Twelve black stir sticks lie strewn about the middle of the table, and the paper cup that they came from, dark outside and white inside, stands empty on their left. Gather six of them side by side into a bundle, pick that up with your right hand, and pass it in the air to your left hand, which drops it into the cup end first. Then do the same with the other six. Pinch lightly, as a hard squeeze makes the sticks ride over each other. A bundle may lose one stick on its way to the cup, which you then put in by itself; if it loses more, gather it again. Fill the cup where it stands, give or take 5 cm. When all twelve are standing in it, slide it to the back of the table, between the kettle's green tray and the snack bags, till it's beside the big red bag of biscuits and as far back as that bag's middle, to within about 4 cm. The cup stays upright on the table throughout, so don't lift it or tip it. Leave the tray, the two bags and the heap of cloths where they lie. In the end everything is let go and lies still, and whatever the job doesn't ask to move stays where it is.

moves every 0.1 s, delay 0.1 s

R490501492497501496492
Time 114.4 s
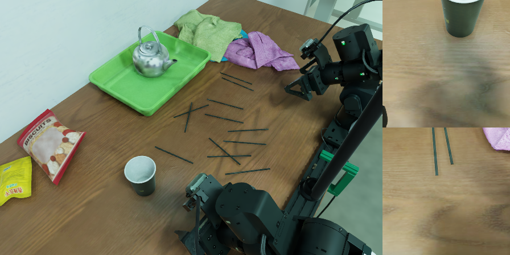C551 R569639403443567548561495579091 L498636306437565543560505580090

R480501485493502492492
R474499483492508490483
R473490489493516492487
R473487493495517496494
R469486491494517497486
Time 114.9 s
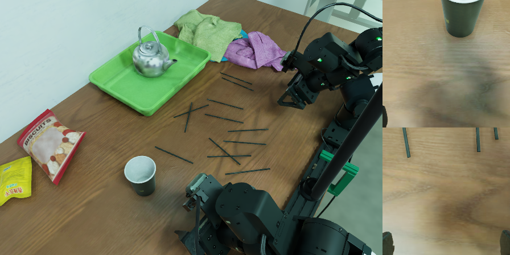C551 R560643393456583535554493584071 L498636306437565543560505580090

R465487486493514496486
R464489484492511496494
R463491481491510496487
R463493477489508494487
R463494475489507494494
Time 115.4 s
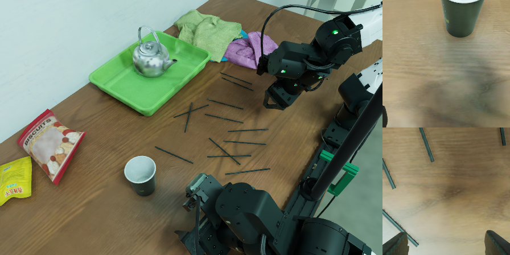C551 R547642387475591532564491577048 L498636306437565543560505580090

R463495473488506494486
R462496472487506493486
R463497472487505493494
R463498471487505493500
R462498469487504492500
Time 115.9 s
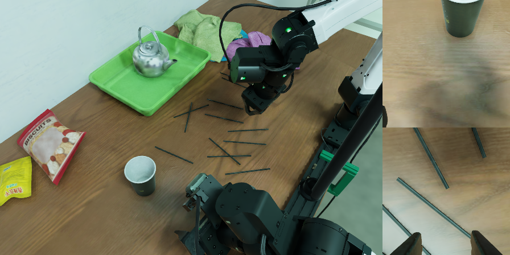C551 R533641378491598519568492573032 L498636306437565543560505580090

R463498471487504493500
R466500473488504494500
R472500476489503495500
R476501479491502495500
R480501482492502496500
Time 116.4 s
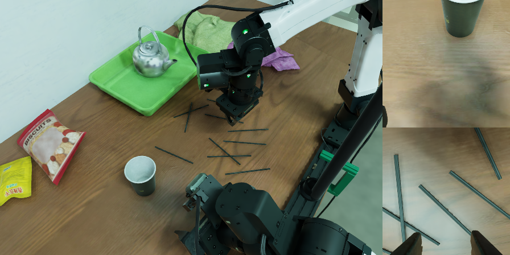C551 R520642369504600505571493570032 L498636306437565543560505580090

R482501484494501497500
R486502487496501499500
R488503489
R489503491
R488504492
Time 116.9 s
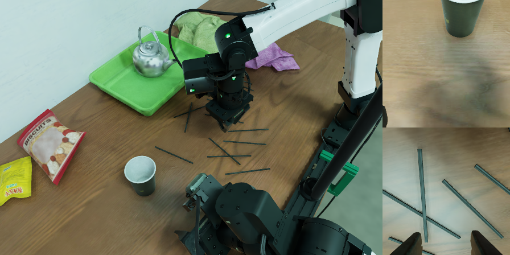C551 R516643365509600500572494569032 L498636306437565543560505580090

R488504492
R489504492
R491502494
R493501495
R494500496
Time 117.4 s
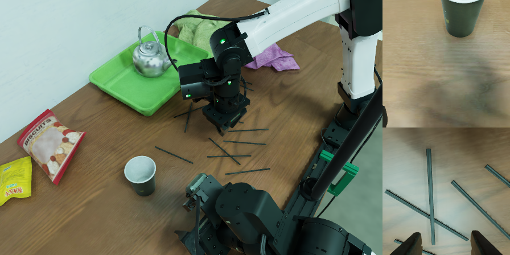C551 R514644364510600499572493569032 L498636306437565543560505580090

R494500496
R494500496
R494500497
R495500497
R496500498
R497500499
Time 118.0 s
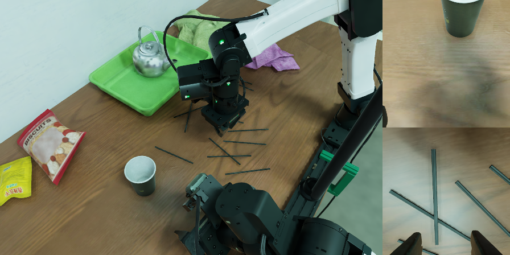C551 R513644363509600499572494569032 L498636306437565543560505580090

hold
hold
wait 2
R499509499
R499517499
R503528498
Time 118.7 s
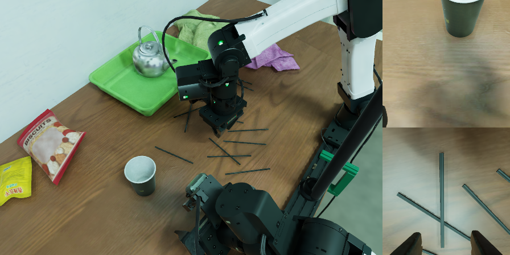C551 R511645362506600499572496569032 L498636306437565543560505580090

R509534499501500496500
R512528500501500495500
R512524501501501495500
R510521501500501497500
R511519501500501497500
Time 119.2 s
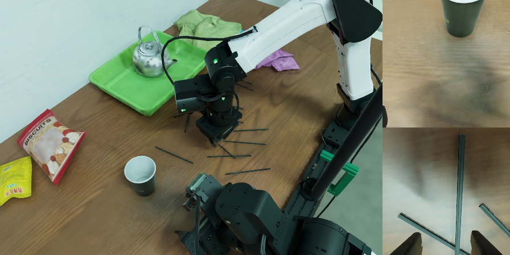C551 R510654361505600499572497569032 L498636306437565543560505580090

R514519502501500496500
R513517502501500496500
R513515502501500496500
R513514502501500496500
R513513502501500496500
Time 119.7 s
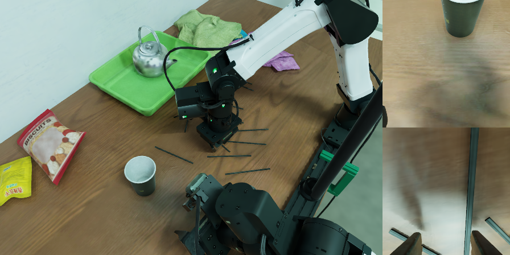C551 R510659361505600498573497569032 L498636306437565543560505580090

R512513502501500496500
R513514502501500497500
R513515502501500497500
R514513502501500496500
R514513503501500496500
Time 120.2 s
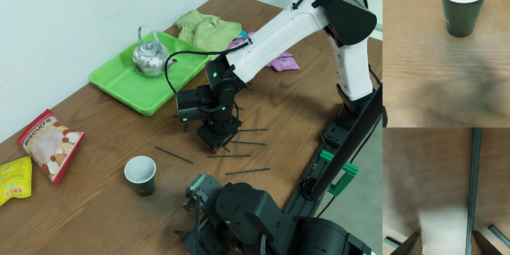C551 R510661361505600499573497569032 L498636306437565543560505580090

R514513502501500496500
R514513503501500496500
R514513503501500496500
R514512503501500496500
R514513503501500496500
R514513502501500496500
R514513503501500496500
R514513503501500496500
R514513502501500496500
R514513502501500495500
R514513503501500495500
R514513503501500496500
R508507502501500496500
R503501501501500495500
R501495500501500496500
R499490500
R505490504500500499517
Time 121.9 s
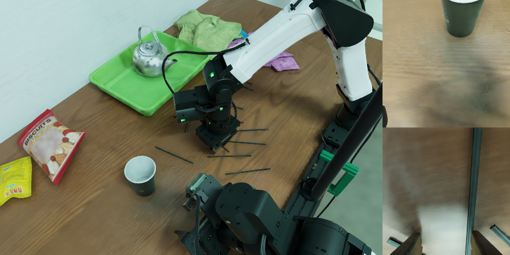C551 R510661361507600499573496568032 L498636306437565543560505580090

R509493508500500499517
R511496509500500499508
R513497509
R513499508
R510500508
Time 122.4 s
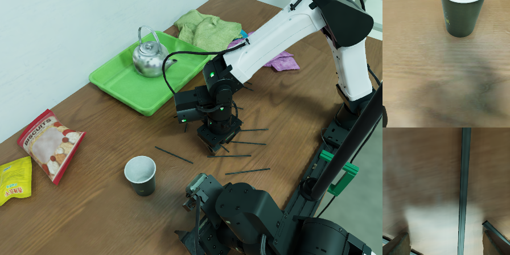C551 R511661362509600499573494568048 L498636306437565543560505580090

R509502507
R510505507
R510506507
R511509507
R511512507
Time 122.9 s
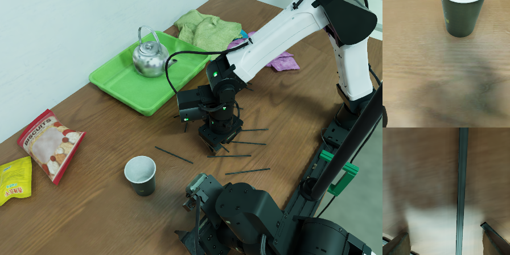C551 R512661362507600499573496569048 L498636306437565543560505580090

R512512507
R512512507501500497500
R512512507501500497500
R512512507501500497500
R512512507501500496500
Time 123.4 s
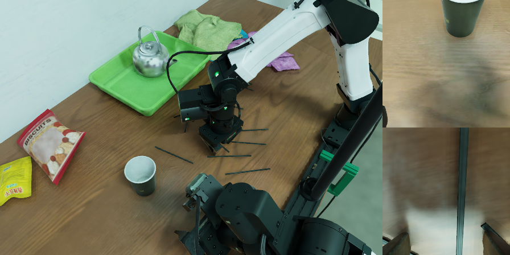C551 R512661362505600498573497569048 L498636306437565543560505580090

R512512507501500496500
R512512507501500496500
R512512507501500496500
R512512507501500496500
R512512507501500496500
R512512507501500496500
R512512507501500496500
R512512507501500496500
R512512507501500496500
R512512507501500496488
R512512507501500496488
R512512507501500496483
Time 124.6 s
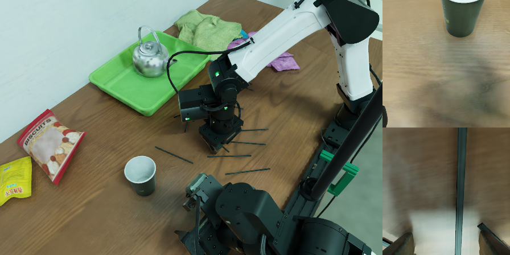C551 R512661362505600499573497569040 L498636306437565543560505580090

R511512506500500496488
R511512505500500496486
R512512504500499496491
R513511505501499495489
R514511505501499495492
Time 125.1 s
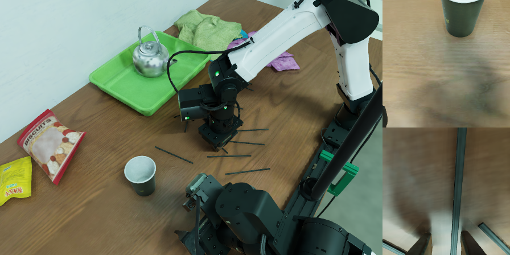C551 R511661362504600499573498568016 L498636306437565543560505580090

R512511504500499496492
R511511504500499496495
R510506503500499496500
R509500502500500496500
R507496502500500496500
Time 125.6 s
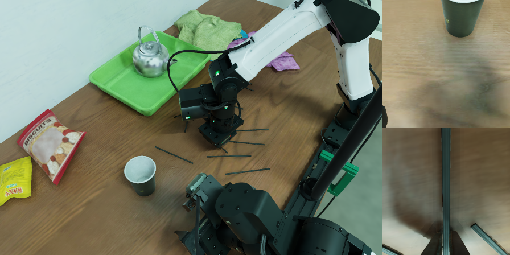C551 R512661363505600500573497569004 L498636306437565543560505580090

R504491502500500497500
R502484502
R498476501
R493471501500498501500
R487467500500496503500
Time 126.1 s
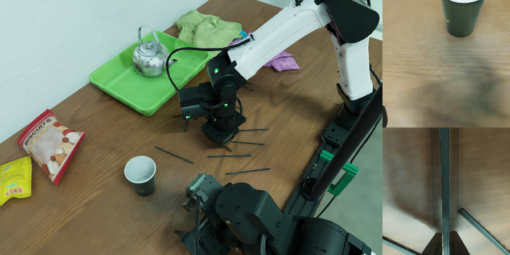C551 R514659363511599499572492569004 L498636306437565543560505580090

R473469499499492504500
R463473498499488504500
R471484499500490503500
R473494500500489500500
R470496500501488499500
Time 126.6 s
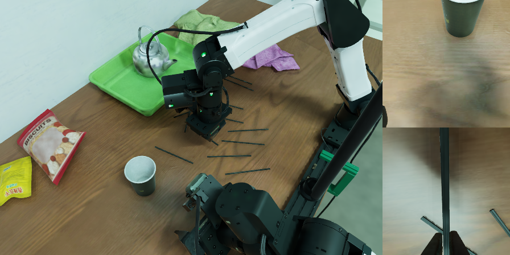C551 R504650361507600499566496575004 L498636306437565543560505580090

R462496500500487501500
R461496500500486501500
R461495501501486501500
R462496501501487501500
R476497503501491501500
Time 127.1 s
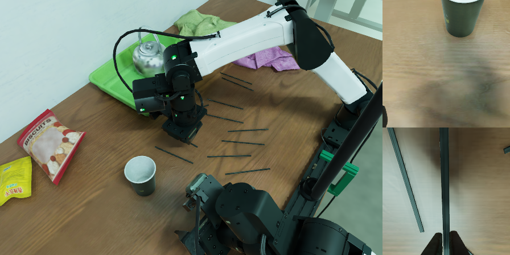C551 R489650358508600499554496584004 L498636306437565543560505580090

R482502504501492501500
R485504505501492500500
R485506505501492501500
R488507506501493500500
R492503506501495500500
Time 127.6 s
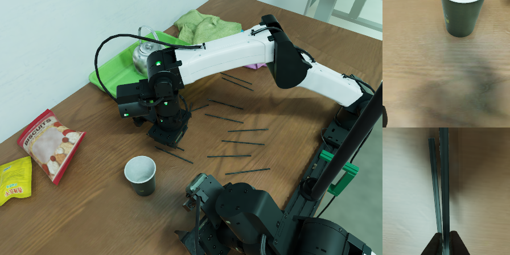C551 R482654356507600499545497589004 L498636306437565543560505580090

R494502506502496500500
R497502506
R498504506
R499505506
R499505507
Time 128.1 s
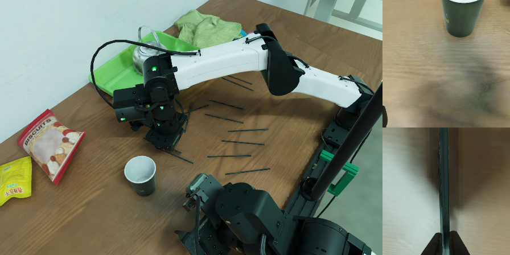C551 R480656356508600500542497591004 L498636306437565543560505580090

R499504506
R500504506
R500502507
R500500506
R500499507
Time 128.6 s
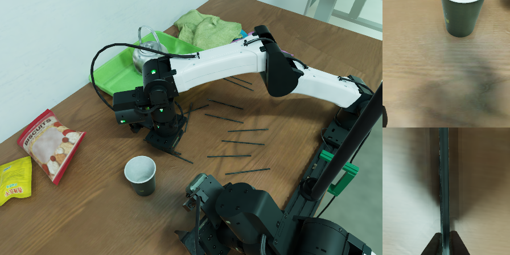C551 R480658356508600500542497591004 L498636306437565543560505580090

R501499507
R501499506
R501499505
R501499503
hold
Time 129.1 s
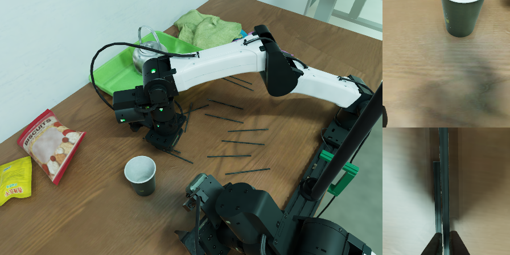C551 R480658357508600501541496591004 L498636306437565543560505580090

hold
hold
R508499498
R516499496499501500500
R515494496
R500500500500500500500
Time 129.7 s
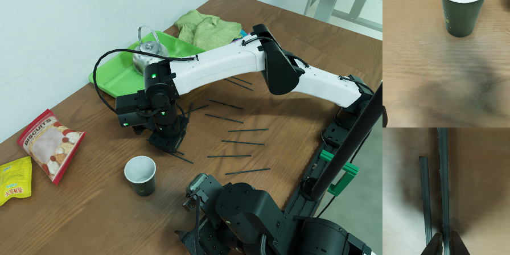C551 R482661358510599502541494591004 L498636306437565543560505580090

R500500500500500500500
R494501499
R497501499
R498501499
R497501499
R498504498499500501535
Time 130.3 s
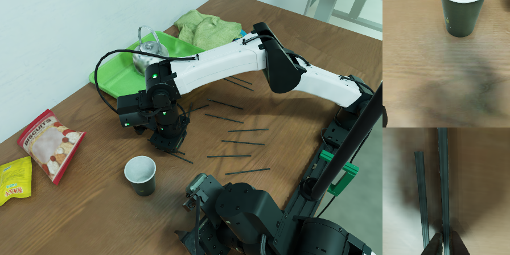C551 R482661358511599502541494591004 L498636306437565543560505580090

R499506498499501502535
R502509498499501502517
R507511497
R508513497
R508512497
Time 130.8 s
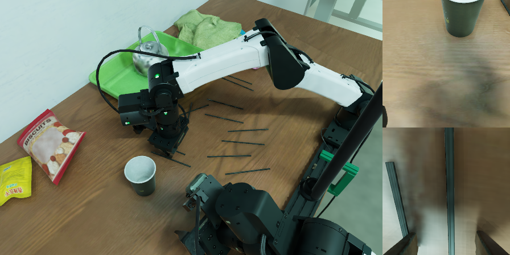C551 R481661358506600502541496591038 L498636306437565543560505580090

R508512497
R508512497
R508512497
R508512497
R508512497
R508512497
R508512497
R508512497
R508512497
R508512497
R508512497
R508512497
R508514497499501498485
R509516497499501498485
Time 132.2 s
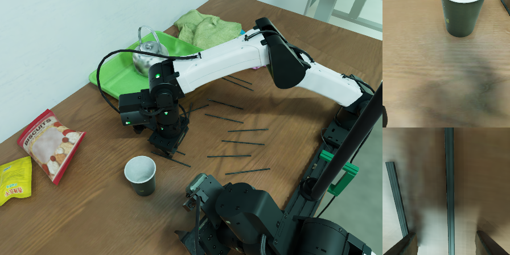C551 R481661358505600501541497591034 L498636306437565543560505580090

R510515500501501496487
R511515500501501495494
R510515500500501495491
R510515499500501495493
R510515498499501495493
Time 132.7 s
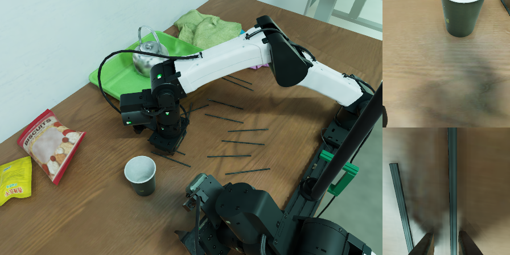C551 R481661358503600501541497591014 L498636306437565543560505580090

R509515497499501496500
R508508496499501496500
R507501495498501496500
R506496495498501496500
R501492494498501498500
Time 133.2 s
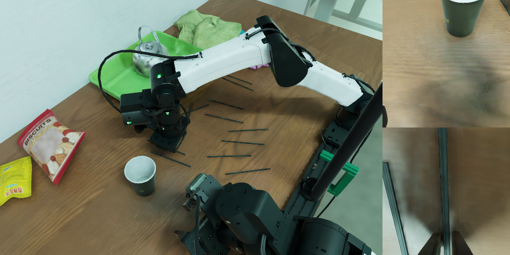C551 R482661359506600503541495591006 L498636306437565543560505580090

R499482493498499500500
R501475493497496501500
R514471491497491501500
R526465488497485502500
R536465486497483503500
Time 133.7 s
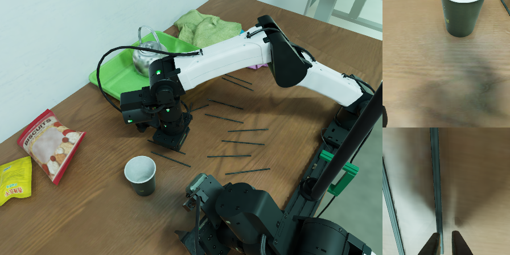C551 R486659359511599503537493593006 L498636306437565543560505580090

R537467482497482505500
R541477480497481503500
R544486482497481501500
R544489484497482501500
R542488484497483502500
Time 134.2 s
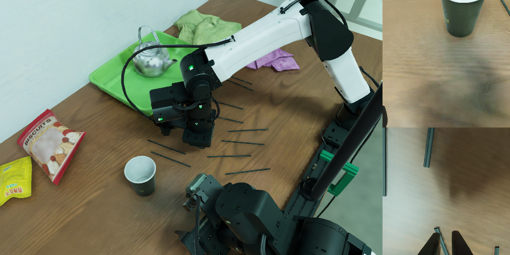C551 R504654355509599504517494598006 L498636306437565543560505580090

R528486486497487503500
R522492487497488503500
R519498489497490503500
R522501489497490501500
R519498489497491501500
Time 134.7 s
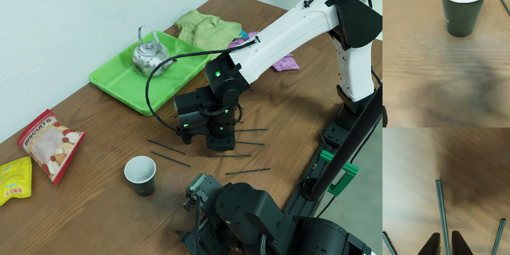C551 R516655353508600505501495600006 L498636306437565543560505580090

R513495490497493502500
R508495491497495503500
R505496492497496503500
R505498492497497502500
R505498492497498502500
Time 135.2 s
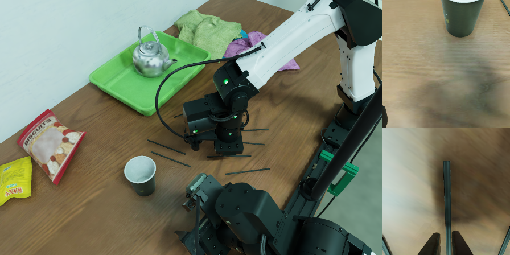C551 R520658352508600506495495600006 L498636306437565543560505580090

R505499492497498502500
R506499492497498501500
R505497492497498501500
R504496492497498501500
R504495492497498501500
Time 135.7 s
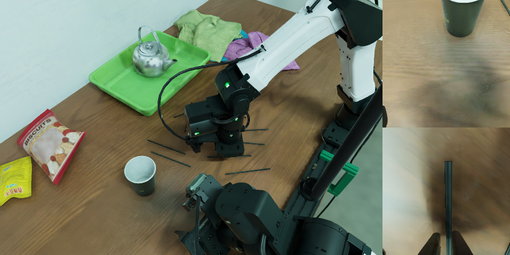C551 R520660352507600505495495600006 L498636306437565543560505580090

R504495492497499501500
R504495493497499501500
R504495493497499501500
R503494494
R500493495
R499495497
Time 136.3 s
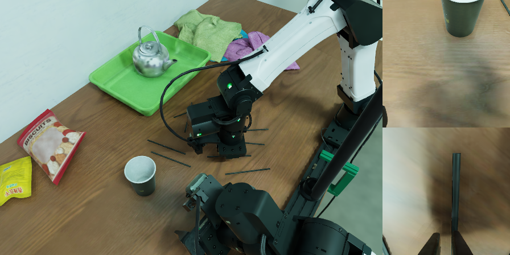C551 R521659351507600504493496600006 L498636306437565543560505580090

R500498499
hold
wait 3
R496491501501502500508
R493482501501504500508
R477477503500509501518
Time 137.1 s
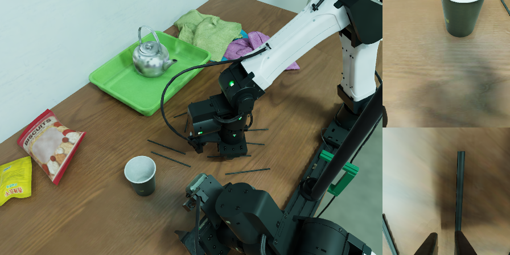C551 R522658351507600503493497600012 L498636306437565543560505580090

R460477504500513504515
R464486504500512503507
R466501510501513499519
R466509513501515496519
R458509513501516497509
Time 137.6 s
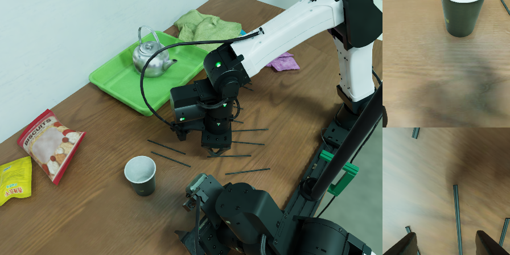C551 R509648350504600502504498600042 L498636306437565543560505580090

R456507513501517498516
R455507512501517498515
R457509512501516498507
R471511510501512499500
R477515510501511499500
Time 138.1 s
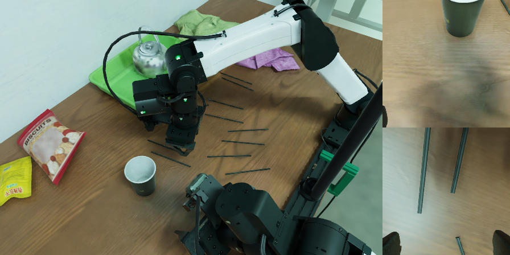C551 R491647353505600501522498598061 L498636306437565543560505580090

R480515509501511498500
R478517510501510498500
R482520511501510497500
R486519511501508497500
R490519509501506497500
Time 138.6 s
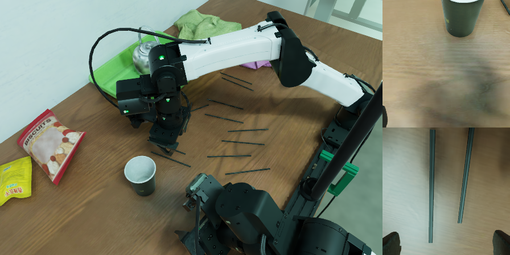C551 R482648354504600500531498595061 L498636306437565543560505580090

R494520508501505498500
R496522508501504498500
R498523508501503497500
R500526509501503496500
R500527509501503495500
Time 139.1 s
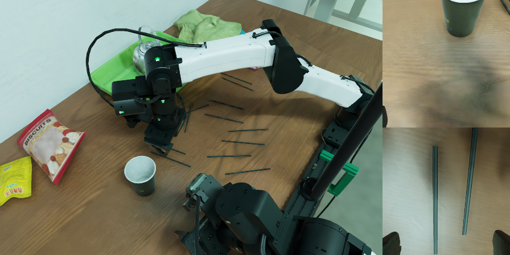C551 R479650354503600500534499594061 L498636305437565543560505580090

R501525509501503495500
R502522508501503495500
R501517508501503497500
R500514507501503497500
R502514508501503497500
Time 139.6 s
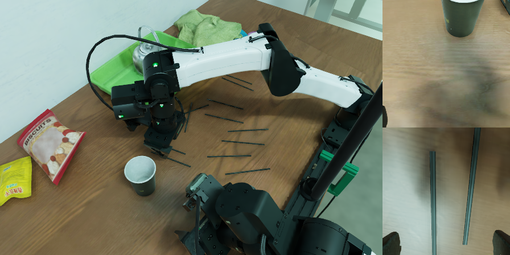C551 R479653355504600500534498594061 L498636305437565543560505580090

R500513507501502498500
R502509505
R502507502
R502506500
R501502500
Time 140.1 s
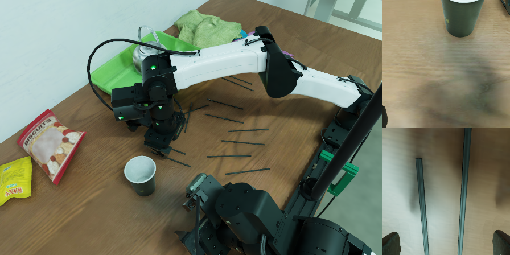C551 R479656357507600501536497593061 L498636305437565543560505580090

hold
hold
hold
R500505501
R499509501
R500510501
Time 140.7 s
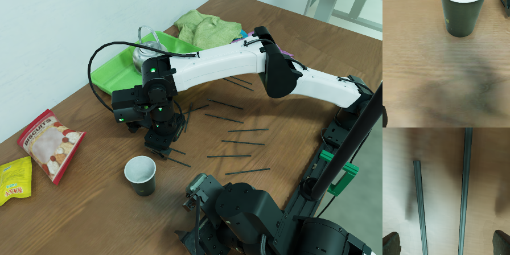C551 R479658357507600501536497593061 L498636305437565543560505580090

R500509501
R501506501
R501504501
R501505501
R501506501
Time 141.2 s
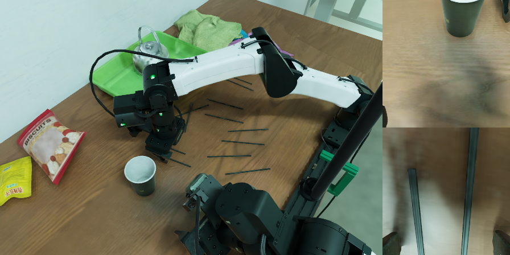C551 R479661357507600501536497593061 L498636305437565543560505580090

R502509501
R503512501
R503515501
R503515501
R504515501501500497500
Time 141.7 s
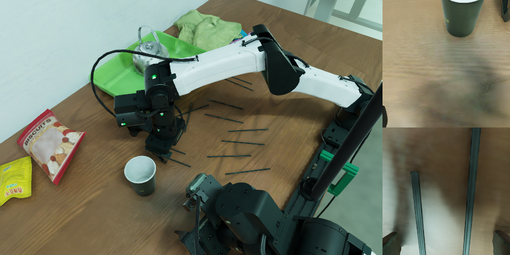C551 R479661357505600500537498593061 L498636305437565543560505580090

R505515501501500497500
R504515502501500497500
R505515501501500497500
R504514501501500497500
R504515501501500497500
R504515501501500497500
R504515502501500497500
R504514501501500497500
R504515502501500497500
R504515501501500497500
R504514501501500497500
R504514501501500497500
R504515501501500497495
R504515502501500497495
R505515502501500497486
R505514503501500496488
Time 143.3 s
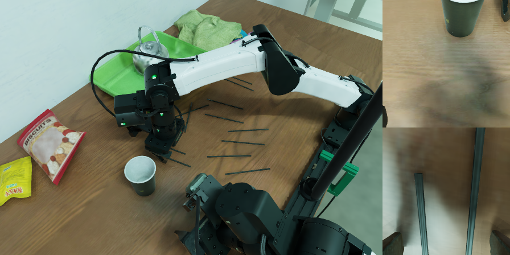C551 R478661356504600499537499593054 L498636305437565543560505580090

R507514504502500496483
R507514506503500496488
R508514505503500495484
R507514505502500495488
R507514504502500496488
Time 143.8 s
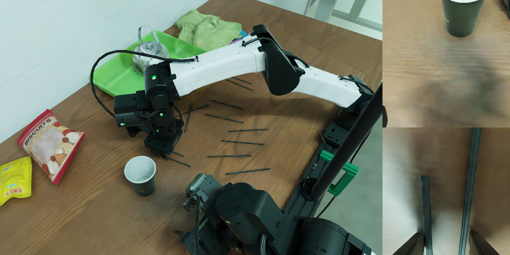C551 R478661356503600500536499593027 L498636305437565543560505580090

R505514503501500497493
R507513503501500496491
R507513502500500496493
R507513501500500496493
R506514499499500496500
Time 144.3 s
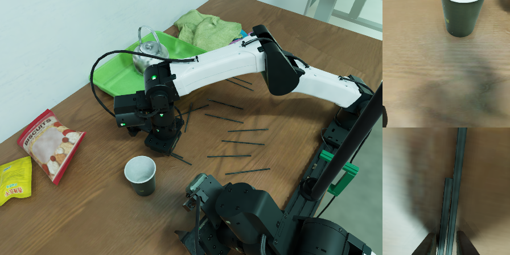C551 R478661357504600502536496593011 L498636305437565543560505580090

R505507498498500496500
R505500497498500496500
R501495497498500497500
R500491497
R498483496
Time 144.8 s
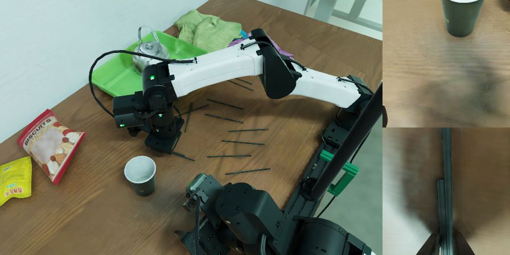C551 R479662357507600503536494593008 L498636305437565543560505580090

R497475496497500501500
R498467495497498504500
R498459494496496507500
R514457491496492507500
R524455488496488508500
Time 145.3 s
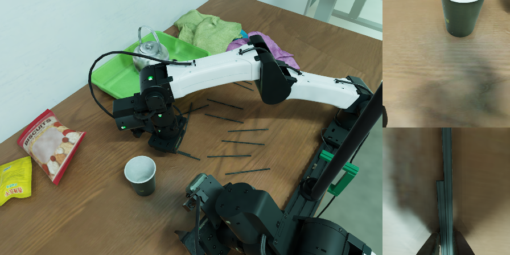C551 R483662358514599505535491593008 L498636305437565543560505580090

R523454488496488507500
R523456485495486508500
R525463483495485509500
R532466483495483508500
R519465484495487508500
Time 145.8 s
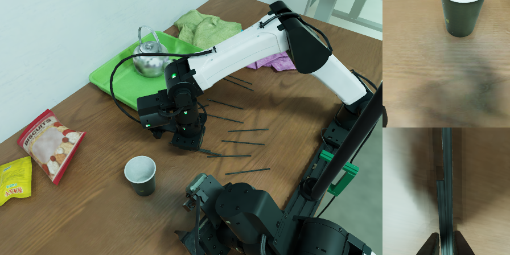C551 R499659357515599506522491597008 L498636305437565543560505580090

R518465484495487509500
R521469484495486509500
R529469483495485508500
R517469484495488509500
R511475485494489509500
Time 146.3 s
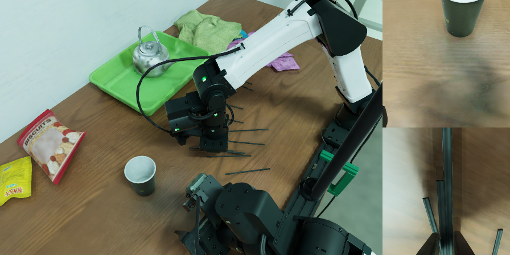C551 R514657355514599507508492599008 L498636305437565543560505580090

R508481487494489508500
R510484487495489507500
R506483486495490508500
R501479486494492508500
R496479488494494508500
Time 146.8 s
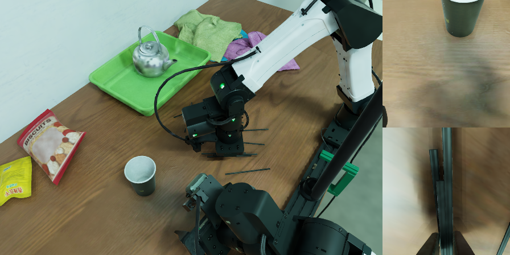C551 R522660353514599508498493600008 L498636305437565543560505580090

R492481488494496509500
R492483488494496508500
R493485488495497507500
R494487488495497507500
R494489488495497507500
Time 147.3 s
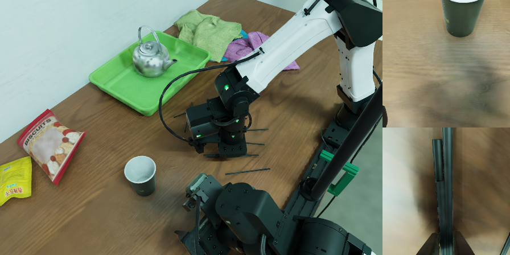C551 R523661353512599507496493600008 L498636305437565543560505580090

R494489488495497506500
R494489488495497505500
R494489488495497505500
R494489488495497505500
R494488488495497505500
R494488488495497505500
R494488488495497505500
R494489488495497505500
R494488488495497505500
R494488488495497505500
R494489488495497504500
R494488488495497504500
R494488488495497505500
R494484487495497505500
R494479486495496505500
R492479483495496505500
R490480481494496506500
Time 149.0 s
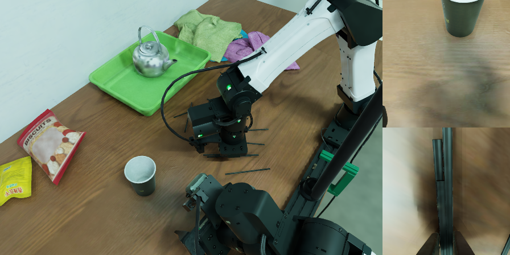C551 R523661353510599508496493600008 L498636305437565543560505580090

R488480481494497506500
R488480483494497506500
R487480484494498506500
R487480485494498506500
R487480486494498506500
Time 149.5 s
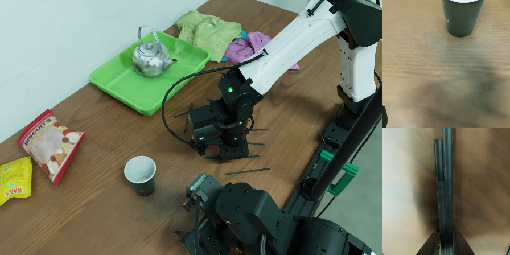C551 R524661352510599508494493600008 L498636305437565543560505580090

R488480486494498506500
R490482488495499505500
R493485492496499505500
R494487496497499504500
R496491498499499503500
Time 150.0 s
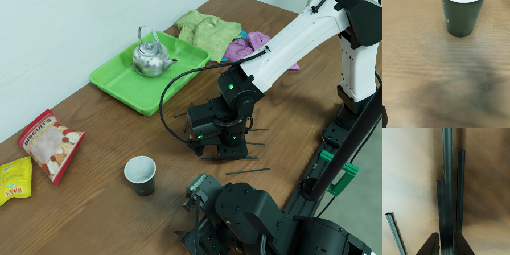C551 R522657349507600503493497600008 L498636305437565543560505580090

R498496500
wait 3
R500507502
R501514503500499500500
R503513503
R508514504501499497512
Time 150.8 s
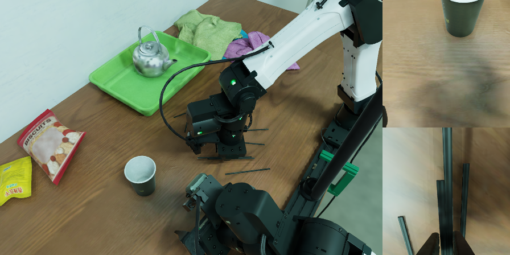C551 R520656348503600502492498600008 L498636305437565543560505580090

R509513505502500496512
R509513506502500496526
R511513506501500496520
R514516508501500496509
R516517509501501497500
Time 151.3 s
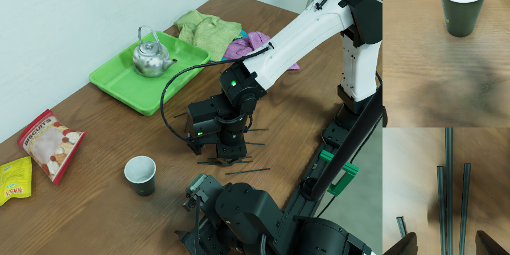C551 R520657348503600502490498600038 L498636305437565543560505580090

R514514509501501497500
R511512507
R507512505
R508513505
R509514505
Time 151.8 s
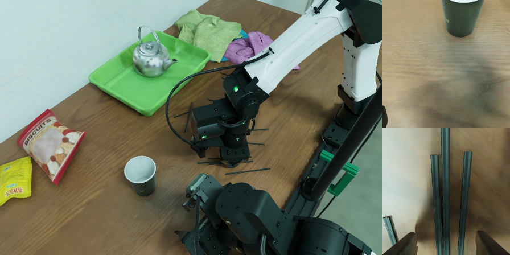C551 R522660349504600502490498599038 L498636305437565543560505580090

R510516506501501497500
R509514506501501497500
R510513506501501497500
R509513505501501497500
R510513505501501496500
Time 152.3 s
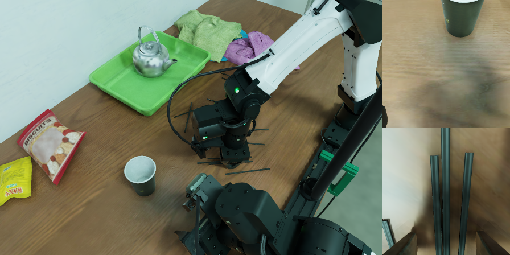C551 R523661349503600502490498599038 L498636305437565543560505580090

R509513505501501496500
R509513506501501496500
R509513506501501496500
R509513505502501496500
R509513505502501496500
R509512505502501496500
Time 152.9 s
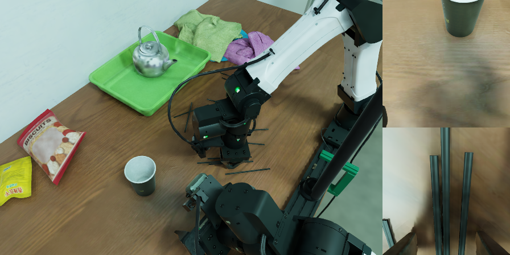C551 R523661349502600501490499599038 L498636305437565543560505580090

R509512505502501496500
R509513505502501496500
R509513505502501496500
R509512505502501496500
R509513505502501496486
R509513505502501496486
R510513506503501496488
R510512505502501495494
R511513504502501495492
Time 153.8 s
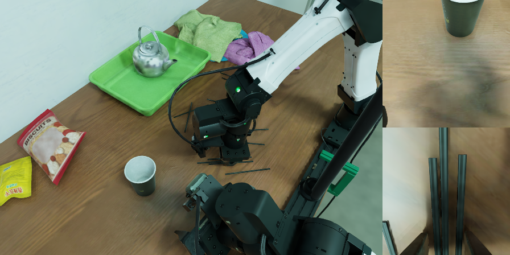C551 R522661349501600502490499599022 L498636305437565543560505580090

R511513504501501495494
R510513504501501495492
R510512503501501495495
R509507502500501495500
R508501501500500495500
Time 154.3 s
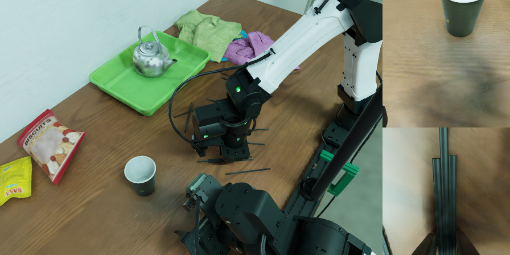C551 R522661350501600503490497599012 L498636305437565543560505580090

R507497501500500495500
R504493500500501496500
R500485498499500498500
R496478497499499500500
R499471492499497502500
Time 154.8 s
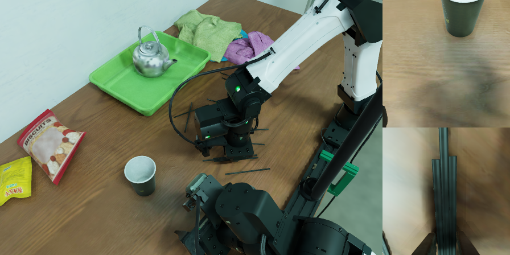C551 R526661351508600505490496599012 L498636305437565543560505580090

R504466488498496504500
R506473486498496506500
R507484485498496506500
R512496489499498502500
R510500492
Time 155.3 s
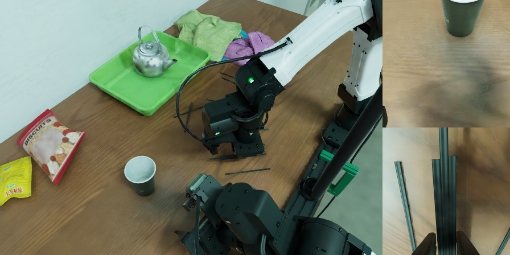C551 R531654348507600505485496599012 L498636305437565543560505580090

R505497494499500502500
R501497495498500503500
R498498495498500503500
R499499495
R499501495
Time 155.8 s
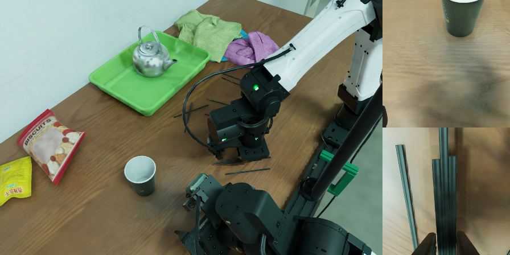C551 R533657347507600505484496599012 L498636305437565543560505580090

R500501495
R500500496
R500498496
R499497496
R499497496
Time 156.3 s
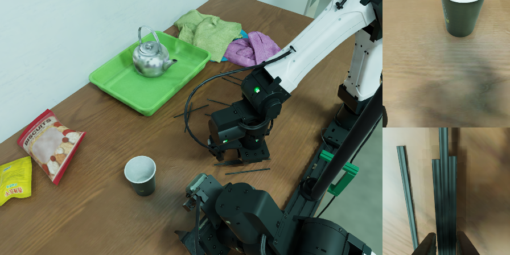C551 R533658347506600504484497599012 L498636305437565543560505580090

R499497497
R499497497
R499497498
R499497498
R498497499
R498497500
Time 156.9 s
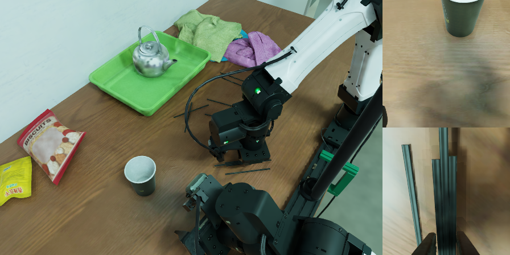C551 R534658346506600504484497599012 L498636305437565543560505580090

R498497500
R498498500
R498498500
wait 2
R500501497500499501500
R501502494500498500500
R501505495
R501507497
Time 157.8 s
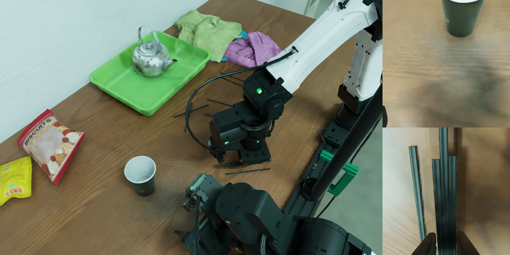C551 R533657345505600503483497599012 L498636305437565543560505580090

R501508499501499500512
R503508500501499499512
R505509500501499498527
R507509501502499497521
R508512500502500497509
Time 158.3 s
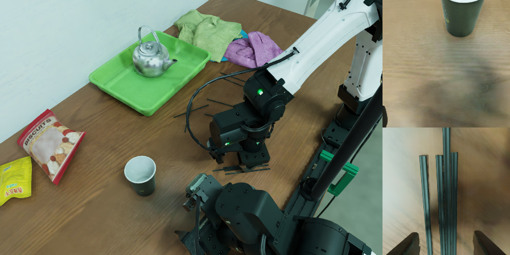C551 R532657344503600503483498598039 L498636305437565543560505580090

R509514499502500497500
R510517501502500497500
R511519503502500496500
R510519504502500496500
R510519504502500496500
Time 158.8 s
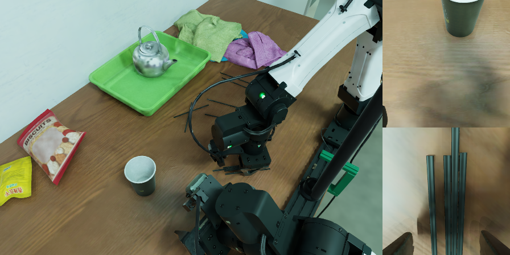C551 R533659343501600502482498598044 L498636305437565543560505580090

R511520504502500495500
R511519505503500495500
R511517504503500495500
R510515504503500495500
R510514504502500495500
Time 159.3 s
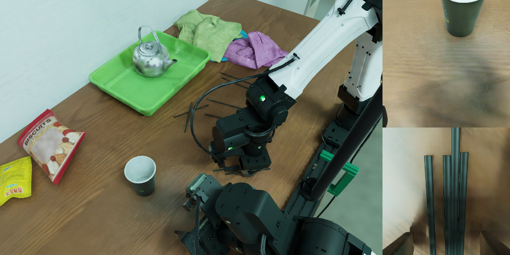C551 R533661343501600502482498598044 L498636305437565543560505580090

R509514504502500495500
R509514504502500495500
R508512503502500496500
R508512503502500496500
R508511503502500496500
R508511503502500496500
R508512503502500496500
R508512503502500496500
R508511503502500496500
R508511503502500496500
R508512503502500496500
R508511503502500496500
R508512503502500496485
R508512503502500496485
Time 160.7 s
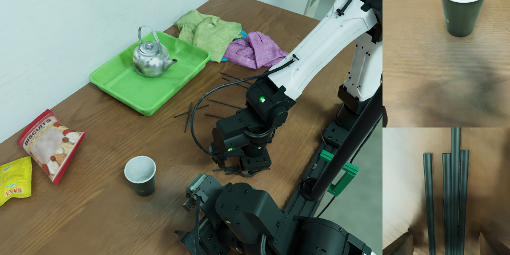C551 R533661343502600501482499598040 L498636305437565543560505580090

R508511506503500496488
R508511506503500496494
R508511506503500496492
R509511505502500496494
R509511505502500496492
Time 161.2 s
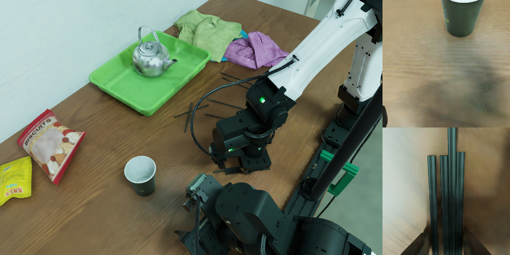C551 R533661343501600502482498598021 L498636305437565543560505580090

R509511505502500495494
R508506504502500495500
R506501503502500495500
R504497502501500496500
R503492502501500497500
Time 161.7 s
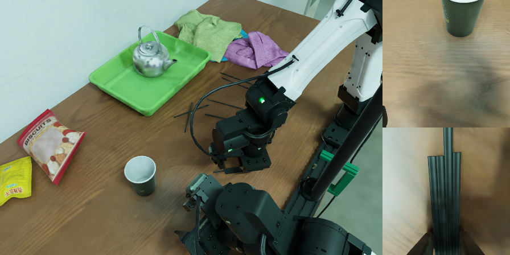C551 R534661343502600503482497598016 L498636305437565543560505580090

R500482502500501499500
R496472502
R493464514498503503500
R491458525497504506500
R490465535497504507500
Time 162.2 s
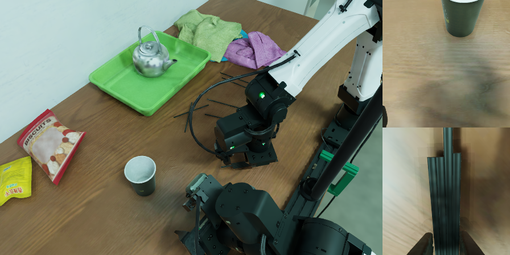C551 R538657347511599506483496599016 L498636305437565543560505580090

R493476540498503506500
R501487541499501503500
R504492530
R502495524499498503500
R501497522499498503500
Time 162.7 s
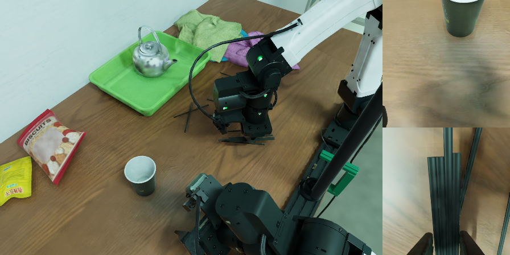C551 R537652361508600503491498600016 L498636305437565543560505580090

R500498523499499503500
R499497520499499503500
R498495515499499504500
R497497510500499504500
R497498507500499504500
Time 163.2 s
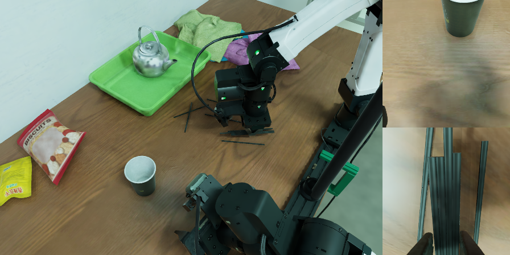C551 R538655369509600503492498600016 L498636305437565543560505580090

R497499505500499504500
R497500506500499503500
R498501506
R498502506
R499500505
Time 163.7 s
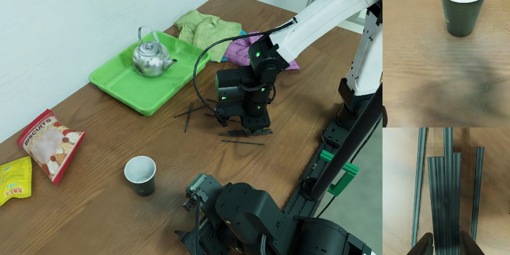C551 R538657370507600502491498600016 L498636305437565543560505580090

R499499504
R498498504
R498498504
R498498504
R498498504
R498498502
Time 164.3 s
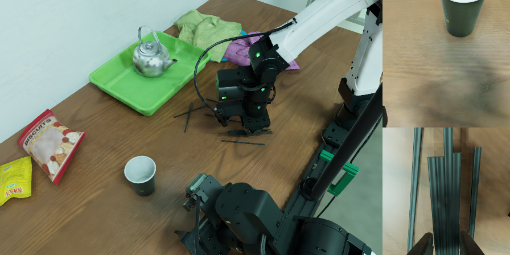C551 R538657371507600502491498600016 L498636305437565543560505580090

R498498501
R499498501
R499498500
R499498500
R499498500
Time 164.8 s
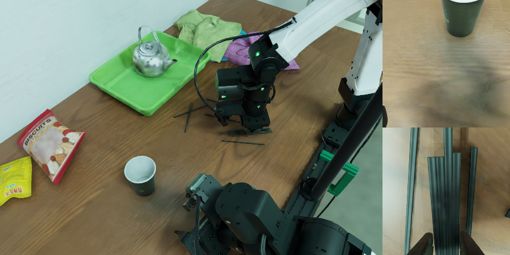C551 R538657371507600502491498600016 L498636305437565543560505580090

R499498500
R499498500
R499498500
R499498500
R499498500
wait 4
R500505501
R501510503500499500500
R503510502500499499512
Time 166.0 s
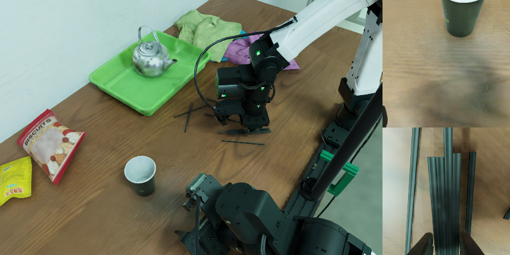C551 R537657371504600502491498600016 L498636305437565543560505580090

R506509501500498497512
R506507501500499497525
R506508502500499498519
R507510503500499498509
R508511505
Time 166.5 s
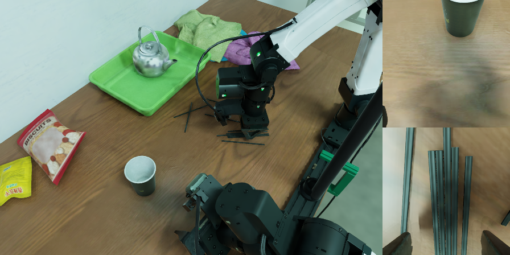C551 R537658372503600502490498599046 L498636305437565543560505580090

R506509503
R506510502
R506511500
R508513500500500497500
R509513500500500496500
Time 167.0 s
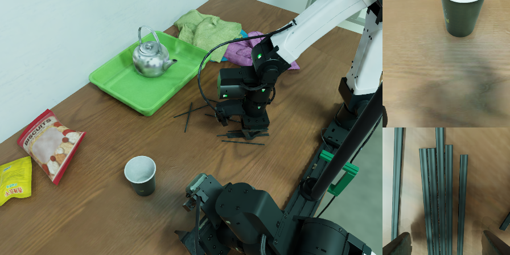C551 R538660373502600502490498599046 L498636305437565543560505580090

R509514500500500496500
R508512500500500496500
R508511500500500495500
R508510500500500495500
R508510500500500496500
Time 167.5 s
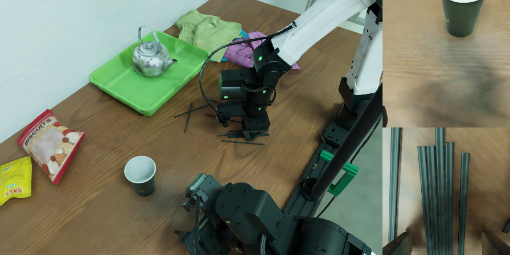C551 R538661373502600502490498599046 L498636305437565543560505580090

R508510500500500496500
R508510500500500495500
R508510500500500495500
R507510500500500496500
R507510500500500496500
R508510500500500496500
R508510500500500496500
R508510500501500496500
R508510500501500496500
R508510500500500496487
R508510500500500496487
R508510502501500496488
R508510502501500495494
R509510501501500495492
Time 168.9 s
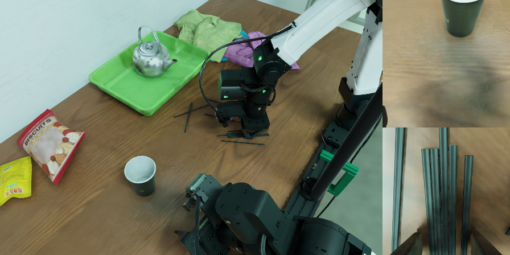C551 R538661372501600501490499599030 L498636305437565543560505580090

R509510501501500495494
R509510501501500495492
R509510500501500495494
R507505500500500495500
R505501499500500495500
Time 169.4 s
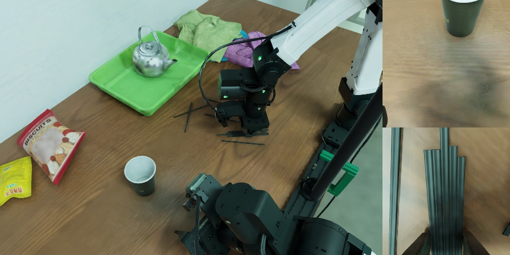C551 R538661373501600502490498599021 L498636305437565543560505580090

R504496499500500496500
R503492499
R501484499
R495476499
R486471497500503504500
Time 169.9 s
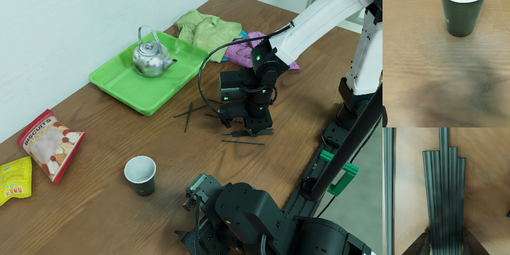C551 R542661373510600502490499599021 L498636305437565543560505580090

R477469496500505507500
R472476493500508508500
R473485492500509507500
R477491492500509505500
R481496492500508503500
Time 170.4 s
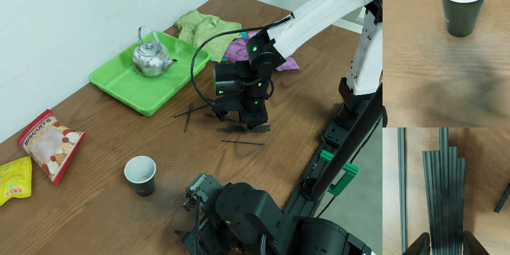C551 R537656372508600502496499600021 L498636305437565543560505580090

R485498493500507503500
R487499494500506504500
R489499495500505504500
R490501495500504503500
R492501495500503502500
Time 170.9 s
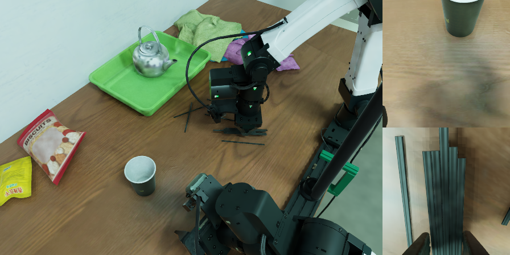C551 R534658371508600501504498600021 L498636305437565543560505580090

R493499495
R493497495
R493495496500500503500
R493495496
R493495496
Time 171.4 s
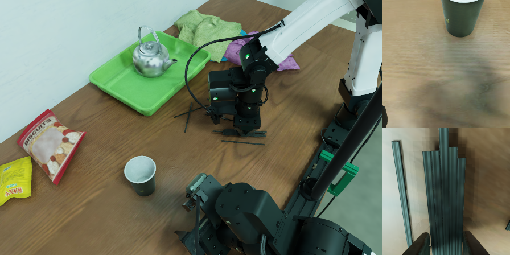C551 R534659371509600501506498600021 L498636305437565543560505580090

R493495496
R493496497
R494496498
R494496499
R495496499
R496497500
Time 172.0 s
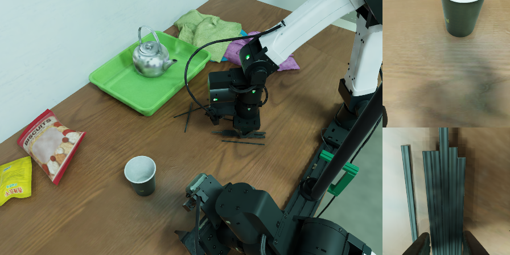C551 R533659370507600501506498600021 L498636305437565543560505580090

R499498500
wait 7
R500501499501501500500
R501503497
R501504497501501500512
R502504499501501500512
R504505501501501499527
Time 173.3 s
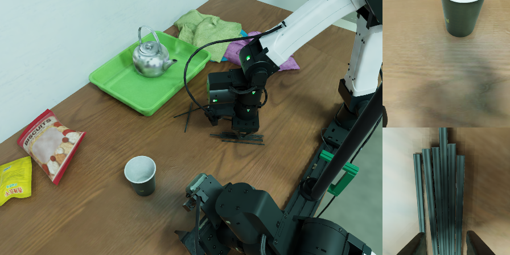C551 R531658369505600501506498600029 L498636305437565543560505580090

R505505501501501498521
R507508499500501498509
R508510498
R510513499
R513515500501500496500
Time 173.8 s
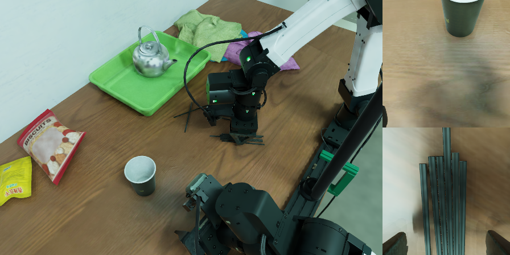C551 R530659368503600501507499600052 L498636305437565543560505580090

R513516500501500496500
R513516501501500496500
R514517502501501495500
R514515503501501495500
R513514502501501494500
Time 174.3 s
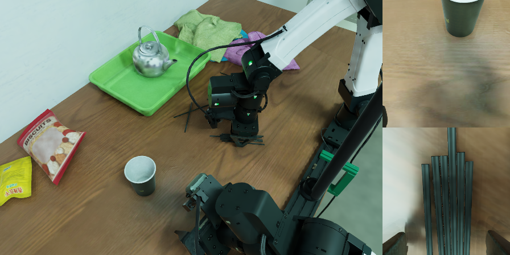C551 R531660368501600501507499600052 L498636305437565543560505580090

R513513502501500494500
R513512502501500494500
R513512503501500494500
R513513502501500494500
R512511502501500495500
R511510502501500495500
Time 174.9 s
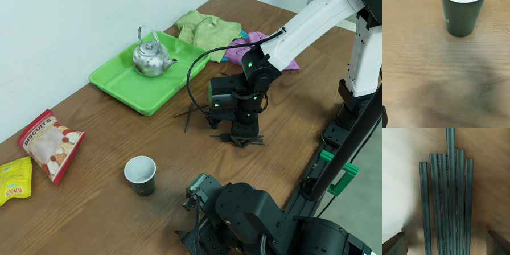C551 R531661368502600501507499600052 L498636305437565543560505580090

R511510502501500495500
R511510502501500495500
R511510502501500495500
R511510502501500495500
R511510502501500495500
R511510502501500495500
R511510502501500495500
R511510502501500495500
R511510502501500495485
R511510502501500495485
R511510503501500495488
R511510505502501495494
R511510505502500496492
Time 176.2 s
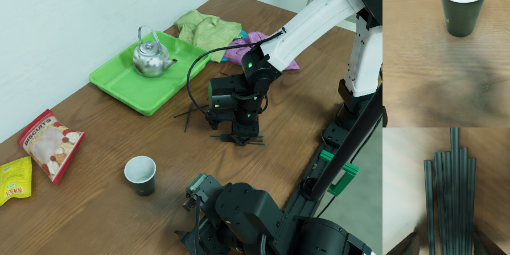C551 R531661367502600500507500600034 L498636305437565543560505580090

R510510504502500496494
R511510504501500496492
R511510504501501495494
R509505503501501495500
R507500503501500495500
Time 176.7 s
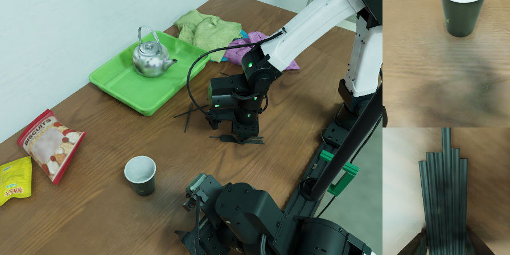C551 R531661367502600501507499600025 L498636305437565543560505580090

R505496503501500496500
R502491502
R496483501500506500500
R491476500499512502500
R486470499499519504500
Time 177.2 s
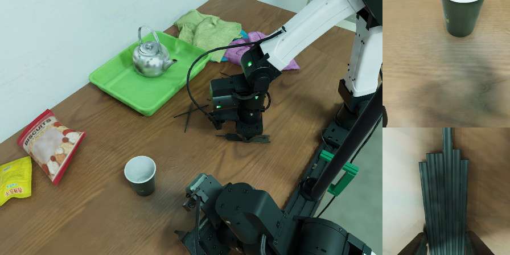C551 R535660368510599502509497600025 L498636305437565543560505580090

R484466499499524506500
R481464498499527507500
R480463497499528508500
R480464496497528506500
R481465496496528503500
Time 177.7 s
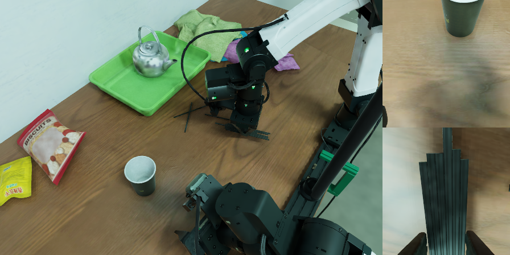C551 R531652368512599501535495593025 L498636305437565543560505580090

R480467495494528501500
R480471495492527499500
R482476495490527496500 L499488501500506500492
R483478494489527495500 L499476502500513500492
R481478493489527497500 L501462510499523499487
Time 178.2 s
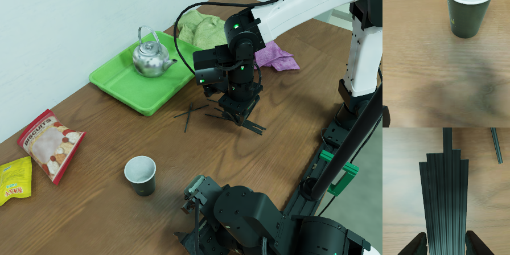C551 R525641368517598493563495578025 L496635303435565540557506582085

R481478492488526497500 L507457522500535499490
R485483493491519499500 L507467524502532501495
R485483493490519499500 L505466526503530503489
R486481493489521498500 L506463527503530502490
R486484495491517499500 L503471521502522500495
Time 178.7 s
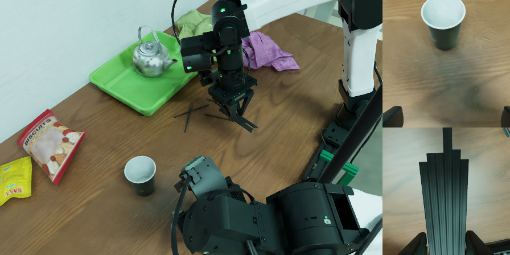C551 R519634368519596479581497558025 L497621307449567554576506565066

R485483495490518499500 L503474524502522500490
R485481493489520498500 L506473529502524498490
R487484495490517499500 L503478523502518497495
R486482495490518500500 L504481527501518496489
R485480494488520499500 L506482532500520496490
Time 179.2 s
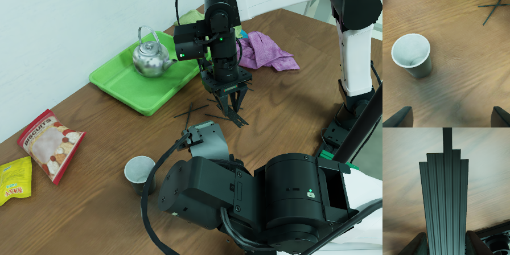C551 R514630369516593467592498540025 L498610315464566566591508541051

R487483495490516500500 L503485526500515496495
R486482494489518500500 L501488527499514495500
R485480493488520500500 L502488532499516495500
R487482495490517501500 L500490527499513496500
R486480495489518501500 L500492528498513495500
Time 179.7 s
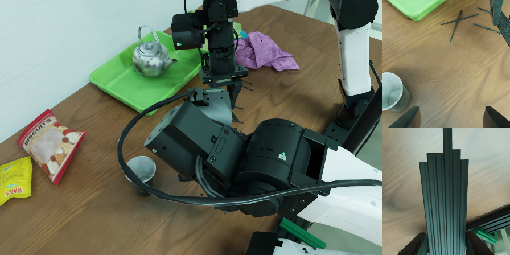C551 R510625369509589455598499520025 L501603327483566574598507516044

R485477495488519502500 L502490532498516496500
R486478496490516502500 L500493529499513496500
R485476496490516504500 L501497528499512497500
R485475496490515505500 L503498527499512497500
R487474497491515505500 L502495528500511498500
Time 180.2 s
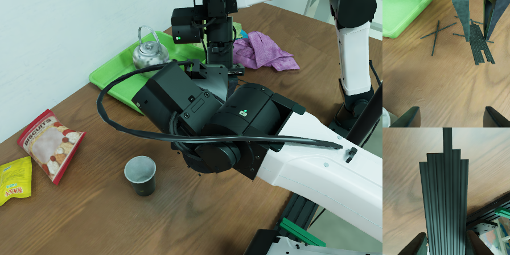C551 R507623369503584446600497501025 L502600337498567574600505498044

R490474497492513505500 L501499524499509497500
R491472496491509505500 L501502520499506497500
R492472497491506505500 L500502518499504498500
R491473498491504506500 L499502516499502498500
R490474498492503506500 L498504514498500497500
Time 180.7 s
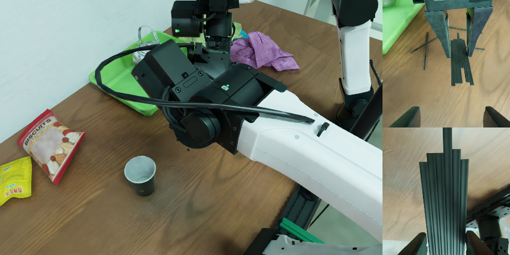C551 R504619369495580440599498489025 L504599344505567574599505488044

R491476497492502505500 L497506513498499496500
R491477497492502505500 L497507513498499496500
R491481498492502504500 L498508513497499496500
R493485499494501503500 L498509510496500496500
R494489500495501503500 L497510507496499496500
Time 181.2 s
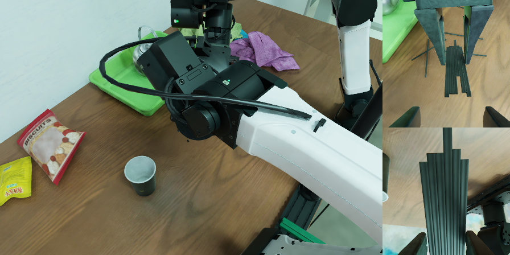C551 R502614368491576436599501487025 L504599347505566575599506488044

R495491500496501503500 L497509506497499496500
R495491500496501503500 L497508506497500496500
R496491500496501502500 L498508506497500496500
R496491501497501502500 L498508506497500496500
R496493501497501502500 L499506504498500497500
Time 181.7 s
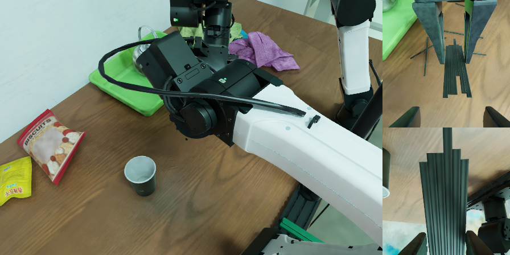C551 R502613368490575434599501487025 L504600348506567574599504488044

R498496500 L499501503
R499498499 L499500502
hold
hold
L500498501
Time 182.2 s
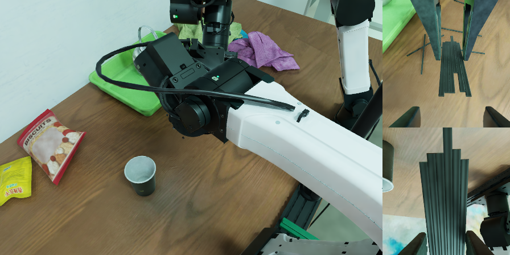C551 R501611368489573433599502486025 L503602349507568573599502489044

L500498501
hold
hold
hold
L502509509
L504518519
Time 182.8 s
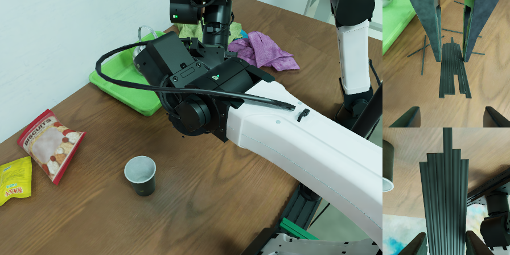C551 R501611368489573433599502486025 L503601350507567574599503488044

L506530521497499498500
L507541518494497496500
L504538513493496496500
L503533509493496496500
L501526504494497497489
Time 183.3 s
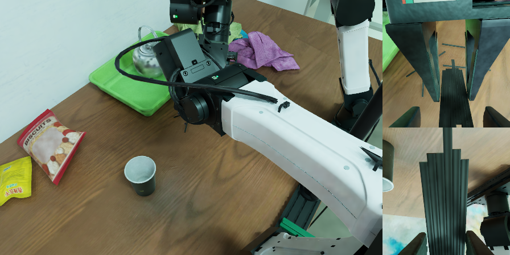C551 R501611368489573433599502486025 L505606361507564576599506486044

L501522500495497497489
L501519496495498498489
L501517495495498498494
L500517495496498499492
L499516494496498499495
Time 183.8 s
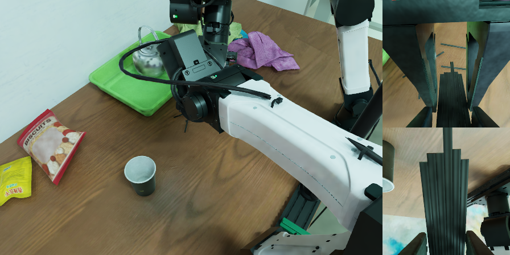C551 R501612369489573433599502486025 L506608363508565575599504486026

L498516494496498499500
L498516494496498499500
R500498499500500501516 L498515494496498499500
R500497499500500501516 L499513494496498499500
R501494502499500501508 L499506496497499499500
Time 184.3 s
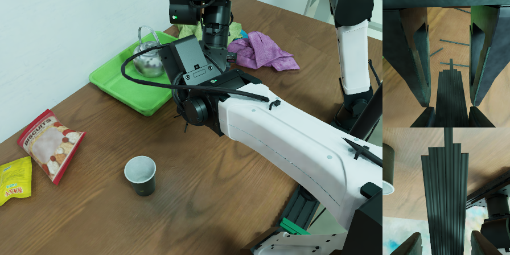C551 R501612369489574433599502486036 L506612362507567574599503487024

R501492504
R505490515 L497489496
R507490527 L495480492
R501502528505499501500 L486471486498498502500
R492514522510498501500 L479462483496498504500
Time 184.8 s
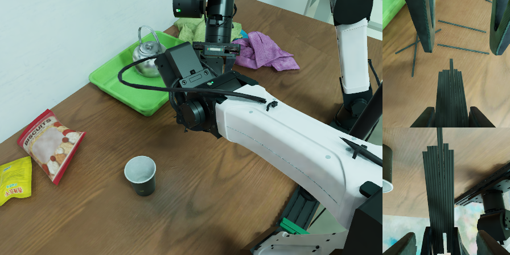C551 R503609374489573432599500485039 L505614357508573568600498491024

R492519513510498499500 L481465489498499505500
R492527514513498496500 L474475489496499506500
R489531516516498496500 L470484483492498505500
R487532517517498496500 L467485482491498506500
R487534518518499495500 L465486482491498507500
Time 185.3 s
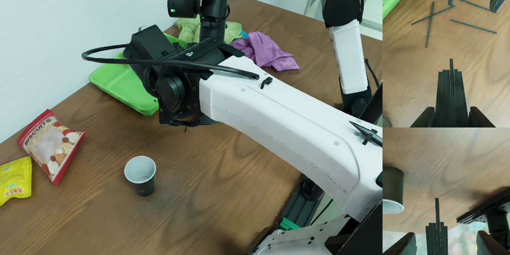C551 R500615379491580441599501486039 L497607348505582557600495499024

R486535520519500495500 L463488480490498507500
R487533520519500495500 L464490481490498507500
R488534521519501495495 L464491480489498507500
R487535522520501495495 L463492478488498506500
R488532521520501495500 L464493479488498506500
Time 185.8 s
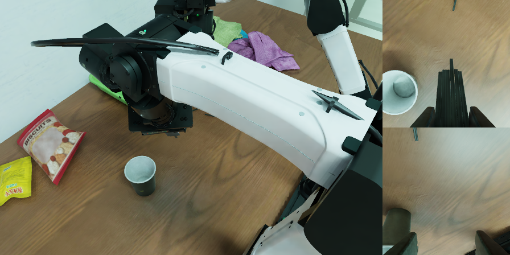C551 R494627384496590457599499488037 L484606338501591541600496508024

R488533521520501494500 L464496479488498506500
R488532521519501495500 L468497480489498506500
R489530520518501496500 L471498482490498506500
R492524517516501496500 L477497486493499505500
R494520514514501497500 L483498491495500504500
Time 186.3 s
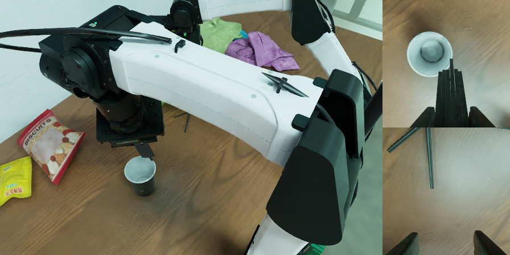C551 R490639389501597474599496488035 L473607329497597524599500515024

R494518512513501498500 L487499494496500504500
R495517511511501498500 L490499497497501503500
R496516510510501497500 L492499497498500503500
R496515509509501497500 L492499498498500502500
R496514508509501498500 L493499498
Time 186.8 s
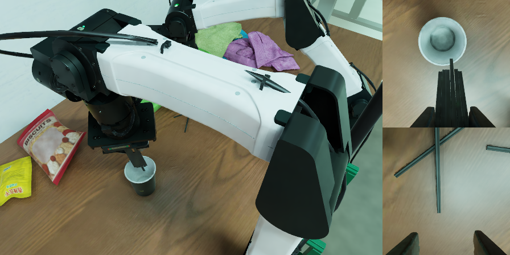C551 R488644391503599483599495488035 L470609327495598518599502516024

R497514508509501498500 L492500498498500502500
R496513507509501498500 L493499498
R498511507508501498500 L494498499
R498509506506501499500 L495497500
R498506505505501499500 L495497501
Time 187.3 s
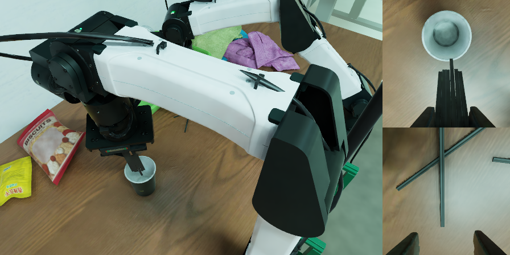C551 R487647392505599488599494488035 L469610326495599515599503516024

R499506505505501499500 L495497501
R499506504505501499500 L496497501
R500506504505501499500 L496496502
R500505503504500499500 L497496502
R501504502 L498497502
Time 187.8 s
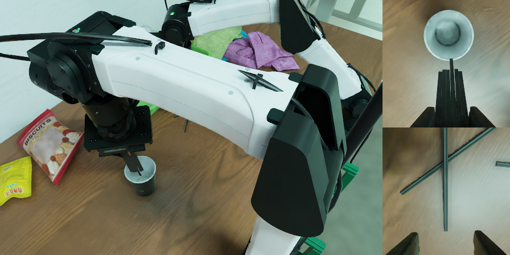C551 R486647393504600491599495487035 L468610326494599515599503516024

R501503501
hold
hold
hold
R500504500 L499507501
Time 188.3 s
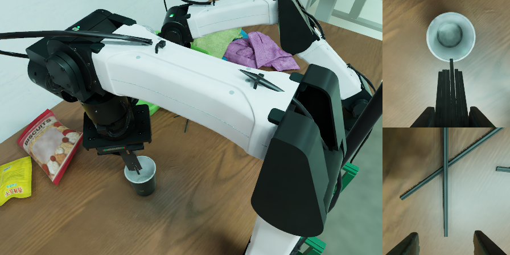C551 R487648394505600493599494487035 L467609326493599515599504516024

R499508501 L498514502
R501512501 L501527502
R503515501 L506538501498499496500
R504512501 L509542502497499495500
R505507501 L509543504497499495500
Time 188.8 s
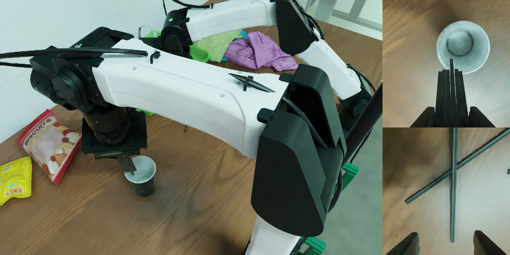C551 R485651394504600494599496487035 L464616328490598518598508516024

R504504501 L510542504497499495500
R504503501 L512542504497499495500
R504503501 L512535502497499495500
R504503501 L512530502497499495500
R503501501 L511521500497499496513
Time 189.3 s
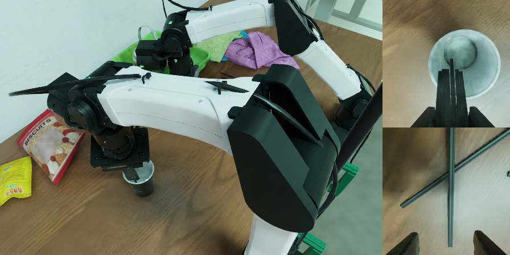C551 R486652394505600494599494487035 L463629330490598518599507516023

L512515499497499496513
L511510498497498496506
L511509498498499497500
L511508498498499497500
L511506497498499497500
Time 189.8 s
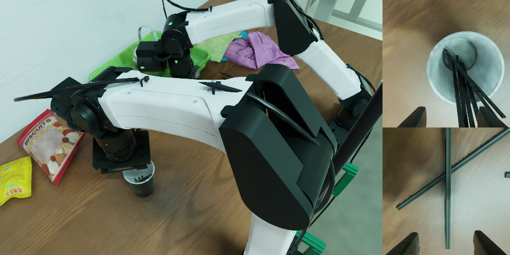C551 R486653394505600493599494487035 L464631330491598517599506516036

L508495497498499498500
L508488495
L506474494
L501461495
L499456487506494505500
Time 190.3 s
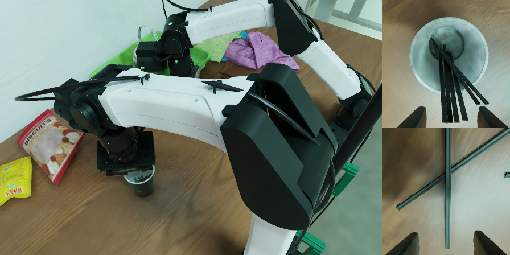C551 R486653394505600493599494488035 L467629329496599513599502516036

L501457479510489507500
L502467481509490506500
L515479479511489504500
L526492474512487501500
L526495475511487501500
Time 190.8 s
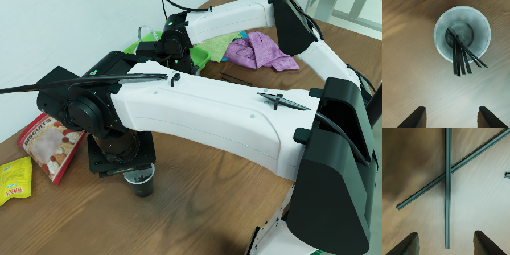C551 R486653394505600493599494488035 L468617320485597521596509527036

L527497478512486502500
L530504478513485502500
L529507480512486500500
L527505482513487501500
L525506484512488501500
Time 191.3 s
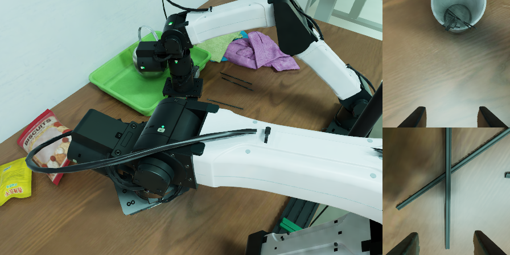C551 R486653394505600493599494488035 L478617309474592529588510546036

L525507485512489501500
L520505490511492501500
L517505493509494500500
L515505496508496499500
L515505497507497499500
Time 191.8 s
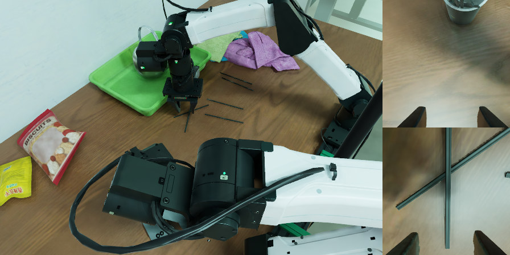C551 R486653393505600493599494488035 L484619302466588534580508560036

L515505498506498499500
L514505498506499499500
L513505498505499499500
L513505499505499500500
L512505500505500500500
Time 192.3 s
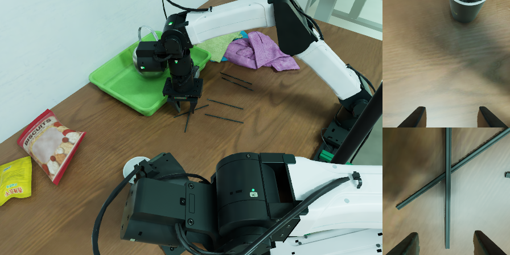C551 R486653393505600493599494488035 L488619299462585535576507565036

L510504502504501499500
L507503504503502499500
L507503504503502498500
L507504504503502498500
L506503504503502498500
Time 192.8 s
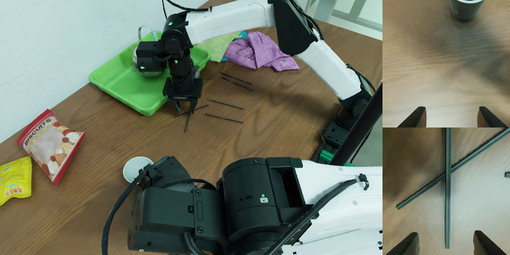C551 R486653393505600493599494488035 L489620298461585536575506566036

L505502503
L503501502
L502501501
hold
hold
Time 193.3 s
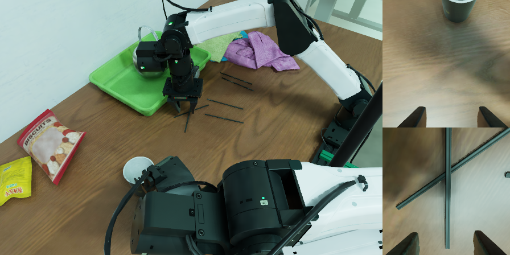C551 R486653393505600493599494488035 L490620299462584539576504565036

hold
R501506499
R503512499
R505515499
R505513499
R503510499
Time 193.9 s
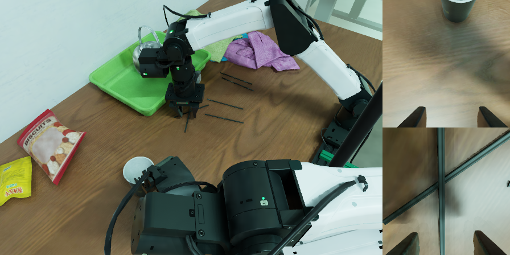C551 R488658393507600493599492488035 L490621299463584539576504565036

R501507499
R500503500
R499502500
R499504500
R499506500
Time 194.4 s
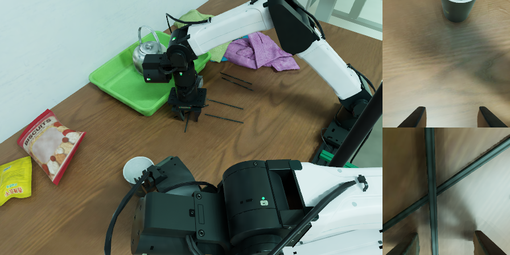C551 R489661393506600493599493488035 L490621299463584539576504565036

R500509500
R501512500
R502514499
R503514499
R503514499
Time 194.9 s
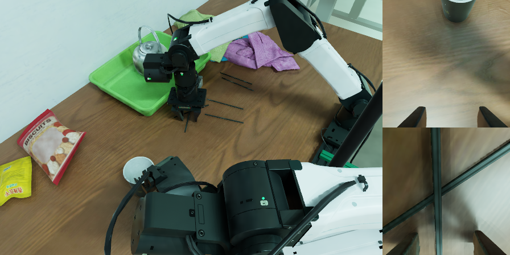C551 R488661393504600493599496488035 L490621299463584539576504565036

R503514500
R503514500
R503514500
R503514499
R503513499
R503513499
R503513500
R504513500
R504514500
R504514499
R504514499500500497500
R504513499500500497500
R504514500500500497490
R504514500500500497490
R505514500500500496487
R507513499500500495491
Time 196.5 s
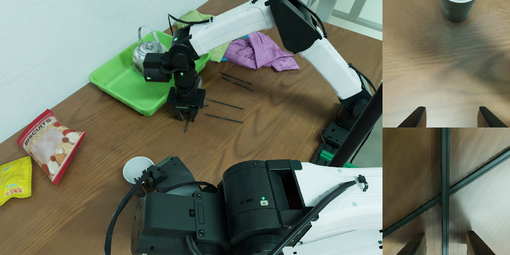C551 R487661393502600494599498488024 L490621299463584539576504565036

R506513499500500496489
R505513500500500496492
R504513500500500497492
R502513500
R500506500
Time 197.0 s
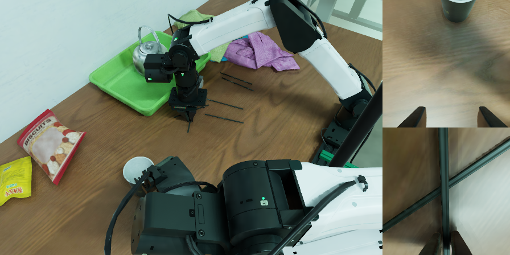C551 R489662393504600493599495488005 L490621299463584539576504565036

R499499500
R497495501
R494491501
R492483501
R491475501
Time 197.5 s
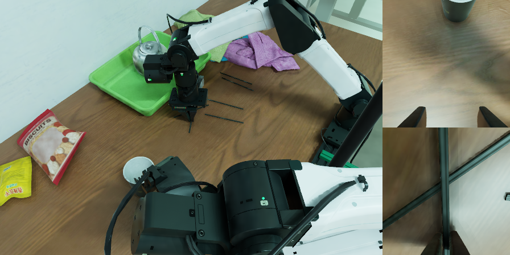C551 R490661393507599493599492488004 L490621299463584539576504565036

R493470504501497504500
R496468507501493504500
R504467515501486505500
R509465522501480507500
R516467529501476508500
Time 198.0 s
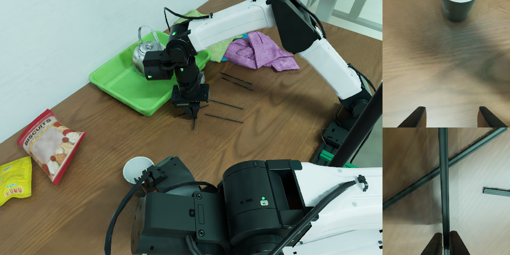C551 R493657393512599492599488496004 L490621299463584539576504565036

R520474532501474507500
R522480531502472506500
R523483531502471505500
R523483531502470506500
R523482532502470506500
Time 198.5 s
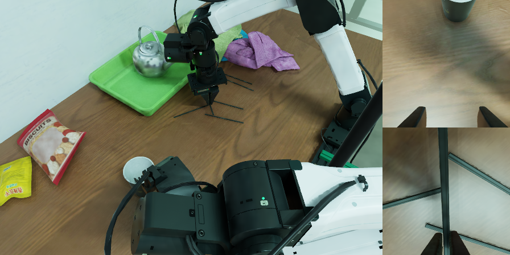C551 R505654402511599492596492525004 L490621299463584539576504565036

R523482531503470505500
R522483531503470505500
R522484531503470505500
R523484532503470505500
R523484532503470505500
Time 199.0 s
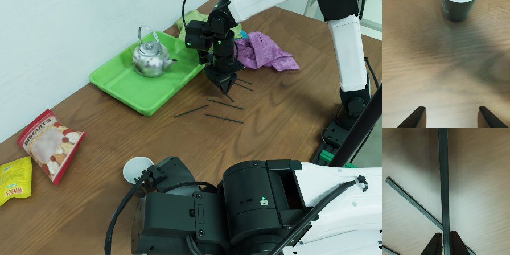C551 R518653411510599493583495555004 L490621299463584539576504565036

R522485530503471505500
R513485522503477505500
R510490519503480504500
R507493517503482504500
R509494517503485504500
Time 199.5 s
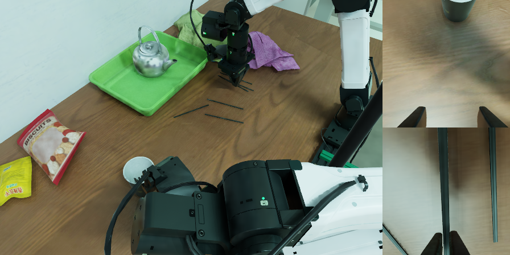C551 R528654418510599494565498576004 L490621299463584539576504565036

R507492516503487504500
R502489513503490504500
R498490511504494504500
R497493509504496505500
R498495509504498504500
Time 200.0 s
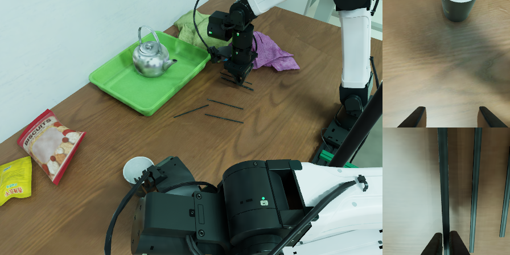C551 R532656420510599495555499584004 L490621299463584539576504565036

R499495508503499504500
R497495509503500504500
R497494508503500503500
R496493508503500503500
R497492507503500503500
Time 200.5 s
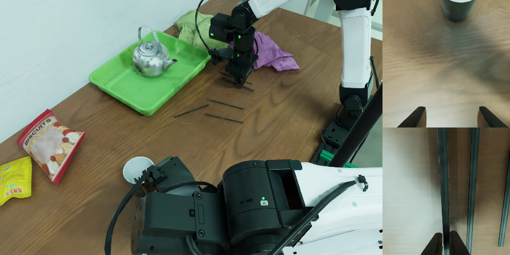C551 R533658421509600495554499584004 L490621299463584539576504565036

R497492507503500503500
R497491506502500502500
R496491507503500503500
R496491507503500503500
R495491506502500503500
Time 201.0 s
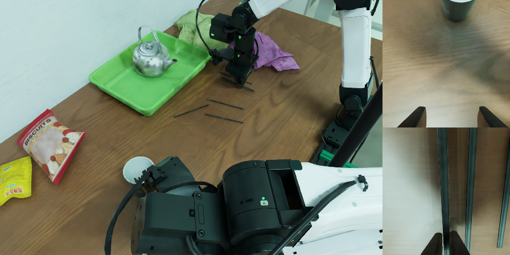C551 R533658421508600496554499584004 L490621299463584539576504565036

R496492504
R496495503
R496496502
R496497502
R498498501
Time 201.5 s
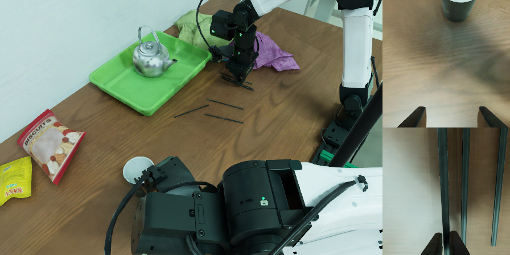C551 R533657422506600497554499584004 L490621299463584539576504565036

hold
hold
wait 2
R500503503500498500500
R499505506500497499500
R499508505
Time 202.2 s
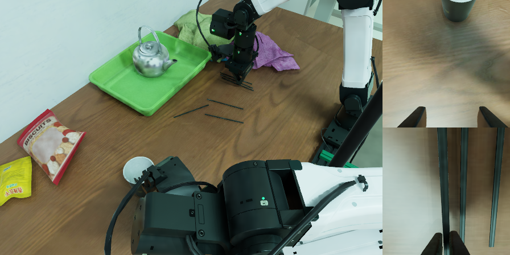C551 R532656423506600498554499584004 L490621299463584539576504565036

R499511503
R502514500499499498512
R503514499499499497512
R505515499498499497521
R505515499498500496515
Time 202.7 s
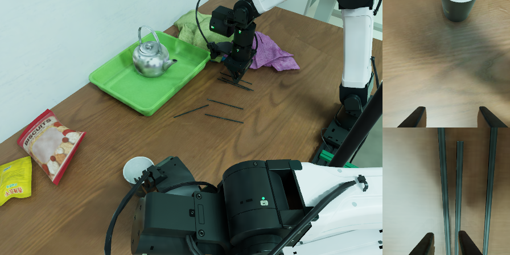C551 R531656425503600500552499585019 L490621299463584539576504565036

R506518500498500496507
R506520500498500496500
R507522499498500496500
R508523497497500495500
R509524495497500495500
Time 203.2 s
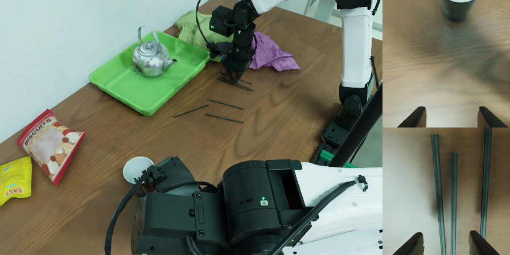C551 R530657426502600501552499585029 L490621299463584539576504565036

R511526493497500495500
R512526492497500495500
R514524491496500494500
R513522492496500494500
R512520492496499494500
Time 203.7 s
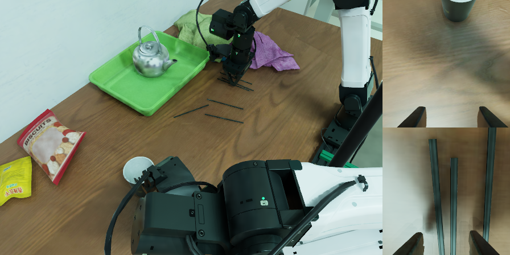C551 R530659427501600501552499585029 L490621299463584539576504565036

R511519492496499494500
R511519492496500494500
R511518492496500494500
R510515493497500495500
R507510495498500497500
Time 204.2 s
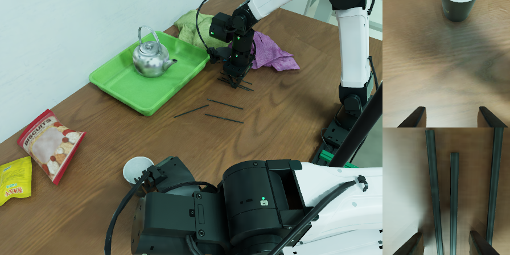C551 R531661426503600499552499586029 L490621299463584539576504565036

R507510495498500497500
R507510495498500497500
R507510495498500497500
R507510495498500497500
R507510495498500497500
R507510495498500497500
R507510495498500497500
R507510495498500497500
R507510495498500497500
R507511495498500497494
R508511495498500497494
R508511495498500496490
R508511495498500496493
R508511494498500497491
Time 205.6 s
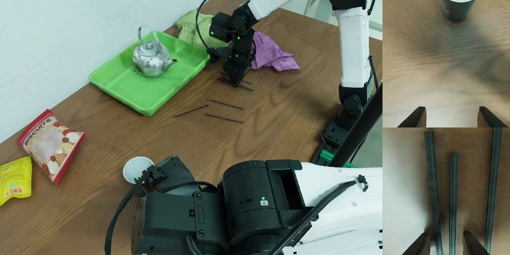C551 R531662426503600500552498586019 L490621299463584539576504565036

R507511494497500497493
R507511493497500497493
R507511492496500497500
R505505492496500497500
R504500492496500498500
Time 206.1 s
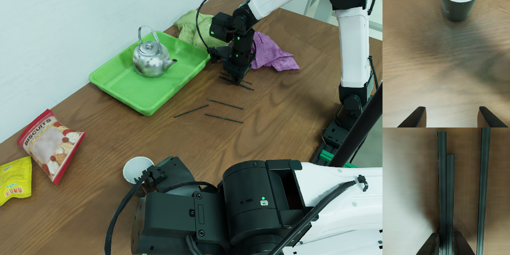C551 R532662427504600502552496585008 L490621299463584539576504565036

R501496494496500498500
R499491495497500499500
R495484499
R491476501
R487472506500499504500
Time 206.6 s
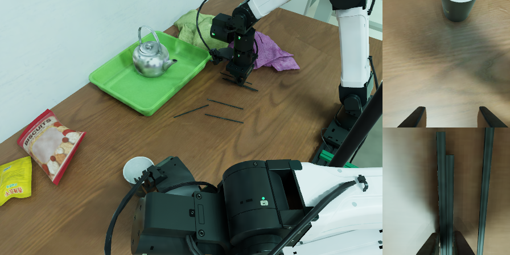C551 R534661425510599498552497586008 L490621299463584539576504565036

R484470511501499505500
R481478516502498506500
R482487517502498505500
R485495514501498504500
R488500511
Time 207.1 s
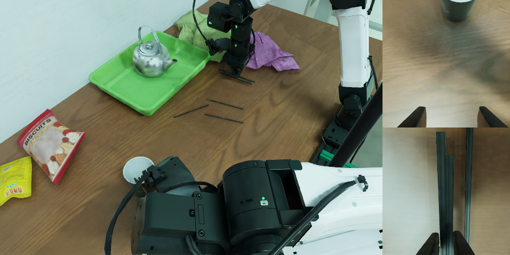C551 R531655429508600499550497586008 L490621299463584539576504565036

R491499507
R491499505
R491500504
R493503503
R492505504499499502500
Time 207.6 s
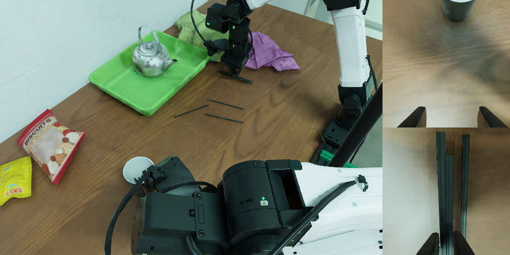C551 R530657431509600499550497587008 L490621299463584539576504565036

R492504504
R493502503
R492498503500500503500
R491496503500500503500
R492496503500500503500
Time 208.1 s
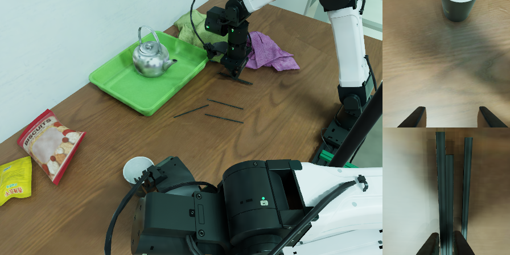C551 R530659431510600498549497587008 L490621299463584539576504565036

R492496503500500503500
R492496503500500503500
R493496503
R495498502
R498499501
hold
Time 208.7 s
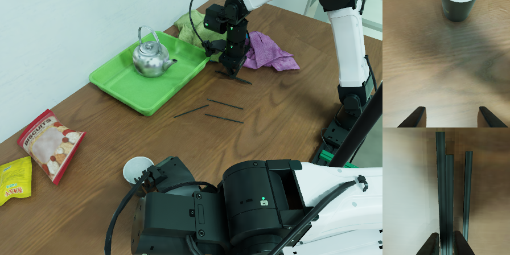C551 R528658432507600498549498587008 L490621299463584539576504565036

hold
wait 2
R504500500501499500500
R508500500501498500500
R509502499
R510505497
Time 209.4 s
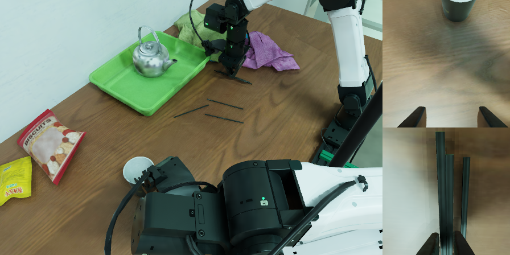C551 R528658432506600498548499588008 L490621299463584539576504565036

R507503496500499500512
R507502496500499499512
R507501496500499499526
R507501497500500499520
R509503497500500499509
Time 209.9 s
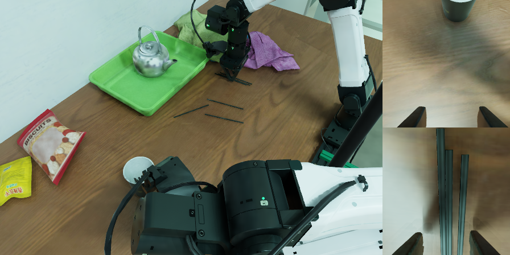C551 R529659433506600499547498588034 L490621299463584539576504565036

R511505497
R511507496
R509508496
R508507495
R508509495
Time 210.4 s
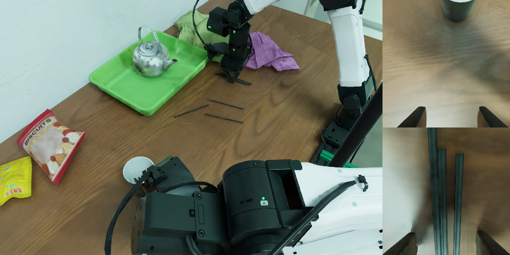C551 R530661433505600499547498588038 L490621299463584539576504565036

R509511494
R509512494
R510512494
R510512493
R510512493499501497500
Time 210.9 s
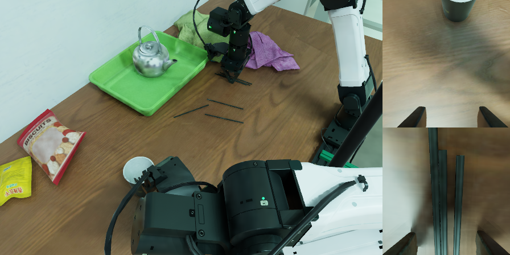C551 R530661433504600499547499588038 L490621299463584539576504565036

R510512493498501497500
R510512493498501497500
R510512494499501497500
R510512493499500497500
R510512493499500497500
R510512493499500497500
R510512493498501497500
R510512493498501496500
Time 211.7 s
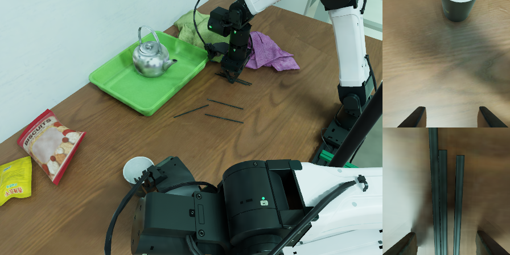C551 R530661433504600499547499588038 L490621299463584539576504565036

R510512493499501497500
R510512494499501497500
R510512493498501496486
R510512493498501496486
R510512493498501496488
R511512493498501496494
R511512492498501496492
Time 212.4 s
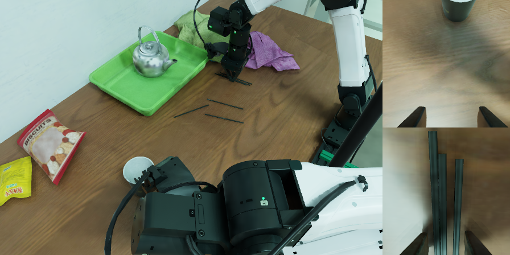C551 R530662434503600500547499588022 L490621299463584539576504565036

R511512492498501496494
R511512491497501496492
R510512490497500496495
R509506490496500496500
R508500490496500496500
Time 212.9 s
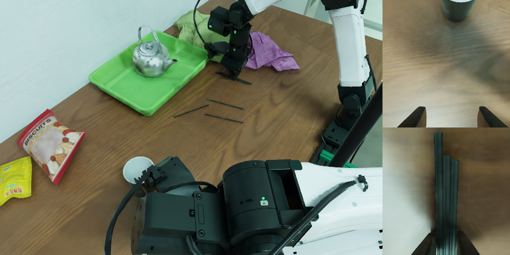C551 R530662434503600502547497588012 L490621299463584539576504565036

R506496492496501497500
R503492495497501498500
R498482496499498500500
R495473498500495501500
R485466491501487502500
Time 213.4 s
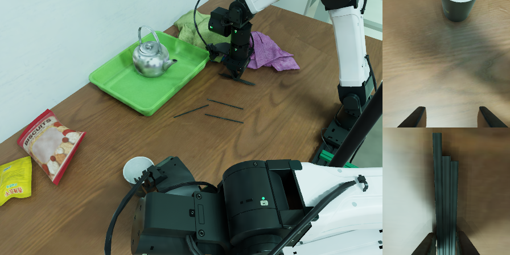C551 R532660432508600497547498588012 L490621299463584539576504565036

R475460484502480504500
R466465476502476505500
R462471471502475506500
R472478478502481505500
R474483477501482504500
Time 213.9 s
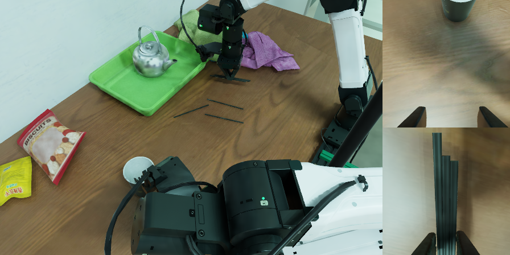C551 R526653424509600498524499597012 L490621299463584539576504565036

R472485474501480503500
R475486478501483503500
R475491474500482502500
R475495471500480500500
R479496476500483500500
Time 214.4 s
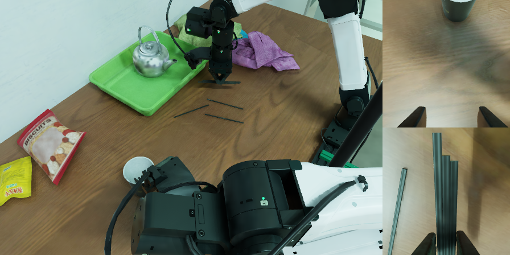C551 R518650415506600501502499600012 L490621299463584539576504565036

R476495473500482500500
R474494472500480500500
R477495477500484501500
R477496473500482501500
R477496473499481500500
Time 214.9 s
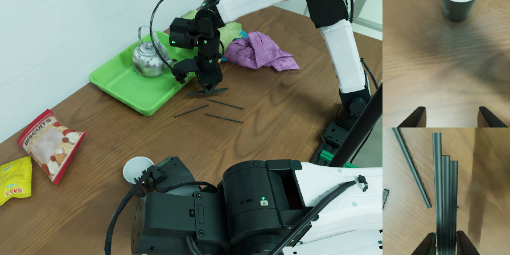C551 R510651405506600502479499598012 L490621299463584539576504565036

R478496475499483500500
R481501477499484501500
R485504481500486501500
R487506482500487500500
R487505484500489501500
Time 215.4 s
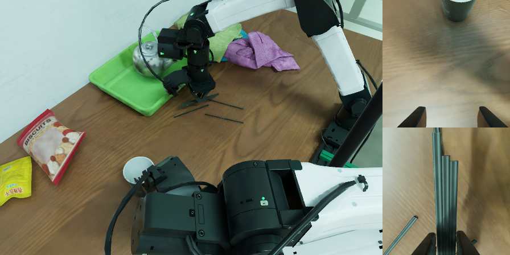C551 R504653398507600503461500592012 L490621299463584539576504565036

R488501488500491501500
R491501492500494502500
R493501493500496502500
R495504493
R498507492
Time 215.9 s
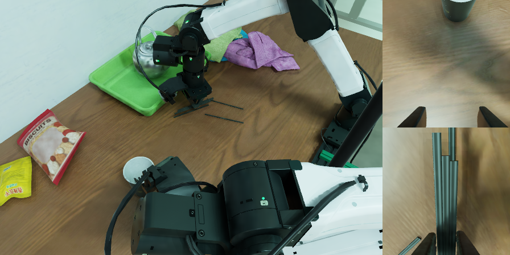C551 R501655396505600503454500589012 L490621299463584539576504565036

R499509492
R501508492
R502506492
R503504493
R503503493
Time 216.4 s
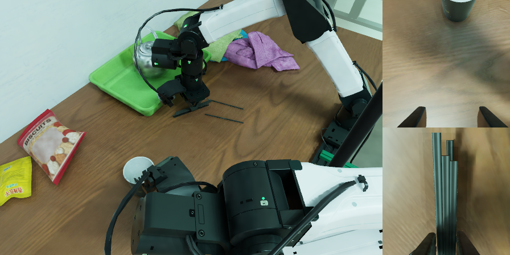C551 R500657395504600503454499589012 L490621299463584539576504565036

R503503493
R503503493
R504502493
R503502494
R502501496
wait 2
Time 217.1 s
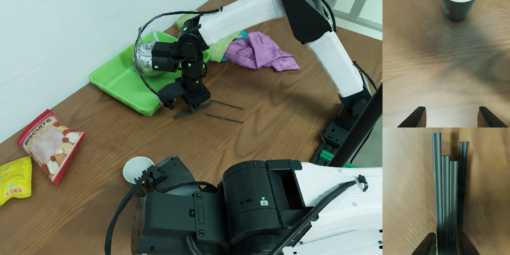C551 R501658394505600503453500588012 L490621299463584539576504565036

hold
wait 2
R501501499
R502503498
R501503499500501500512
R500500500500501500512
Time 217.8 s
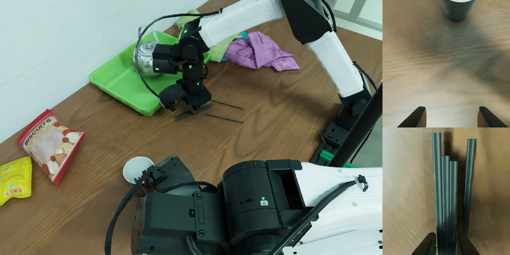C551 R502659393506600503452500588015 L490621299463584539576504565036

R499499501500501501530
R498500501500501501524
R500502502500501500511
R501504502
R501508502
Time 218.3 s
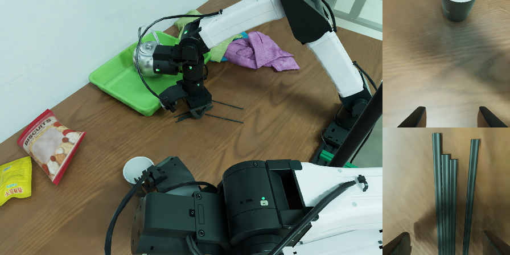C551 R502660393506600503452500588047 L490621299463584539576504565036

R502509502
R502509502
R502510502
R502511502
R502514502
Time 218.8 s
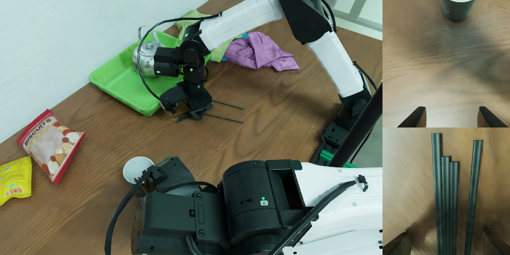C551 R502661393505600503452500588047 L490621299463584539576504565036

R503514502
R504514502
R504514502
R504514502
R504514502
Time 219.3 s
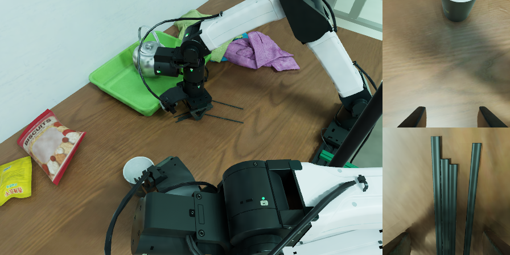C551 R502661393504600503452500588047 L490621299463584539576504565036

R504514502
R504514502
R504514502
R504514502
R504514502
R504514502
R504514502
R504514502
R504514502
R504514502500501498492
R504515502500501498492
R505514503500501498485
R506514503500501497489
R507514503501502497490
R508515503501502496494
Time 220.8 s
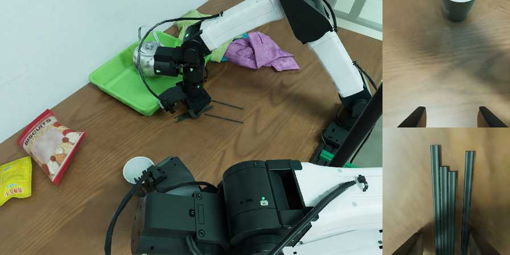C551 R501661393502600502452499588029 L490621299463584539576504565036

R508515503501501496491
R508514503500501496494
R509514503500501496492
R509515502500502495494
R509508501499501495500
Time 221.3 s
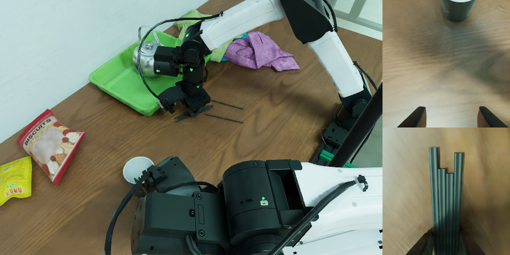C551 R500661393501600503452498588017 L490621299463584539576504565036

R508500501499501495500
R505496502499501496500
R501492503
R496484503
R493476503
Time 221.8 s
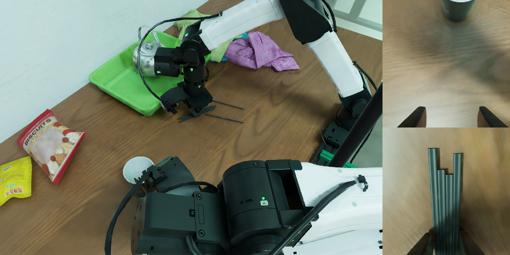C551 R503661393507600502452502588016 L490621299463584539576504565036

R493470504501507504500
R494467505502512505500
R502466505502519505500
R507463505503523507500
R513465505503526508500
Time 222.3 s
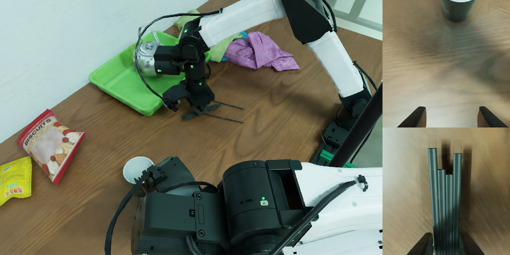C551 R506657392512599501460504592016 L490621299463584539576504565036

R517470505503527507500
R518477506503528506500
R519481507503529505500
R519483508504530505500
R518484509504529506500
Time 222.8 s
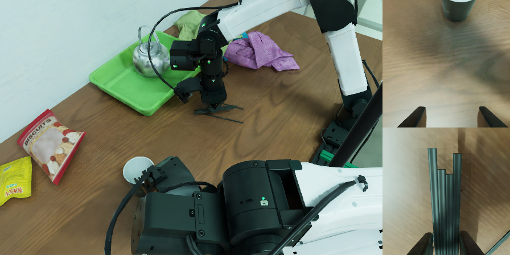C551 R514654390512599499489502599016 L490621299463584539576504565036

R509483509504522506500
R506486509504520506500
R504489508504519506500
R506491508503518505500
R502489509503515506500
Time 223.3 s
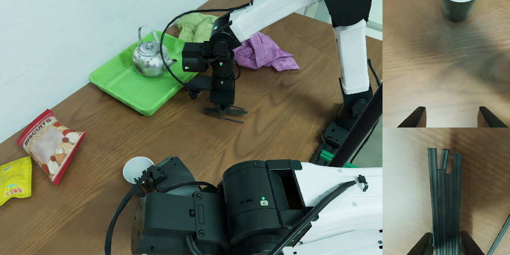C551 R520656390512599498513500599016 L490621299463584539576504565036

R499489509503512506500
R496489508503509506500
R495490508503508506500
R495491508503507506500
R496492508503507505500
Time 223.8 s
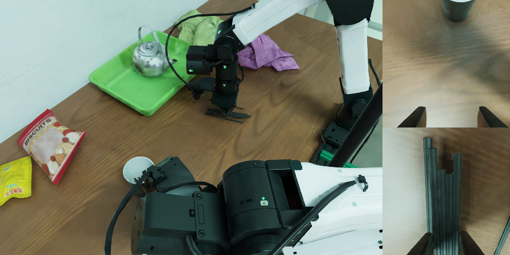C551 R521658390512599498523500597016 L490621299463584539576504565036

R496490508503506505500
R494488509503505505500
R494487509503504505500
R493486509503503505500
R493486509503503505500
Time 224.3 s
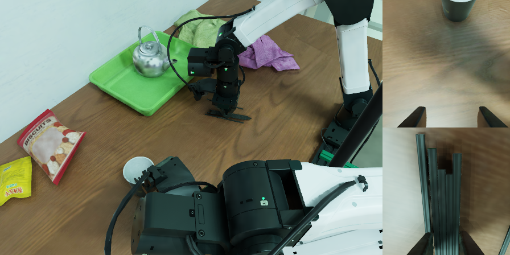C551 R522660390511599498526499597016 L490621299463584539576504565036

R493486508503503505500
R493487507503502505500
R494490506503501504500
R496495504
R498498502
R498499501
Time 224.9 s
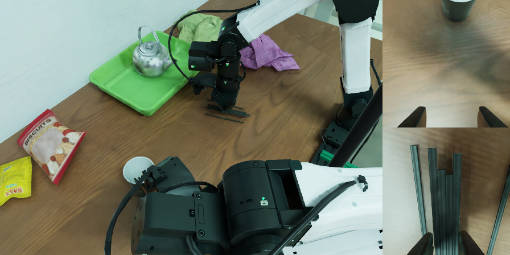C551 R520657392508600500528498596016 L490621299463584539576504565036

R498499501
R498499500
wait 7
R497504499
R496510499499498500500
R498510498499498499512
R501511498499498498512
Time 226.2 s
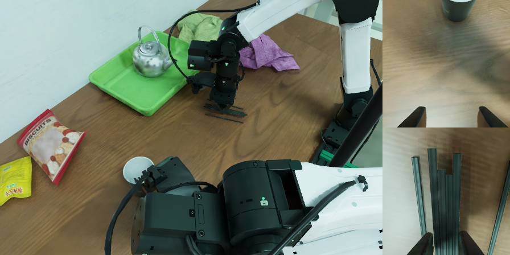C551 R519657393505600501528498596019 L490621299463584539576504565036

R504511496499499497526
R506512495499499496520
R509514493498499496509
R512516492498499496500
R514517492498499495500
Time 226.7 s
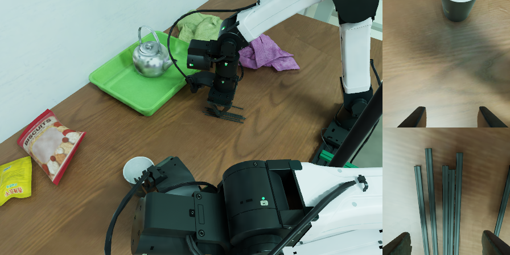C551 R517657393502600501528498596047 L490621299463584539576504565036

R516518492498499494500
R514519492498499495500
R514520492498499495500
R515521492498499494500
R515522492498499494500
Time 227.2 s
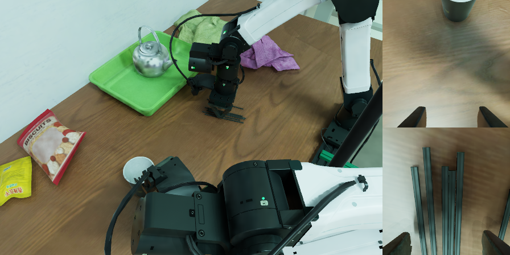C551 R518659393502600502528498596047 L490621299463584539576504565036

R515520492498499494500
R516519492498499493500
R515517492498499493500
R514517492498499493500
R514517492498499493500
R514517492498499493500
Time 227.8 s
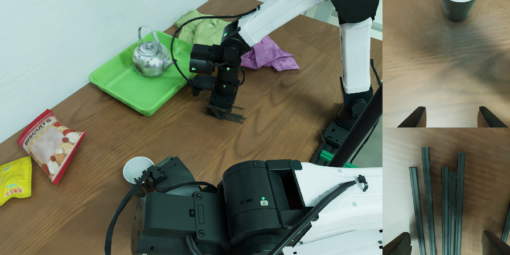C551 R518660392501600502528498596047 L490621299463584539576504565036

R512515494498499494500
R510512495498500495500
R510512495498500495500
R510512495498500495500
R510512495499500495500
R510512496499500495500
R510512495499500495500
R510512495498499495500
R510512495498499495500
R510512495498499495500
R510512495499499495500
R510512495499499495486
R510512495498499495486
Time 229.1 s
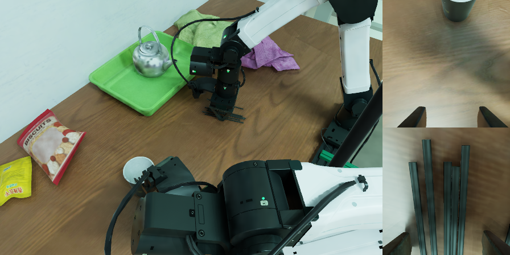C551 R519661392503600501528498596043 L490621299463584539576504565036

R511511498499500495493
R512511500499500495500
R511511500499500495500
R511511500500500495500
R511511500500501495495
R511511500500501495495
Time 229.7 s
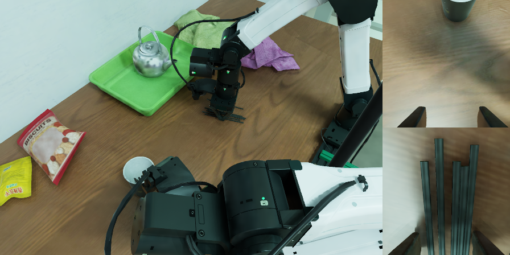C551 R519661391502600500527499596032 L490621299463584539576504565036

R511511501500500495492
R511511501500500495494
R511511501500500495492
R511511500499501495494
R510505500499501495500
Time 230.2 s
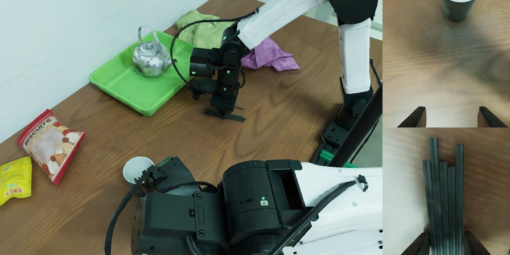C551 R519661391503600501527499596021 L490621299463584539576504565036

R508500500499500495500
R505496500499500496500
R502491501
R497481504500502500500
R492471506500504502500
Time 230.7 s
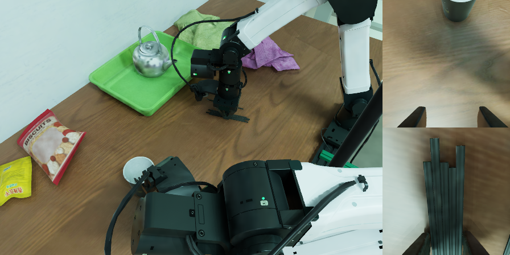C551 R522661390509600500527498596021 L490621299463584539576504565036

R485472514501505504500
R480476520501505507500
R481481524501506507500
R486485521501505505500
R488491514501503504500
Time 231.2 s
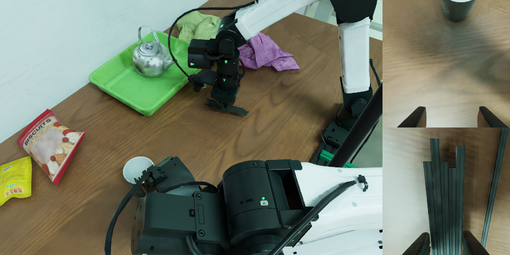C551 R520656395509600499532498595021 L490621299463584539576504565036

R490497510501502503500
R491499508501502503500
R491500508501502503500
R491500509501502503500
R492501509501502503500
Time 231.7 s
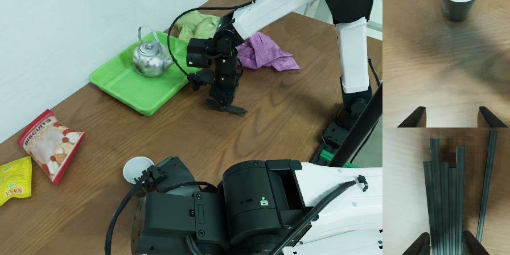C551 R520658396510600499533498594021 L490621299463584539576504565036

R493498508501502503500
R493495507501502503500
R494495506501502503500
R494495506501502503500
R495495506
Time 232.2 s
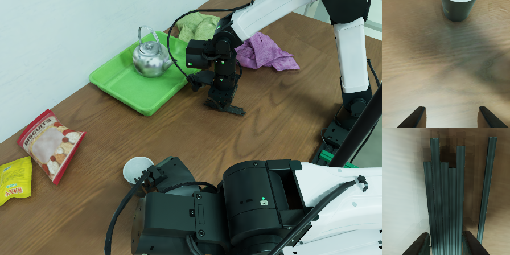C551 R519659397509600499534498594021 L490621299463584539576504565036

R495495506
R495495505
R495495504
R495495502
R495495502
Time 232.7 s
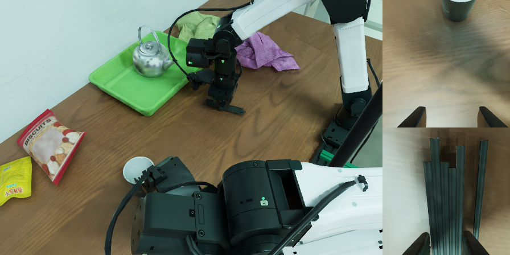C551 R519659398509600499535498593021 L490621299463584539576504565036

R495495502
R496496501
R498497501
R499498501
R499498500
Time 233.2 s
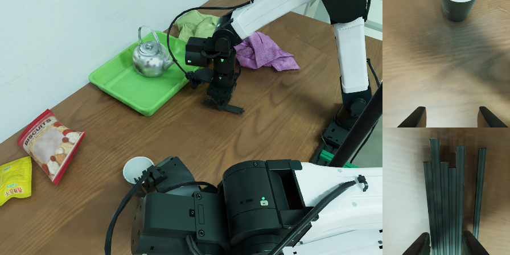C551 R518658398507600499536498593021 L490621299463584539576504565036

R500498500
R500498500
R500498500
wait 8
R502501502499498499500
R504501504
R503503504
R503506501
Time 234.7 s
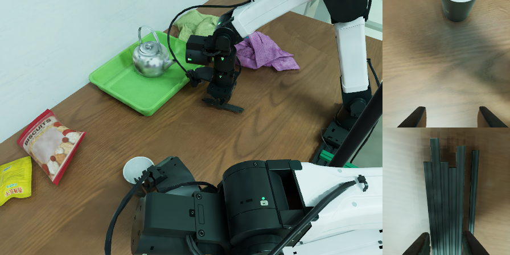C551 R518658399507600500536498593021 L490621299463584539576504565036

R502506499499497499512
R504507498499497499512
R506507498499498498525
R508508498499498497519
R512510499499498497508
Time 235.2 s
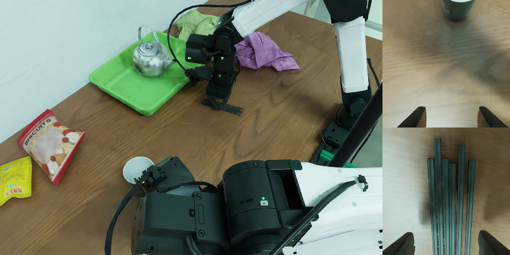C551 R517658400505600500535498594046 L490621299463584539576504565036

R515512500499498497500
R514510499499498497500
R511509499
R508510498
R508511498
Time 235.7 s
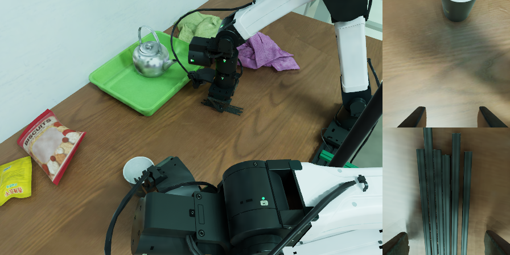C551 R519660400505600500535498594050 L490621299463584539576504565036

R509512498499499497500
R509514497499499497500
R510513497499499497500
R511512497498499496500
R511512497498499496500
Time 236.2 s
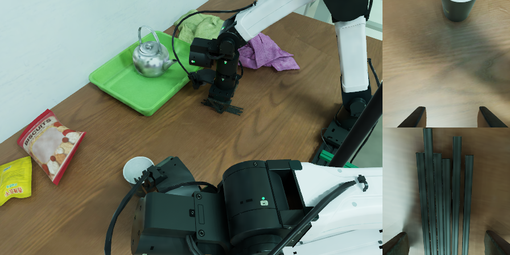C551 R519661400503600501535498594050 L490621299463584539576504565036

R510512497498499496500
R511512497498499496500
R511512497498499496500
R510512497498499495500
R510512497499499495500
R510512497499499495500
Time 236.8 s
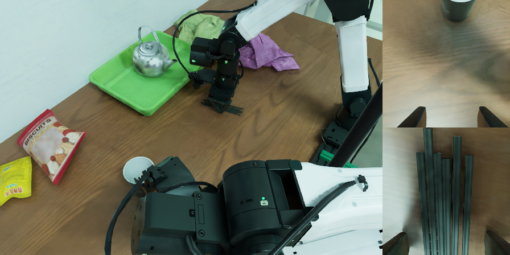C551 R519661400502600500535499594050 L490621299463584539576504565036

R510512497499499495500
R510512497499499495500
R510512497499499495500
R510512497499499495500
R510512497499499495500
R510512497499499495487
R510512497499499495487
R511511499500499495489
R510511499500500495494
R510511498500500495492
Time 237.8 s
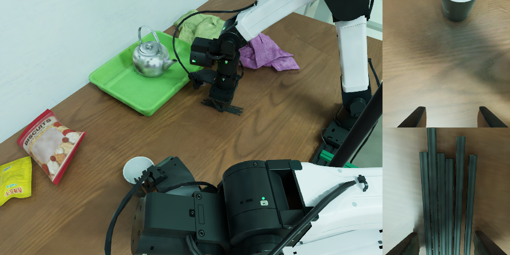C551 R519661400502600500534500594034 L490621299463584539576504565036

R510511498500500495494
R510510498499500495492
R510510498499500495494
R508505498499500495500
R507499498499500495500
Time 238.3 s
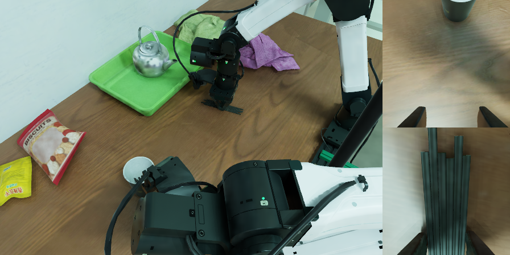C551 R519661400502600500534499594025 L490621299463584539576504565036

R504495499499500496500
R500490500
R494481500500504500500
R489472501500509502500
R484464499501516504500
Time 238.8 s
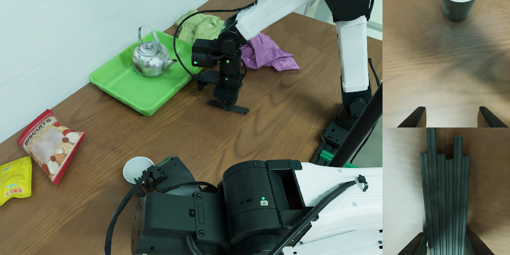C551 R523660399511599498535498594025 L490621299463584539576504565036

R481459496502522506500
R479455491502526507500
R478453488502527508500
R477454484500526506500
R478456481497526503500
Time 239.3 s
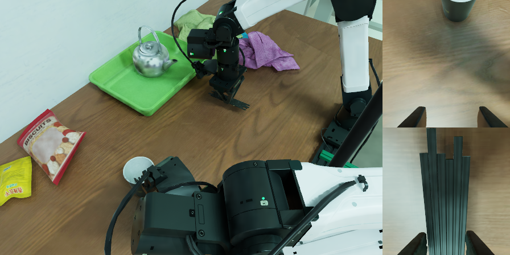C551 R521650398514599496557495582025 L490621299463584539576504565036

R477460479494526502500
R477467477492526501500
R480475474490525499500 L499490506502505501500
R481477472488525498500 L498480512503511501500
R481476471488524499500 L500471523505517502500
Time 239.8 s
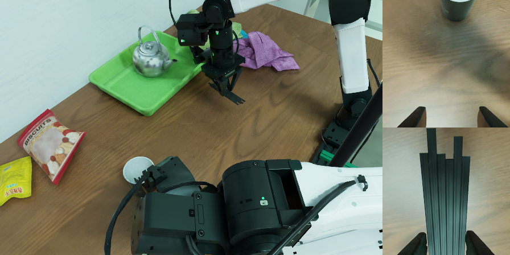C551 R515638393517598486579495561025 L491620299464584540577503564036

R480475470488524499500 L503467533507521504500
R484481476490518500500 L505476528506517504500
R484481476490518501500 L508478530507517503500
R485480474489519500500 L511479534507519502500
R486481478491515501500 L509482529506516501500
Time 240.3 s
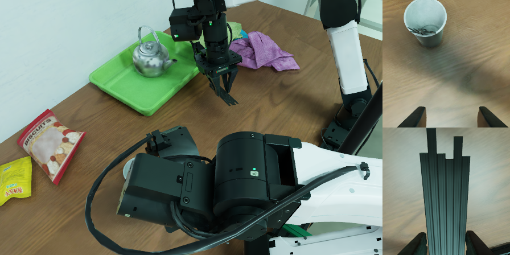C551 R511632388516594471591497540025 L492611309472581552589502545036

R486480476490516501500 L510483531507515501500
R486478474488518500500 L511482535508517501500
R487480477490515500500 L509483529507513501500
R486479476489516501500 L510482531507513501505
R486478474488518501500 L512480535507516501505
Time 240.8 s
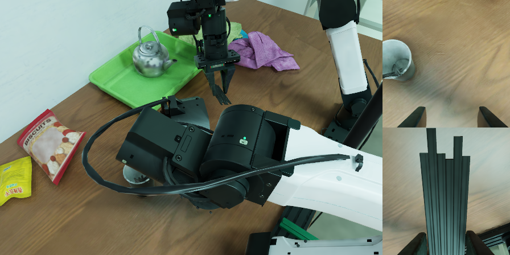C551 R508627384510591459598499522025 L496607321483577562597502524037

R488479477489515501500 L510483529507513500500
R487476475489516502500 L510484531507513499500
R486472474488517504500 L512484534507515500500
R488473476490515504500 L511485530506514500500
R491470476489514504500 L510488527506512500500
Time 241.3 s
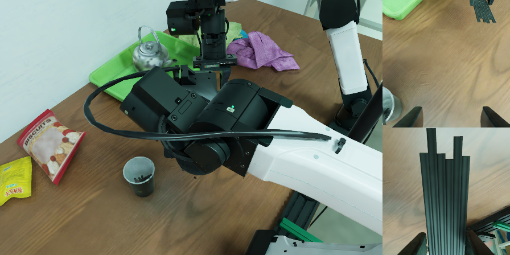C551 R505624379504585448600497503025 L499602334496572569600502504040

R493469477490512504500 L509490527506511500500
R494470477490511505500 L509489526506510500500
R495471478491510505500 L509490522505508500500
R497475482493507504500 L506491515504505500500
R497475483493504503500 L505493513503503499500
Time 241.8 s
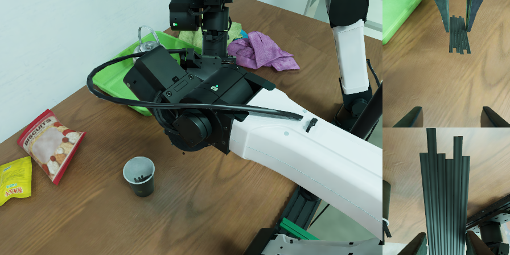C551 R503620376494581442599499489025 L502602342505570572600503491040

R497476484493502504500 L503494512502502499500
R496475483493501505500 L504495513
R495474483493500505500 L503495512
R495474483493500505500 L502496511
R493473483493500506500 L501498511
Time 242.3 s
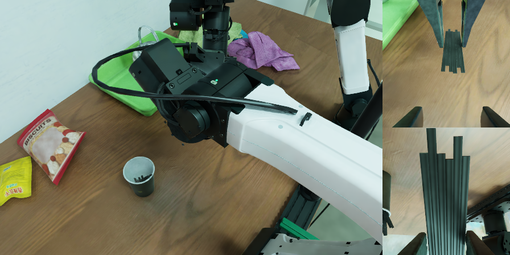C551 R502618373493578438599498486025 L503601346508568573599502488040

R494474485493500506500 L500499509
R494476487495500505500 L500499506
R495478489496500505500 L499499504
R496479490497500505500 L499499503
R496480490497500504500 L499499503
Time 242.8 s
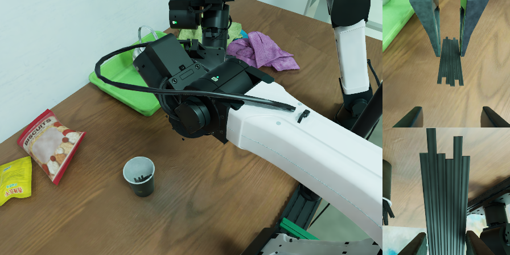C551 R501616371492576435599499486025 L504601348508568573599502488040

R496481491497500504500 L499499503
R497483492497500504500 L499499502
R499489496498500503500 L499498502
R500491498 L499498501
R500493499 L499497501
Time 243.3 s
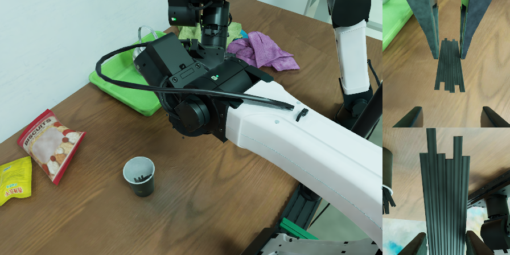C551 R500613369490573433599501486025 L503602349507568573599502488040

R500496499 L500498501
L500498500
hold
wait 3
L501507509
L502514518
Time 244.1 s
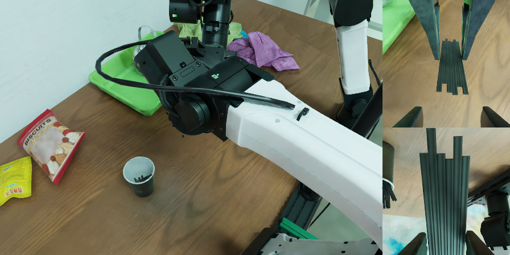C551 R500611369489573433599502486025 L503601350507568573599503488040

L504523521
L506533517495498496500
L505533512494497495500
L504529509495497496500
L502524504495497497492
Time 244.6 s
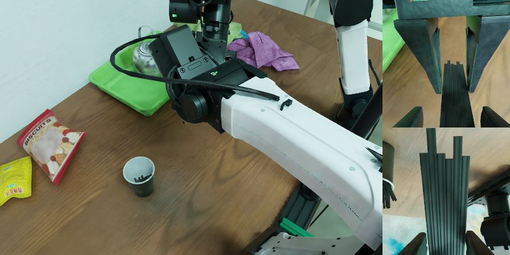C551 R500611369489573433599502486025 L504604359506565576599506486040

L502522500495498497492
L502519498496498497491
L501517497496498497494
L500516496496499498492
L499515496496499498494
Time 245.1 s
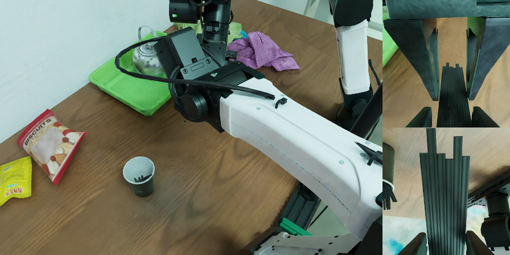C551 R500611369489573433599502486025 L505606361507565575599504487027

L499515496496499499500
L499515496496499499500
R501500500500500500516 L499515496496499499500
R501499500499500500516 L499514496496499499500
R501497502499500500508 L500508497
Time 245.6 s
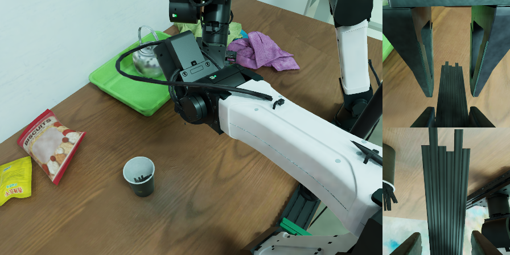C551 R500611369489574433599502485036 L505609360507567574599503488024

R501495504 L501498499
R504492516 L499489495
R506491527 L497481491
R508502533507500501500 L486471485498498502500
R510512533513500501500 L477460482496497504500
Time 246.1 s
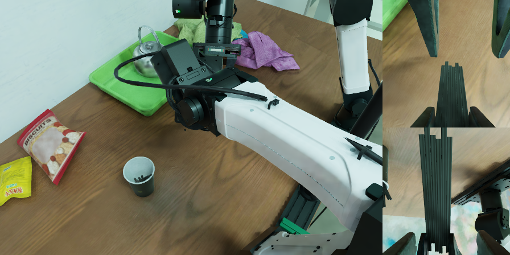C551 R503609372491573432599499486040 L505612356508573568600498490024

R510514523514499500500 L479464489498498505500
R514517523516498498500 L473475490496498506500
R515520526518497498500 L469484484491497505500
R515522527518497497500 L465485483491496506500
R516522527518494497500 L463486483491497507500
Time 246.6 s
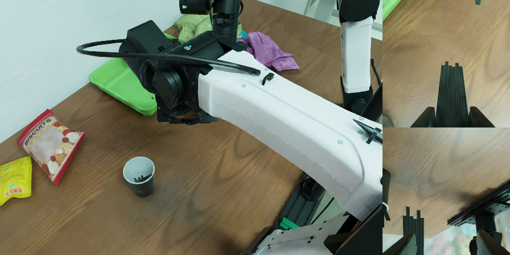C551 R508612378493582443599501489040 L496605347505582557600495498024

R516521527518491498500 L461488480490496506500
R515519526517490498500 L463490482490497506500
R516518526517489499500 L462492481489497506500
R517518526518488500500 L461492479488497506500
R517517524517489500500 L462493480489496506500
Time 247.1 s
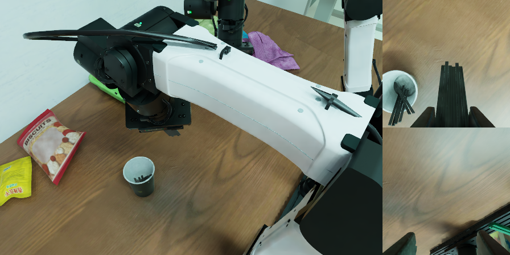C551 R513618383499590457600501501040 L484604338501592540600496507024

R517516524517489500500 L464495481489497506500
R516515522515489499500 L469497482490497506500
R515514521514490499500 L471498484491498505500
R513513519513492499500 L476497486493498505500
R510510516511494499500 L481496491495499504500
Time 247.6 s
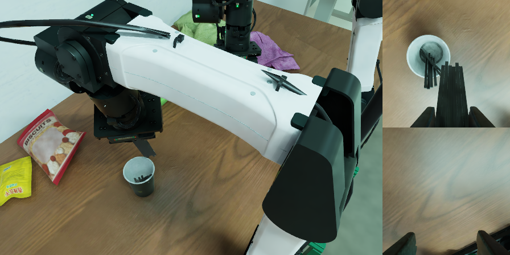C551 R518622387502596471599502514040 L472605330497597525599499513024

R510509516510494499500 L486497494497499504500
R510510515510494500500 L488499496497499504500
R511510514510494500500 L489500496497499503500
R511509514510495500500 L490501497497499502500
R510509513510495499500 L490502497498498502500
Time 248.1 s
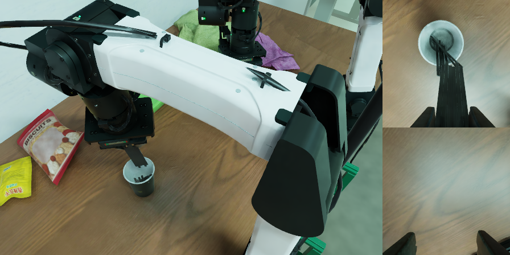C551 R522624389502598479598503522040 L469606327496598518599502514024

R510509513510495499500 L490501497498498502500
R509509512509495499500 L490501498498498502500
R507507510507497499500 L491500499
R505505509506498499500 L492498500
R503505508505499498500 L493496501
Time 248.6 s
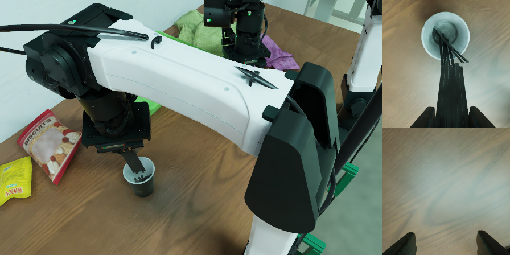C551 R524625391502599484596503527040 L468608326496599514599502515024

R503505507504499498500 L494496501502499502500
R503505507504500498500 L494496501502499502500
R502505507504500498500 L494496501
R502505506503500499500 L495496502
R502504504 L496496503
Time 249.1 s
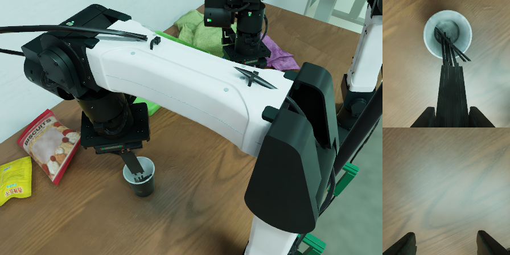C551 R524626392502599487596502528040 L467608325495599514599503516024

R502503502 L497497502
L498498502
hold
hold
hold
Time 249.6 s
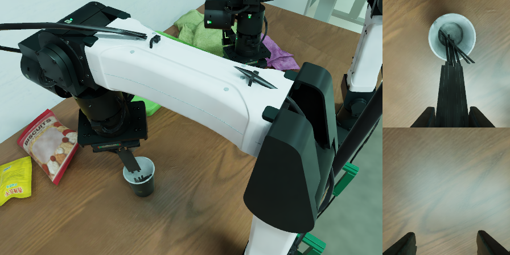C551 R525627392503599488596500528040 L466607326494599515599504516024

hold
R506503503501496500500 L501507505
R511505506501493500500 L501514509
R520508510502487500500 L504528509
R524509514503484501500 L508540508498500496500
R528510516503481502500 L511546507498500495500
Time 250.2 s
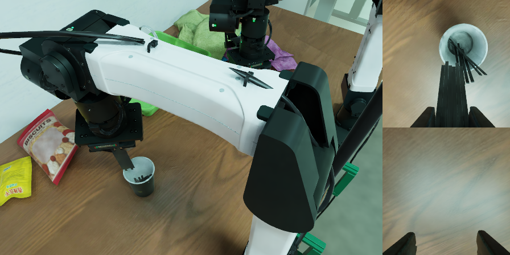C551 R529629393504599489593500536040 L463611328489598517598508517024

R528510516503480502500 L511547507498500495500
R525509514503481501500 L512546506497500495500
R521508512503483500500 L512545507497500495500
R512504508502488500500 L513538505497500495500
R506501505501492500500 L513532502497500495500
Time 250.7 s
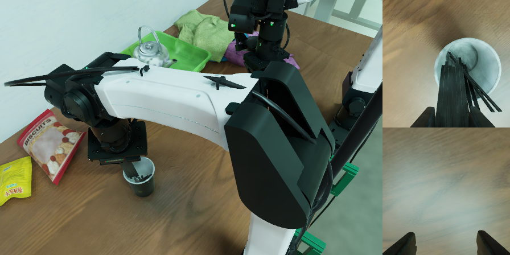C551 R540634397503600493584501554040 L462627332490598518598507516024

R501500503500496500500 L512522500497500496518
L511515499497500497518
L511511498498500497509
L511509498498500497500
L511507497497500497500
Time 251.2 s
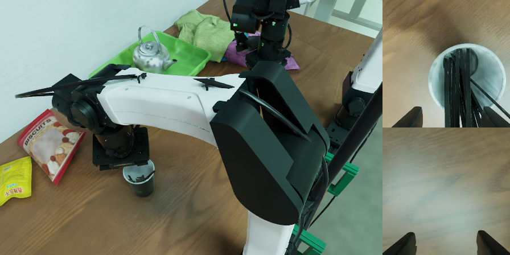C551 R541634398503600494581501559040 L463632333491598517598506517041

L511505497498500497500
L509496496498500498500
L509489494
L507475493
L501462494
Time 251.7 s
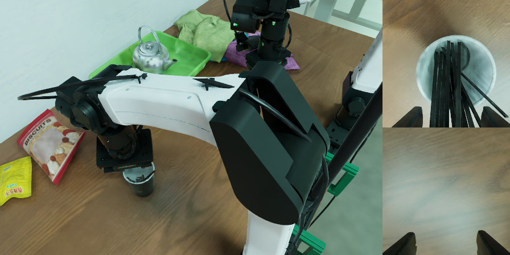C551 R541634398503600494581501559040 L466632331495599514599502517041

L499471489509500505500
L501485483516500507500
L507501476520500506500
L514512476521502503500
L516518481522503502500
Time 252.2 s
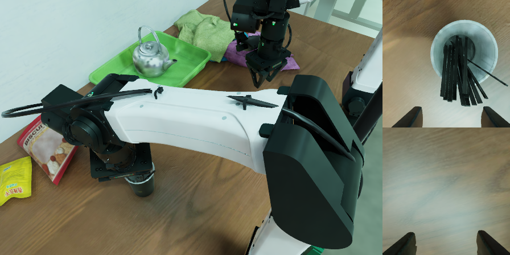C551 R541634398503600494581501559040 L465627325487595528597506522041

L516520486524503503500
L515522493525504503500
L515523497525504503500
L513524503525504503500
L513523506525504503500
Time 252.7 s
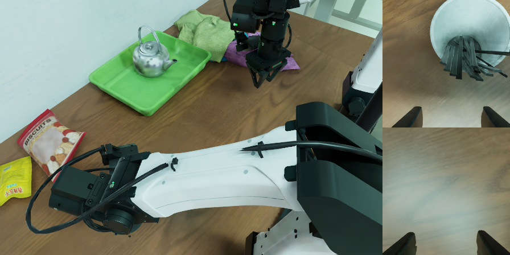C551 R541634398503600494581501559040 L466639318480582553596506527041

L513524509525503503500
L514528510525503500500
L515529511525503498500
L515527511525502497500
L517517509519501494500
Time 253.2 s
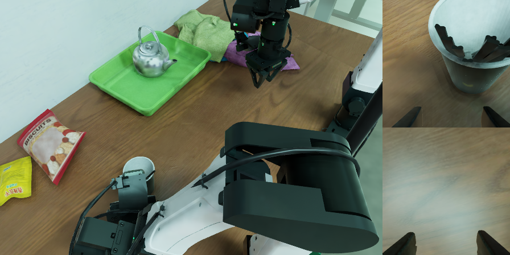C551 R541634398504600494581501559040 L464651320471559575595511528041

L518514508514501491500
L512511508511501494500
L510514508509500494500
L512515507507500493500
L513510505505500493500
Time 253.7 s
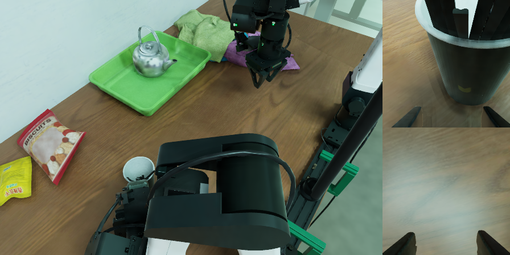C551 R541634398504600494581501559040 L464657323471546584595508529041

L512508505504501493500
L511507507503502495500
L510508508502502496500
L510508508501502496500
L509509508501501496500
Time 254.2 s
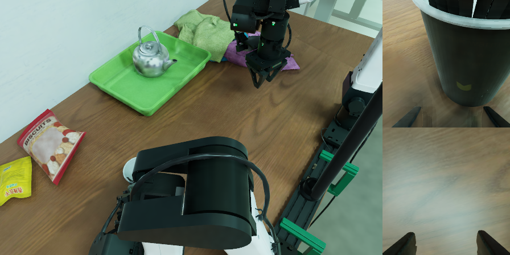C551 R541634398504600494581501559040 L465660325471544585595505530041

L509507506501501496500
L510506503500500495500
L509504501500500496500
L509504501499500497500
L508503501499501497500
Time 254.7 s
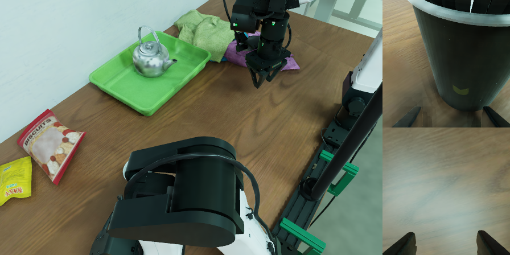C551 R541634398504600494581501559040 L465661326472543586595503530041

L508504501499501497500
L506502501
L504501501
L502501500
hold
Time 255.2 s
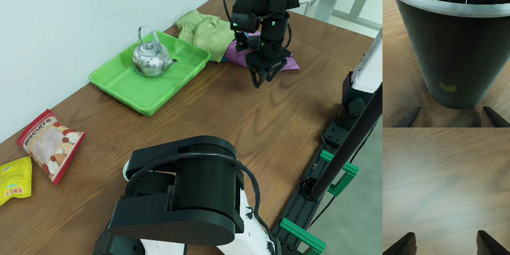C551 R541634398504600494581501559040 L467662327474545586596501529041

hold
hold
hold
L499499504
L498498507
L498498512
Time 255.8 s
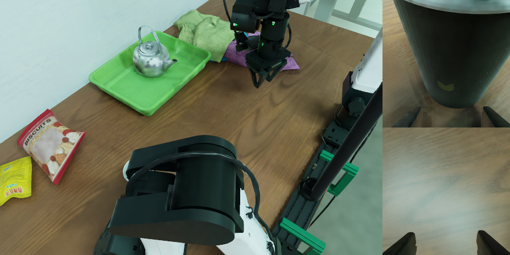C551 R541634398504600494581501559040 L467663327474545585596501528041

L497499513
L496501516
L495503517500499497500
L494504520500499496500
L490502522500498497500
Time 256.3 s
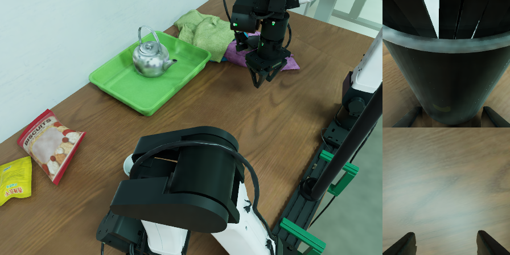C551 R541634398504600494581501559040 L467662334476545586597503526041

L486500525
L485501527500497498500
L485501527500495498500
L485501526500494499500
L487502517500494498500
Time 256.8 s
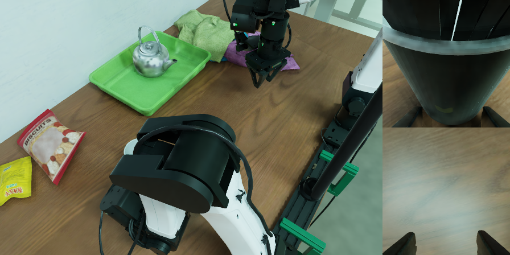C551 R541634398504600494581501559040 L465662344476545586597503525041

L487502515500492498500
L487501515501491499500
L488501515500492499500
L488503512500491498500
L487501511500490499500
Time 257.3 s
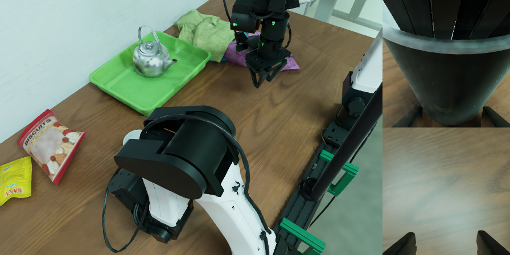C551 R541634398504600494581501559040 L464662351472545585595502531041

L488501510500490499500
L488501508501491499500
L488501508501491500500
L489502509500490500500
L489501509500490500500
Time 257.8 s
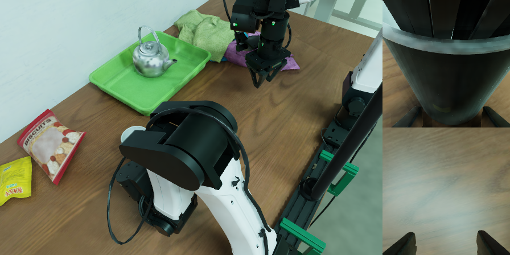C551 R541634398504600494581501559040 L463662354465545582592502538041

L489501506501492500500
L489501502501494500500
L490501502501496500500
L492500502501497500500
L492500503
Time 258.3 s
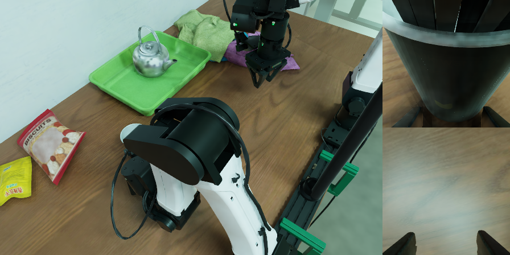C551 R541634398504600494581501559040 L463662355461546580590502543041

L493500503
L494499502
L496499501
L498499501
hold
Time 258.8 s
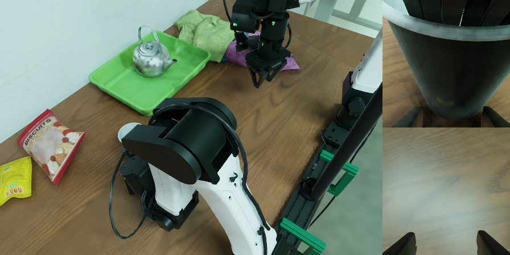C551 R541634398504600494581501559040 L461662356459545579589501545041

hold
hold
L499500504500497500500
L498500507500494500500
L497500511500489500500
L494501512499485499500
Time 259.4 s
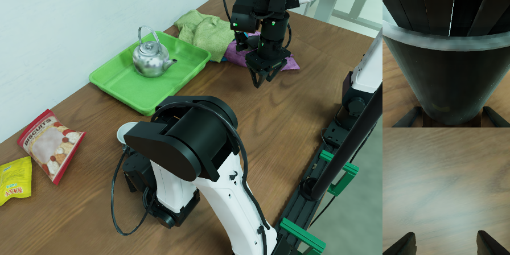C551 R541634398504600494581501559040 L461662358457545578588502548041

L490501513499480499500
L486501512499477499500
L482502511499475499500
L478503511499474499500
L475502511499476499500
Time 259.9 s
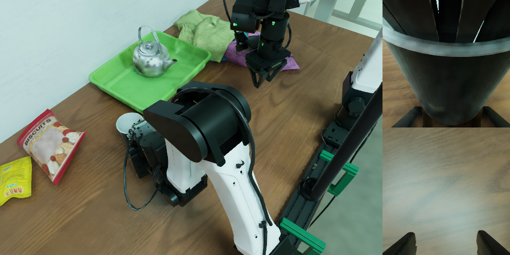C551 R541634398504600494581501559040 L459662367442545568577502564041

L474501510500478499500
L481500503500484500500
L483501502500488500500
L485503502499491500500
L488503504499493500500
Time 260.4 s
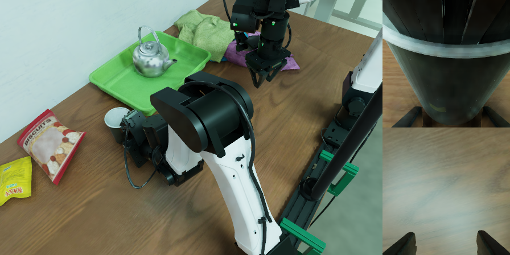C551 R541634398504600494581501559040 L452661372430544555563502578041

L490502504498495500500
L492503503498496499500
L492502503499496499500
L493502502499497500500
L493503503
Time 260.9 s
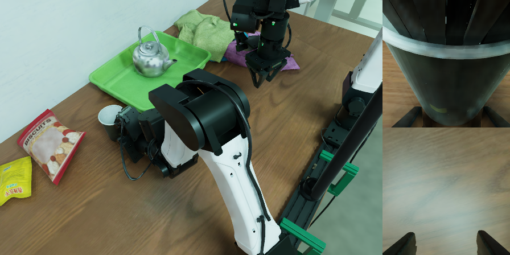C551 R541634398504600494581501559040 L448661375427544552558502581041

L494504503
L494503503498498499500
L496503500
L497502499
L499503498
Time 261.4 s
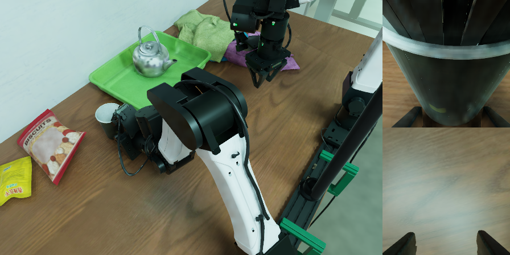C551 R541634398504600494581501559040 L446661376426544551557502582041

L499503498
L499503498
L499503498
L499502498
L499502499
hold
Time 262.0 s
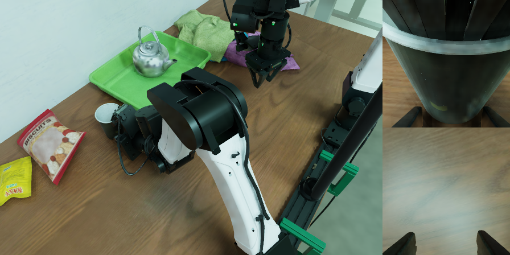C551 R541634398504600494581501559040 L446662376426545550557503582041

hold
hold
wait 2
L497500502
L495500503
L491499506500499500500
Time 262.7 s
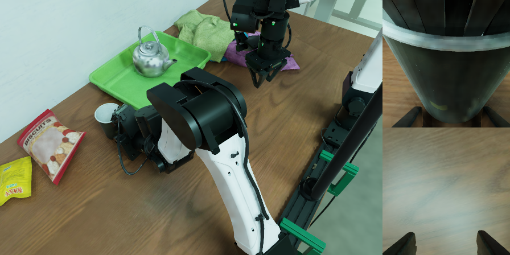C551 R541634398504600494581501559040 L445662377426546549556503583041

L489500507
L487499509501498500500
L485500509
L482499510
L480499510500498500500
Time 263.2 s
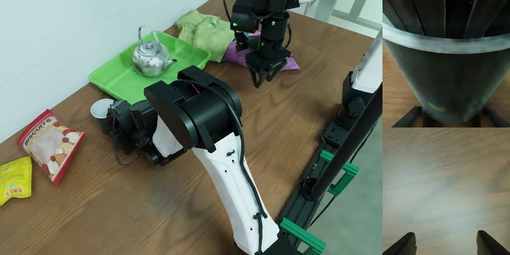C551 R541634398504600494581501559040 L441662381426546549556503583041

L477499510
L476499510
L477499509
L479499509
L481499508
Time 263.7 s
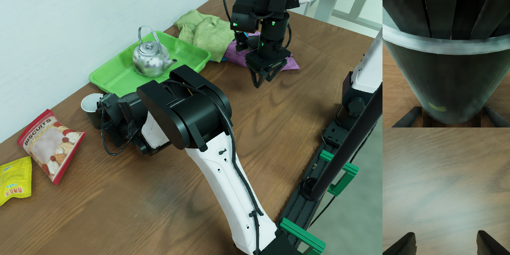C551 R541634398504600494581501559040 L433662387425546547554503584041

L483499508
L485500506
L487500506
L496500499
L505499493
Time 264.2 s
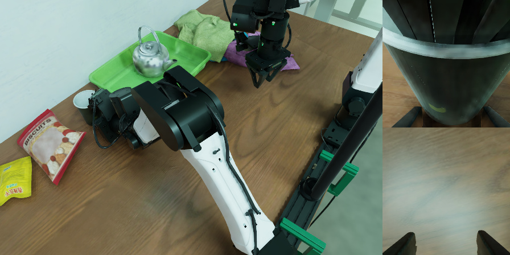C551 R541634398504600494581501559040 L428662390424546546553503585041

L516495486
L524491480
L530474477
L533464478
L533450482503501503517
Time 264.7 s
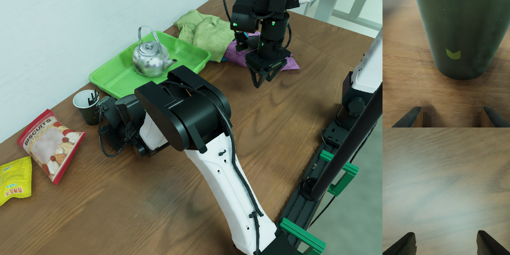C551 R541634398504600494581501559040 L435662383425549545553504585041

L530443484504500503517
L525447484503500502520
L522454484503499502513
L515471489502500501506
L510484493
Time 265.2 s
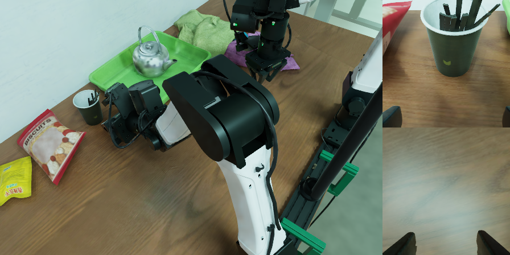C551 R541634398504600494581501559040 L444644377424546546554503584070

L506494495
L506496495
L505494495
L505495495
L504493497
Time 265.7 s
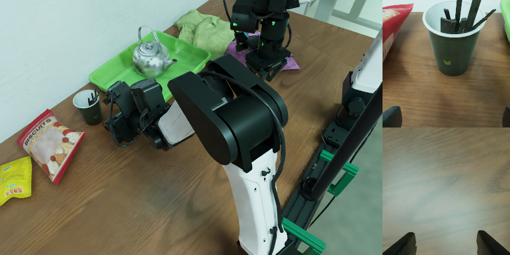C551 R541634398504600494581501559040 L446643376424547546554503584070

L502494499
L502497500
hold
hold
hold
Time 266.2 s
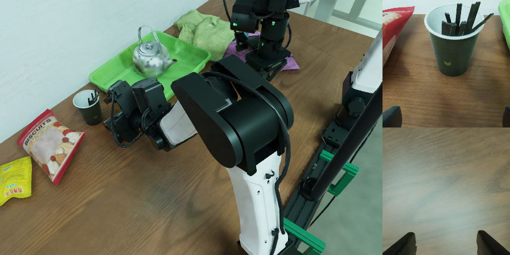C551 R541634398504600494581501559040 L446642376424546547554503584070

hold
hold
hold
hold
hold
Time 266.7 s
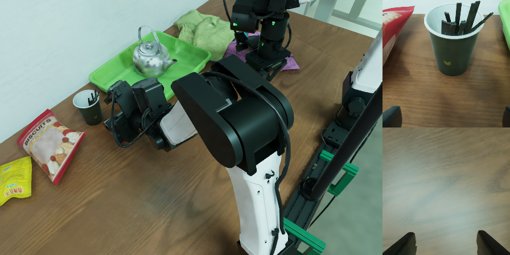C551 R541634398504600494581501559040 L446642376424546547554503584070

hold
hold
hold
hold
hold
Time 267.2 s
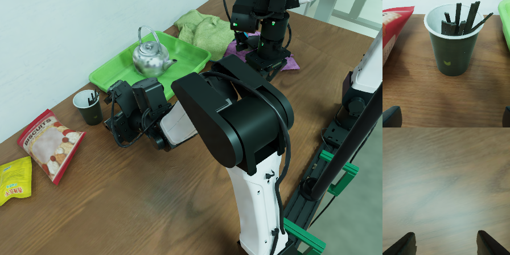C551 R541634398504600494581501559040 L446642376424546547554503584070

hold
hold
hold
hold
hold
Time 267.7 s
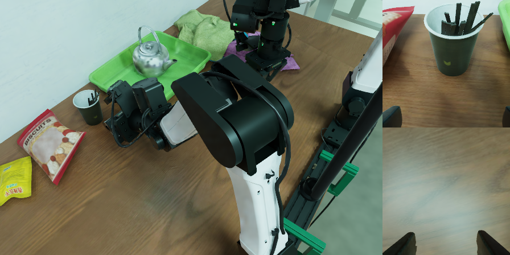C551 R541634398504600494581501559040 L446642376424546547554503584070

done
